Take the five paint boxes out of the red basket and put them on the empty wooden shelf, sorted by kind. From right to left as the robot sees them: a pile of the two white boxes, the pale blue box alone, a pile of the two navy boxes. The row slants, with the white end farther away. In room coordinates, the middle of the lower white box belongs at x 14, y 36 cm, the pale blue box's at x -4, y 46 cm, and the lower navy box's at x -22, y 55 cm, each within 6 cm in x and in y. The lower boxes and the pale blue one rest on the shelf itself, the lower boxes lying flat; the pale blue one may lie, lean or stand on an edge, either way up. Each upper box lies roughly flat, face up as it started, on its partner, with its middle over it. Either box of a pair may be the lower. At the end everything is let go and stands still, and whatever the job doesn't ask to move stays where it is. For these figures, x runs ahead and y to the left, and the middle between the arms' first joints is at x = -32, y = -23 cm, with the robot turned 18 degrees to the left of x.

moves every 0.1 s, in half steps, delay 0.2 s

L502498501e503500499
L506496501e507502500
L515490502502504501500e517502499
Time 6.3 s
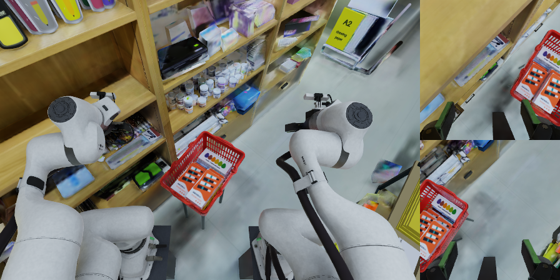C556 R593680383498586551600502502090e579641232 L411683380497588548600501503090e433639232

L524486503503506502500e529504499
L531484502503506502500e542508500
L537482504503506502500e548508501
L545482506503508502500e554508504
L551482507505510503500e560512505
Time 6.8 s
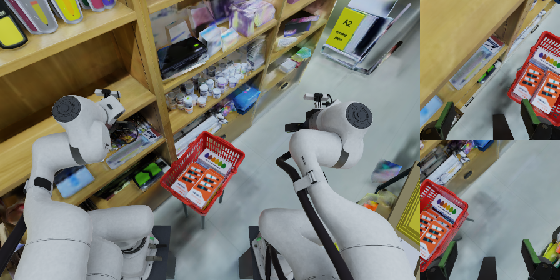C556 R593680383498586551600502502090e579641232 L416680381498587550600502499090e437640232

L559486510505512503500e569516506
L565492513505512503500e575518510
L570496519505514503500e580518518
L574504523504514505500e581522520
L577514527504516505500e585526525
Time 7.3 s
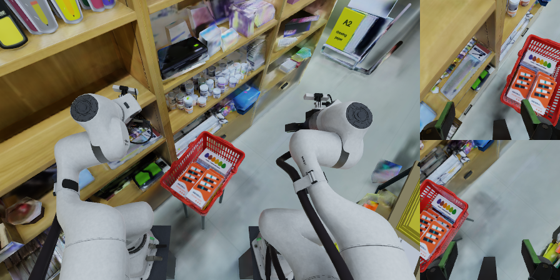C556 R593680383498586551600502502090e579641232 L432676384502584554599505489090e452643233

L578524533504516505500e587530531
L578536537504516505500e586534535
L577548539503516507500e584538539
L575560542501518505500e583540545
L566572546501518505500e580542550
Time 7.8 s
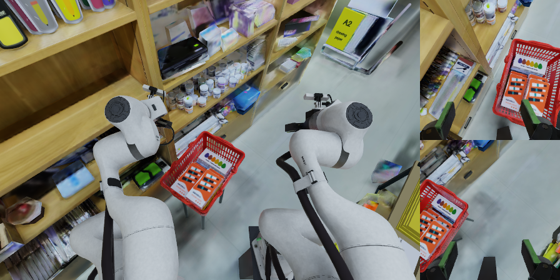C556 R593680383498586551600502502090e579641232 L452682392506582556596510474090e471650240

L559582549500516504500e577544555
L554594551501516503500e570546558
L546602548499516502500e565548560
L533610546499514502500e559550561
L525614543498512499500e554550562
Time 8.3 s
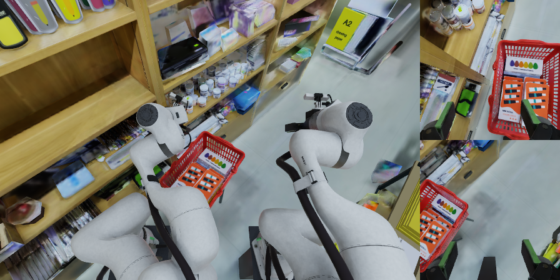C556 R593680383498586551600502502090e579641232 L468703403512583555590514459090e489660253

L519618539498512499500e547550561
L507620535498512499500e541548560
L500618531499510497500e535546558
L495614525500506496500e528544554
L488610516500504496500e524542549
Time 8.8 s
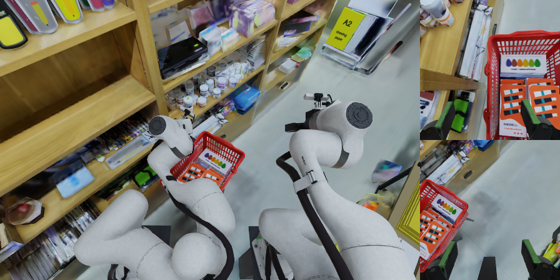C556 R593680383498586551600502502090e579641232 L473736413519584550585512448090e501672268

L487604511499504497500e519540546
L481594508499504497500e516536544
L481584505500504496500e512532542
L480574502e509528536
L484562500499500497500e507524527
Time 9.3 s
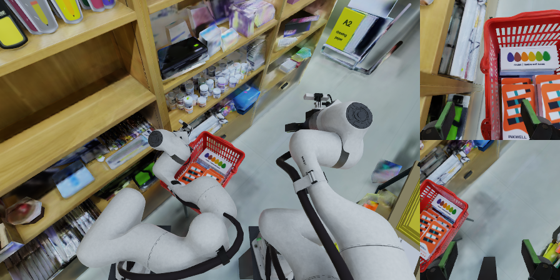C556 R593680383498586551600502502090e579641232 L469762415523584549583509445090e506681279

L488548500e504518521
L490534501e504514516
L493520500501500498500e501508510
L497508501e500504504
hold
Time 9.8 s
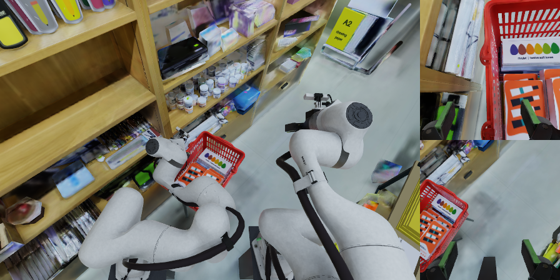C556 R593680383498586551600502502090e579641232 L466773414525584548583507445090e508685285

hold
hold
hold
R479518511497492498490 L500516504500500500469
R457536521493484496490 L502530508500500500469
R442548531490482497493 L501540514500500500471
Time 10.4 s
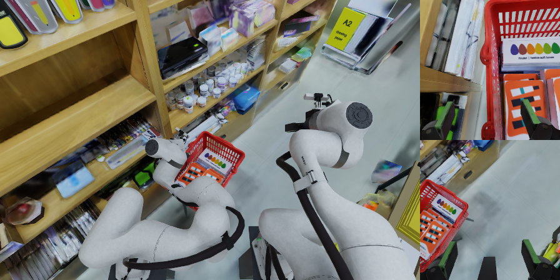C556 R592680383497586550600501504088e580639233 L466774414525584549583507445088e508686286

R466526522495490497500 L500522512502500501482
R471524518495490497491 L500522507502500501478e500492519
R461532519493486496491 L501528503500500500486e500490519
R444548527489482496491 L502540504500500500487
R467528524495490497500 L498524508
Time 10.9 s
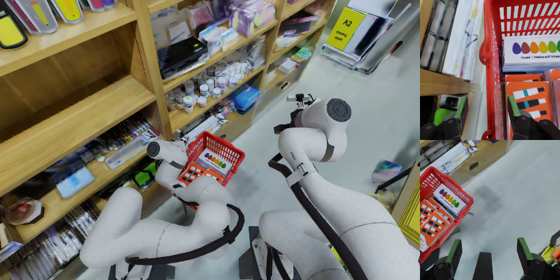C556 R581690388494590543598498517071e584633240 L467782415525584548583507445049e508688289

R470522519495490497490 L500520504
R461530519493484496490 L503522502e499496513
R442548526489482496493 L501530503e500496519
R467526524495490497500 L500520504
R470522519495490497490 L500510504501500498494
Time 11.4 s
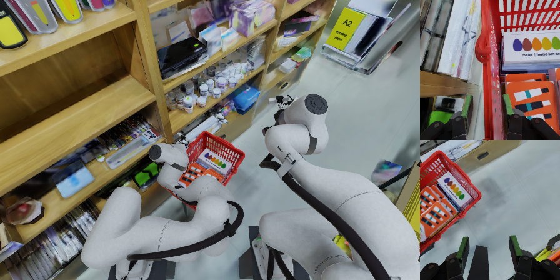C556 R572699393493593537596496529061e587625250 L467788416525584548583507444045e508689292

R461530519495484497490 L502508501500500500494
R444548527490482497493 L501512498500500500495
R467528524495490497500 L499508502e498490511
R470522519495490497491 L498504503500500500490e497486512
R459528518493486496490 L501500503500500500490
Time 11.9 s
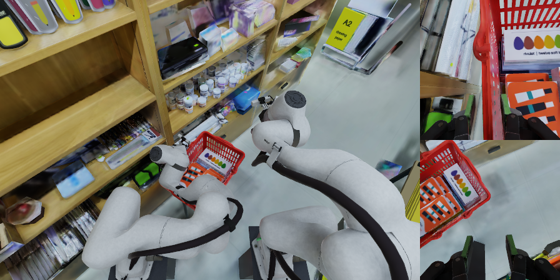C556 R561708399492595530591495541051e587618265 L467791417526584548583507444039e508689294

R445548526489482496492 L499498502500500500492
R465528523494490499500
R470522519494490499491 L501500498500500500470
R459528518493484496490 L501500498500500500470
R444548527490482494490 L501500498500500500473
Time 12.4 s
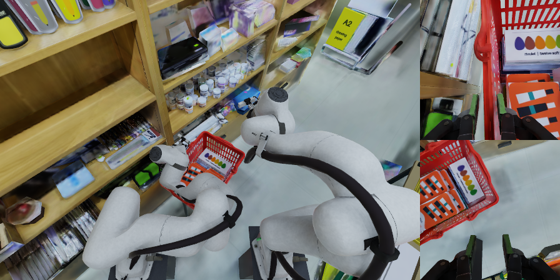C556 R552715403492597523585494552042e583613282 L467792417526584549583507444027e508688296

R467532524495490497500 L500498500502498501482
R470524519495490497491 L497498501502498501484
R459528518493484496491 L497498501502498501484e500490504
R442546526489482496493 L497498501500500500484e499488506
R467530524494490499500
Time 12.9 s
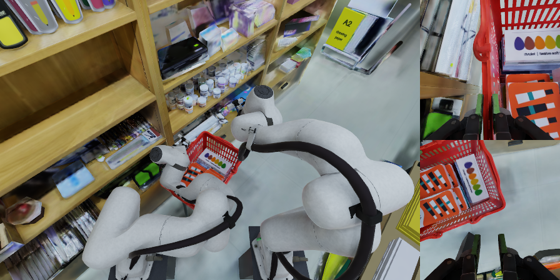C556 R543724408494598517578495562026e580612293 L467792417526583549583507445016e508688296

R472524520494490499491
R465532516493486496491
R446552524491484495494
R468536523495490497500
R476530516497492498493
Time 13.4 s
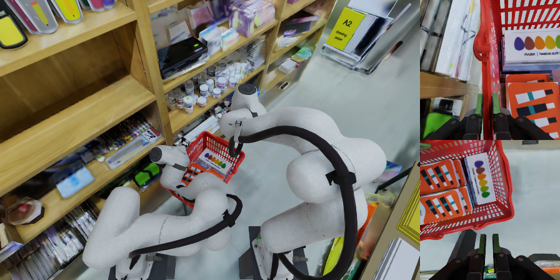C556 R532734413495600509569497572013e574614308 L467792417526583549583507445016e508687296

R473538514495490497493
R457560521493486496495
R472540520497492498500
R481534517497494498496
R479544511497494498500
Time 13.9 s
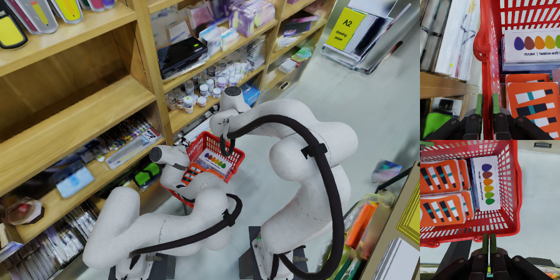C556 R524745417497600503562499579006e567618322 L467792417526583549583507445016e508686297

R469570517495492497500
R479546515
R487536511498496499500
R486544508
R483568509498496499490
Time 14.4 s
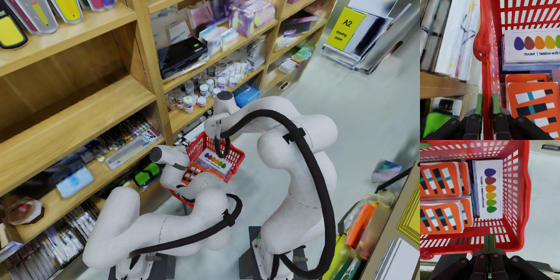C556 R519757420499600501558500582002e562625333 L467792417526583549583507445016e508686297

R486550512
R493530508
R495526504
R493536503
R492532505
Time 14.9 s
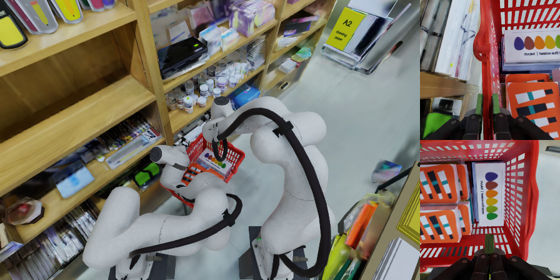C556 R517769421499600499556501583000e558630340 L467792417526583549583507445016e508686297

R495518504498498499500
R498516503
R498516503
R496516502
R496514502
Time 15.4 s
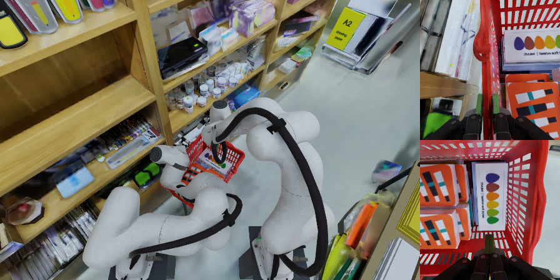C556 R516775422500600499556501583000e557633344 L467792417526583549583507445016e508686297

R496516502
R498510503
R498504503
hold
hold
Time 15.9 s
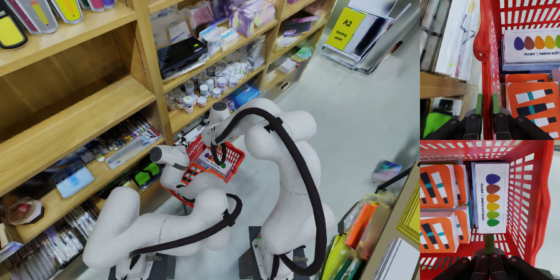C556 R515778422500600499555501583000e556635345 L467792417526583549583507445016e508687296

Le503526483
Le504552470
Le503574455
Le500578453
Le495572457
Le492570463
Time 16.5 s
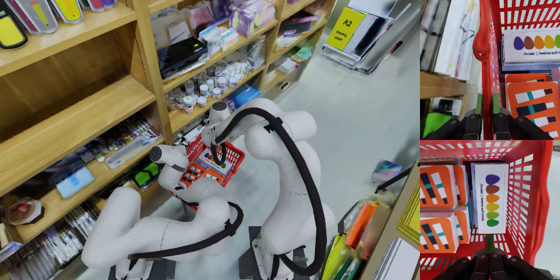C556 R515778422500600499555501583000e556635345 L467792417526584548583506444016e508697291

Le488574462
Le486564468
hold
hold
hold
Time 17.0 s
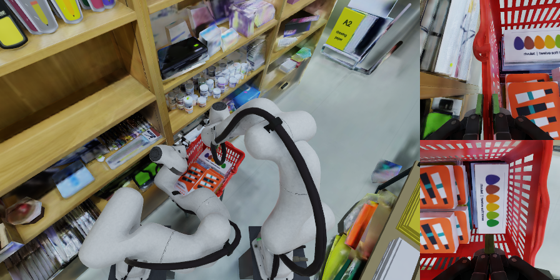C556 R515778422500600499555501583000e556635345 L467792417526584548583507444016e506710284

hold
R520518486498500496500
R541536473495500492500
R547542472496500491500
R544538477498500492500
R544538473496500491500
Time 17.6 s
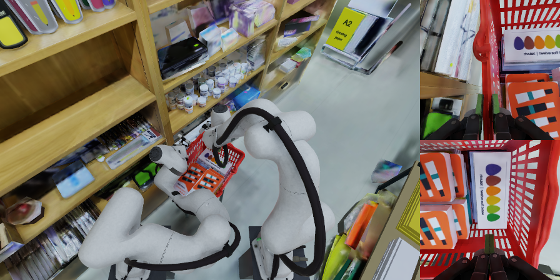C556 R520782419503600496555502583000e556636346 L467792417526584548583507444016e506711284

R544538473495500492500
R539542477497500493500
R539544477497500493500
R538544479
R532550482499500497500
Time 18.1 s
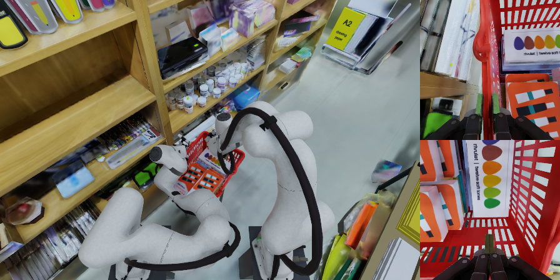C556 R531792412511599492556501583000e555639349 L467792417526584548583507444016e506711284

R529556482498500496500
R525556485
R521558492
R517560491
R516558493
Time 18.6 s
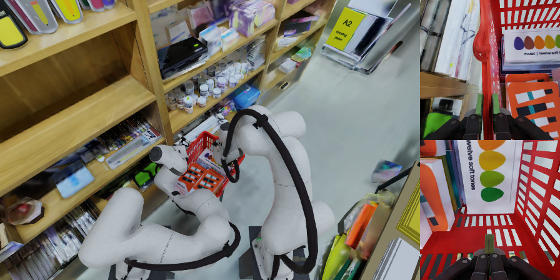C556 R539807407514598489556501583000e553647355 L467792417526584548583507444016e506711284

R511550497
R507538500
R504542500
R502548501
R501544503
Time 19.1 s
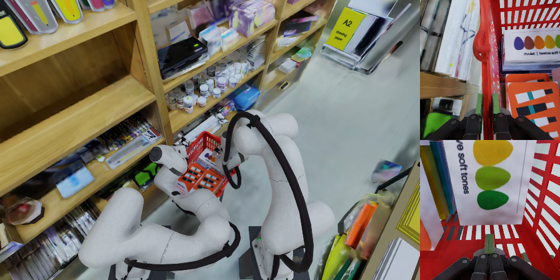C556 R542819405514598489556501583000e551655360 L467792417526584548583507444016e506711284

R500538504
R492520509
R485506514
R480496514
R481496512
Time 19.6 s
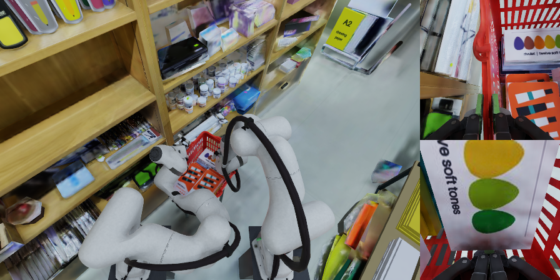C556 R541828406514599490556501583000e549663364 L467792417526584548583507444016e506711284

R481498512
R480500514
R491498507
R504498498
R508486495
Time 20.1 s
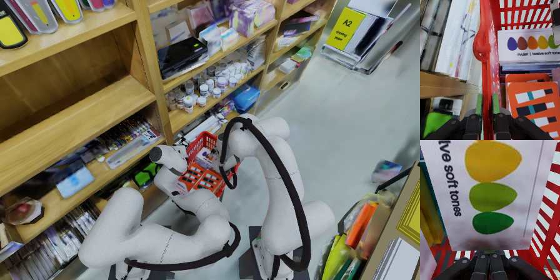C556 R537828409514598490556501583000e548663363 L467792417526584548583507445016e506711284

R505474496502500504500
R496474502
R492490502
R490502506
R490502508
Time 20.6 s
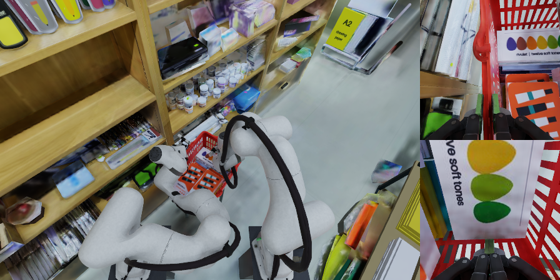C556 R537824409513599491556501583000e549661362 L467792417526584548583507445016e506711284

R490500508502500504500
R492500505
R495500501
hold
hold
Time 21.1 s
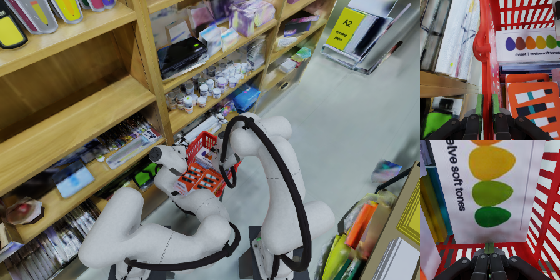C556 R535825410512599492556501583000e549661363 L467792417526584549583507445016e506711284

hold
R496490502
R492482505
R494466506
R494458506
R494448506
R493442508
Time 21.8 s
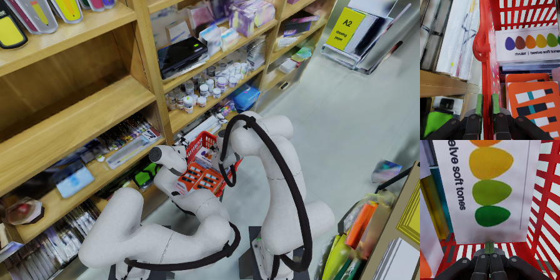C556 R535821411511599492555501583000e550659361 L466792417525584549583507445016e506711284

R489434510
R487430513
R482434515500496500500
R479438515500492500500
R479448515497478501500
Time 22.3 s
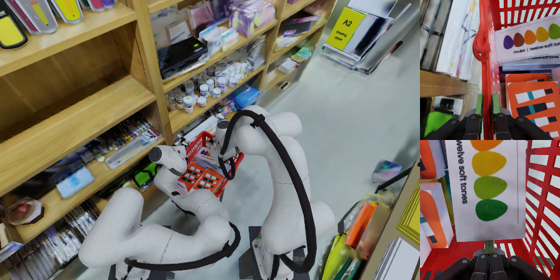C556 R532805414511599492555501584000e552648356 L466792417525584549583507445016e506711284

R481454517496466502500
R483464518495464504500
R484468519495464504500
R485474517497464505500
R486478515499464506500
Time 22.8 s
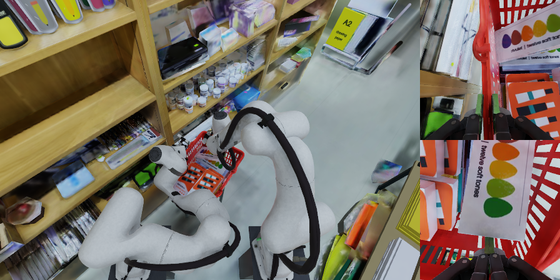C556 R528794418512599492532504595000e555642353 L466792417525584549583507445016e506711283

R490486508498464508514
R491488507497464510500
R493488503497466512511
R493488503498466515500
R497494498500466516512
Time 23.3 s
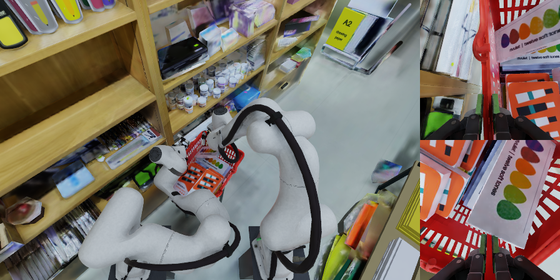C556 R525789420508599492499508600013e560641353 L466792417525584549583507445016e506711283

R500496493500466516512
R502496492501466517522
R503498495502466520513
R504500498505466519515
R502502504505466519506
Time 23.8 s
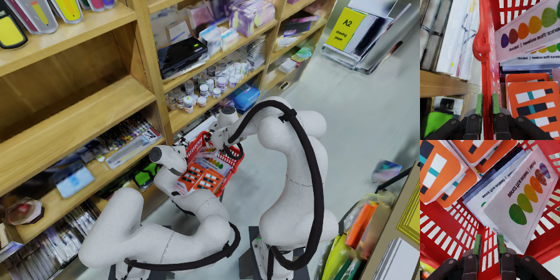C556 R525787420497600492466506594031e569639354 L466792417525584549583507445016e506711283

R499504506507468520500
R498504511508468521500
R497504510512468523500
R495502509512470523500
R493500512514472523500
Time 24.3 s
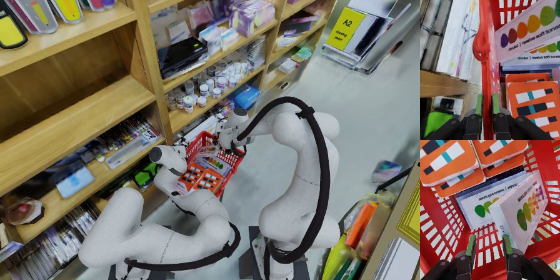C556 R526787422482598495439493579041e580641356 L466792417525584549583507445016e506711283

R490498513516472524500
R487498513520474526500
R486498512520476528500
R483500513522484529500
R478500513523488532500
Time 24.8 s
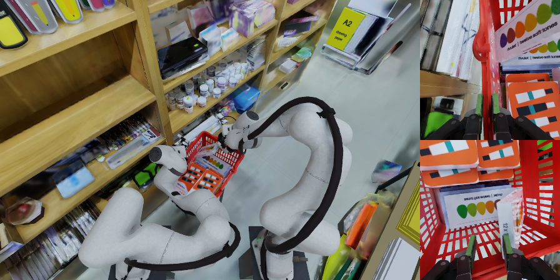C556 R524786426462593502425468558041e596647358 L466792417525584549583507445016e506711283

R471498513523494532500
R472496511522498534500
R473498510522500534500
R474498508522500534500
R481498505512498519514
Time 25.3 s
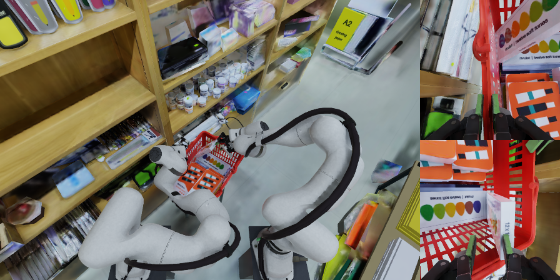C556 R518785430438576517435437543041e617664360 L466792417525584549583507445016e506711283

R484494504503498507514
R481486508498498496527
R479488508499500497517
R489498503498500499521
R495500501500500500514
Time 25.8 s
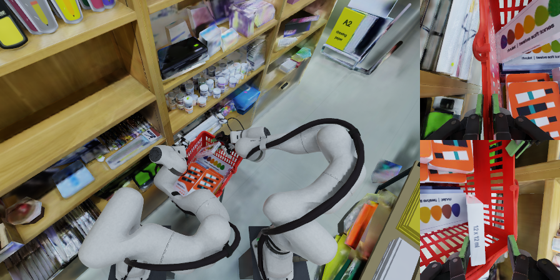C556 R513783432429567522443427538059e625675359 L466792417525584549583507445016e506711283

R500510500493500491489
R500520500488500481484
R500520500485498475469
R496514502487500476479e431444515
R504516498486500480462
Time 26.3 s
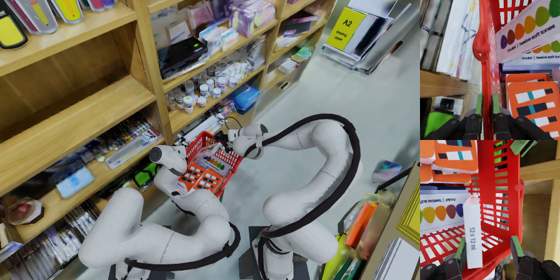C556 R513784433434573518438434542062e619670361 L466792417525584549583507445016e506711283

R511520497488500481469
R505510499493500489460
R500504500497500493465
R502504497498500499475
R504504498500500500482
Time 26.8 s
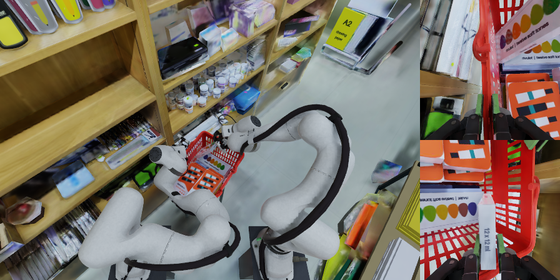C556 R513787433446583511429447547021e607661364 L466792417525584549583507445016e506712283

R502504497500500500482
R502502497500500500482
R502502497
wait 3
R521460485
R541420471
R553384466496498495490
R545384468493498491490
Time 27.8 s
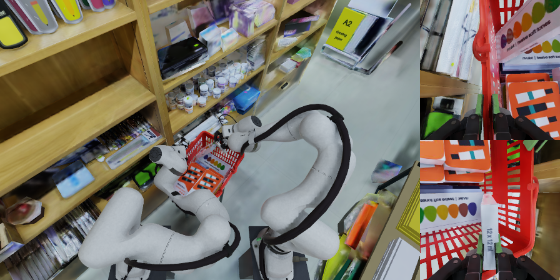C556 R516780431445583512429447547018e608656359 L466792417525584549583507445016e506712283

R523388481492500490490
R519388483491502488490
R523384486489500487490
R522382487489500484490
R510430492493500491490
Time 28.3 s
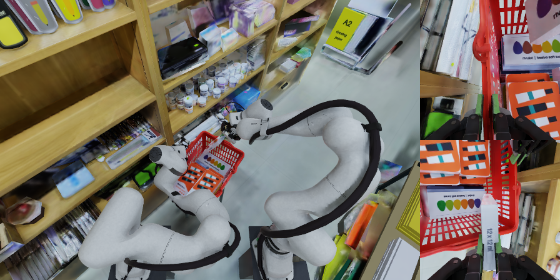C556 R525751426454589506425457550018e612636341 L466792417525584549583507445016e506712283

R502478497
R498508499
R499504502
R499496502
hold
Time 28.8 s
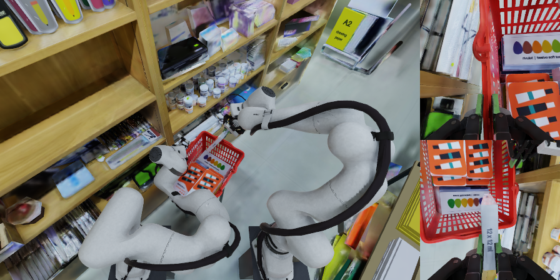C556 R526742425457590504423461551018e610629334 L466792417525584549583507445016e506712283

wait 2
R496450507502488504490
R496402511504478509490
R491372511503474514490
R484380504503476514490
R465390496504478512490
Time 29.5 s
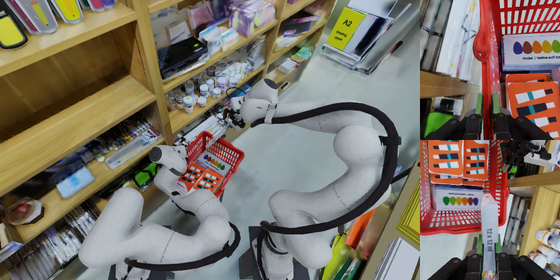C556 R526726427453588501419456540018e613629331 L467792417525583549583507445016e506712284

R458388492503478511490
R453392486503480511490
R447396483503482511490
R437404476503486511490
R430408472503488511490
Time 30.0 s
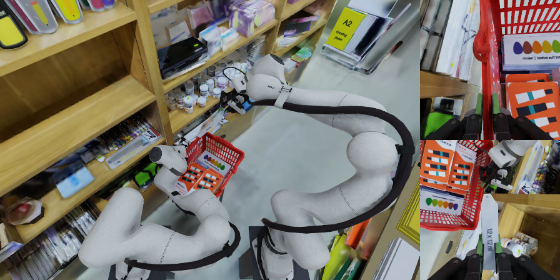C556 R516701426445584496418448524018e617630328 L467792417525583549583507445016e506712284

R422416470501492510490
R418422465501494510490
R413430462499494509490
R413434462500496507490
R410436463500498507490
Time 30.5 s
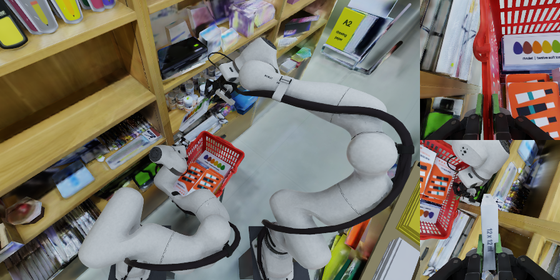C556 R494677416438578492422440515018e613629330 L467792417526583549583507445016e506712284

R409434462502498508490
R411436461502498508490
R412436464500498507490
R408434464499498509490
R406436467501498510490
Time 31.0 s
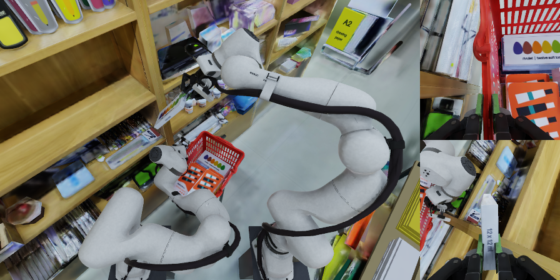C556 R474662407434575492425435512018e605626331 L467792417526583549583507445016e506711284

R416454485501502510490
R427468498502506508490
R431474506502506508490
R452480502501504505490
R453490516502508508490
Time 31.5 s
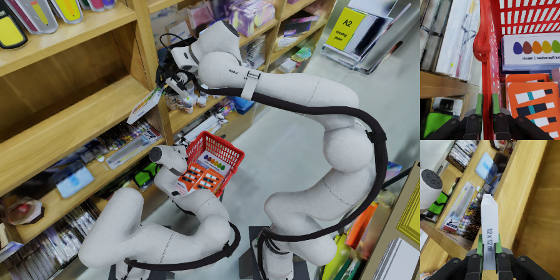C556 R452650401429570494430429511018e594624333 L467792417526583549583507445016e506711284

R445496530504514512490
R427498533505516515490
R448500518502510508490
R460504532502512508490
R461512549504516509490
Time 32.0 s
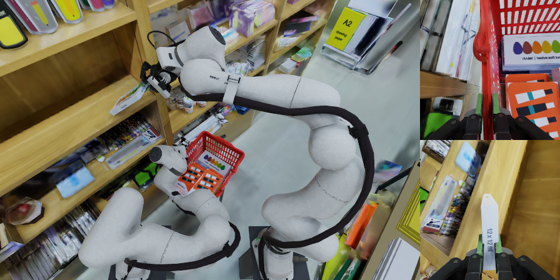C556 R438649405423564502437423515018e584623335 L467792417526583549583507445016e506711284

R444518555506518513490
R457512533505512508490
R466512541504514509490
R465518551504518509490
R452528557506520513490
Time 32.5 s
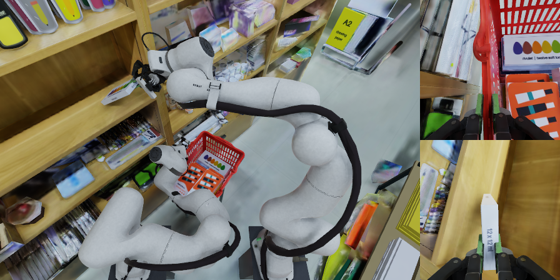C556 R428652415419557514446418520018e576625338 L467792417526583549583507445016e506711284

R464518537504512509490
R470512543504514509490
R467516552504518509490
R450526556507520511490
R463520539505512508490
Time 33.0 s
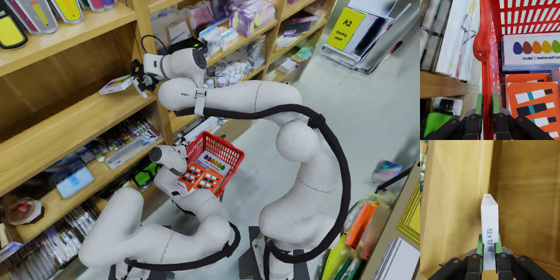C556 R421657426418550527456414525018e567629342 L467792417526583549583507445016e506711284

R475524538503510507490
R475534538501510505490
R459552541503510507490
R469534528504506505490
R490508513502502501516
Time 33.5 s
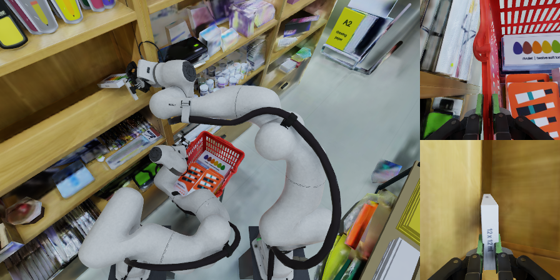C556 R411668437418543538465410527017e556636346 L467792417526583549583507445016e506711284

R503492502500502500517
R501502498496500495533
R498518499493500489525
R501534503490500485527
R500540500491502488518
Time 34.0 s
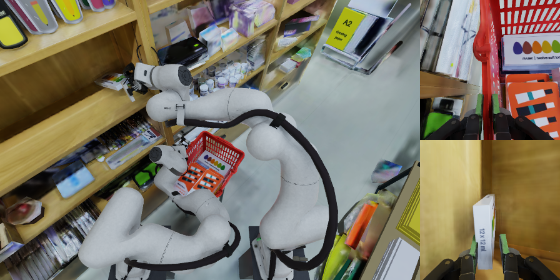C556 R410671439420546538463412529042e551639348 L467792417526583549583507445016e506711284

R503554495489500487509
R505554496491500488500
R503532499495500492500
R510510492
R517502482
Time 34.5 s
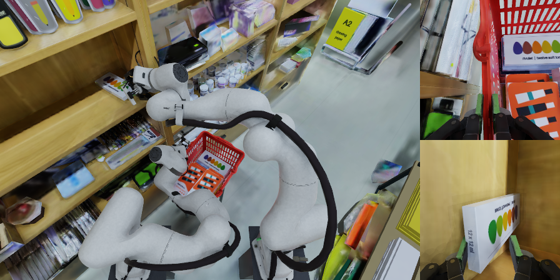C556 R411681438425557534454418535061e550639347 L467792417526583549583507445016e506711284

R518500485
R517500487
R514502488
R518504485
R516500489
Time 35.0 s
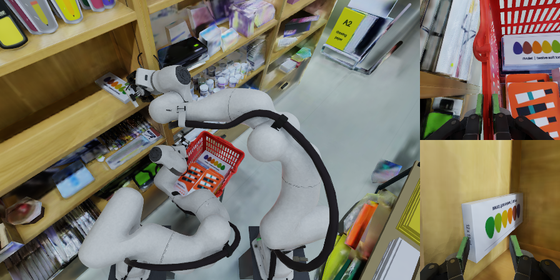C556 R414681435425557535454418535061e553636346 L467792417526583549583507445016e506711284

R512502488
R512504488
R513502489
R510500492
R505502496
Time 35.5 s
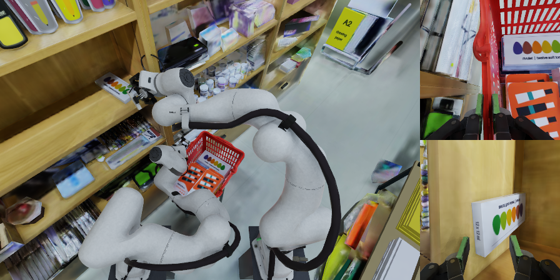C556 R417682433425557535454418535060e556634344 L467792417526583549583507445016e506711283

R501504498
hold
hold
hold
hold
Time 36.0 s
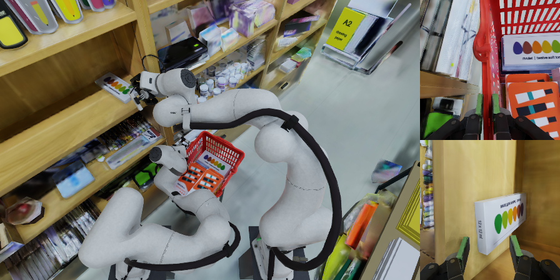C556 R418682432425557535454418535060e557632343 L467792417526583549583507445016e506711283

hold
R524492484
R546482467497502501500
R565476453
R544484466
R533510464492504502482
R533528457485508505482
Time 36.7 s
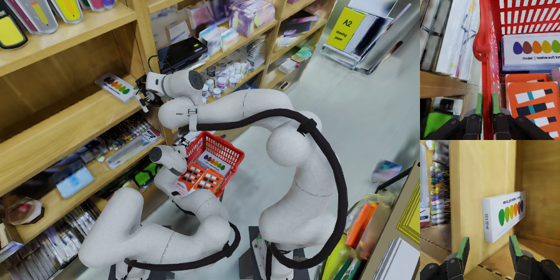C556 R428678425426557535455419537060e564626337 L467792417526583549583507445016e506711283

R543534444485510505485
R530518462491508504495
R522524464490508506481
R524536461484512507480
R531548448481514508483
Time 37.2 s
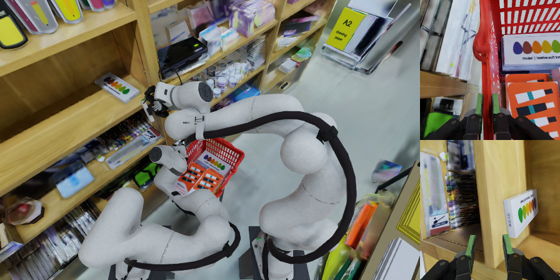C556 R434684416426558534461421548041e570622331 L467792417526583549583507445016e506711283

R522530464488510504493
R524530475486510503486
R534542478479514504486
R536548475481514505489
R536544491479514504491
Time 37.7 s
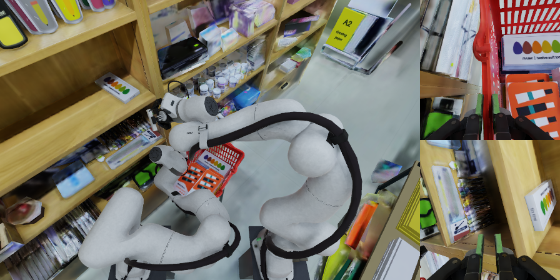C556 R441694407426559533471428563015e574620329 L467792417526583549583507445016e506711283

R540546510475514503493
R537538515478512501494
R532532524481510500500
R532532533478510498500
R540538547476512497500
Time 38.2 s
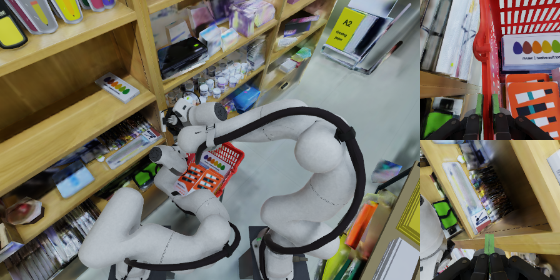C556 R451706407429563531482441579000e579621332 L467792417526583549583507445016e506711283

R521520531486506501499
R517520526487506499499
R524526533482508499499
R541536552477510496499
R523522535485506498499
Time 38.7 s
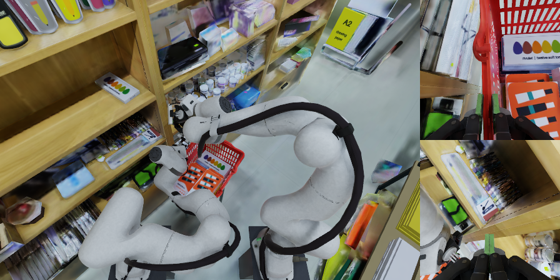C556 R460714417433570525489457590000e580623335 L467792417526583549583507445016e506711283

R519524530485508498499
R527530533483512497499
R544540547477512496499
R524522530485506498499e506514522
R522524525486506496499
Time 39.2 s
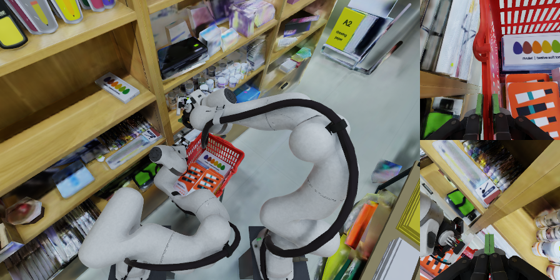C556 R469722426436575520496471596000e580625339 L467792417526583549583507445016e506711283

R531536526484512492499
R546546537480514490499
R542546532480516490499
R542552523481516489499
R543550518484516488499
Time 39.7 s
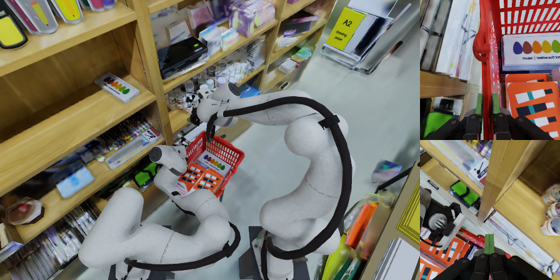C556 R478731433442580514505487599000e580628343 L467792417526583549583507445016e506711283

R541550513485516486499
R543552507485518482499
R540550503487516483499
R540548496490516482499
R546550490489516479499
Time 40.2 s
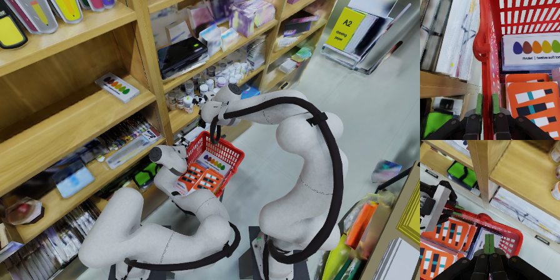C556 R489744436454588510520500598000e576631346 L467792417526583549583507445016e506711283

R543550486489516479499
R538546483492516479499
R541550478493516477499
R539550474494516478499
R538546476493516480499
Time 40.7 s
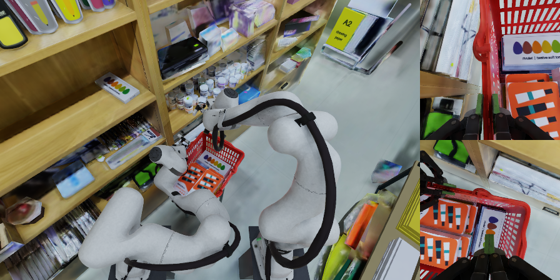C556 R500757433470595507534504594000e571631346 L467792417526583549583507445016e506711283

R543546479493516480499
R539544477493514480499
R519528488497508486499
R517522491497508489499
R519522492496508491499
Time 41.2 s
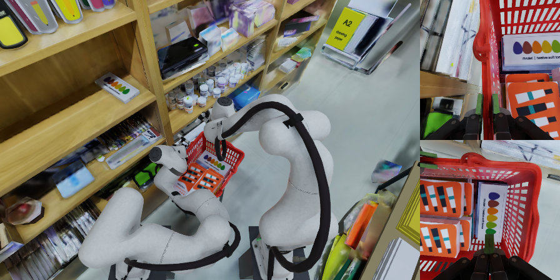C556 R509769426487599503547503588000e566632346 L467792417526583549583507445016e506711283

R521524489497506489499
R514520492496506491499
R513514494498506492499
R511512497499504495499
R511512497499504495499
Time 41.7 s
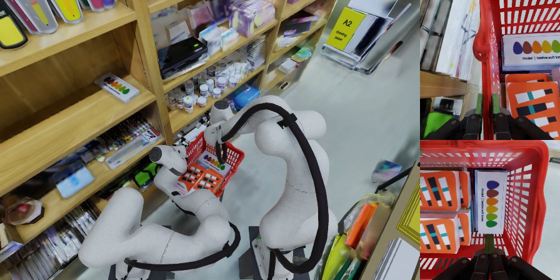C556 R513774423495600501552502585000e563634347 L467792417526583549583507445016e506711283

R509512496499504495499
R508512495499504495499
R507510497
R504506500
R503500502
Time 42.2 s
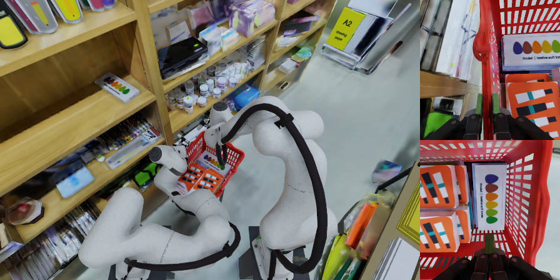C556 R515777422498600499555501584000e562634347 L467792417526583549583507445016e506711283

hold
hold
R520520491497500493499
R537542480494500490499
R545554476494500490499
R540550480498500492499
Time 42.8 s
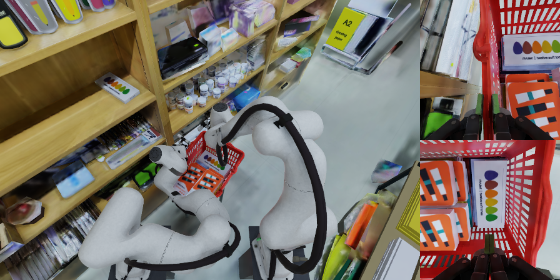C556 R519781419502600497555501583000e561636348 L467792417526583549583507445016e506711283

R542546476496500491499
R539546477496500491499
R537552480497500493499
R539554481497500493499
R537554480497500493499
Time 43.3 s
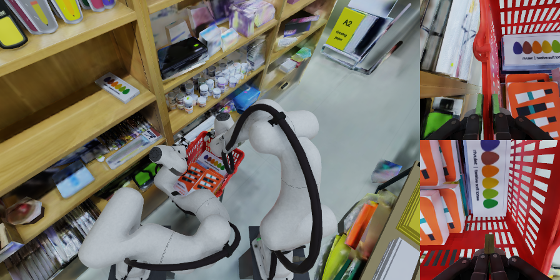C556 R529792414509599493555501584000e560640352 L467792417526583549583507445016e506711283

R530556485499500495499
R527560486499500495499
R525562485
R521564492
R517564494
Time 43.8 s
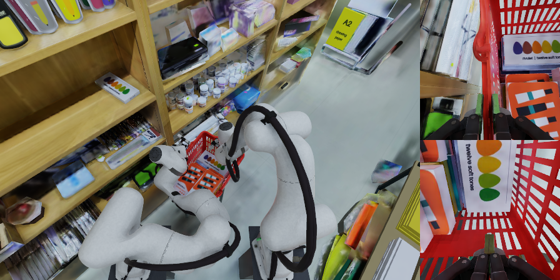C556 R537807408513599490555501584000e558647358 L467792417526583549583507445016e506711283

R516566493499500497499
R511556497
R506544501
R503542502
R504546500
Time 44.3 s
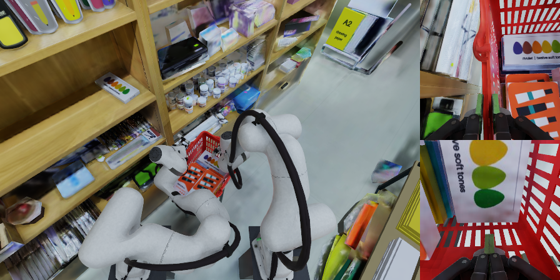C556 R541822406514598489555501584000e556658364 L467792417526583549583507445016e506711283

R501546503
R500542504
R492522509
R485508514
R479498515
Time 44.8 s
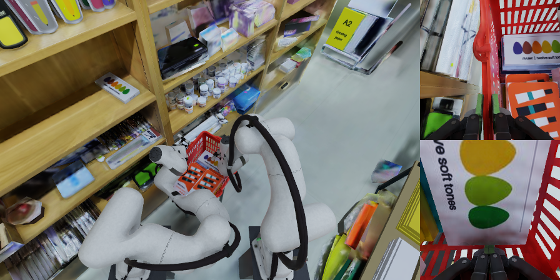C556 R541833406514598490555501584000e554667367 L467792417526583549583507445016e506711283

R477500514
R489500507
R503498499
R504488498501500503499
R499476502
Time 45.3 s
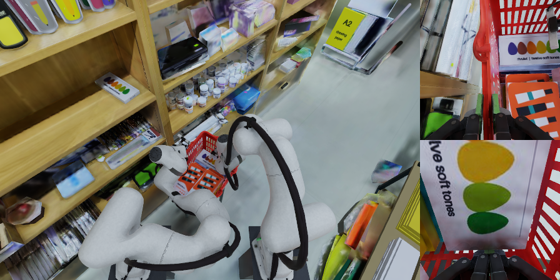C556 R538833409515598490555500584000e553668367 L467792417526583549583507445016e506711283

R492480505
R488492504
R487502506
R491502507
R491502507503500502499
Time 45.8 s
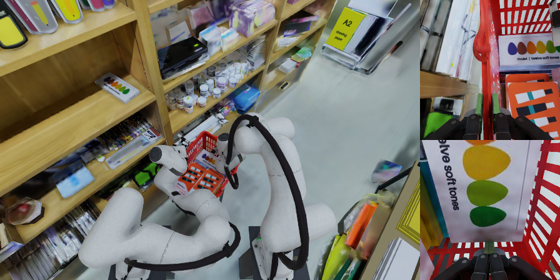C556 R537829409513599490555501584000e554665366 L467792417526583549583507445016e506711283

R490504506504500505499
R492504505
R492502505
R492500505
R493500503
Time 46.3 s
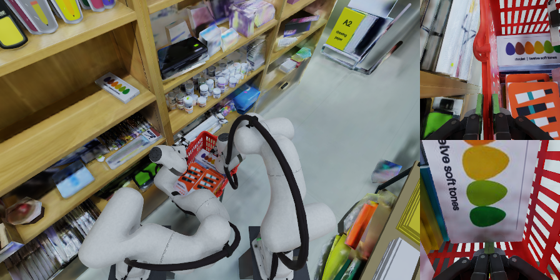C556 R536830410512599492555500584000e553666366 L467792417526583549583507445016e506711283

R493502503
R493502503
R493502503
R493500503
R493500503
R493502503
R493502503
R493500503
R493500503
R493492503
R495482504
R494466506
R492456505
R490446506
R489442510
R487434513
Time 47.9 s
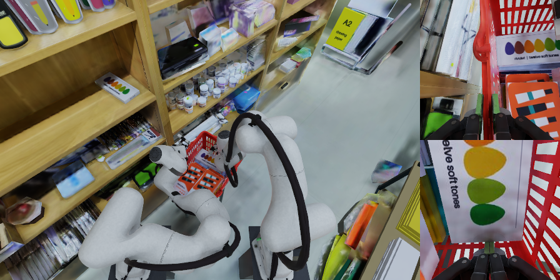C556 R535823411512599492555500584001e555661364 L467792417526583549583507445016e506711283

R483432518
R477434519499496502499
R472436520499492502499
R472446520498480503499
R473454521498468503499
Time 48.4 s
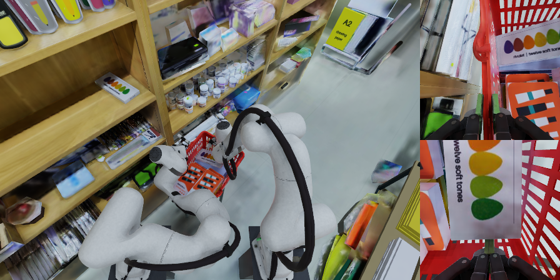C556 R532806415512599491552501585001e557650359 L467792417526583549583507445016e506711283

R476464521497464505499
R476468521497464505499
R479474520499464506499
R482480519499462506499
R485488514499464509514
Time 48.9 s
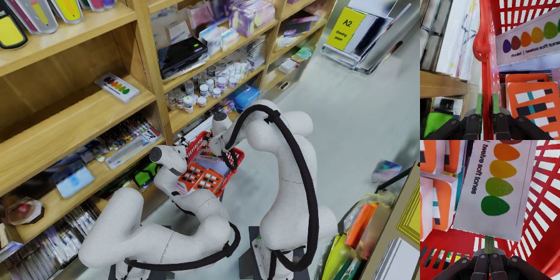C556 R528797418512599491526505597000e561645357 L467792417526583549583507445016e506711283

R486488512497466510500
R486490508496464514510
R484490507499464518500
R490496501500466519511
R494498494500466516513
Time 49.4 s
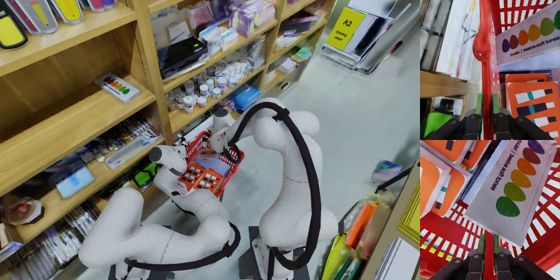C556 R526793421507599491491509599014e566644357 L466792417525583549583507445016e506711284

R497500493501466517522
R496500500504466521513
R500504500504466521516
R496504507507468520507
R494504510508468521500
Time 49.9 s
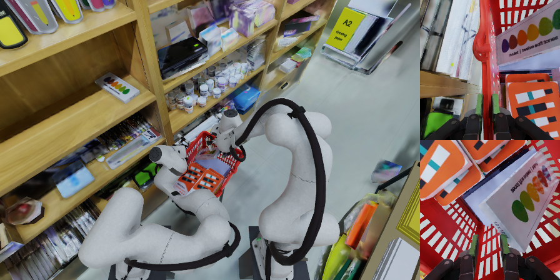C556 R527792420495600492459505591036e576643358 L466792417525583549583507445016e506711284

R489504514509468524500
R490506513512468523500
R490506513512468523500
R484502511515470525500
R482502515515472525500
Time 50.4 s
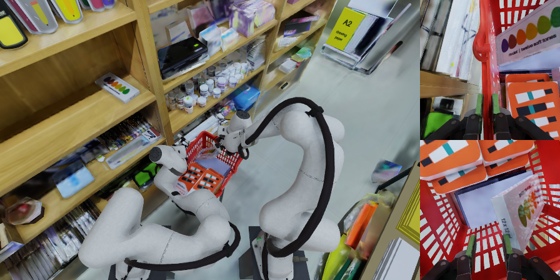C556 R527792422479598496434489575041e589647360 L466792417525583549583507445016e506711284

R479502515519476527500
R478502513519476527500
R473504514522482529500
R471504513523488532500
R466502514522494534500
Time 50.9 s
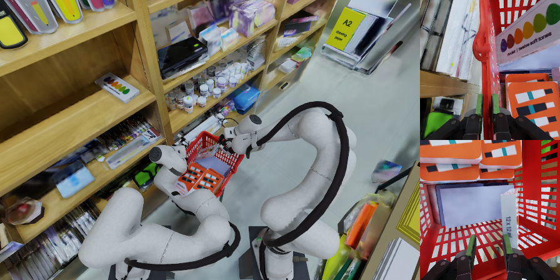C556 R524791426458591504424462553041e606656361 L466792417525584549583507445016e506711284

R465504512519498535500
R468508511520498533500
R470510508520498533500
R477510503509498520514
R483508501500498504514
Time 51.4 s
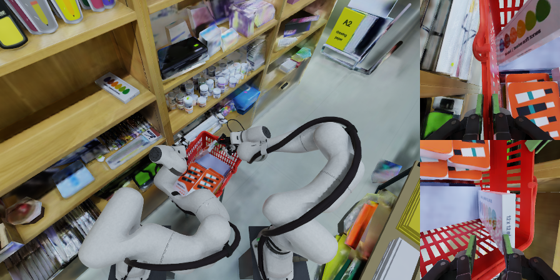C556 R518788431433571521439431539042e623674360 L466792417525584549583507445016e506711284

R481502505497498493526
R477492507498498496517
R489500503498500499521
R500502500500500500513
R498510499493500491488
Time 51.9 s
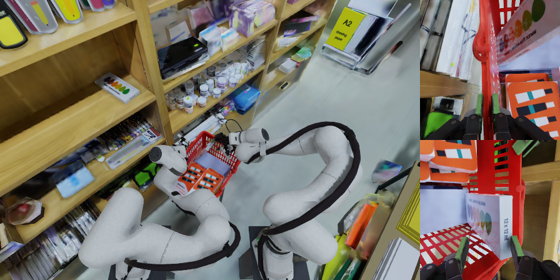C556 R513787433429567522442427537068e624680361 L466792417526584549583507445016e506711284

R497518498487498483484
R499520502485498475466
R498514503487500476472
R503516499487502478462
R507516497486500480471
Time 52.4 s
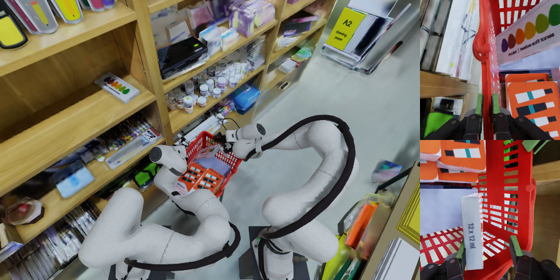C556 R513790433438576516434438542056e617673363 L467792417526584549583507445016e506711283

R505510499493500489460
R503504499498500496467
R504504498500500500477
R502504497500500500480
R501502498498500499480
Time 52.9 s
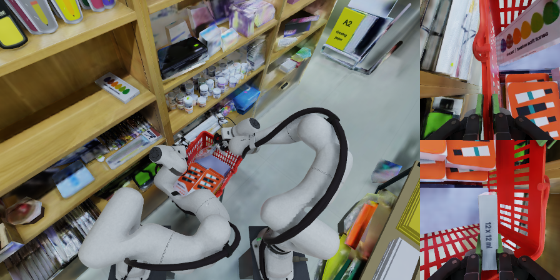C556 R513792433446583511429447546020e608666365 L467792417526584549583507445016e506711283

R501502498498500499480
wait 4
R518466485
R537428473
R546396469499500497490
R540396472498500496490
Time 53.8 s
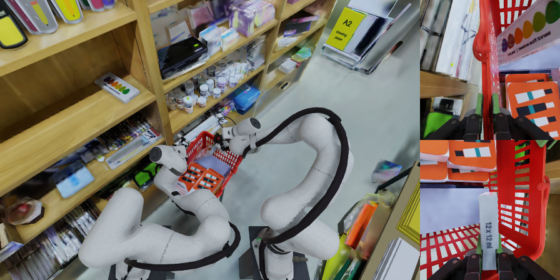C556 R516786431446584511428448547019e610661362 L467792417526583549583507445016e506711283

R520402482494500494490
R515398486495500492490
R518394490494500490490
R516396489493500491490e505442438
R512398491492500490490e504452442
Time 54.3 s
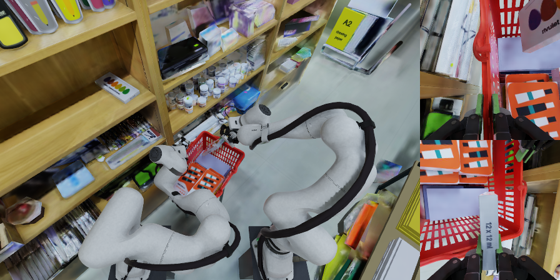C556 R523763427451587508426454548019e615644348 L467792417526583549583507445016e506711283

R514396492492500490490
R509438496497500493490
R501478498
R498508499
hold
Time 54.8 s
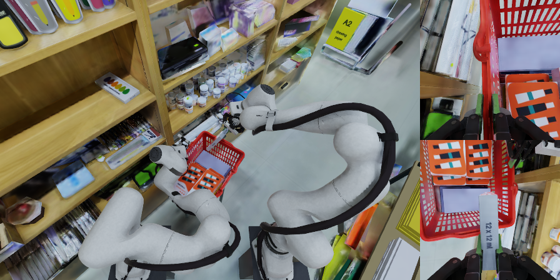C556 R526741426458591503422463551019e614633335 L467792417526583549583507445016e506711283

R498496503
R498496503
R501498503
R501498503
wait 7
R491452504503494507490
R484406507506488513490
R483378506506486517490
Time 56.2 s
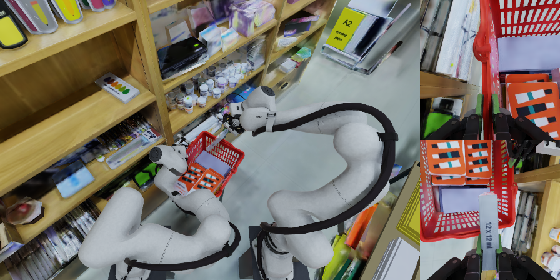C556 R525741426457590504423461550019e616633335 L467792417526583549583507445016e506711283

R483388501505486515490
R469394498507486516490
R465392496505488515490
R458394492503488514490
R455398489504488512490
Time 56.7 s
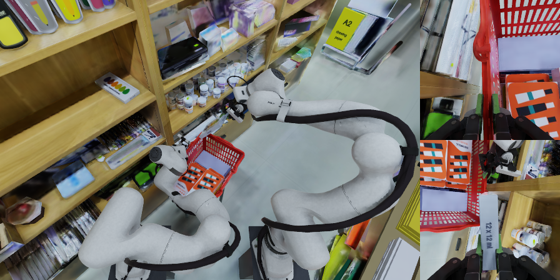C556 R518710428443582505424445536019e623634329 L467792417526583549583507445016e506711283

R446402484506490510490
R441404481503492511490
R435412475501494510490
R429414474502494508490
R423422468501496505490
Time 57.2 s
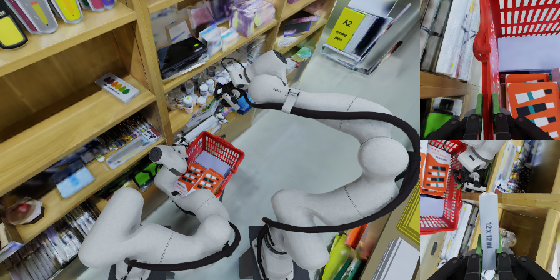C556 R507686424436576504427437527019e624634328 L467792417526583549583507445016e506711283

R420426466502496504490
R417434464
R413440462501500503490
R424454467
R436464471
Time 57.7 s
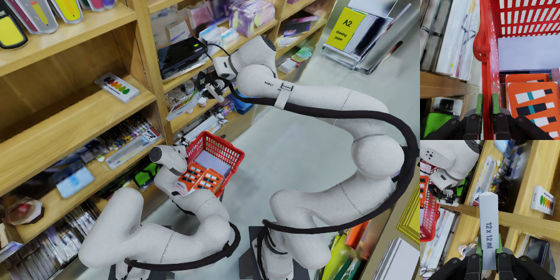C556 R484665415432573504429433523019e616630329 L467792417526583549583507445016e506711283

R444470476
R461478484
R457480482
R452476479
R434466470
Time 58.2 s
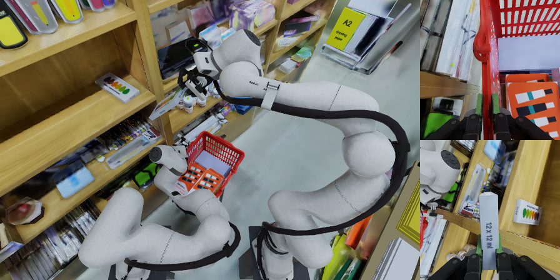C556 R472658409432573504430433523019e607626330 L467792417526583549583507445016e506711283

R455478482
R460480485499502502490
R454476484
R433468472499502502490
R452480483
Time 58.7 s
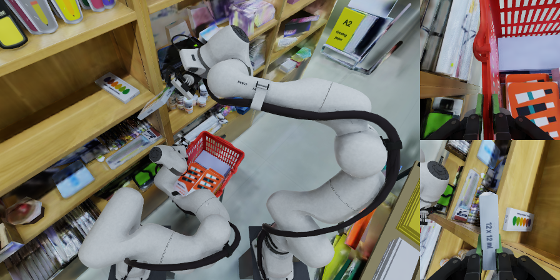C556 R461652404431572504430432523019e601623329 L467792417526583549583507445016e506711283

R456484495502504501490
R446484500500504504490
R421476495501506505490
R445484495
R456494516504506505490
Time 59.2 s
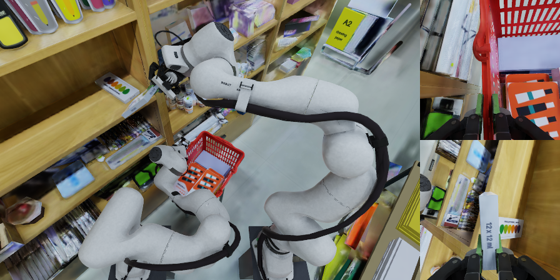C556 R447646400430571506432431525019e591621329 L467792417526583549583507445016e506711283

R450500533504506509490
R427500536507508511490
R450498517503506507490
R467504532503508507490
R469512552506510510490
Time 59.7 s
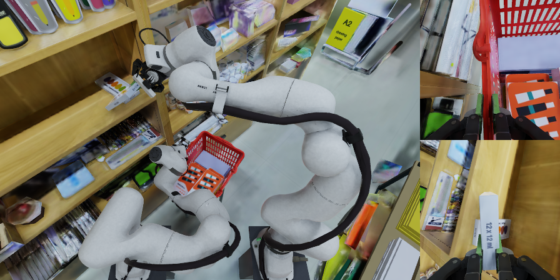C556 R433645404426566513438426526019e579621330 L467792417526583549583507445016e506711283

R451518559508512514490
R463512534504506509490
R474510540505506508490
R475510553506508510490
R463522562508512514490
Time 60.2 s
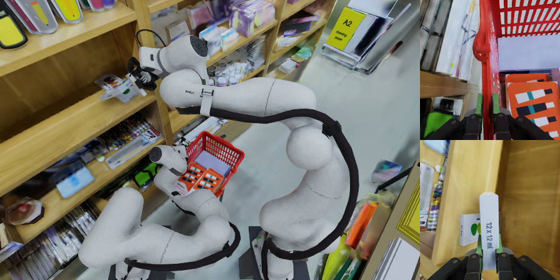C556 R426649415422559521446420527019e572624336 L467792417526583549583507445016e506711283

R472516539506506510490
R475508541507508509490
R473508549506510510490
R462520564508512514490
R471516541507506509490
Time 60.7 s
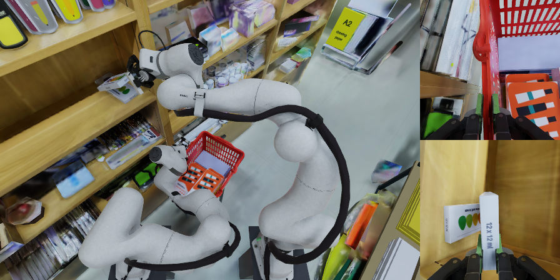C556 R420653427419551530456414527019e566630343 L467792417526583549583507445016e506711283

R479518534504506505490
R478528533504504505490
R467548543505506508490
R475528530503504507515
R490502508500502500515
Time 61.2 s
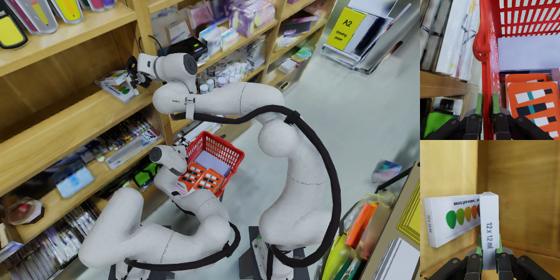C556 R413662439418544536463411526019e559637349 L467792417526583549583507445016e506711283

R508502507495500492531
R507508509494500490523
R507526509491502488525
R506540510490502485517
R500500500500500500508
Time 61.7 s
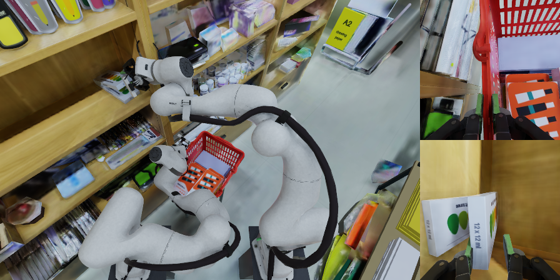C556 R411666439419546535462412527048e555640351 L467792417526583549583507445016e506711283

R500500500500500500500
R500468504
R497448505505500503500
R500460504
R501496503
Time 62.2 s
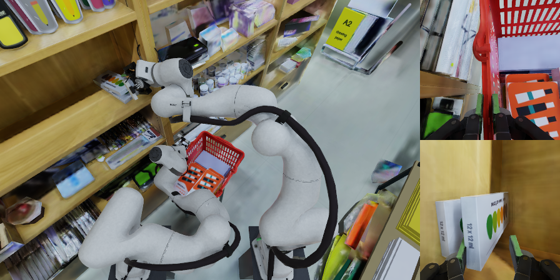C556 R411669439420549534459414530060e555640351 L467792417526583549583507445016e506711283

hold
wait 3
R501506503500508500500
R501514503498514499500
R502520501498514496500
R500518496499510495500
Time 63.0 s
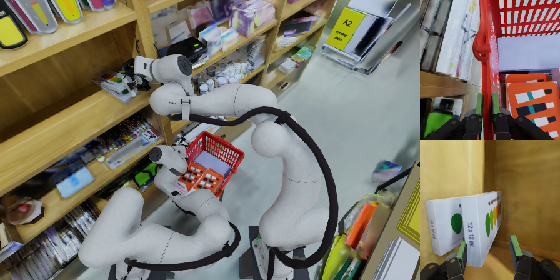C556 R411667439421549536460414531060e554640350 L467792417526583549583507445016e506711283

R504522498497508493500
R505528496495506492500
R506528494495502492500
R508526495495500492500
R515516486
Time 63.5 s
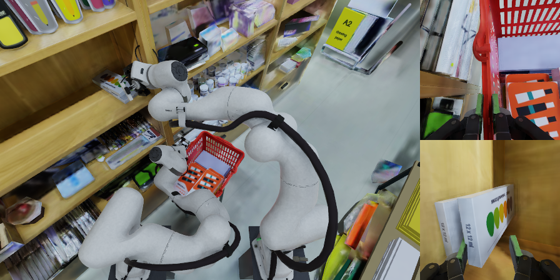C556 R412675439427555540458417537060e551638346 L467792417526583549583507445016e506711283

R523504481
R520496482
R517498482
R515502483499498502500
R519502483500496500500
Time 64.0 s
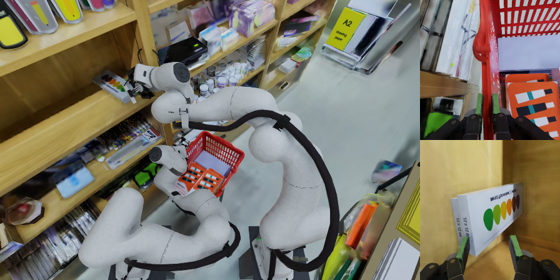C556 R415676437428557539457418538060e554635345 L467792417526583549583507445016e506711283

R518500485
R514500485
R512502484498496499500
R514502485
R513500489
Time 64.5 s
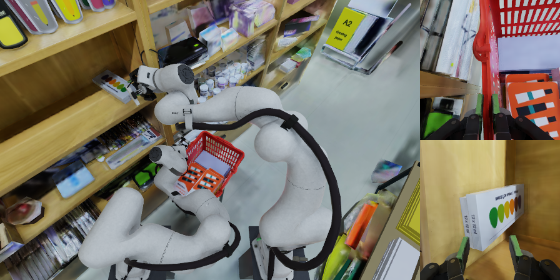C556 R418676434427556538456418537060e557633344 L467792417526583549583507445016e506711283

R506502490
R502500492
R500502496
R500502496
R502500497
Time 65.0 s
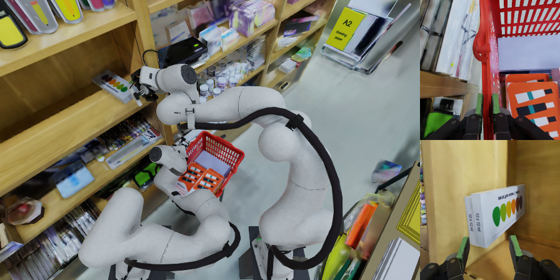C556 R420676433426556537456418537060e559632344 L467792417526583549583507445016e506711283

hold
hold
R500500496
R500500496
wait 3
R523492481
R547482465
R564478452499500502500
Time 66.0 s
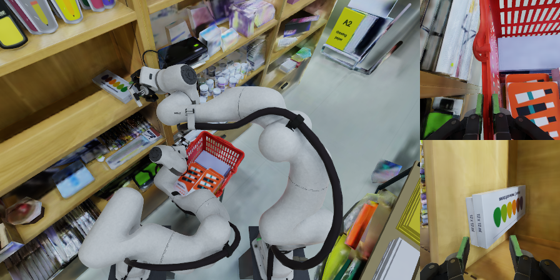C556 R420676432426557537456418537060e560631343 L467792417526583549583507445016e506711283

R541488466
R516514461493502503473
R505530449487504506473
R508536432486506508477
R511520462492506505487
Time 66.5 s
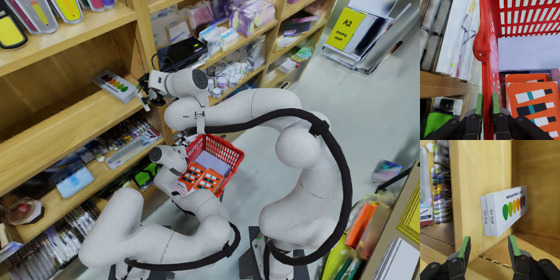C556 R429675422426557535458419541052e568624336 L467792417526583549583507445016e506711283

R504528470489506503472
R502540466483510506475
R502556450480510507478
R502530469490506506488
R519530495486508501488
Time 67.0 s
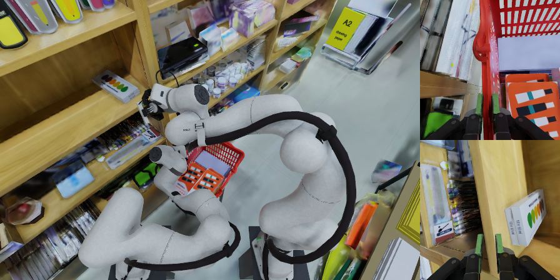C556 R431685411425558533464424554017e570622332 L467792417526583549583507445016e506711283

R538540514477514500491
R535544507479512499491
R531532514483508501500
R539530528478510501500
R552536538476510497500
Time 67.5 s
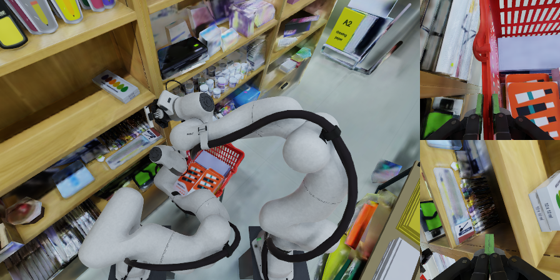C556 R438695410428562531471433568000e572622332 L467792417526583549583507445016e506711283

R527518521487506499500
R523514516487506499500
R535524523481510500500
R555538540476512497500
R528520524487506499500
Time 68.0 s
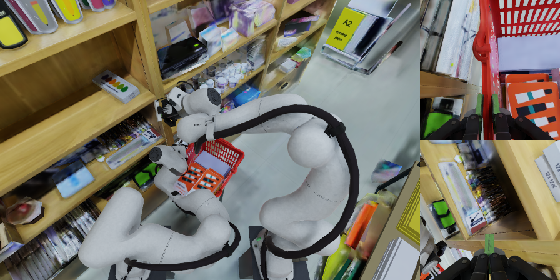C556 R448703416431568526477446581000e576624335 L467792417526583549583507445016e506711283

R521518520487506499500
R534526525482510499500
R554540539477512496500
R530520525487506499500
R523520516488506497500
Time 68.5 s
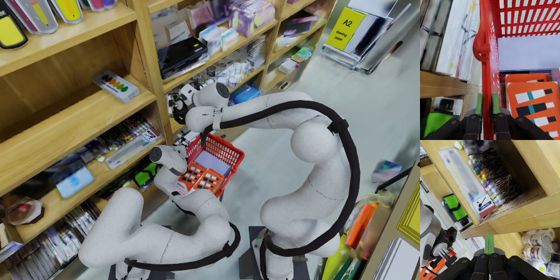C556 R459711424435573520484460590000e580625338 L467792417526583549583507445016e506711283

R535532519484512495500
R554546530479516492500
R527522521488508497500
R521524512489508496500
R536538514485514494500
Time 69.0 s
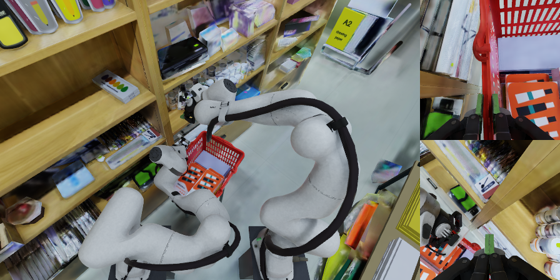C556 R470719429440578516492474596000e582627341 L467792417526583549583507445016e506711283

R553552520481516489500
R546548516483516490500
R542548511484516488500
R545552511487518487500
R545554506489518484500
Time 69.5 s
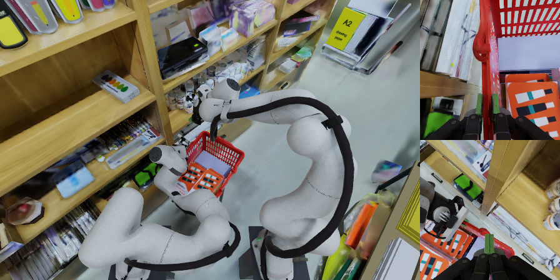C556 R482731432448585511505490599000e581628342 L467792417526583549583507445016e506711283

R544554501489518484500
R540554496489518484500
R540554496490518482500
R540556491491518480500
R537554489492516481500
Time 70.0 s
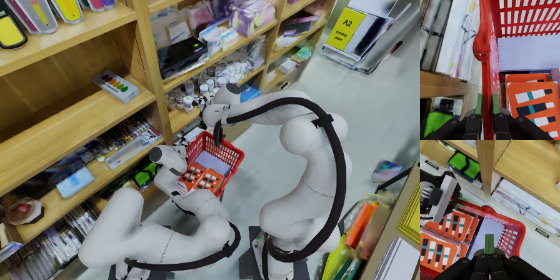C556 R494746432461592508521500598000e578629344 L467792417526583549583507445016e506711283

R538554488492518481500
R538556488493518480500
R532554486495516481500
R532554486495516481500
R535556488492518481500
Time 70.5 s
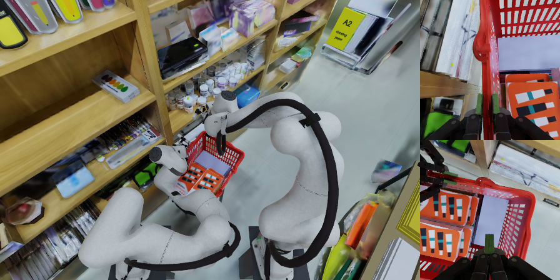C556 R502758428476597506535502594000e573630345 L467792417526583549583507445016e506711283

R532554489492516481500
R516532496497510489500
R513524498498508492500
R515524495496508491500
R517530494496506491500
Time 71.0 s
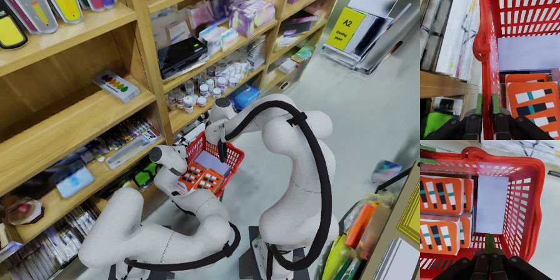C556 R510770425490599503548502588000e568633347 L467792417526583549583507445016e506711283

R510522499498506492500
R509516501499506495500
R507514500499504495500
R505516499499504495500
R507514500499504495500
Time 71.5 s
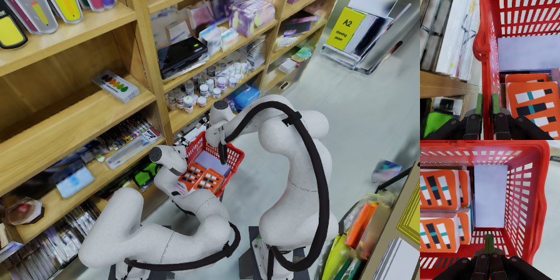C556 R513775423496600500552502585000e566635349 L467792417526583549583507445015e506711283

R506514501499502495500
R506512501
R502508501
R498502503
R498500503
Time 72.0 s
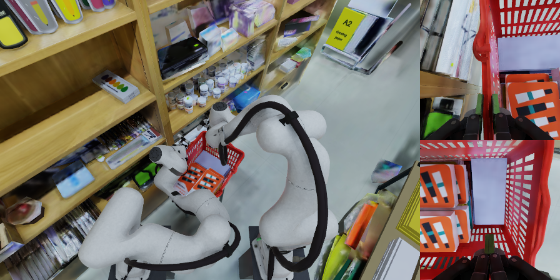C556 R515778422499600499554501584000e565636350 L467792417526583549583507445015e506711283

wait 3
R514526492499502495500
R528552484497502493500
R533562480497500493500
R530556485499500495500
R532552482497500493500
R527552481497500493500
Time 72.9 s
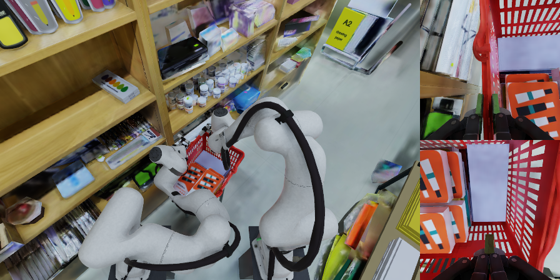C556 R520787419503600497555501584000e564639353 L467792417526583549583507445015e506711283

R531558483497500493500
R532556482497500493500
R527554481496500495500
R528556484498500496500
R529558487499500495500
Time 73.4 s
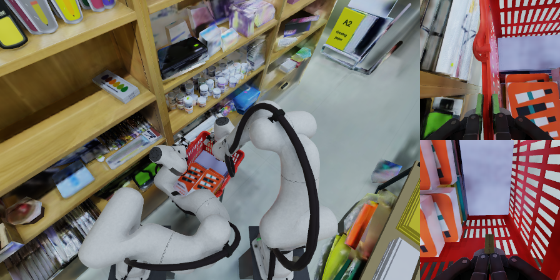C556 R529802413509599492555501584000e562646358 L467792417526583549583507445015e506711283

R524558487499500495500
R521562489
R521562489499498497500
R520562491
R516564493499500497500
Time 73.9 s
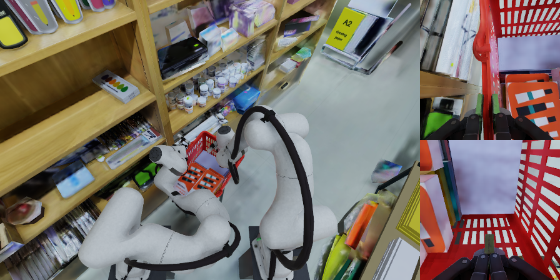C556 R536815409513599491555501584000e560654363 L467792417526583549583507445015e506711283

R515566495
R513564494
R508554498
R507542500
R503538502
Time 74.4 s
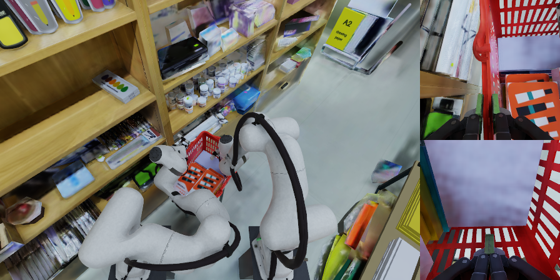C556 R540831406514598490555501584000e558666368 L467792417526583549583507445015e506711283

R499540502
R489524510
R482508515
R490496506
R501496498
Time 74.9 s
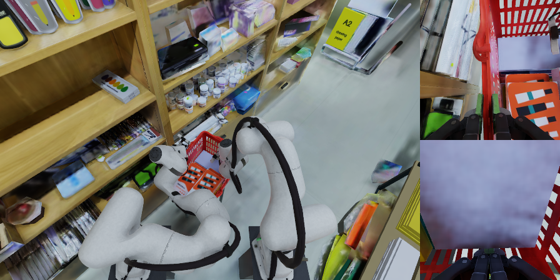C556 R539839407514598490555500584000e557673370 L467792417526583549583507445016e506711283

R501484498
R498472503502500504500
R491476507
R491492504
R490504506
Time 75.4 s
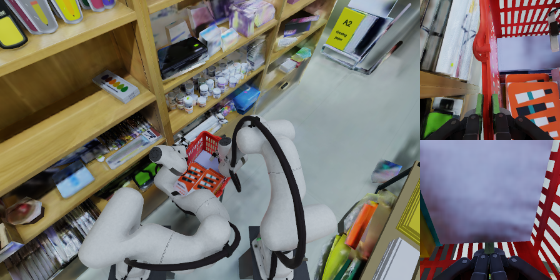C556 R539835408513599491555500584000e556671369 L467792417526583549583507445015e506711283

R488504509
R488502509501500503500
R491504504
R491504504
R492502502
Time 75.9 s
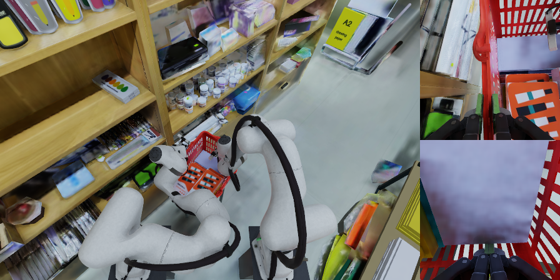C556 R537835409513599491555500584000e557670369 L467792417526583549583507445015e506711283

R492502502
R492502502
R492502502
R492502502
R492502502
R492502502
R492502502
R492502502
R492502502
R492502502
R491492504
R490482506
R489466507
R489454507
R488442509
R487438511
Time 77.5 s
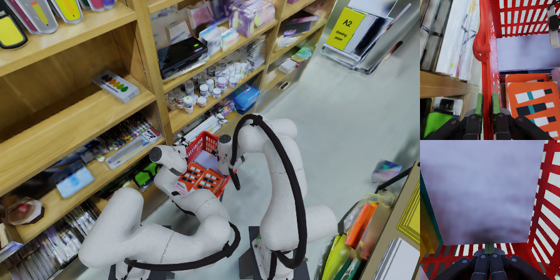C556 R537832410512599491555500584000e558668368 L467792417526583549583507445015e506711283

R484430516
R480428518
R475430522501496503500
R471434522501492503500
R471444522500480504500
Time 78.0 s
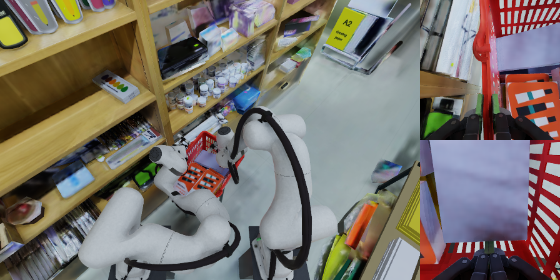C556 R535816412513599491554501584000e560656364 L467792417526583549583507445015e506711283

R472452523497468505500
R474462524497462505500
R475466522497462505500
R476474521499464506500
R479480520499464509500
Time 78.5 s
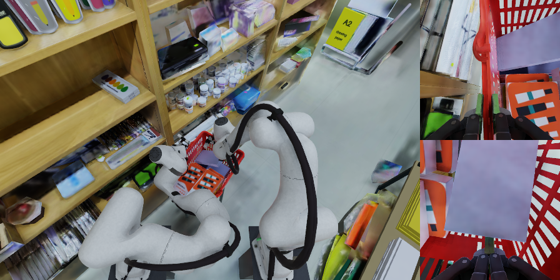C556 R530803416512599491532505595000e564649361 L467792417526583549583507445015e506711283

R483488513499464509514
R484490511498464511500
R484490507499464513511
R485490510500466516500
R489496503499466518512
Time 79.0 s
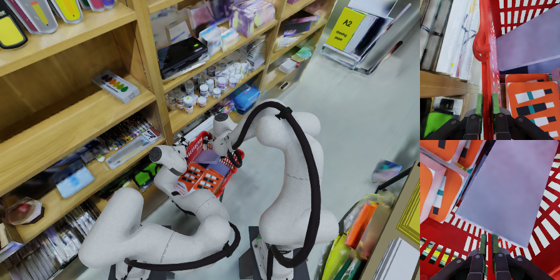C556 R527798419509599492498508600013e569647360 L466792417525583549583507445016e506711283

R495498497499466518512
R499502495500466519522
R498504499504466521513
R498506499505466519516
R496506507507466520506
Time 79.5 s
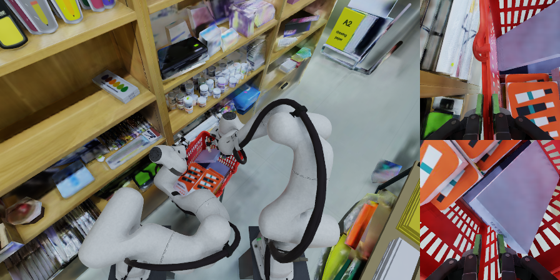C556 R527796419497600492466506594030e579647361 L466792417525583549583507445016e506711283

R494506510508466521500
R492506514510468522500
R490506513512468523500
R490506513512468523500
R485504514513470524500
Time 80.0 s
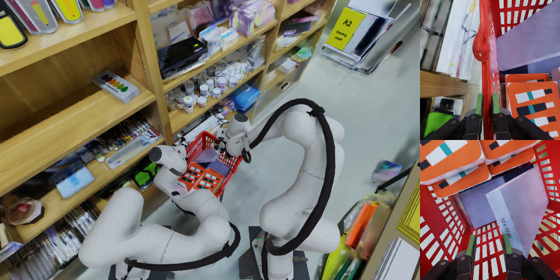C556 R528796420482598496438492578041e592650362 L466792417525583549583507445016e506711283

R483504513515472525500e552538506
R478502513518474525500
R478504513520476526500
R473504514522482529500
R471508513522488534500
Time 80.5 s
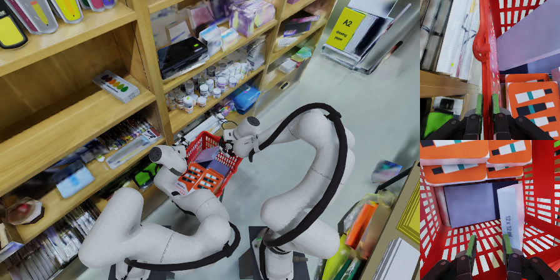C556 R525795425460592504424465555041e608660362 L466792417525583549583507445016e506711283

R470508512520494533500
R468506511518498532500
R468508511518498532500
R472512509518498532500
R482514503509496517514
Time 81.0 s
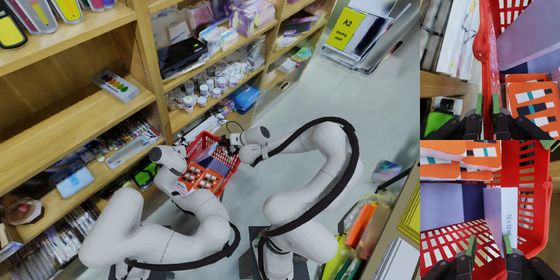C556 R520792430437575518436436542041e622674361 L466792417525583549583507445016e506711283

R485512498501496503514
R480504502497496493526
R478496506498500496517
R488500500498500499521
R497502498498500499513
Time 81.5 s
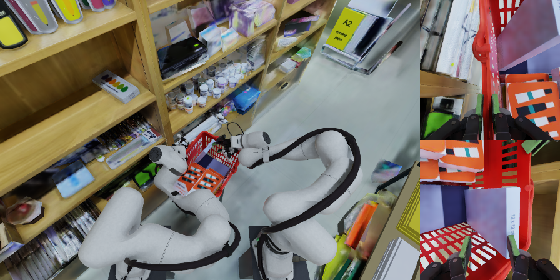C556 R514791432429566522443427537059e628687359 L466792417525583549583507445016e506711283

R499512497493498489489
R499520497486498480484
R500520500483498474466
R497516501485500475472
R504518498486500477465
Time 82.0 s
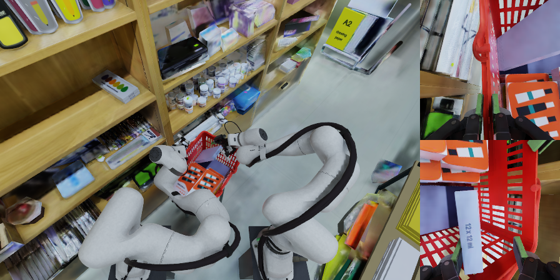C556 R514793432434573518437434541066e622681362 L466792417525583549583507445016e506711283

R505516496486500480475
R504510498491500488460
R504506498497500493467
R505506496501500498476
R505504496500500500476
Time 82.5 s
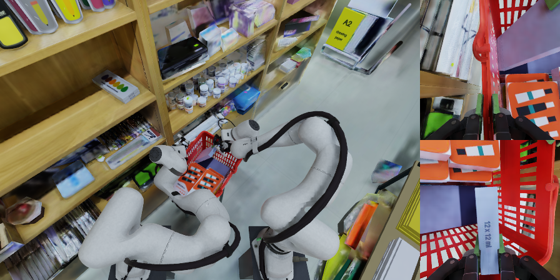C556 R513795433446584510429448547023e610671366 L466792417525583549583507445016e506711283

R503504495498498499477
R503504495
R502504497
R501504494
R501504494
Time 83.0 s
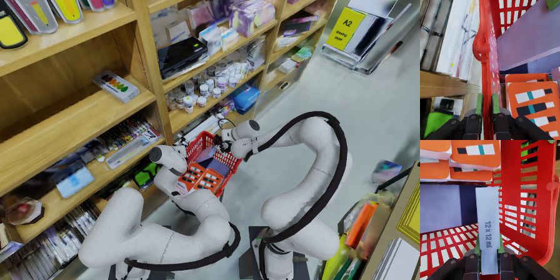C556 R514796433446584511428448547022e611670365 L467792417525583549583507445016e506711283

R501504494
R520464482
R539426470
R548392466498500496490
R542392469497500493490
R520396479495500492490
R514394485493500491490
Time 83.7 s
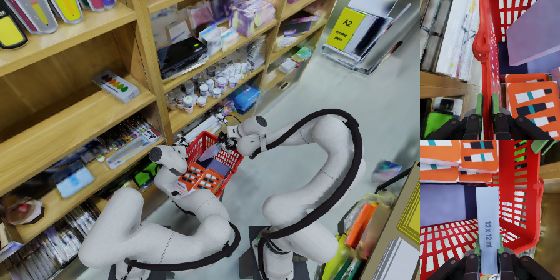C556 R521778428448585510428450547022e618658356 L467792417526583549583507445016e506711283

R517392487492500490490
R516392489492500490490
R514394488493500489490
R514394488493500489490
R510438492495500492490
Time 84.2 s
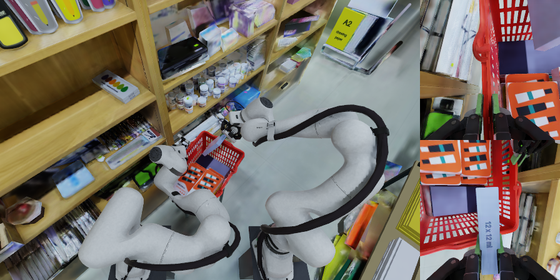C556 R524753427453588506425457549022e620643343 L467792417526583549583507445016e506711283

R505482496
R500512496
R498504499
hold
hold
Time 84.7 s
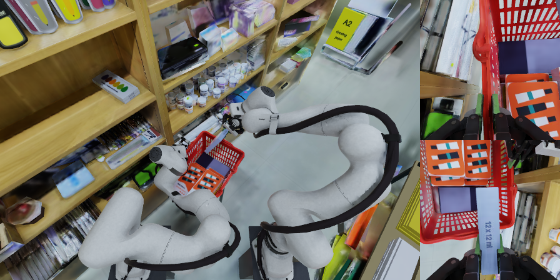C556 R525742426457590504423461550022e619637336 L467792417526583549583507445016e506711283

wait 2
R504456489501492503490
R508410479502486504490
R507378472503484507490
R500386472503484507490
R481392473502484508490
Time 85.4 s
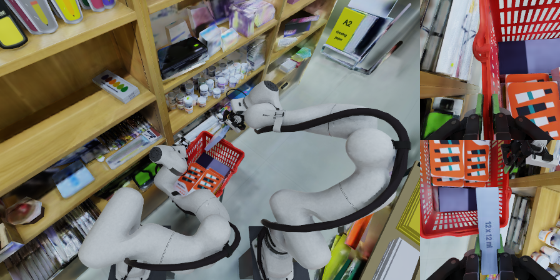C556 R526730424455589503421459545022e622635331 L467792417526583549583507445016e506711283

R478392475502484508490
R469392477502486508490
R462398477502488508490
R451402480502490508490
R444404481502490508490
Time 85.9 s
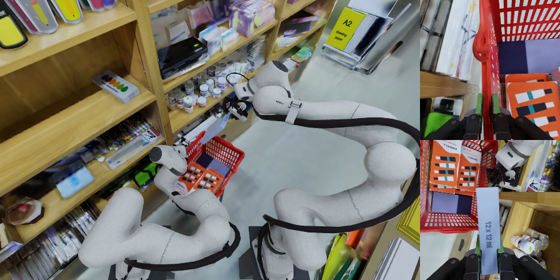C556 R521702418449586500418452532022e628635324 L467792417526583549583507445016e506711283

R434408482502492508490
R429412483501494510490
R422418486501494510490
R421426488500496507490e458480519
R416428489500496507490e449476519
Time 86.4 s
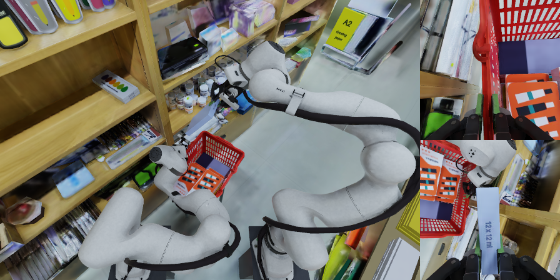C556 R504678413443582498420445524022e624634326 L467792417526583549583507445016e506711283

R413428490502498508490
R412426492502498508490
R415428491502498508490
R413428490502496508490
R414430493502496508490
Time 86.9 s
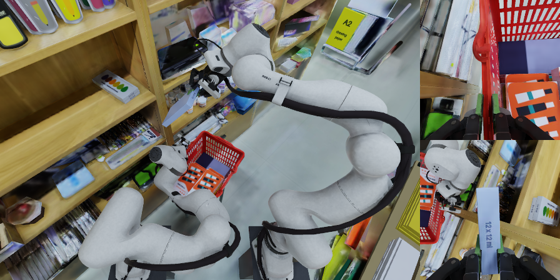C556 R483659410437578498424439521022e612629331 L467792417526583549583507445015e506711283

R411436493501498510490
R406438493501500510490
R414456493502502508490
R425470497502504508490
R432478497504504509490
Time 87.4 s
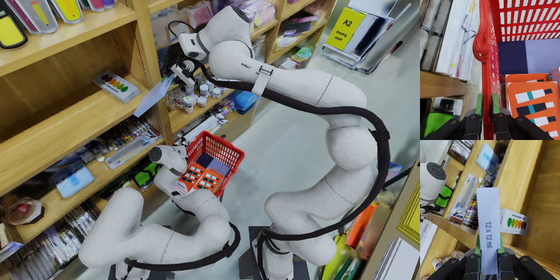C556 R457641406431572499429432518022e597626335 L467792417526583549583507445015e506711283

R458486500503504507490
R454492498501506505490
R443494498503506507490
R421492495504508509490
R448494497503506507490
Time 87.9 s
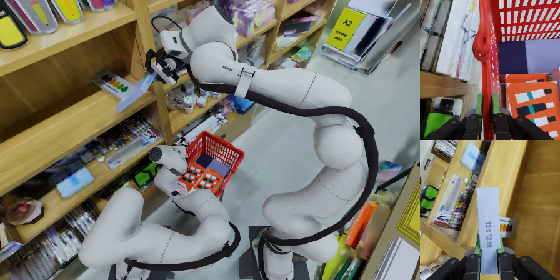C556 R443638405426567503434427519022e587624336 L467792417526583549583507445015e506711283

R455500501503508507490
R446510500502508508490
R421514492506512510490
R448508494505508508490
R459510503505510508490
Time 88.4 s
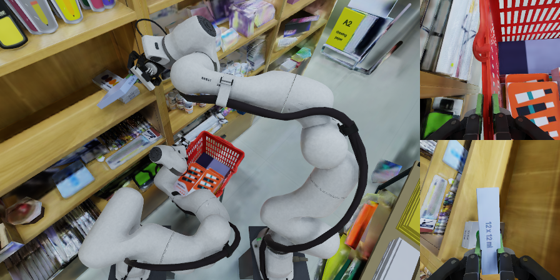C556 R429639403423563509440423521022e579624336 L467792417526583549583507445015e506711283

R450516505502512508490
R424524494506514510490
R450514494506508506490
R459512503506510506490
R451518508505512508490
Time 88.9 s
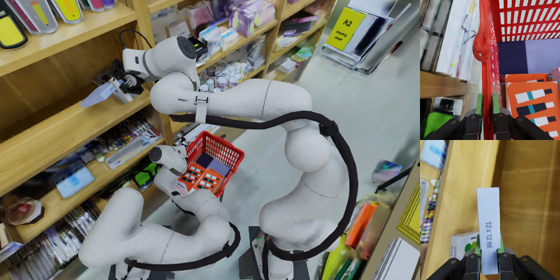C556 R413643401420556519448418523022e567624334 L467792417526583549583507445015e506711283

R422524493506514510490
R450514494503510507490
R462512510503510507490
R452516511505512508490
R427528498506512510490
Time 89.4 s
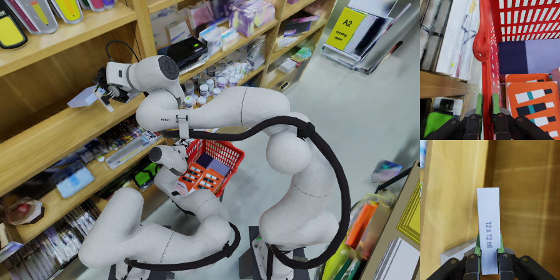C556 R402647400419552527454415525022e557626334 L467792417526583549583507445015e506711283

R449518500505508508490
R464518518506508506490
R461528523503508507490
R436542513502508508490
R456526511503506507490
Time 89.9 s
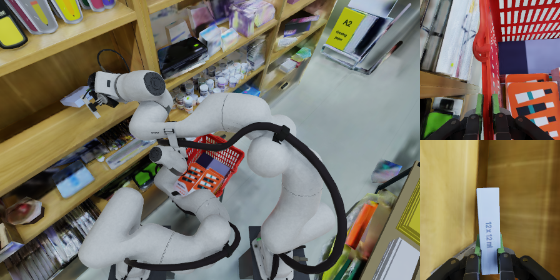C556 R391654401419547535461412526022e546631334 L467792417526583549583507445015e506711283

R473524521505506503490
R474538520
R461560523502504504490
R470536515
R490508508502502501514
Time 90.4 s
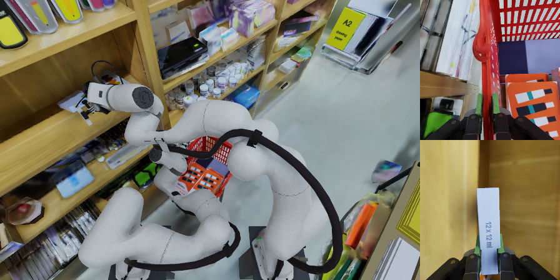C556 R379667405418543539465410527022e535639336 L467792417526583549583507445015e506711283

R503492502499500497515
R503504502497500493531
R501520503493500491524
R500538500491500488526
R500544500491498488517
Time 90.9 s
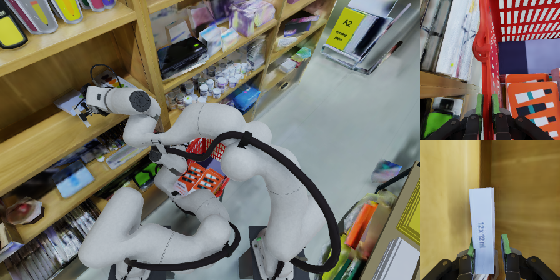C556 R378669406420545539464411528042e532643337 L467792417526583549583507445015e506711283

R504556498489498487509
R507554497491500488500
R504536498493500491500
R512510488
R521498485
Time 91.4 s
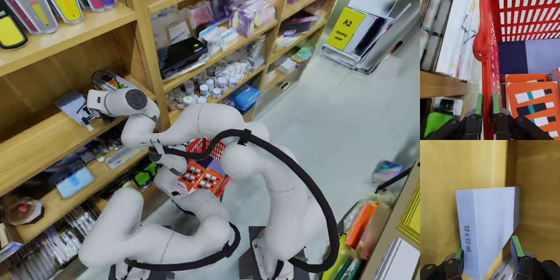C556 R379681405425556535455418535064e532644339 L467792417526583549583507445015e506711283

R522500487
R519502488
R516502489
R519502488
R518500490
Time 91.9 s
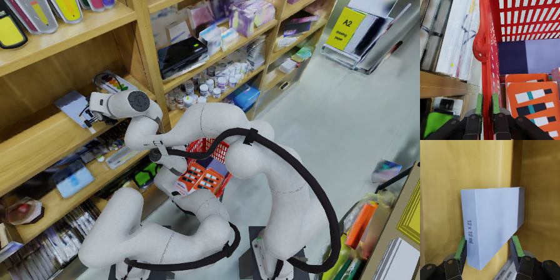C556 R382682402425557534454419536064e535641338 L467792417526583549583507445015e506711283

R514502492
R512504491
R516502493
R514502492
R509502496
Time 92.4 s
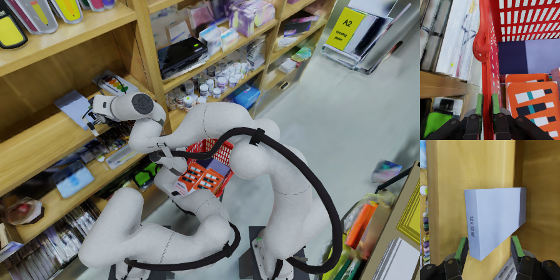C556 R386681400425557534454419536064e538637336 L467792417526583549583507445015e506711283

hold
hold
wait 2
R525492485
R548480470498498499500
R567474458496496495500
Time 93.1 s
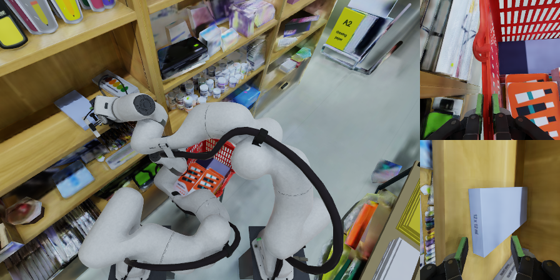C556 R387681399425557534454419536064e540635335 L467792417526583549583507445015e506711283

R543486475498496496500
R543504486489500498483
R556516489479502499483
R573510487480502498486
R573514487477504496477
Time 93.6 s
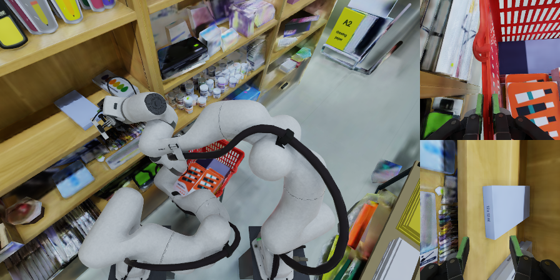C556 R399679393426560530453422541056e550627331 L467792417526583549583507445015e506711283

R564526490472506497482
R557524499478504498485
R556524503479506499479
R557528499475508499485
R559528507478508498487
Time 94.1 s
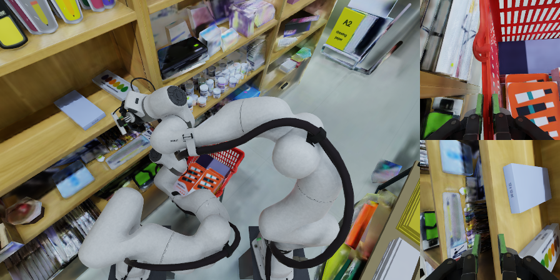C556 R416683392428567521454433558027e563622330 L467792417526583549583507445015e506711283

R555528514480508498487
R553532517479510499490
R557536525479514499490
R552536531482514499495e521500503
R546536532485516498500
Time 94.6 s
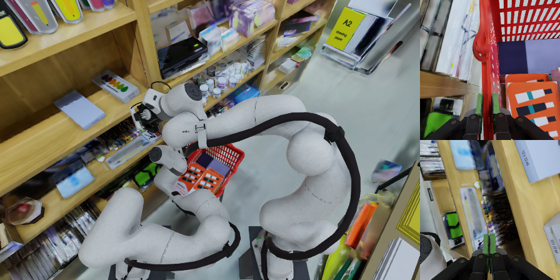C556 R431691395431571514460446574003e572621331 L467792417526583549583507445015e506711283

R543534537487516499500
R530524525492510498500
R526524527493510500500
R529528534491514499500
R545542550489518498500
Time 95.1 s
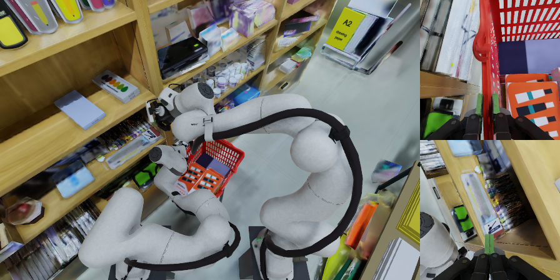C556 R442699403434574514470456585000e576622332 L467792417526583549583507445015e506711283

R523526528494512499500
R520522526493512500500
R529530534489516498500
R546542548489518496500
R523526528494510499500
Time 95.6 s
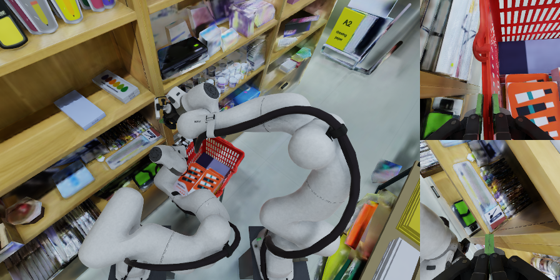C556 R451708414437576518483464592000e576623334 L467792417526583549583507445015e506711283

R519522523494510499500
R533532531490516497500
R547546542489518496500
R525526524492510498500
R524528519493510496500
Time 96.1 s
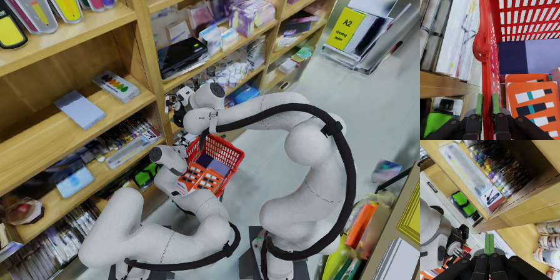C556 R460716421442579519494472596000e576624336 L467792417526583549583507445015e506711283

R535538523490516494500
R550550530489520491500
R529530517494512494500
R525532513494510494500
R536542514491516492500
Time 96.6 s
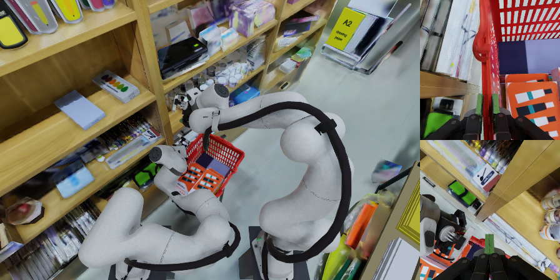C556 R469725427448583520505480598000e575625338 L467792417526583549583507445015e506711283

R553556520488518488500
R529532510492510493500
R525532505492510493500
R536542505490516489500
R551558507488518486500
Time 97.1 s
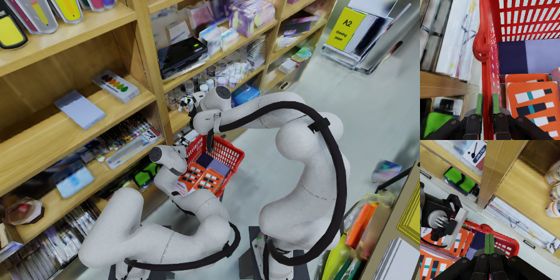C556 R478735430456588519517487598000e573626340 L467792417526583549583507445015e506711283

R529534506493510491500
R527532502493508491500
R536542498491514488500
R550558495489516484500
R527536498493510491500
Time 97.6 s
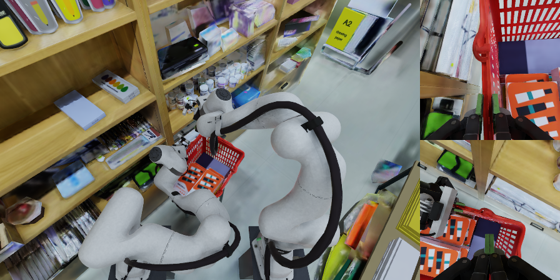C556 R489747430468593516528493596000e571628341 L467792417526583549583507445015e506711283

R528536496493510491500
R537542492491512488500
R548558487490514482500
R526536495494510490500
R526534495493510489500
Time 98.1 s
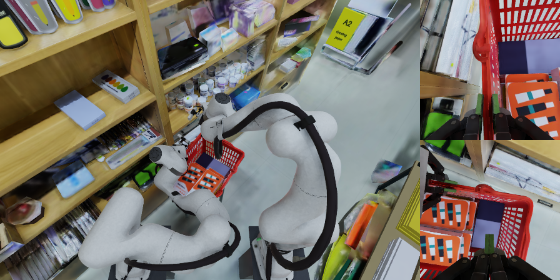C556 R499759427480597511538498592000e569629343 L467792417526583549583507445015e506711283

R536542491491512488500
R544554489489514484500
R525538494493508491500
R521526496495506492500
R521524496495508492500
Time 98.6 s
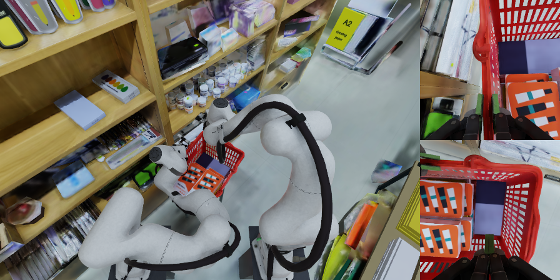C556 R508769425490599505547500588000e566632346 L467792417526583549583507445015e506711283

R525528494494508490500
R515522498495506492500
R513514498496504495500
R510514499498502496500
R508514498498504496500
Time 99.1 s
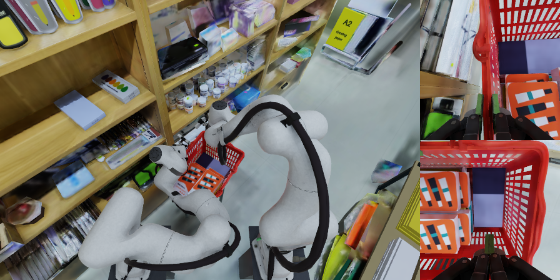C556 R513774423497600502552500585000e565634348 L467792417526583549583507445015e506711283

R507512500
R509512501498502496500
R512512500498502496500
R504508500
hold
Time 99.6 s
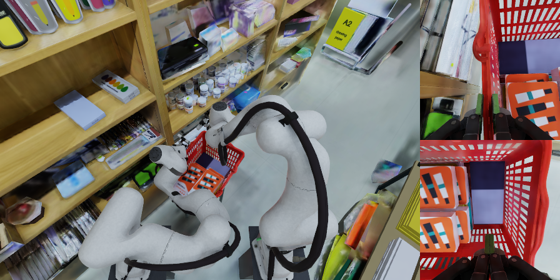C556 R515777422499600500554501584000e565635349 L467792417526583549583507445015e506711283

hold
hold
hold
hold
hold
hold
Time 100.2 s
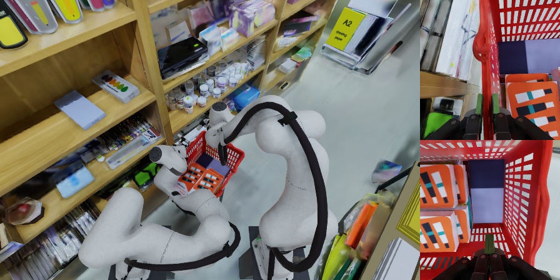C556 R515777422500600500554501584000e564636350 L467792417526583549583507445015e506711283

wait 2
R515526490498500496500
R529550482497500493500
R531560479497500493500
R527554481498500496500
R531552479497500493500
R530552481497500493500
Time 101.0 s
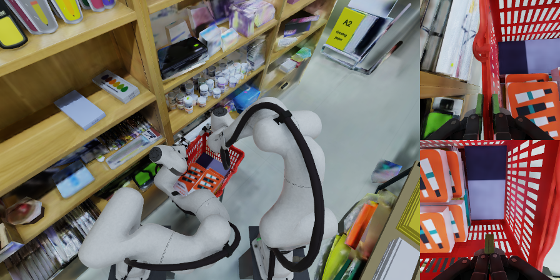C556 R520787419504600497554501584000e563639353 L467792417526583549583507445015e506711283

R529556482499500495500
R529554482496500495500
R529552482496500495500
R526556483498500496500
R525558485499500495500
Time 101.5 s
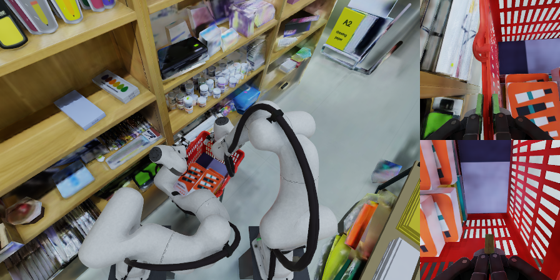C556 R529802413510599492555502584000e561646358 L467792417526583549583507445015e506711283

R524556484
R521558489499500497500
R521560489
R519560488499500497500
R515562490
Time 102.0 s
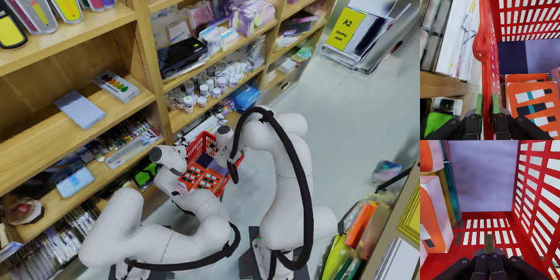C556 R536817409513599490555501584000e559656363 L467792417526583549583507445015e506711283

R515562495
R513562494
R509554496
R505540499
R500520500
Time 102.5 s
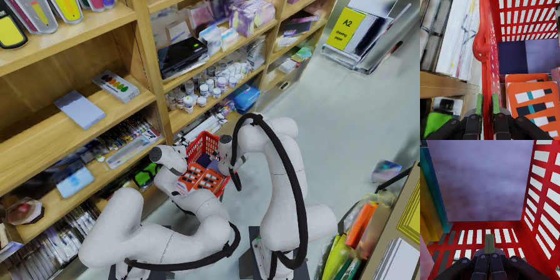C556 R540832406514598490555501584000e557666368 L467792417526583549583507445015e506711283

R498520499
R499520502
R500518500
R499518502
R498512503
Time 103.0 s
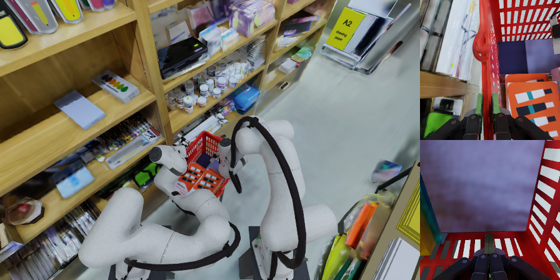C556 R540838406514598490555501584000e556672369 L467792417526583549583507445015e506711283

R496516502
R497512501
R492504505
R490498508502500504500
R487500506
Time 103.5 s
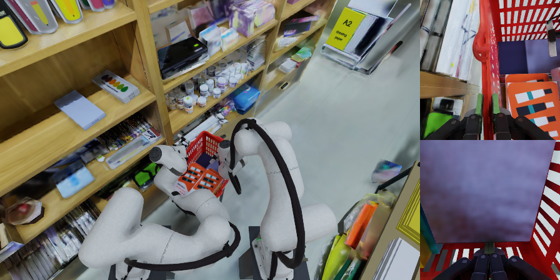C556 R540842406514598490554501584000e555676370 L467792417526583549583507445015e506711283

R488502504503500507500
R489500503
R491500504
R492500502
R492500502
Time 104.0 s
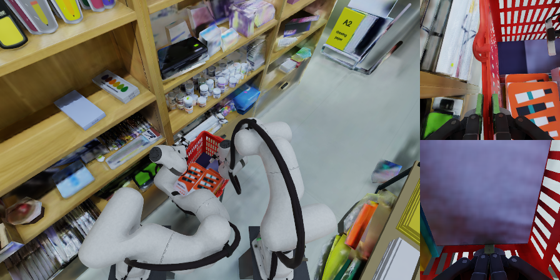C556 R539842407512599492554500584000e555675370 L467792417526583549583507445015e506711284

R492500502
R492500502
R492500502
R492500502
R492500502
R492500502
R492500502
R492498502
R492498502
R492488502
R492478505
R490462506
R490452506
R489442507
R489436507
R484428511
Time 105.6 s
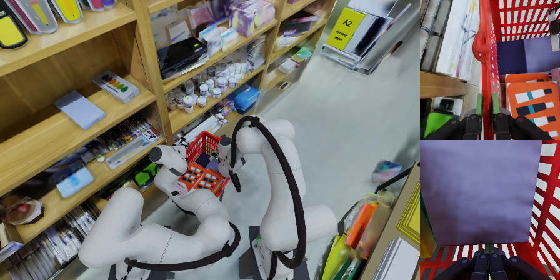C556 R538835409512599492554500584000e556670369 L467792417526583549583507445015e506711284

R482426515
R475428518499496502500
R472430520499494502500
R471440522498480503500
R471450522499466506500
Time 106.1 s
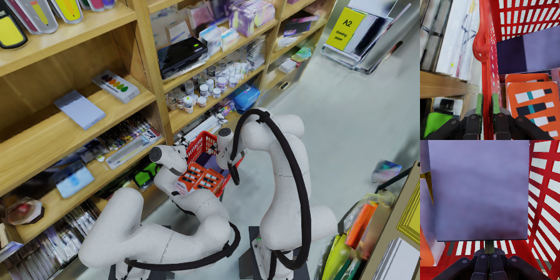C556 R535818411512599491553501585000e559657364 L467792417526583549583507445015e506711284

R474462520497464505500
R474466520497464505500
R474472520499464506500
R478478517499464509500
R483488513498464511514
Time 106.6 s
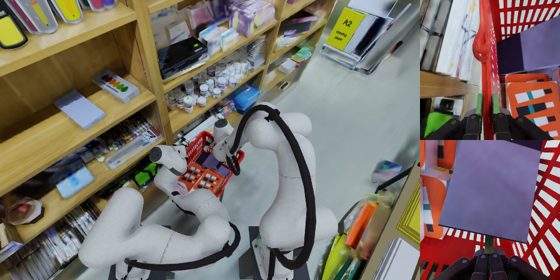C556 R530806416513599492525505597000e563651362 L467792417526583549583507445015e506711284

R485490510497464512500
R484488507496464514512
R483490506500466516500
R488494500499466518512
R493498496499466518512
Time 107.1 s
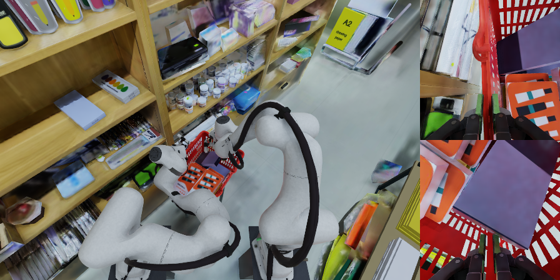C556 R528802418506599492488509599014e571649362 L466792417525584549583507445016e506711284

R497500493500466519521
R497502498504466521512
R498504499506466522515
R494504506506466522506
R495506509508468521500
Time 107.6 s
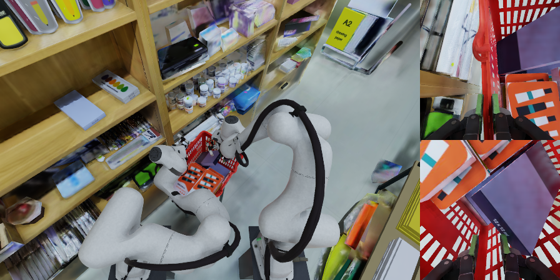C556 R528801417495600492459505591036e580650363 L466792417525584549583507445016e506711284

R491506511510468522500
R488506512512468523500
R488506512512468523500
R485502514513470524500
R482502515515472525500
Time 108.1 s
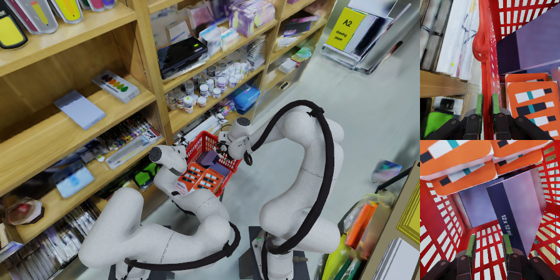C556 R529801420479598496434488574041e594654364 L466792417525584549583507445016e506711284

R476500516519474527500
R476502513520478528500 L504500500
R472504511521484531500 L504500500
R471504513523488532500 L504500500
R467504513522492534500 L504500500
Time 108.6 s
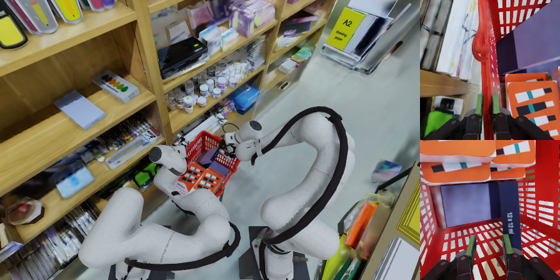C556 R526799424457590505425461553041e610664363 L466792417525584549583507445016e506711284

R465504512520498533500 L504500500
R468508511518498532500 L504500500
R471510510518498532500 L504500500
R479512504509498517514 L504500500
R485510498501498503514 L504500500
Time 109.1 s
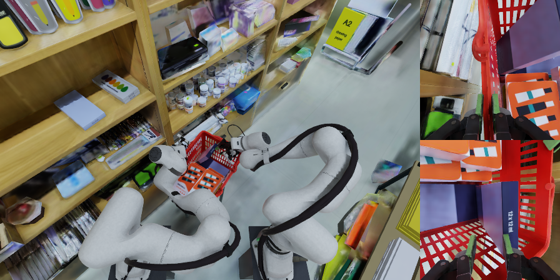C556 R518796430430568522442428538042e625684361 L466792417525584549583507445016e506711284

R481502500497496493526 L504500500
R475492506498498496517 L504500500
R490498501498500499521 L504500500
R498500496498500499514 L504500500
R498510496492500490489 L504500500
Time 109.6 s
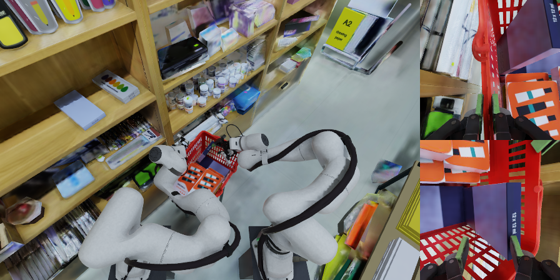C556 R514796431429567522443427537071e625689361 L466792417525584549583507445016e506711284

R498518496486498480484 L504500500
R498520499484498472469 L504500500
R497514501483500474479 L504500500
R502514497484500476466 L504500500
R505514496485500479474 L504500500
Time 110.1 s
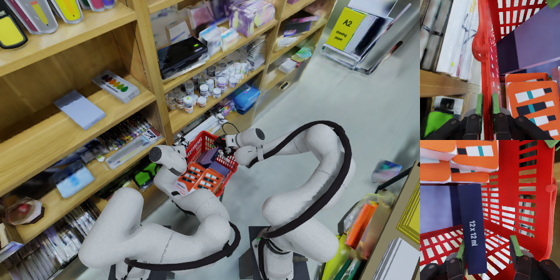C556 R514799431438577515434439543057e618681365 L466792417525584549583507445016e506711284

R505508496491500488460 L504500500
R499504497499500495465 L504500500
R503504495500500500474 L504500500
R503504495500500500476 L504500500
R503502495500500500476 L504500500
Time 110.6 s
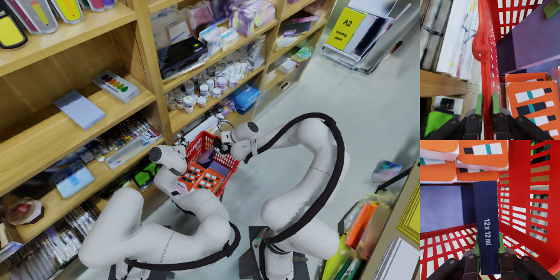C556 R514800432448585509428450547024e610674367 L466792417525584549583507445016e506711284

R502502497500498500476 L504500500
R502502497 L504500500
R502502497 L504500500
R500502496 L504500500
R500502496 L504500500
R519460483 L504500500
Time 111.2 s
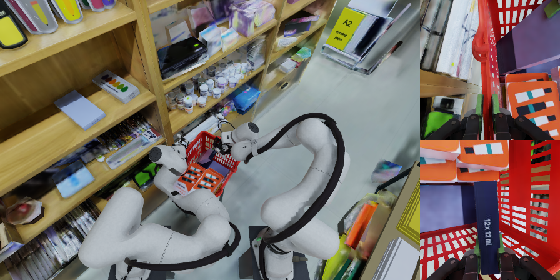C556 R514800432447584510428449547023e611672366 L466792417525584549583507445016e506711284

R539416470498500499490 L504500500
R549380464498500496490 L504500500
R542380465494500494490 L504500500
R517388480494500494490
R511386486493500491490
R513384487492500490490
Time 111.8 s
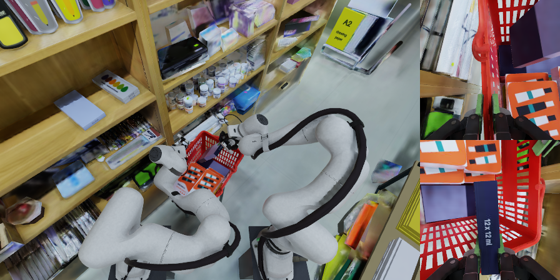C556 R522778427449586509427451548023e618656355 L466792417525584549583507445016e506711284

R512384484492500490490
R511386486493500491490
R511388486493500491490
R507434488494500494490
R504480493
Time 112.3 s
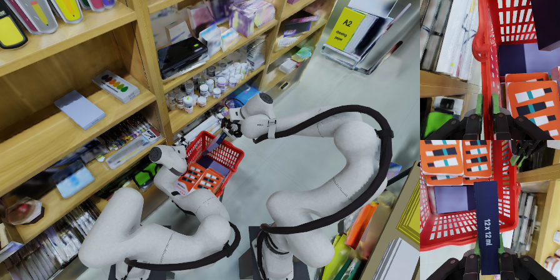C556 R524748426456589505423459550023e620640341 L466792417525584549583507445016e506711284

R499512495
R496506495
R500502496
R500504496
R499502497
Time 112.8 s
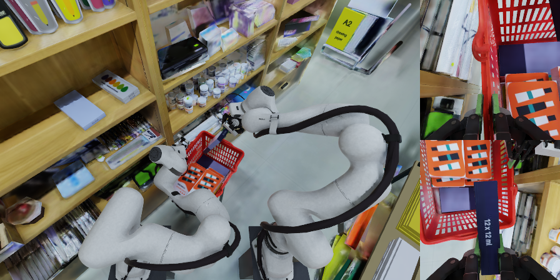C556 R525742425457590503423461551023e620637336 L466792417525584549583507445016e506711284

R501502498
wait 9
R503454490501492503490
R508406484504484505490
R507372476503480507490
R501380475503482507490
R481386473502482508490
R478386475502484508490
R470386473500486507490
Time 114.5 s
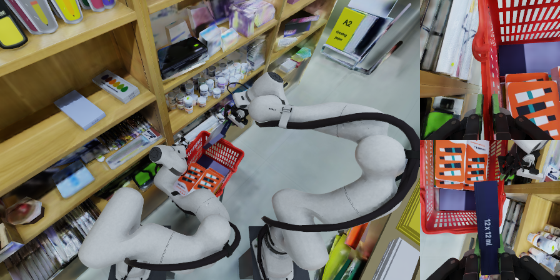C556 R525718421454589501418457538023e625635327 L466792417525584549583507445016e506711284

R463390473500486507490
R449396472503488507490
R442400472503490507490
R432408473500492507490
R428412473500492507490
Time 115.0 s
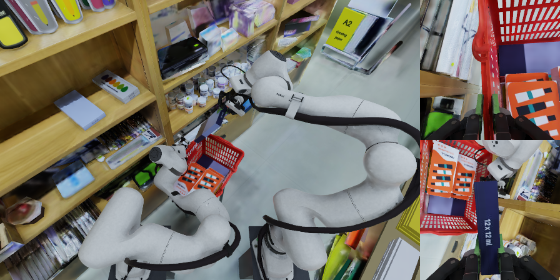C556 R514691414449586497417451527023e625633324 L466792417525584549583507445016e506711284

R420420478501494505490
R417424476501496505490
R412428476501496505490
R411430477500498507490
R411430477500498507490
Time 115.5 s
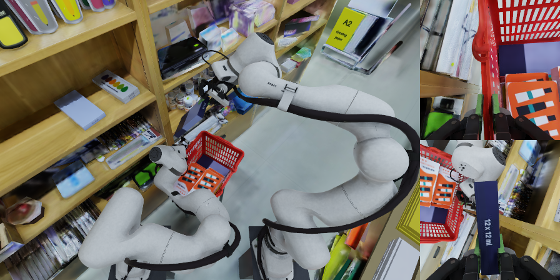C556 R493670407445583496418446521023e617630327 L466792417525584549583507445016e506711284

R408432478501498505490
R423444484
R435456487500500504490
R444462488
R465472493500500504490
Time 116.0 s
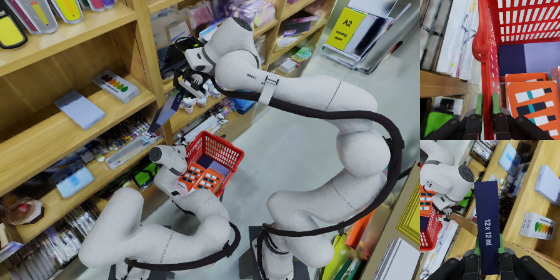C556 R471654401441581496420443519023e604625331 L466792417525584549583507445016e506711284

R457476493502500504490
R449474488501500505490
R432468485500500507490
R454476491
R457480493501502505490
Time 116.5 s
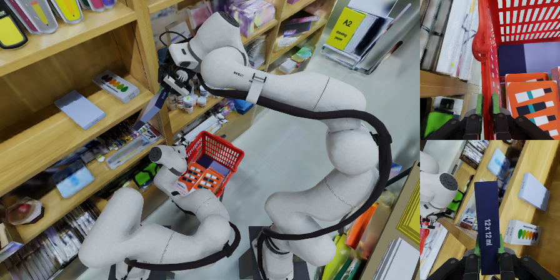C556 R458648397438578496422440518023e595623331 L466792417525584549583507445016e506711284

R452480490501504505490
R431476482503504507490
R451482489
R455486494501502505490
R449488493502504508490
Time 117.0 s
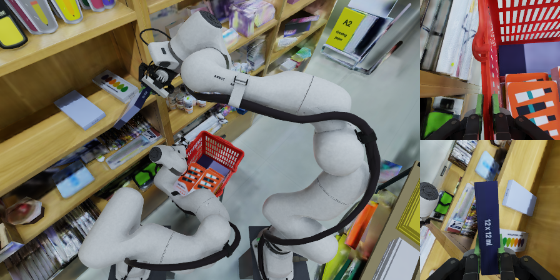C556 R444643392435576499425436519023e586621331 L466792417525584549583507445016e506711284

R427484482504504509490
R450490486501504505490
R456492492501504505490
R449494493502506508490
R425494481504506509490
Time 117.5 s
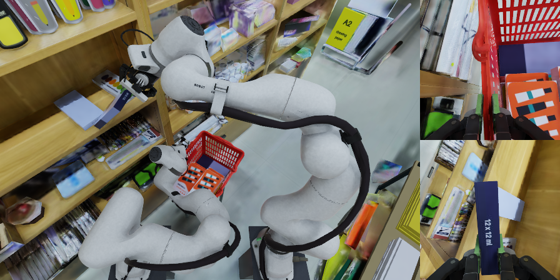C556 R430640388431573502429432519023e576620329 L466792417525584549583507445016e506711284

R447496487501504505490
R455500497501506505490
R449502495503508507490
R426504479504508509490
R449502488503506507490
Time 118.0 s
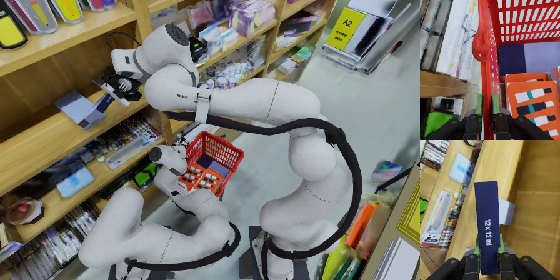C556 R414640384427568507435427521023e568621329 L466792417525584549583507445016e506711284

R456504499503506507490
R446508493503506507490
R424512478504508509490
R449508488503506507490
R454506498503508507490
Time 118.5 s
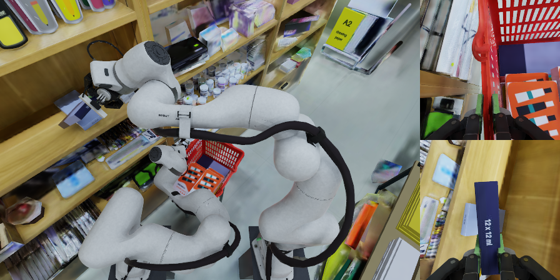C556 R399643378424563513440423523023e558623329 L466792417525584549583507445016e506711284

R445510495502508508490
R423514480504508509490
R448512490503506507490
R454506498503508507490
R444508492505508508490
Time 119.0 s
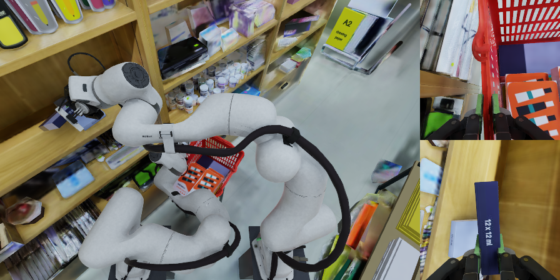C556 R386645374421558519446419524023e548627330 L466792417525584549583507445016e506711284

R424516478504508509490
R447512492503506507490
R454508503505508508490
R445512498505510508490
R423524484504508509490
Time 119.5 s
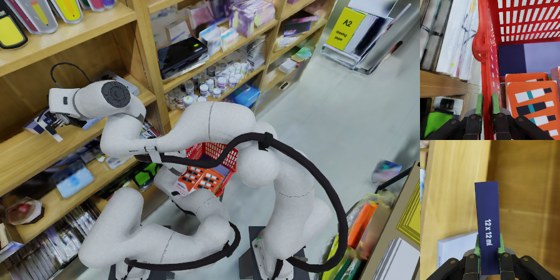C556 R373648371419553525452416525023e536634329 L466792417525584549583507445016e506711284

R446518493503506507490
R458518517503508507490
R454530519503508507490
R435548512505508508490
R452534511505506508490
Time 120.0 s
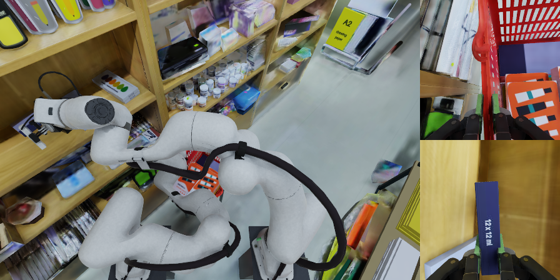C556 R360652369418548532459412526023e525643327 L466792417525584549583507445016e506711284

R467528520504506505490
R471540525
R461564526502504504490
R469546517
R488510509503502502515
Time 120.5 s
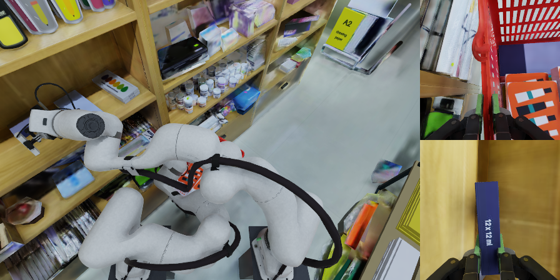C556 R349664372418544536464410526023e514657326 L466792417525584549583507445016e506711284

R501496505501502498515
R501508503497500493531
R501528503493500489524
R501546503490500485526
R502554501490500485518
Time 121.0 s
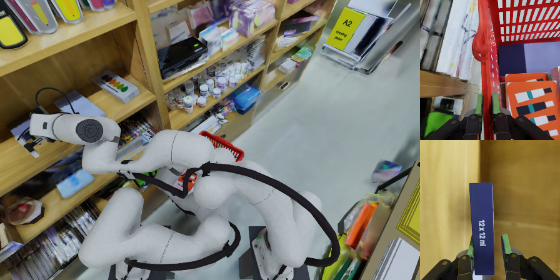C556 R347667374418544536464411526043e509665325 L466792417525584549583507445016e506711284

R504568498490500485508
R505562499491500488500
R504542500493500491500
R515520495
R523506486
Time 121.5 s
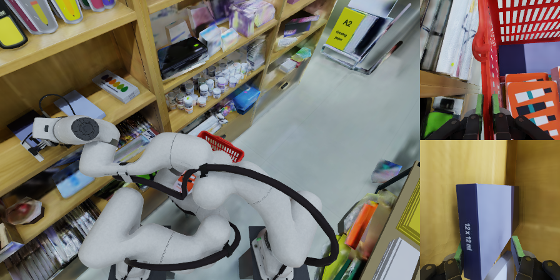C556 R348680373424556533454418533065e509667325 L466792417525584549583507445016e506711284

R521506489
R521508496
R514512492
R518510490
R519504495
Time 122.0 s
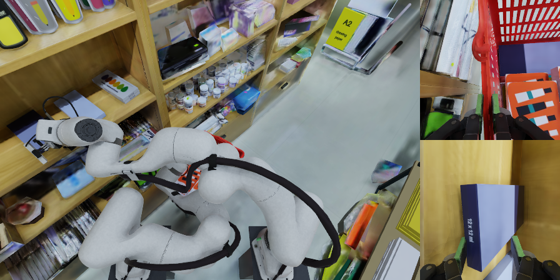C556 R352681369424557532453419534065e513658327 L466792417525584549583507445016e506711284

R516506496
R514510492
R513510494
R511508497
R508508502
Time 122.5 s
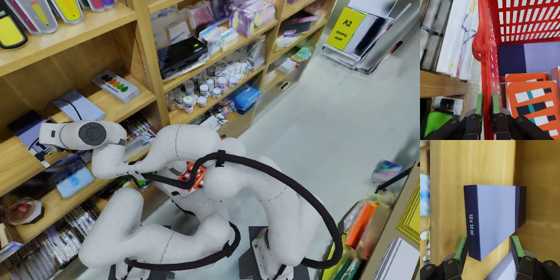C556 R355681367424557532453419534065e517653327 L466792417525584549583507445016e506711284

R503508502
R502508504
R501508503
R502508504
R502508504
R502508504
R501508503
R501508503
R502506501
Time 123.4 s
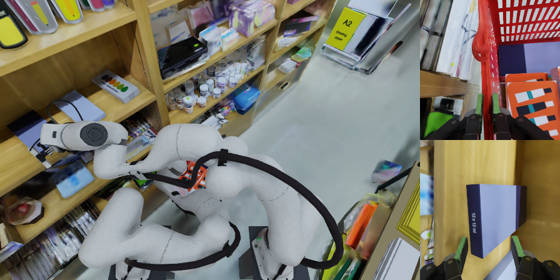C556 R356681367424557532453419534065e518650327 L466792417525584549583507445016e506711284

R502506501
R502506501
R501504503
R501504503
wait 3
R526492488498500496500
R550482474495500492500
R570474465492500490500
R548484475493500491500
R546504497491502492490
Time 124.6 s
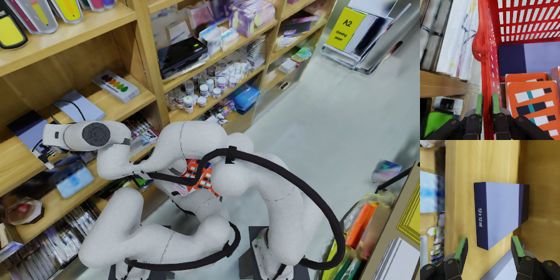C556 R364678363427561531450421537065e524644327 L466792417525584549583507445016e506711284

R556514515487502490490
R576508522487502487493
R551500507492502490500
R540510510492502490490
R545518522487504490490
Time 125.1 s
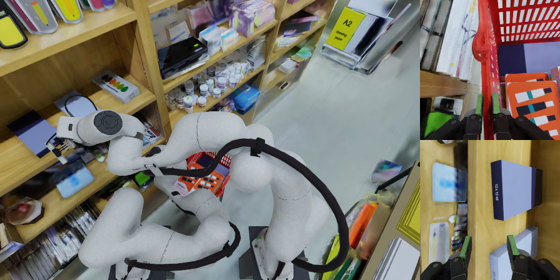C556 R377679366432568528446428544054e534634327 L466792417525584549583507445016e506711284

R565518539486504489490
R546506520491502492500
R541512513491500492489
R549516523487502490489
R566518537487504487490
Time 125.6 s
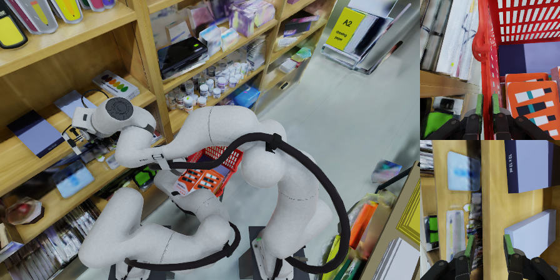C556 R388682372439575523442437552044e542630328 L466792417525584549583507445016e506711284

R543508521491502492500
R538510514491502492491
R549516523489504491490
R566518537486506489493
R543508518490502494500
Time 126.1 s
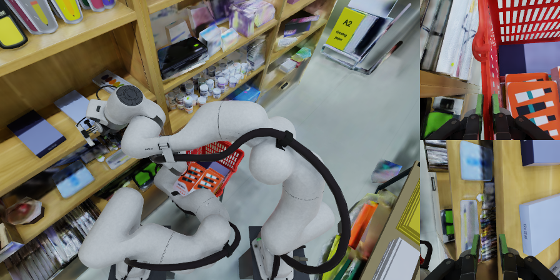C556 R402687380447583518440449561024e548627329 L466792417525584549583507445016e506711284

R537512515491502495491
R547518523490506494491
R562522537486508492494
R541510522491504495500
R535512516492506498494e509492489
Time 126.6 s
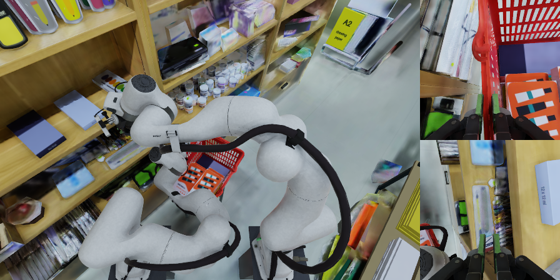C556 R414690387453587513441458568015e553625329 L466792417525584549583507445016e506711284

R545520522490510497493
R559526538489512496494
R538518523492506498500
R534518518493508500495
R542522523490512501495
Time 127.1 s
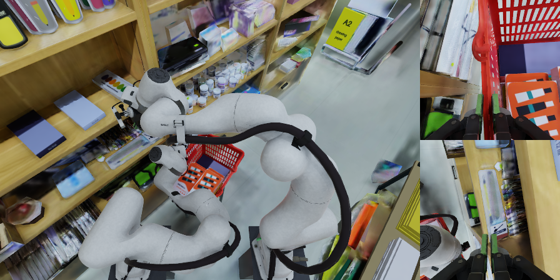C556 R426695395457590509445466577008e557624329 L466792417525584549583507445016e506711284

R556528538488514500495
R534518525493508500500
R530518520495510501500
R537526524492516502500
R553536541492518502490
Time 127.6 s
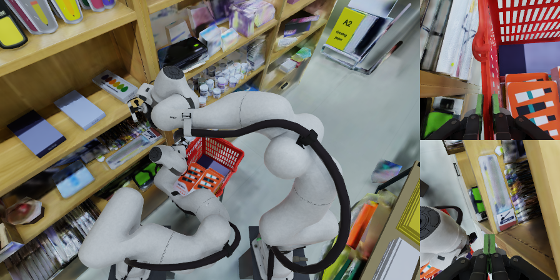C556 R437701402458591507455473585003e560623329 L466792417525584549583507445016e506711284

R531522526496510502496
R525522520495512504497
R536528526492518505500
R551540540492522505500
R530524525497514505500
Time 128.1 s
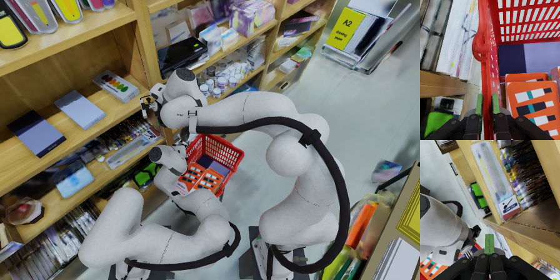C556 R447708409458590507467477592000e562622330 L466792417525584549583507445016e506711284

R521524520497514505500
R532530528494520506500
R548542540494524506500
R523524523497512505500
R520524517497512505500
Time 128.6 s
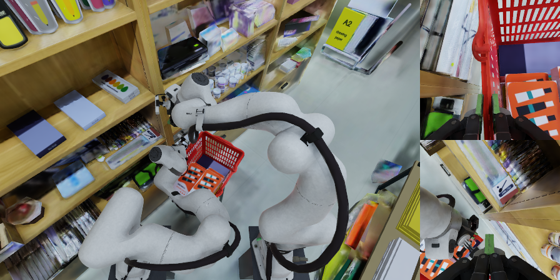C556 R458717418456589511485481597000e565623331 L466792417525584549583507445016e506711284

R532530521495518504500
R549546534493522503500
R527532521496514502500
R523528516495514501500
R536536517494518499500
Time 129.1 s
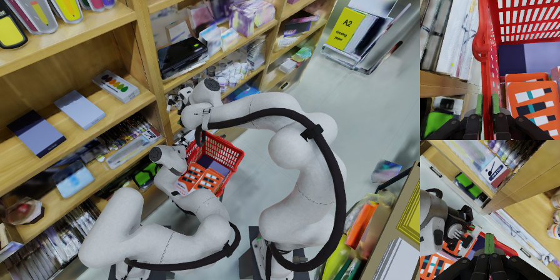C556 R467726425455588514501485599000e567624334 L466792417525584549583507445016e506711284

R551550524494520499500
R529534517497514501500
R525532508497512498500
R534538509494516494500
R551554512491520492500
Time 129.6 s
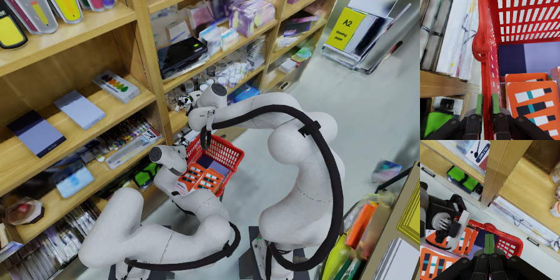C556 R476735429458589516516490598000e568625337 L466792417525584549583507445016e506711284

R531536511495512497500
R527534505496510495500
R537542501493514491500
R551556500491518488500
R530536504495510492500
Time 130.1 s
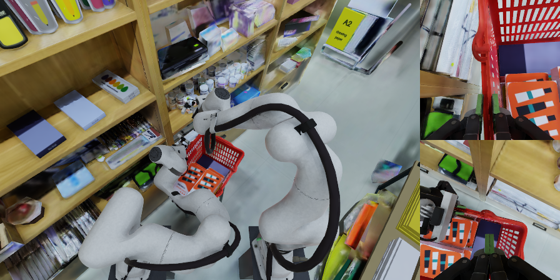C556 R486745430465592516529494595000e567627339 L466792417525584549583507445016e506711284

R528534500493508491500
R536544494490512489500
R549558492490514485500
R530538497494510490500
R526534492493508489500
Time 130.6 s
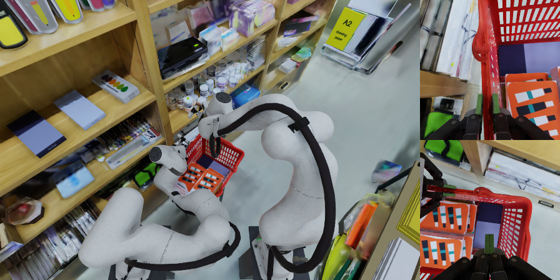C556 R499759429477597512542499591000e565629342 L466792417525584549583507445016e506711284

R534542486489510487500
R543554486489510484500
R527538493494508490500
R520528493494506490500
R520524491494504490500
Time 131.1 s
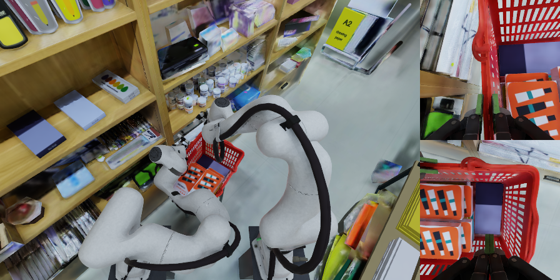C556 R507768426488599506549500587000e563632344 L466792417525584549583507445016e506711284

R520528491493504491500
R515522495497504493500
R515518495497504493500
R508514495496502495500
R505512496496502495500
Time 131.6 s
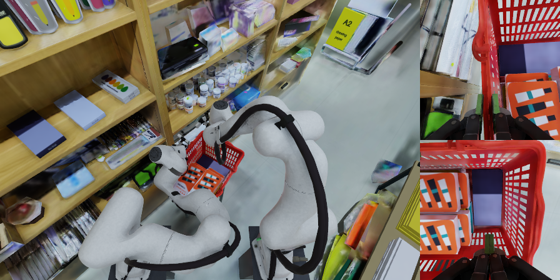C556 R513774424496600502553500585000e561634346 L466792417525584549583507445016e506711284

R507510500
R507512497498502496500
R508514495
R504510498
hold
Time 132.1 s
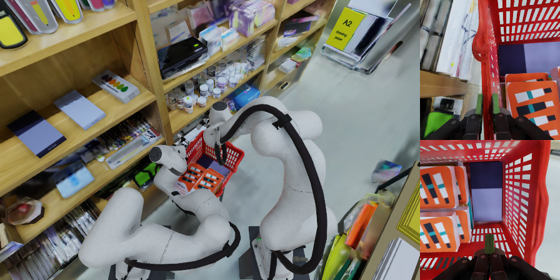C556 R515777423499600500555501584000e561635347 L466792417525584549583507445016e506711284

hold
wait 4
R513526494498500496500
R525552485495500492500
R531568479495500492500
R526562483499500495500
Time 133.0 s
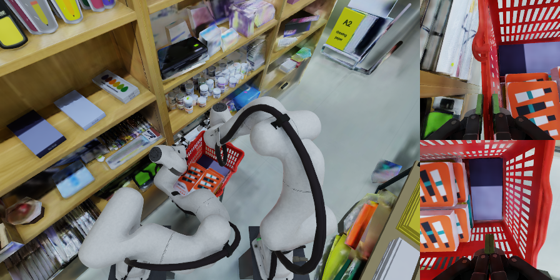C556 R517781421501600498554501584000e560636348 L466792417525584549583507445016e506711284

R527558481497500493500
R528560480497500493500
R527562481497500493500
R528560484497500493500
R528560484497500493500
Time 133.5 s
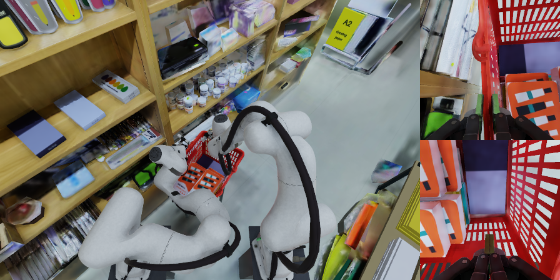C556 R525797416507600495554501584000e557644355 L466792417525584549583507445016e506711284

R525562485498500496500
R525564485498500496500
R525562485496500495500
R523562488
R521564489499500497500
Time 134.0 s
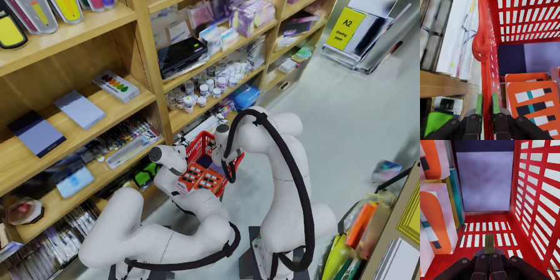C556 R533815410512599491554501584000e554655361 L466792417525584549583507445016e506711284

R521566489500500496500
R517568491
R511566493
R513564494
R511538497
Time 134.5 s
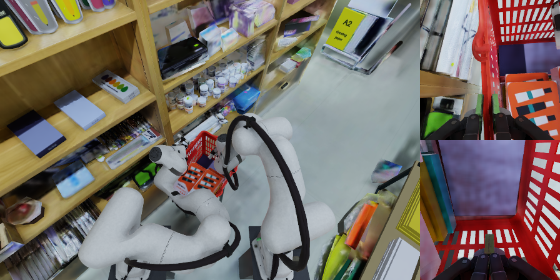C556 R537831407515598490554500584000e551665365 L466792417525584549583507445016e506711284

R503532495
R503528499
R503526499
R500526500
R500518500
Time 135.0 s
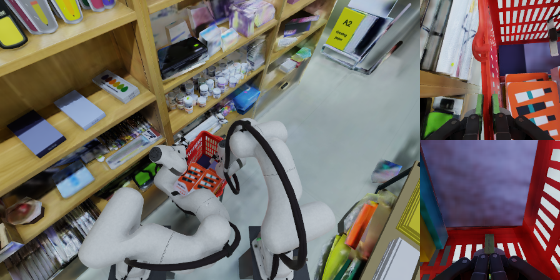C556 R540841406515598490554500584000e550674368 L466792417525584549583507445016e506711284

R500516500
R499516502
R499514502
R499514502
R495510504501500503500
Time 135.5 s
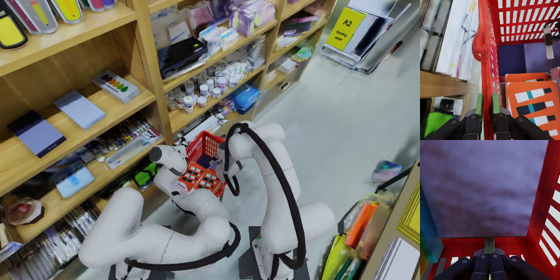C556 R540846406515598491553500585000e550679369 L467792417526584549583507445016e506711284

R492502505
R490498506501500505500
R487500506
R490500506
R492500502
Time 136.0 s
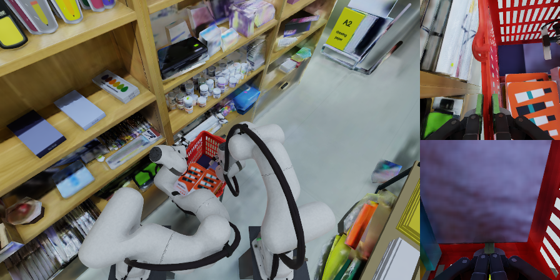C556 R539847407513599491553500585000e550680369 L467792417526583549583507445016e506711284

R492500502
R492500502
R492500502
R492500502
R492500502
R492500502
R492500502
R493500500
R493500500
R493500500
R493500500
R492490502
R492480505
R491464507
R490452506
R489442507
R487436506
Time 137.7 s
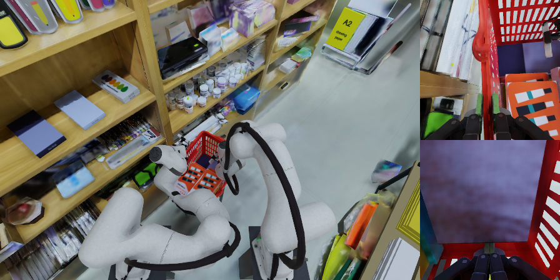C556 R538842408513599491553500585000e551676368 L466792417525583549583507445016e506711284

R484430511
R481426517
R474428520502496504500
R472430520502492504500
R471442522500480504500
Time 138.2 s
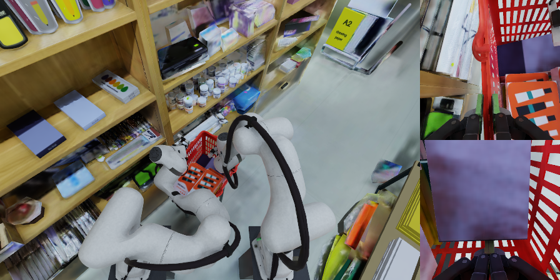C556 R536827410513599491553501585000e553664365 L466792417525583549583507445016e506711284

R472450520497468505500
R473460521497464505500
R473464521497464505500
R475474518497464505500
R478480517498464508500
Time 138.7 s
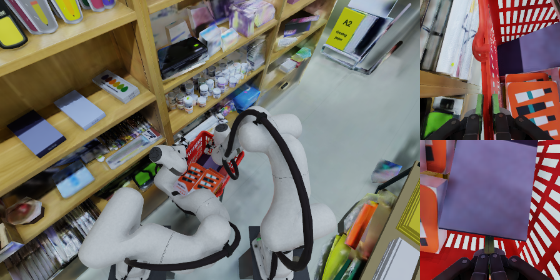C556 R531814415512599492530504595000e556655362 L466792417525584549583507445016e506711284

R483488513498464511514
R482488510498464511500
R484488507499464513512
R481490508499466518500
R487496502499466521512
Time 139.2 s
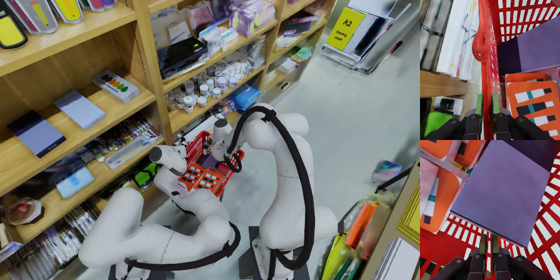C556 R528808417509599492493509599014e563653363 L466792417525584549583507445016e506711284

R494498499499466518512
R497502493501466517521
R496502500504466521512
R498504499506466522515
R496506507506466522506
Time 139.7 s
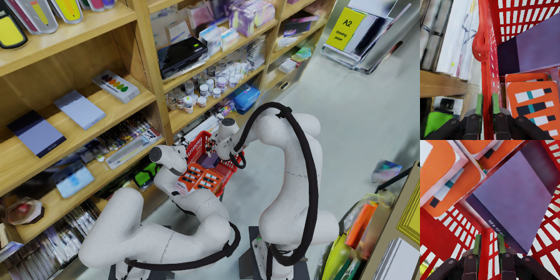C556 R528806417498600492464507593031e572652364 L466792417525584549583507445016e506711284

R492506509508468521500
R489506514509468524500
R489506514511468525500
R490506513512470523500
R484502516516472524500
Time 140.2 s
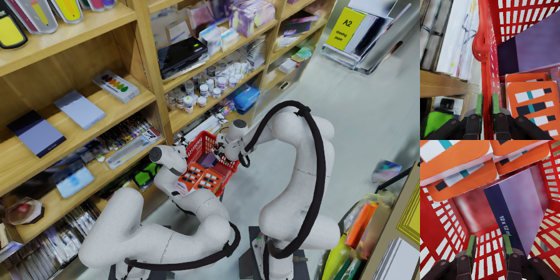C556 R528807419482598495437493577041e586655365 L466792417525584549583507445016e506711284

R477502514517472526500
R477502514519474527500
R477504514518476529500
R473506514521484531500
R468506514521488531500
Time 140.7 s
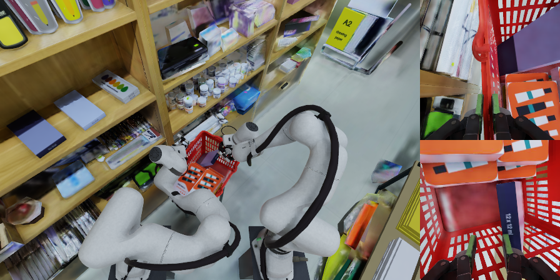C556 R526805423460592503423465554041e605666365 L466792417525584549583507445016e506711284

R464506513522494534500
R462506512520498533500
R467510513519498535500
R500500500500500500500
R500500500500500500500
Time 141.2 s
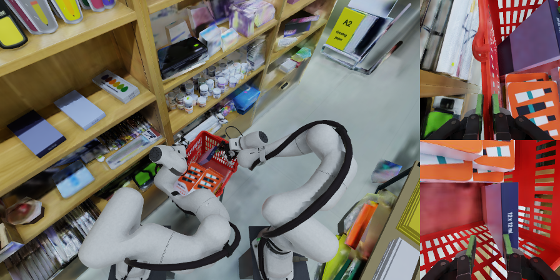C556 R520803428438577516434438542042e620680363 L466792417525584549583507445016e506711284

R510502492497496489500
R489500498
R510512483
R515510483
R510502487
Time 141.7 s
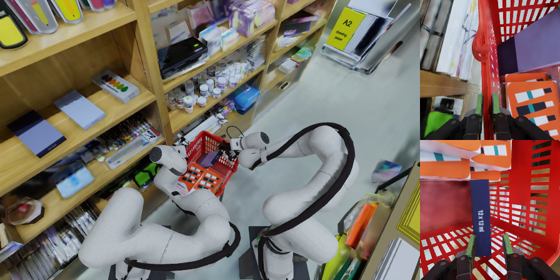C556 R521802428437575517435436540042e623682362 L466792417525584549583507445016e506711284

R506500490
R500500493
R499500495
R500500493
R501500494
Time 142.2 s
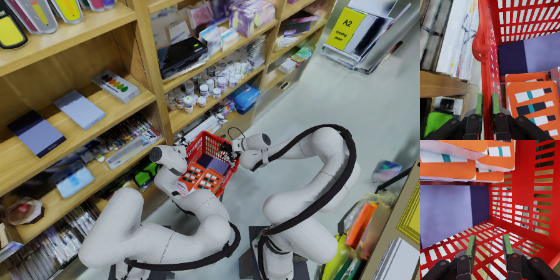C556 R522803427436575517435436540042e624683361 L467792417525583549583507445016e506711283

R501502494
R498494492493514496460
R495486492486528492460
R491478492484532488461
R490480494484532488471
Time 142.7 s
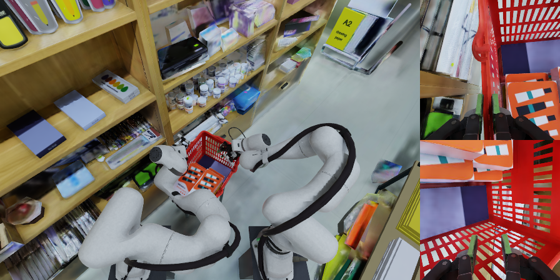C556 R522802427438576519437438547034e622680362 L467792417525583549583507445016e506711283

R500488493485532491481
R503488490486534492490
R498482492485532491500
R498480492484532488500
R498482492484532488500
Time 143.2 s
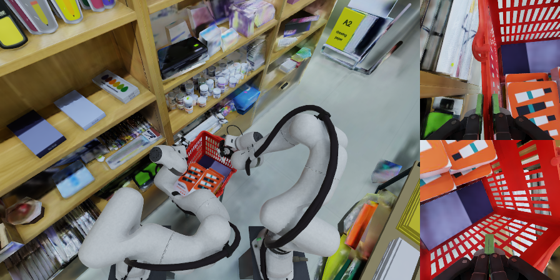C556 R520797426450583524451450572000e600661366 L467792417525583549583507445016e506711283

R501484491486532489500
R498486492485532491500
R502486492485534491500
R501482494484532488500
R500482493484532488500
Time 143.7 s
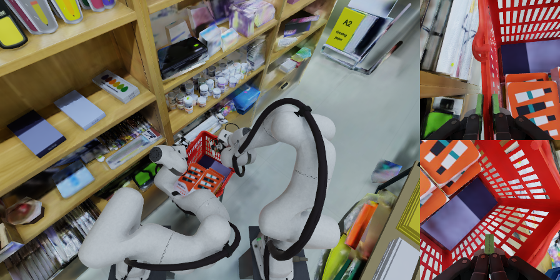C556 R518792426466591524475466591000e579647360 L467792417525583549583507445016e506711283

R498480492483532490500
R503484495485534491500
R503484495485534491500
R499482495486532489500
R499480495484532488500
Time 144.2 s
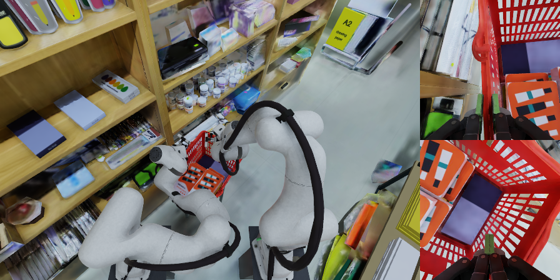C556 R517787424478596520499479598000e564639353 L467792417525583549583507445016e506711283

R502480497483532490500
R502480497485532491500
R502482497485534491500
R501482494485534491500
R499480495483532490500
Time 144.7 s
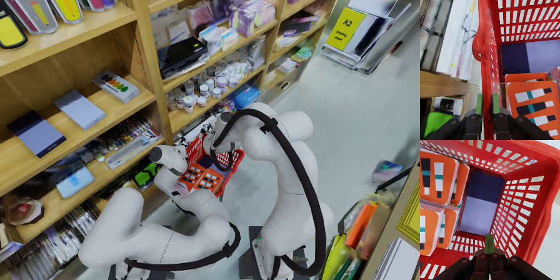C556 R516783424490599511527492596000e553636345 L467792417525583549583507445016e506711283

R502478497485532491500
R500478496485532491500
R500488496491518492500
R507498497496506495500
R508504498
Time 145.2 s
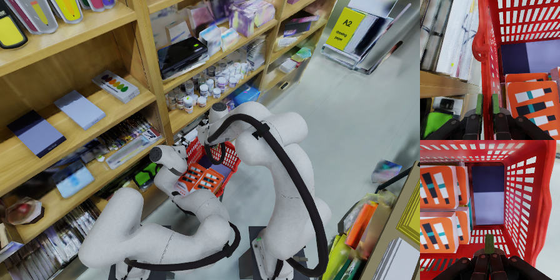C556 R514777423499600499552501585000e548635342 L467792417525583549583507445016e506711283

R508504498
R505500499
R505500499
R505500499
R505500499
R504500498
hold
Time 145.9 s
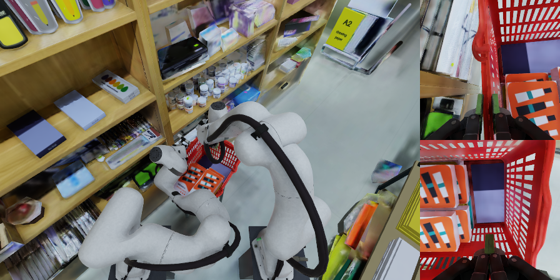C556 R514778423500600499554501584000e548636342 L467792417525583549583507445016e506711283

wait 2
R514524488495500492500
R528550477492500486500
R532566477491500483500
R529564482490498485500
R531558483489498484500
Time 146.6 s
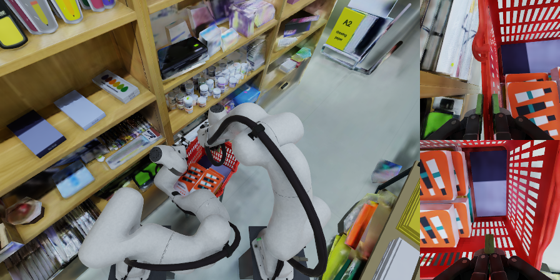C556 R519784419507600494554501584000e546638343 L467792417525583549583507445016e506711283

R532558482490500482500
R529560482491500483500
R528560480491500483500
R530558481490500485500
R529560482491500483500
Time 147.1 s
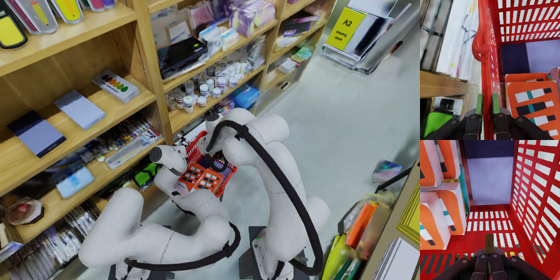C556 R527799413521597485553501585000e539648349 L467792417525583549583507445016e506711283

R526562483490500482500
R525562485490500482500
R522564487489500484500
R521566489489500484500
R518568490490500482500
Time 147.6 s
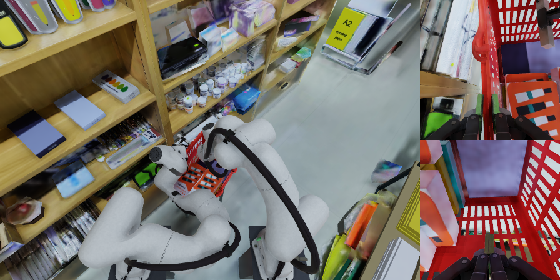C556 R535815407535591477553501585000e533662353 L467792417525583549583507445016e506711283

R514570492491500483500
R510562494490500485500
R508554498491500488500
R502554492492500490500
R496548488
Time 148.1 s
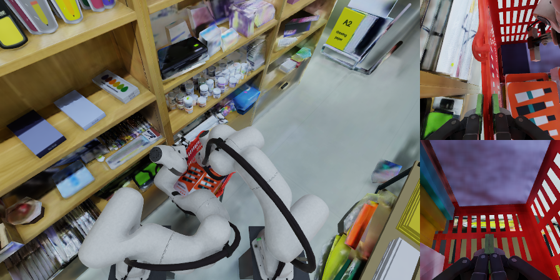C556 R540829405548582469553501585000e529679357 L467792417525583549583507445016e506711283

R495542485
R497518498498502499500
R498518499
R498522499
R499520497
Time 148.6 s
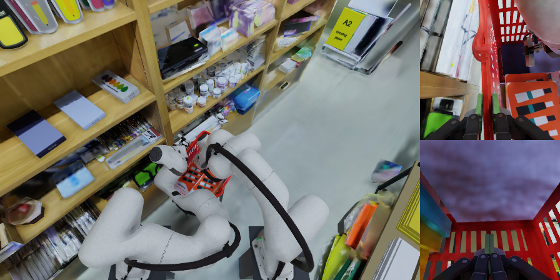C556 R540837404552579467553501585000e529688358 L467792417526583549583507445016e506711283

R501516498
R501518498
R502520497
R502518497
R502512497
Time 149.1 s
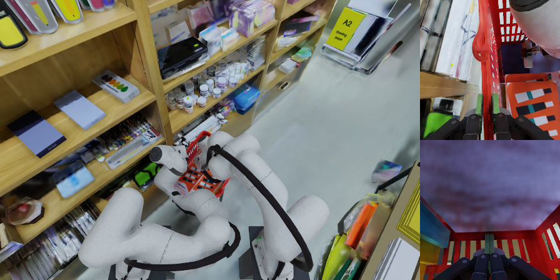C556 R540840404552579467553501585000e529692358 L467792417526583549583507445016e506711283

R502508497
R502506497
R502506497
R502506497
R502506497
R502506497
R502504497
R502502497
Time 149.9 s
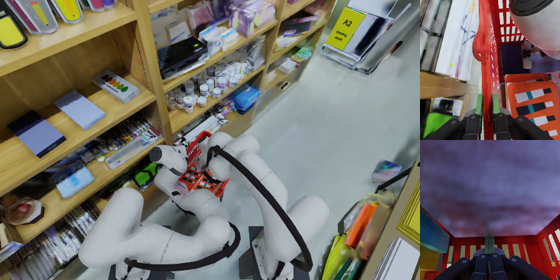C556 R540842404551579467554501584000e529693359 L467792417526583549583507445015e506711283

R502502497
R502502497
R502502497
R502502497
R501504498503500507500
R501506498510500515500
R501506498514500520500
R501506498514500523500
R499504497511500521500
R499504497511500521500
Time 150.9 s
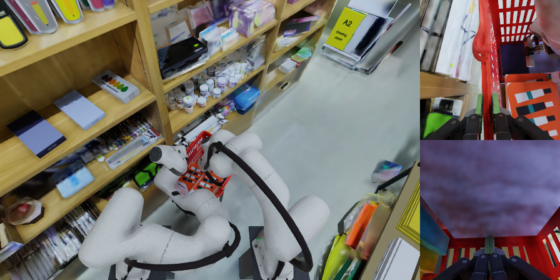C556 R540843404542587473554501584000e531687360 L467792417526583549583507445015e506711283

R499502497512500519500
R499502497514500520500
R498502499512500519500
R496502500511500521500
R493502503512498519500
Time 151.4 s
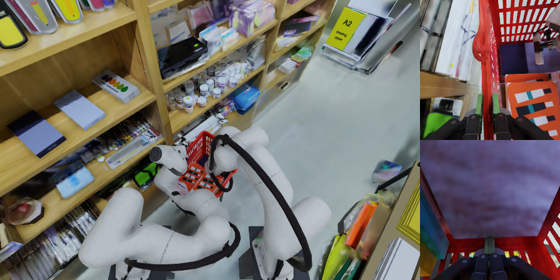C556 R539844404527594482554500584000e535681362 L467792417526583549583507445015e506711283

R491502504512498519500
R491506504507500511500
R491508504
R494506506
R491504511502500504500
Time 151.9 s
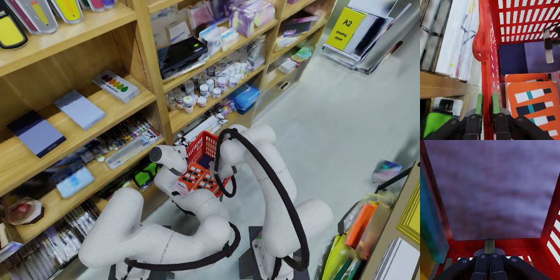C556 R539846404515598489553501585000e541679365 L467792417526583549583507445015e506711283

R490500517505500508500
R490500517505498508500
R494500510
R492498505
R492498505
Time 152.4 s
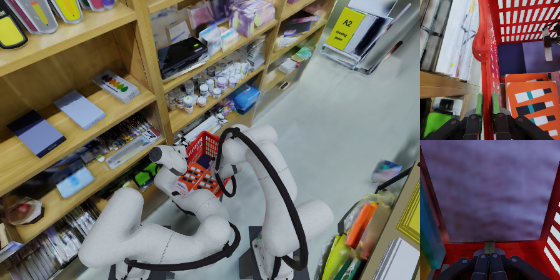C556 R538847406512599491553502585000e543680366 L467792417526583549583507445015e506711283

R495498504
R497498505
R497498505
R497498505
R497498505
R497498505
R497498505
R496498502
R496498502
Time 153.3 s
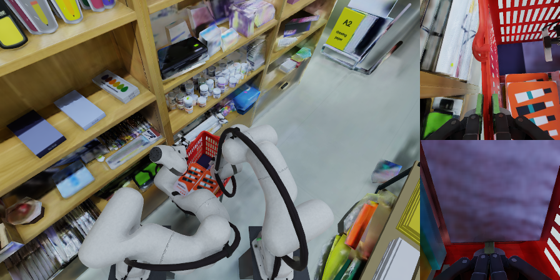C556 R538847406511599491553501585000e543680366 L467792417526583549583507445016e506711283

R498498503
R498498503
R498498503
R498498503
R498498503
R498498503
R496498502
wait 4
R498490503
R497480505
R496464507
R494458506
R493448508
R492440509
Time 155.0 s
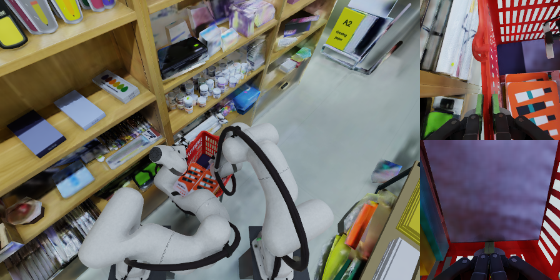C556 R537842407512599491553501585000e543676365 L466792417525584549583507445016e506711283

R487432513
R484430516
R478434517502496501500
R474436520502492501500
R474446520499478502500
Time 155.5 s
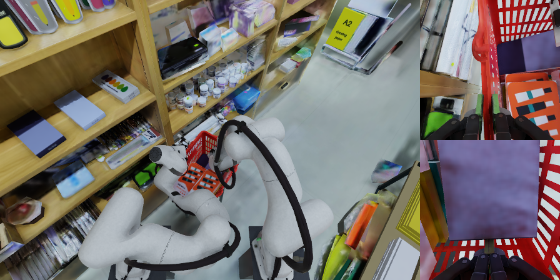C556 R535826410512599491553501585000e544663361 L466792417525584549583507445016e506711283

R477454519496468502500
R480466518495464504500
R480468518494464506500
R484476516496464507500
R486482512498462508500
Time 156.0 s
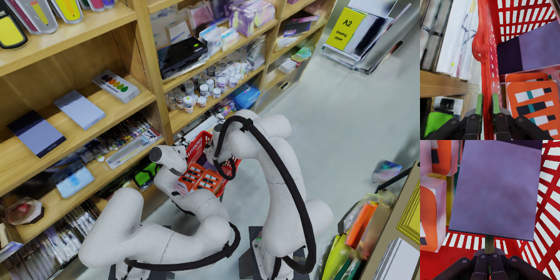C556 R530812414513599492530504595000e546654357 L466792417525584549583507445016e506711283

R490492506498462508514
R491492504497464510500
R493492503496466514511
R489492503497466517500
R495498497497466517512
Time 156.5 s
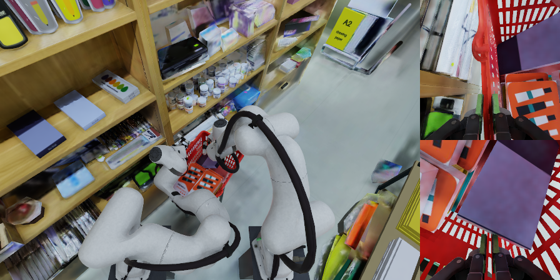C556 R527807417508599492493509599014e553651358 L466792417525584549583507445016e506711283

R499500490497466517513
R502502489500466519522
R501504494504466521513
R504506493504466521515
R500504500504466521507
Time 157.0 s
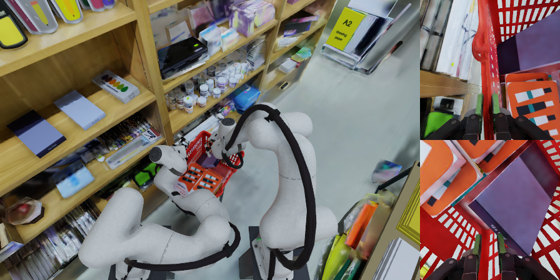C556 R527806417497600492464506593030e564650361 L466792417525584549583507445016e506711283

R499506506506466522500
R496508507508466521500
R494508506510468522500
R493506508512470523500
R490504508512472523500
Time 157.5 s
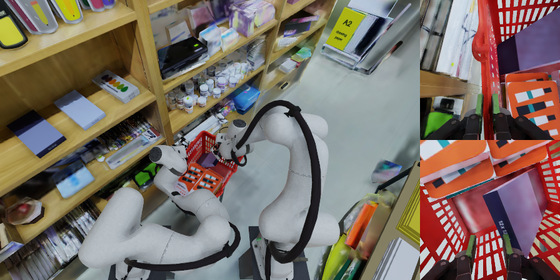C556 R527806419481598495435491575041e580653364 L466792417525584549583507445016e506711283

R489502507513474524500
R488502504509482517500
R490504501504494509500
R492504498
R490504497
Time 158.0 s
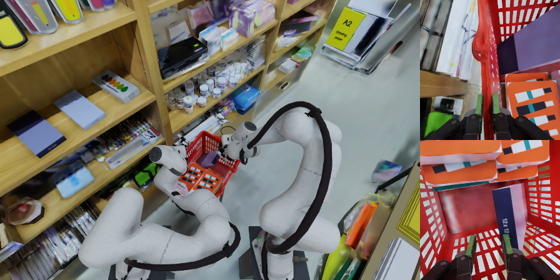C556 R527805421467594499425474561041e593657366 L466792417525584549583507445016e506711283

R493506496
R496506495
R496506495
R496506495
R496506495
R496506495
R496506495
R496506495
R496506495
R496506495
R490504501507490511500
R484502507516480524500
R479502511520484533500
R478504510521488536500
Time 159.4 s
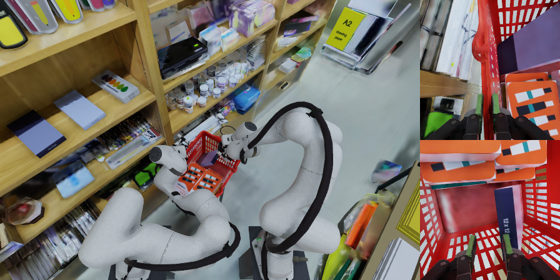C556 R525804422463593501423469556041e596660366 L466792417525584549583507445016e506711283

R468498514522494534500
R464496513521498536500
R470500512521500536500
R473502510521500536500
R480502507511500521514
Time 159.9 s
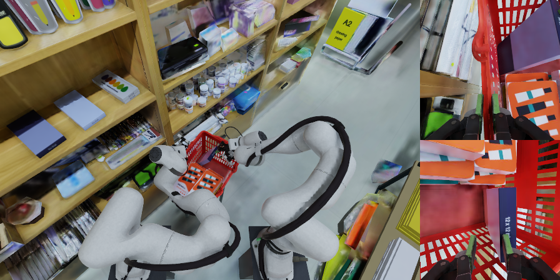C556 R519802427437576515434437541041e618678364 L466792417525584549583507445016e506711283

R481496505501498505514
R477490507498496496526
R476486509499500497517
R487496502500500500521
R495498497499500502513
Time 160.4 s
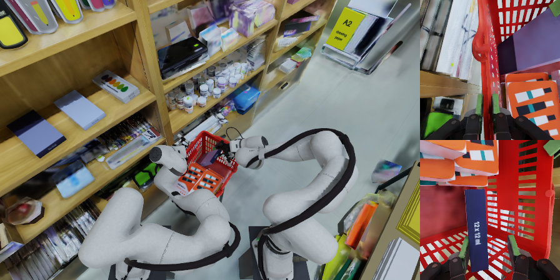C556 R514801429429568520441428536060e625690362 L466792417525584549583507445016e506711283

R497508498493500491489
R498518499488500481484
R495522501483500474466
R489516503483500474473
R498516499486500477466
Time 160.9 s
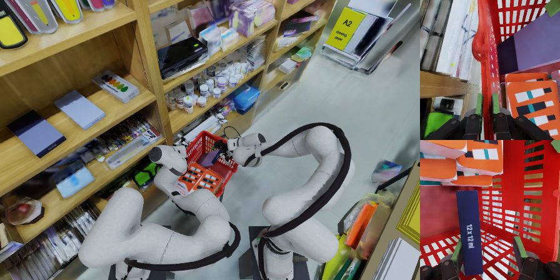C556 R513803430437576515434437541061e616683365 L467792417525583549583507445016e506711283

R504516498487500478476
R502510497491500488460
R499506497496500495467e492498502
R503504495499500502475
R504504493499500502476
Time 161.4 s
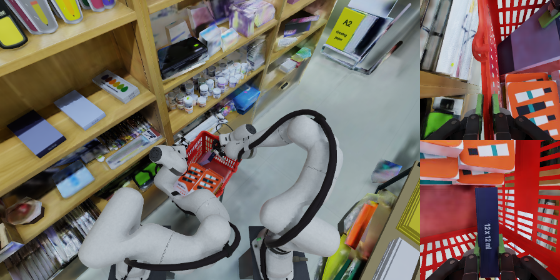C556 R513805430449585508426451546024e602672369 L467792417525583549583507445016e506711283

R500504496499500502476
R499504495
R499502495
R499502495
R499502495
R499502495
R516464484
R534426474
R543392470498500499490
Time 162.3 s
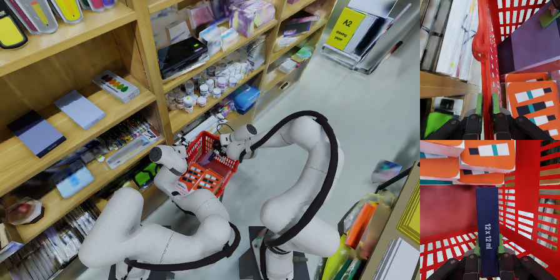C556 R513805430448585508427450546023e604671368 L467792417525583549583507445016e506711283

R538392471496500495490
R517396482496498495490
R511396490496500495490
R512392491494500494490
R511394490494500494490
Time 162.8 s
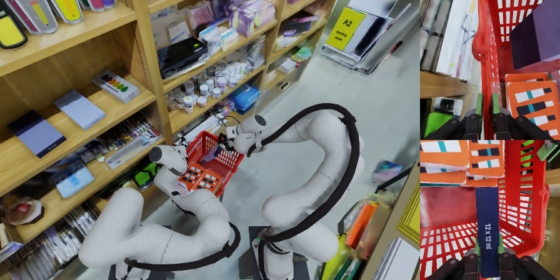C556 R521780426450586507425453547023e611652356 L467792417526583549583507445016e506711283

R508394491494500494490
R509394493496500495490
R512394491495500492490
R510392492495500492490
R504436493
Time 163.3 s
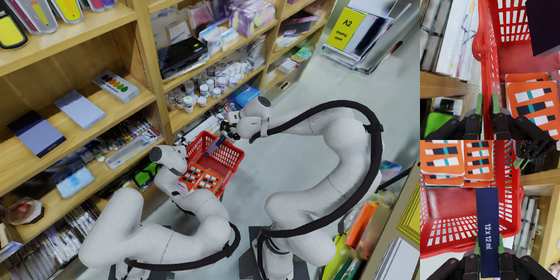C556 R523753425455589504423459548023e612637342 L467792417526583549583507445016e506711283

R502480497
R502510497
hold
hold
hold
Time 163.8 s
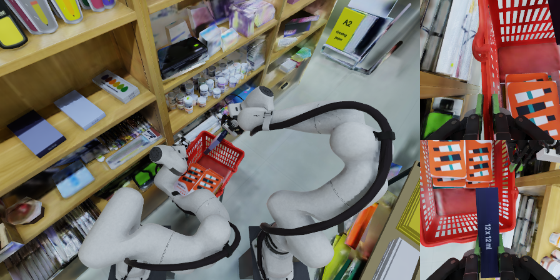C556 R524742424457590502422462549023e612631334 L467792417526583549583507445016e506711283

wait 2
R498452492500490500490
R494406483501482498490
R491376476498480499490
R489386472498480499490
R475394471498480499490
R470390473499482502490
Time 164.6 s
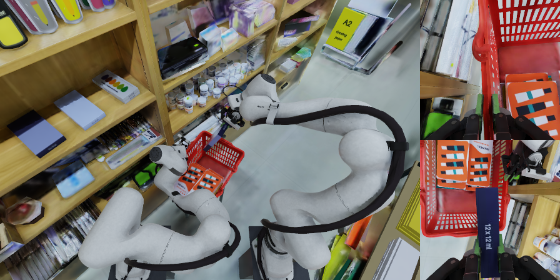C556 R523724421458591498416462539023e613628328 L467792417526583549583507445016e506711283

R461392472499484502490
R458396473500484504490
R451402473500486504490
R444402473500488504490
R435408473500490504490
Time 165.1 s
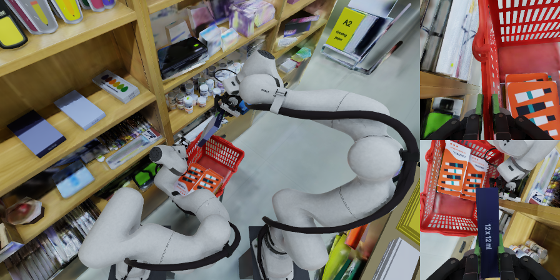C556 R513696414458590492411461525023e613626324 L467792417526583549583507445016e506711283

R429412471500490504490
R425420474499492506490
R422422474499494506490
R415424475500494507490
R412430476500496507490
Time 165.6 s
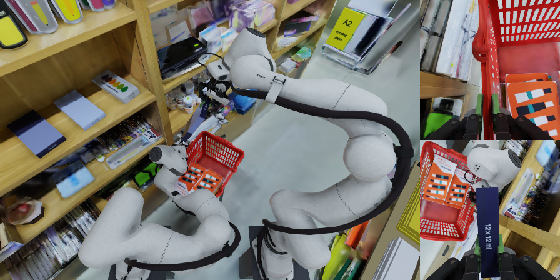C556 R495674407454588489412456517023e608624326 L467792417526583549583507445016e506711283

R409434476500496507490
R410434479500496507490
R408436475501498510490
R406440474501500510490
R417456479501502510490e446490496
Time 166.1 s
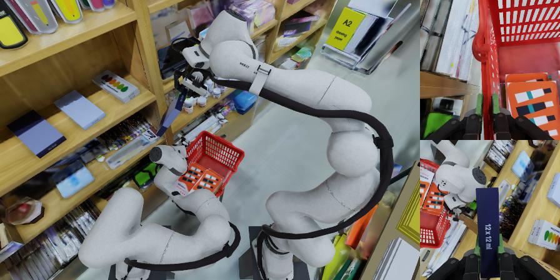C556 R470654400448585489415449512023e594622329 L467792417526583549583507445016e506711283

R430466484500502507490
R438470486500502507490
R457480490
R453482488501502505490
R445482486503504507490
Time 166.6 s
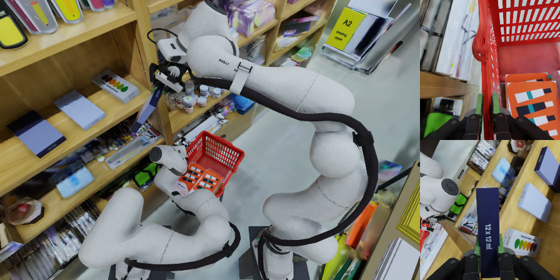C556 R452645394443581490418444512023e583620329 L467792417526583549583507445016e506711283

R428476480504504509490
R452484487501502505490
R455486489500504507490
R447486487500506507490
R426484477504506509490
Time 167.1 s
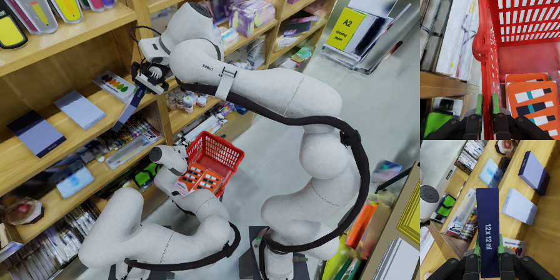C556 R440641391438578493422439513023e576620328 L467792417526583549583507445016e506711283

R448490485504504505490
R456492492503506507490
R446494489502506508490
R424492475503508511490
R447496483501506505490
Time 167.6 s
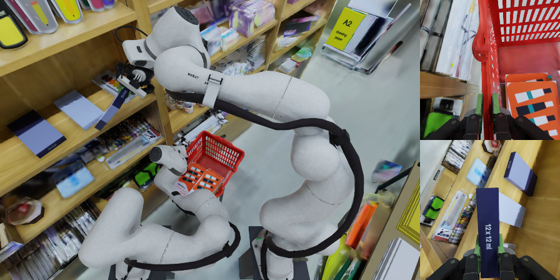C556 R427638387434575497426435515023e571620328 L467792417526583549583507445016e506711283

R456498492503506507490
R446498489502508508490
R424500475504508512490
R447500483503506507490
R454500491503508507490
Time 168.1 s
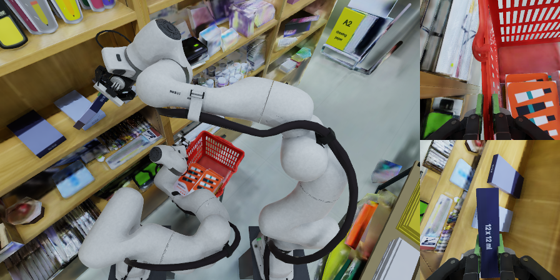C556 R412638381429570503432429518023e564621328 L467792417526583549583507445016e506711283

R444502488502510508490
R425506474504510512490
R448506485502506508490
R455502494503508507490
R444502488504510509490
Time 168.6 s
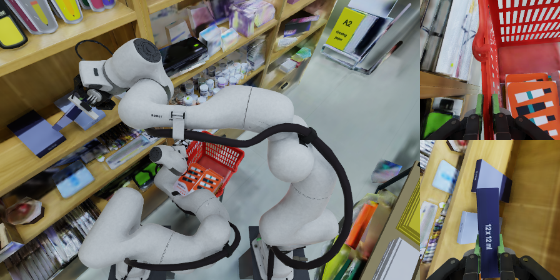C556 R397639375424565510438424520023e555624329 L467792417526583549583507445016e506711283

R422506470504510512490
R447504483502506508490
R455500497503508507490
R446500489505510508490
R422506470506512510490
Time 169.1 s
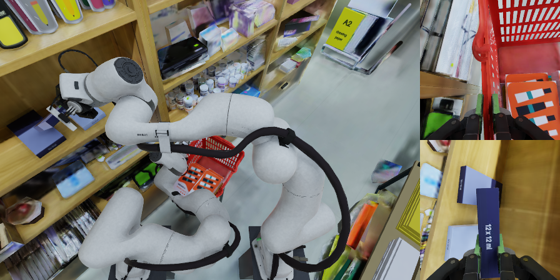C556 R385641371421559516445420523023e546628329 L467792417526583549583507445016e506711283

R445504483504508509490
R453502500504508509490
R448506494504510509490
R423514477506510510490
R445508486505506508490
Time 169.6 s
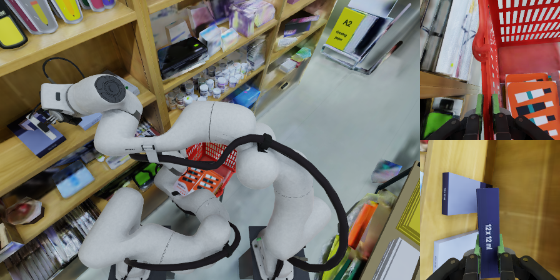C556 R370643367419553525453415525023e534635327 L467792417526583549583507445016e506711283

R457512509504508509490
R456524518504510509490
R433540507506510510490
R450526503503506507490
R467522516503506507490
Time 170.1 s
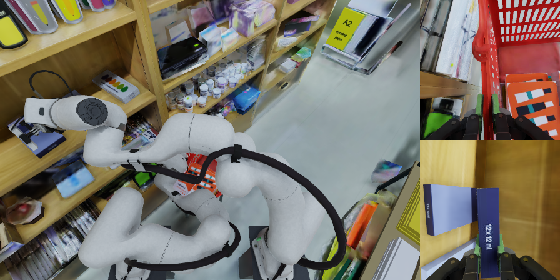C556 R355651366418547532460412526023e521646325 L467792417526583549583507445016e506711283

R474536520502504504490
R461558519504504505490
R469538509503502507490
R488506504501502503515
R500494500501502498515
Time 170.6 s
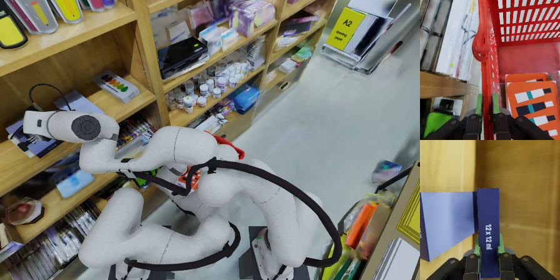C556 R348660369417543536465410525023e512659324 L467792417526583549583507445016e506711283

R500504500497500493531
R498520496493498489525
R499538495491498488526
R500546496491500488518
R503560490491500488508
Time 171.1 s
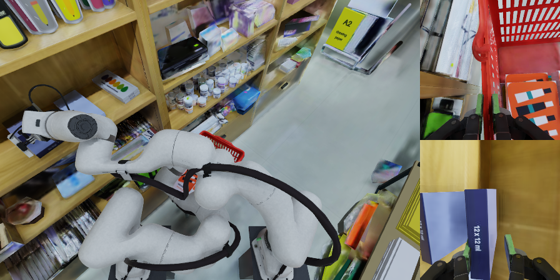C556 R347663370419548535461413528052e509663323 L467792417526583549583507445016e506711283

R505558491491498488500
R504536493495498492500
R513512489
R521498480
R519500483
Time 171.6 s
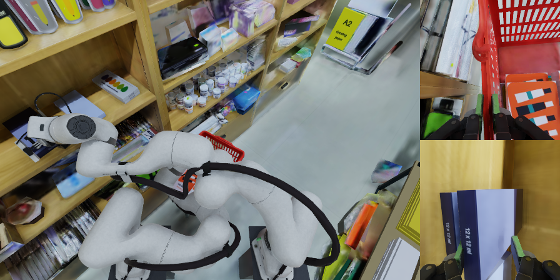C556 R348675369424557532453418534065e510664324 L467792417526583549583507445016e506711283

R518502490
R514504488
R516500484e520462491
R518498490e518466490
R513502489
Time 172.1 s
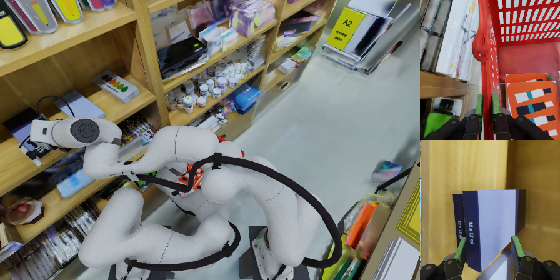C556 R353675366424557532453418534065e515655325 L467792417526583549583507445016e506711283

R512506488
R514502492
R511502493
R507502497
hold
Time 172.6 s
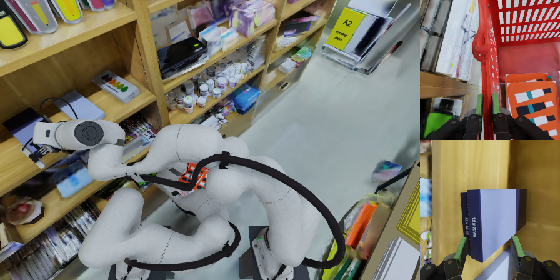C556 R356675363424557532453419534065e518649324 L467792417526583549583507445016e506711283

hold
hold
hold
hold
hold
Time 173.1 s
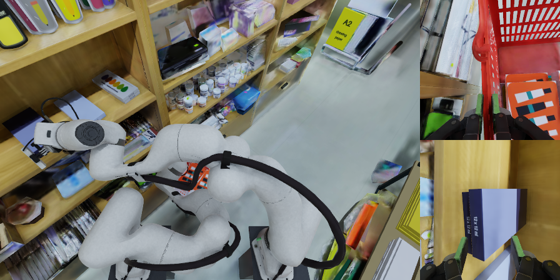C556 R356675363424557532453419534065e519647324 L467792417526583549583507445016e506711283

hold
R524488484 L500500500500500500518
R546478469 L500500500500500500519
R558474465 L500500500500500500519e510452522
R560472478 L492500502501498503526e514434532
R554470483 L489502503499498502518
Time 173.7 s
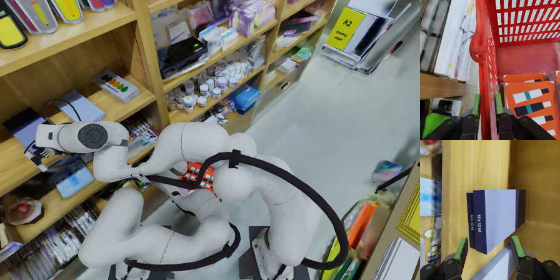C556 R364670358424557532453418534065e526640322 L468791416527583549583506444032e506709284

R553468485 L489504507499500502515
R564456490 L488472504500500504508e503448518
R571448498 L492436502e503416511
R580438506 L495406501
R579440501 L490412501
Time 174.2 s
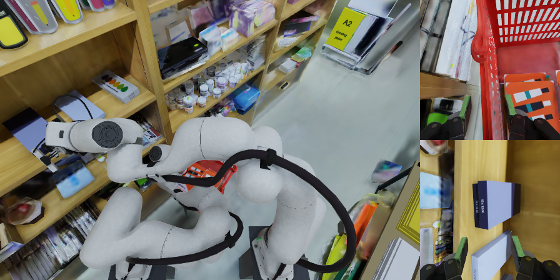C556 R376661356424556532454418534065e538628318 L468788417526583549583507444050e508700287

R544468496 L488458500
R514492497 L495490497e499488497
R491510495 L491508499e500492507
R493502500 L490502506
R498496499 L491500507
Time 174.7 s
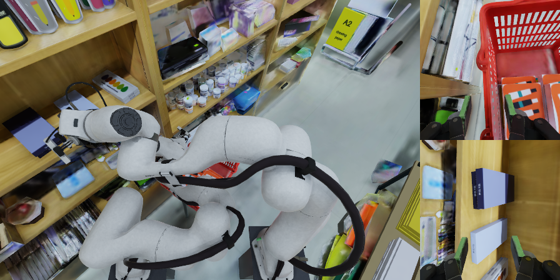C556 R389652357424557532453418534065e550620312 L468774416526584548583506444050e508687286

L491502507
L491502507
L491502507
L491502507
L491502507
L493502503
L497502501
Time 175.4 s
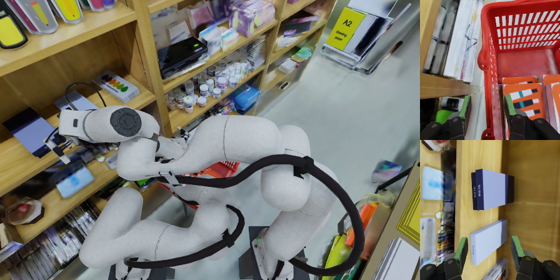C556 R388652356424557532453418534065e550620312 L467774417526583549583507444050e508686287

hold
hold
hold
hold
hold
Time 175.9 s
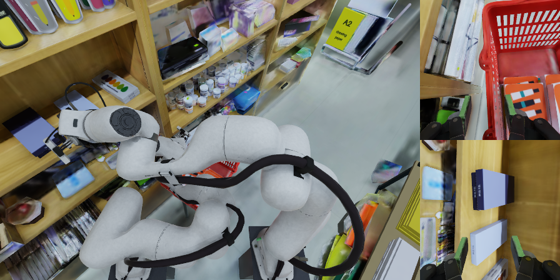C556 R388652356424557532453418534065e550620312 L467774417525584549583507444050e508686287

hold
hold
hold
hold
hold
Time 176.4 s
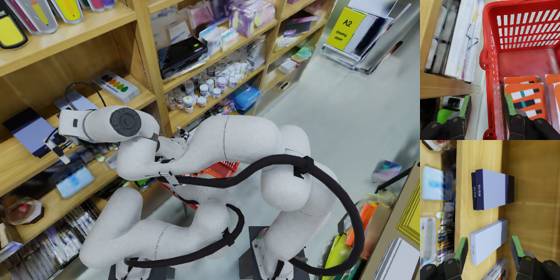C556 R388652356424557532453418534065e550620312 L467774417525584549583507444050e508686287

hold
hold
hold
hold
hold
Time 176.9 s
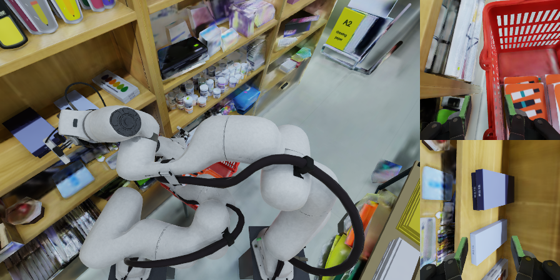C556 R388652356424557532453418534065e550620312 L467774417525584549583507445050e508686287

done
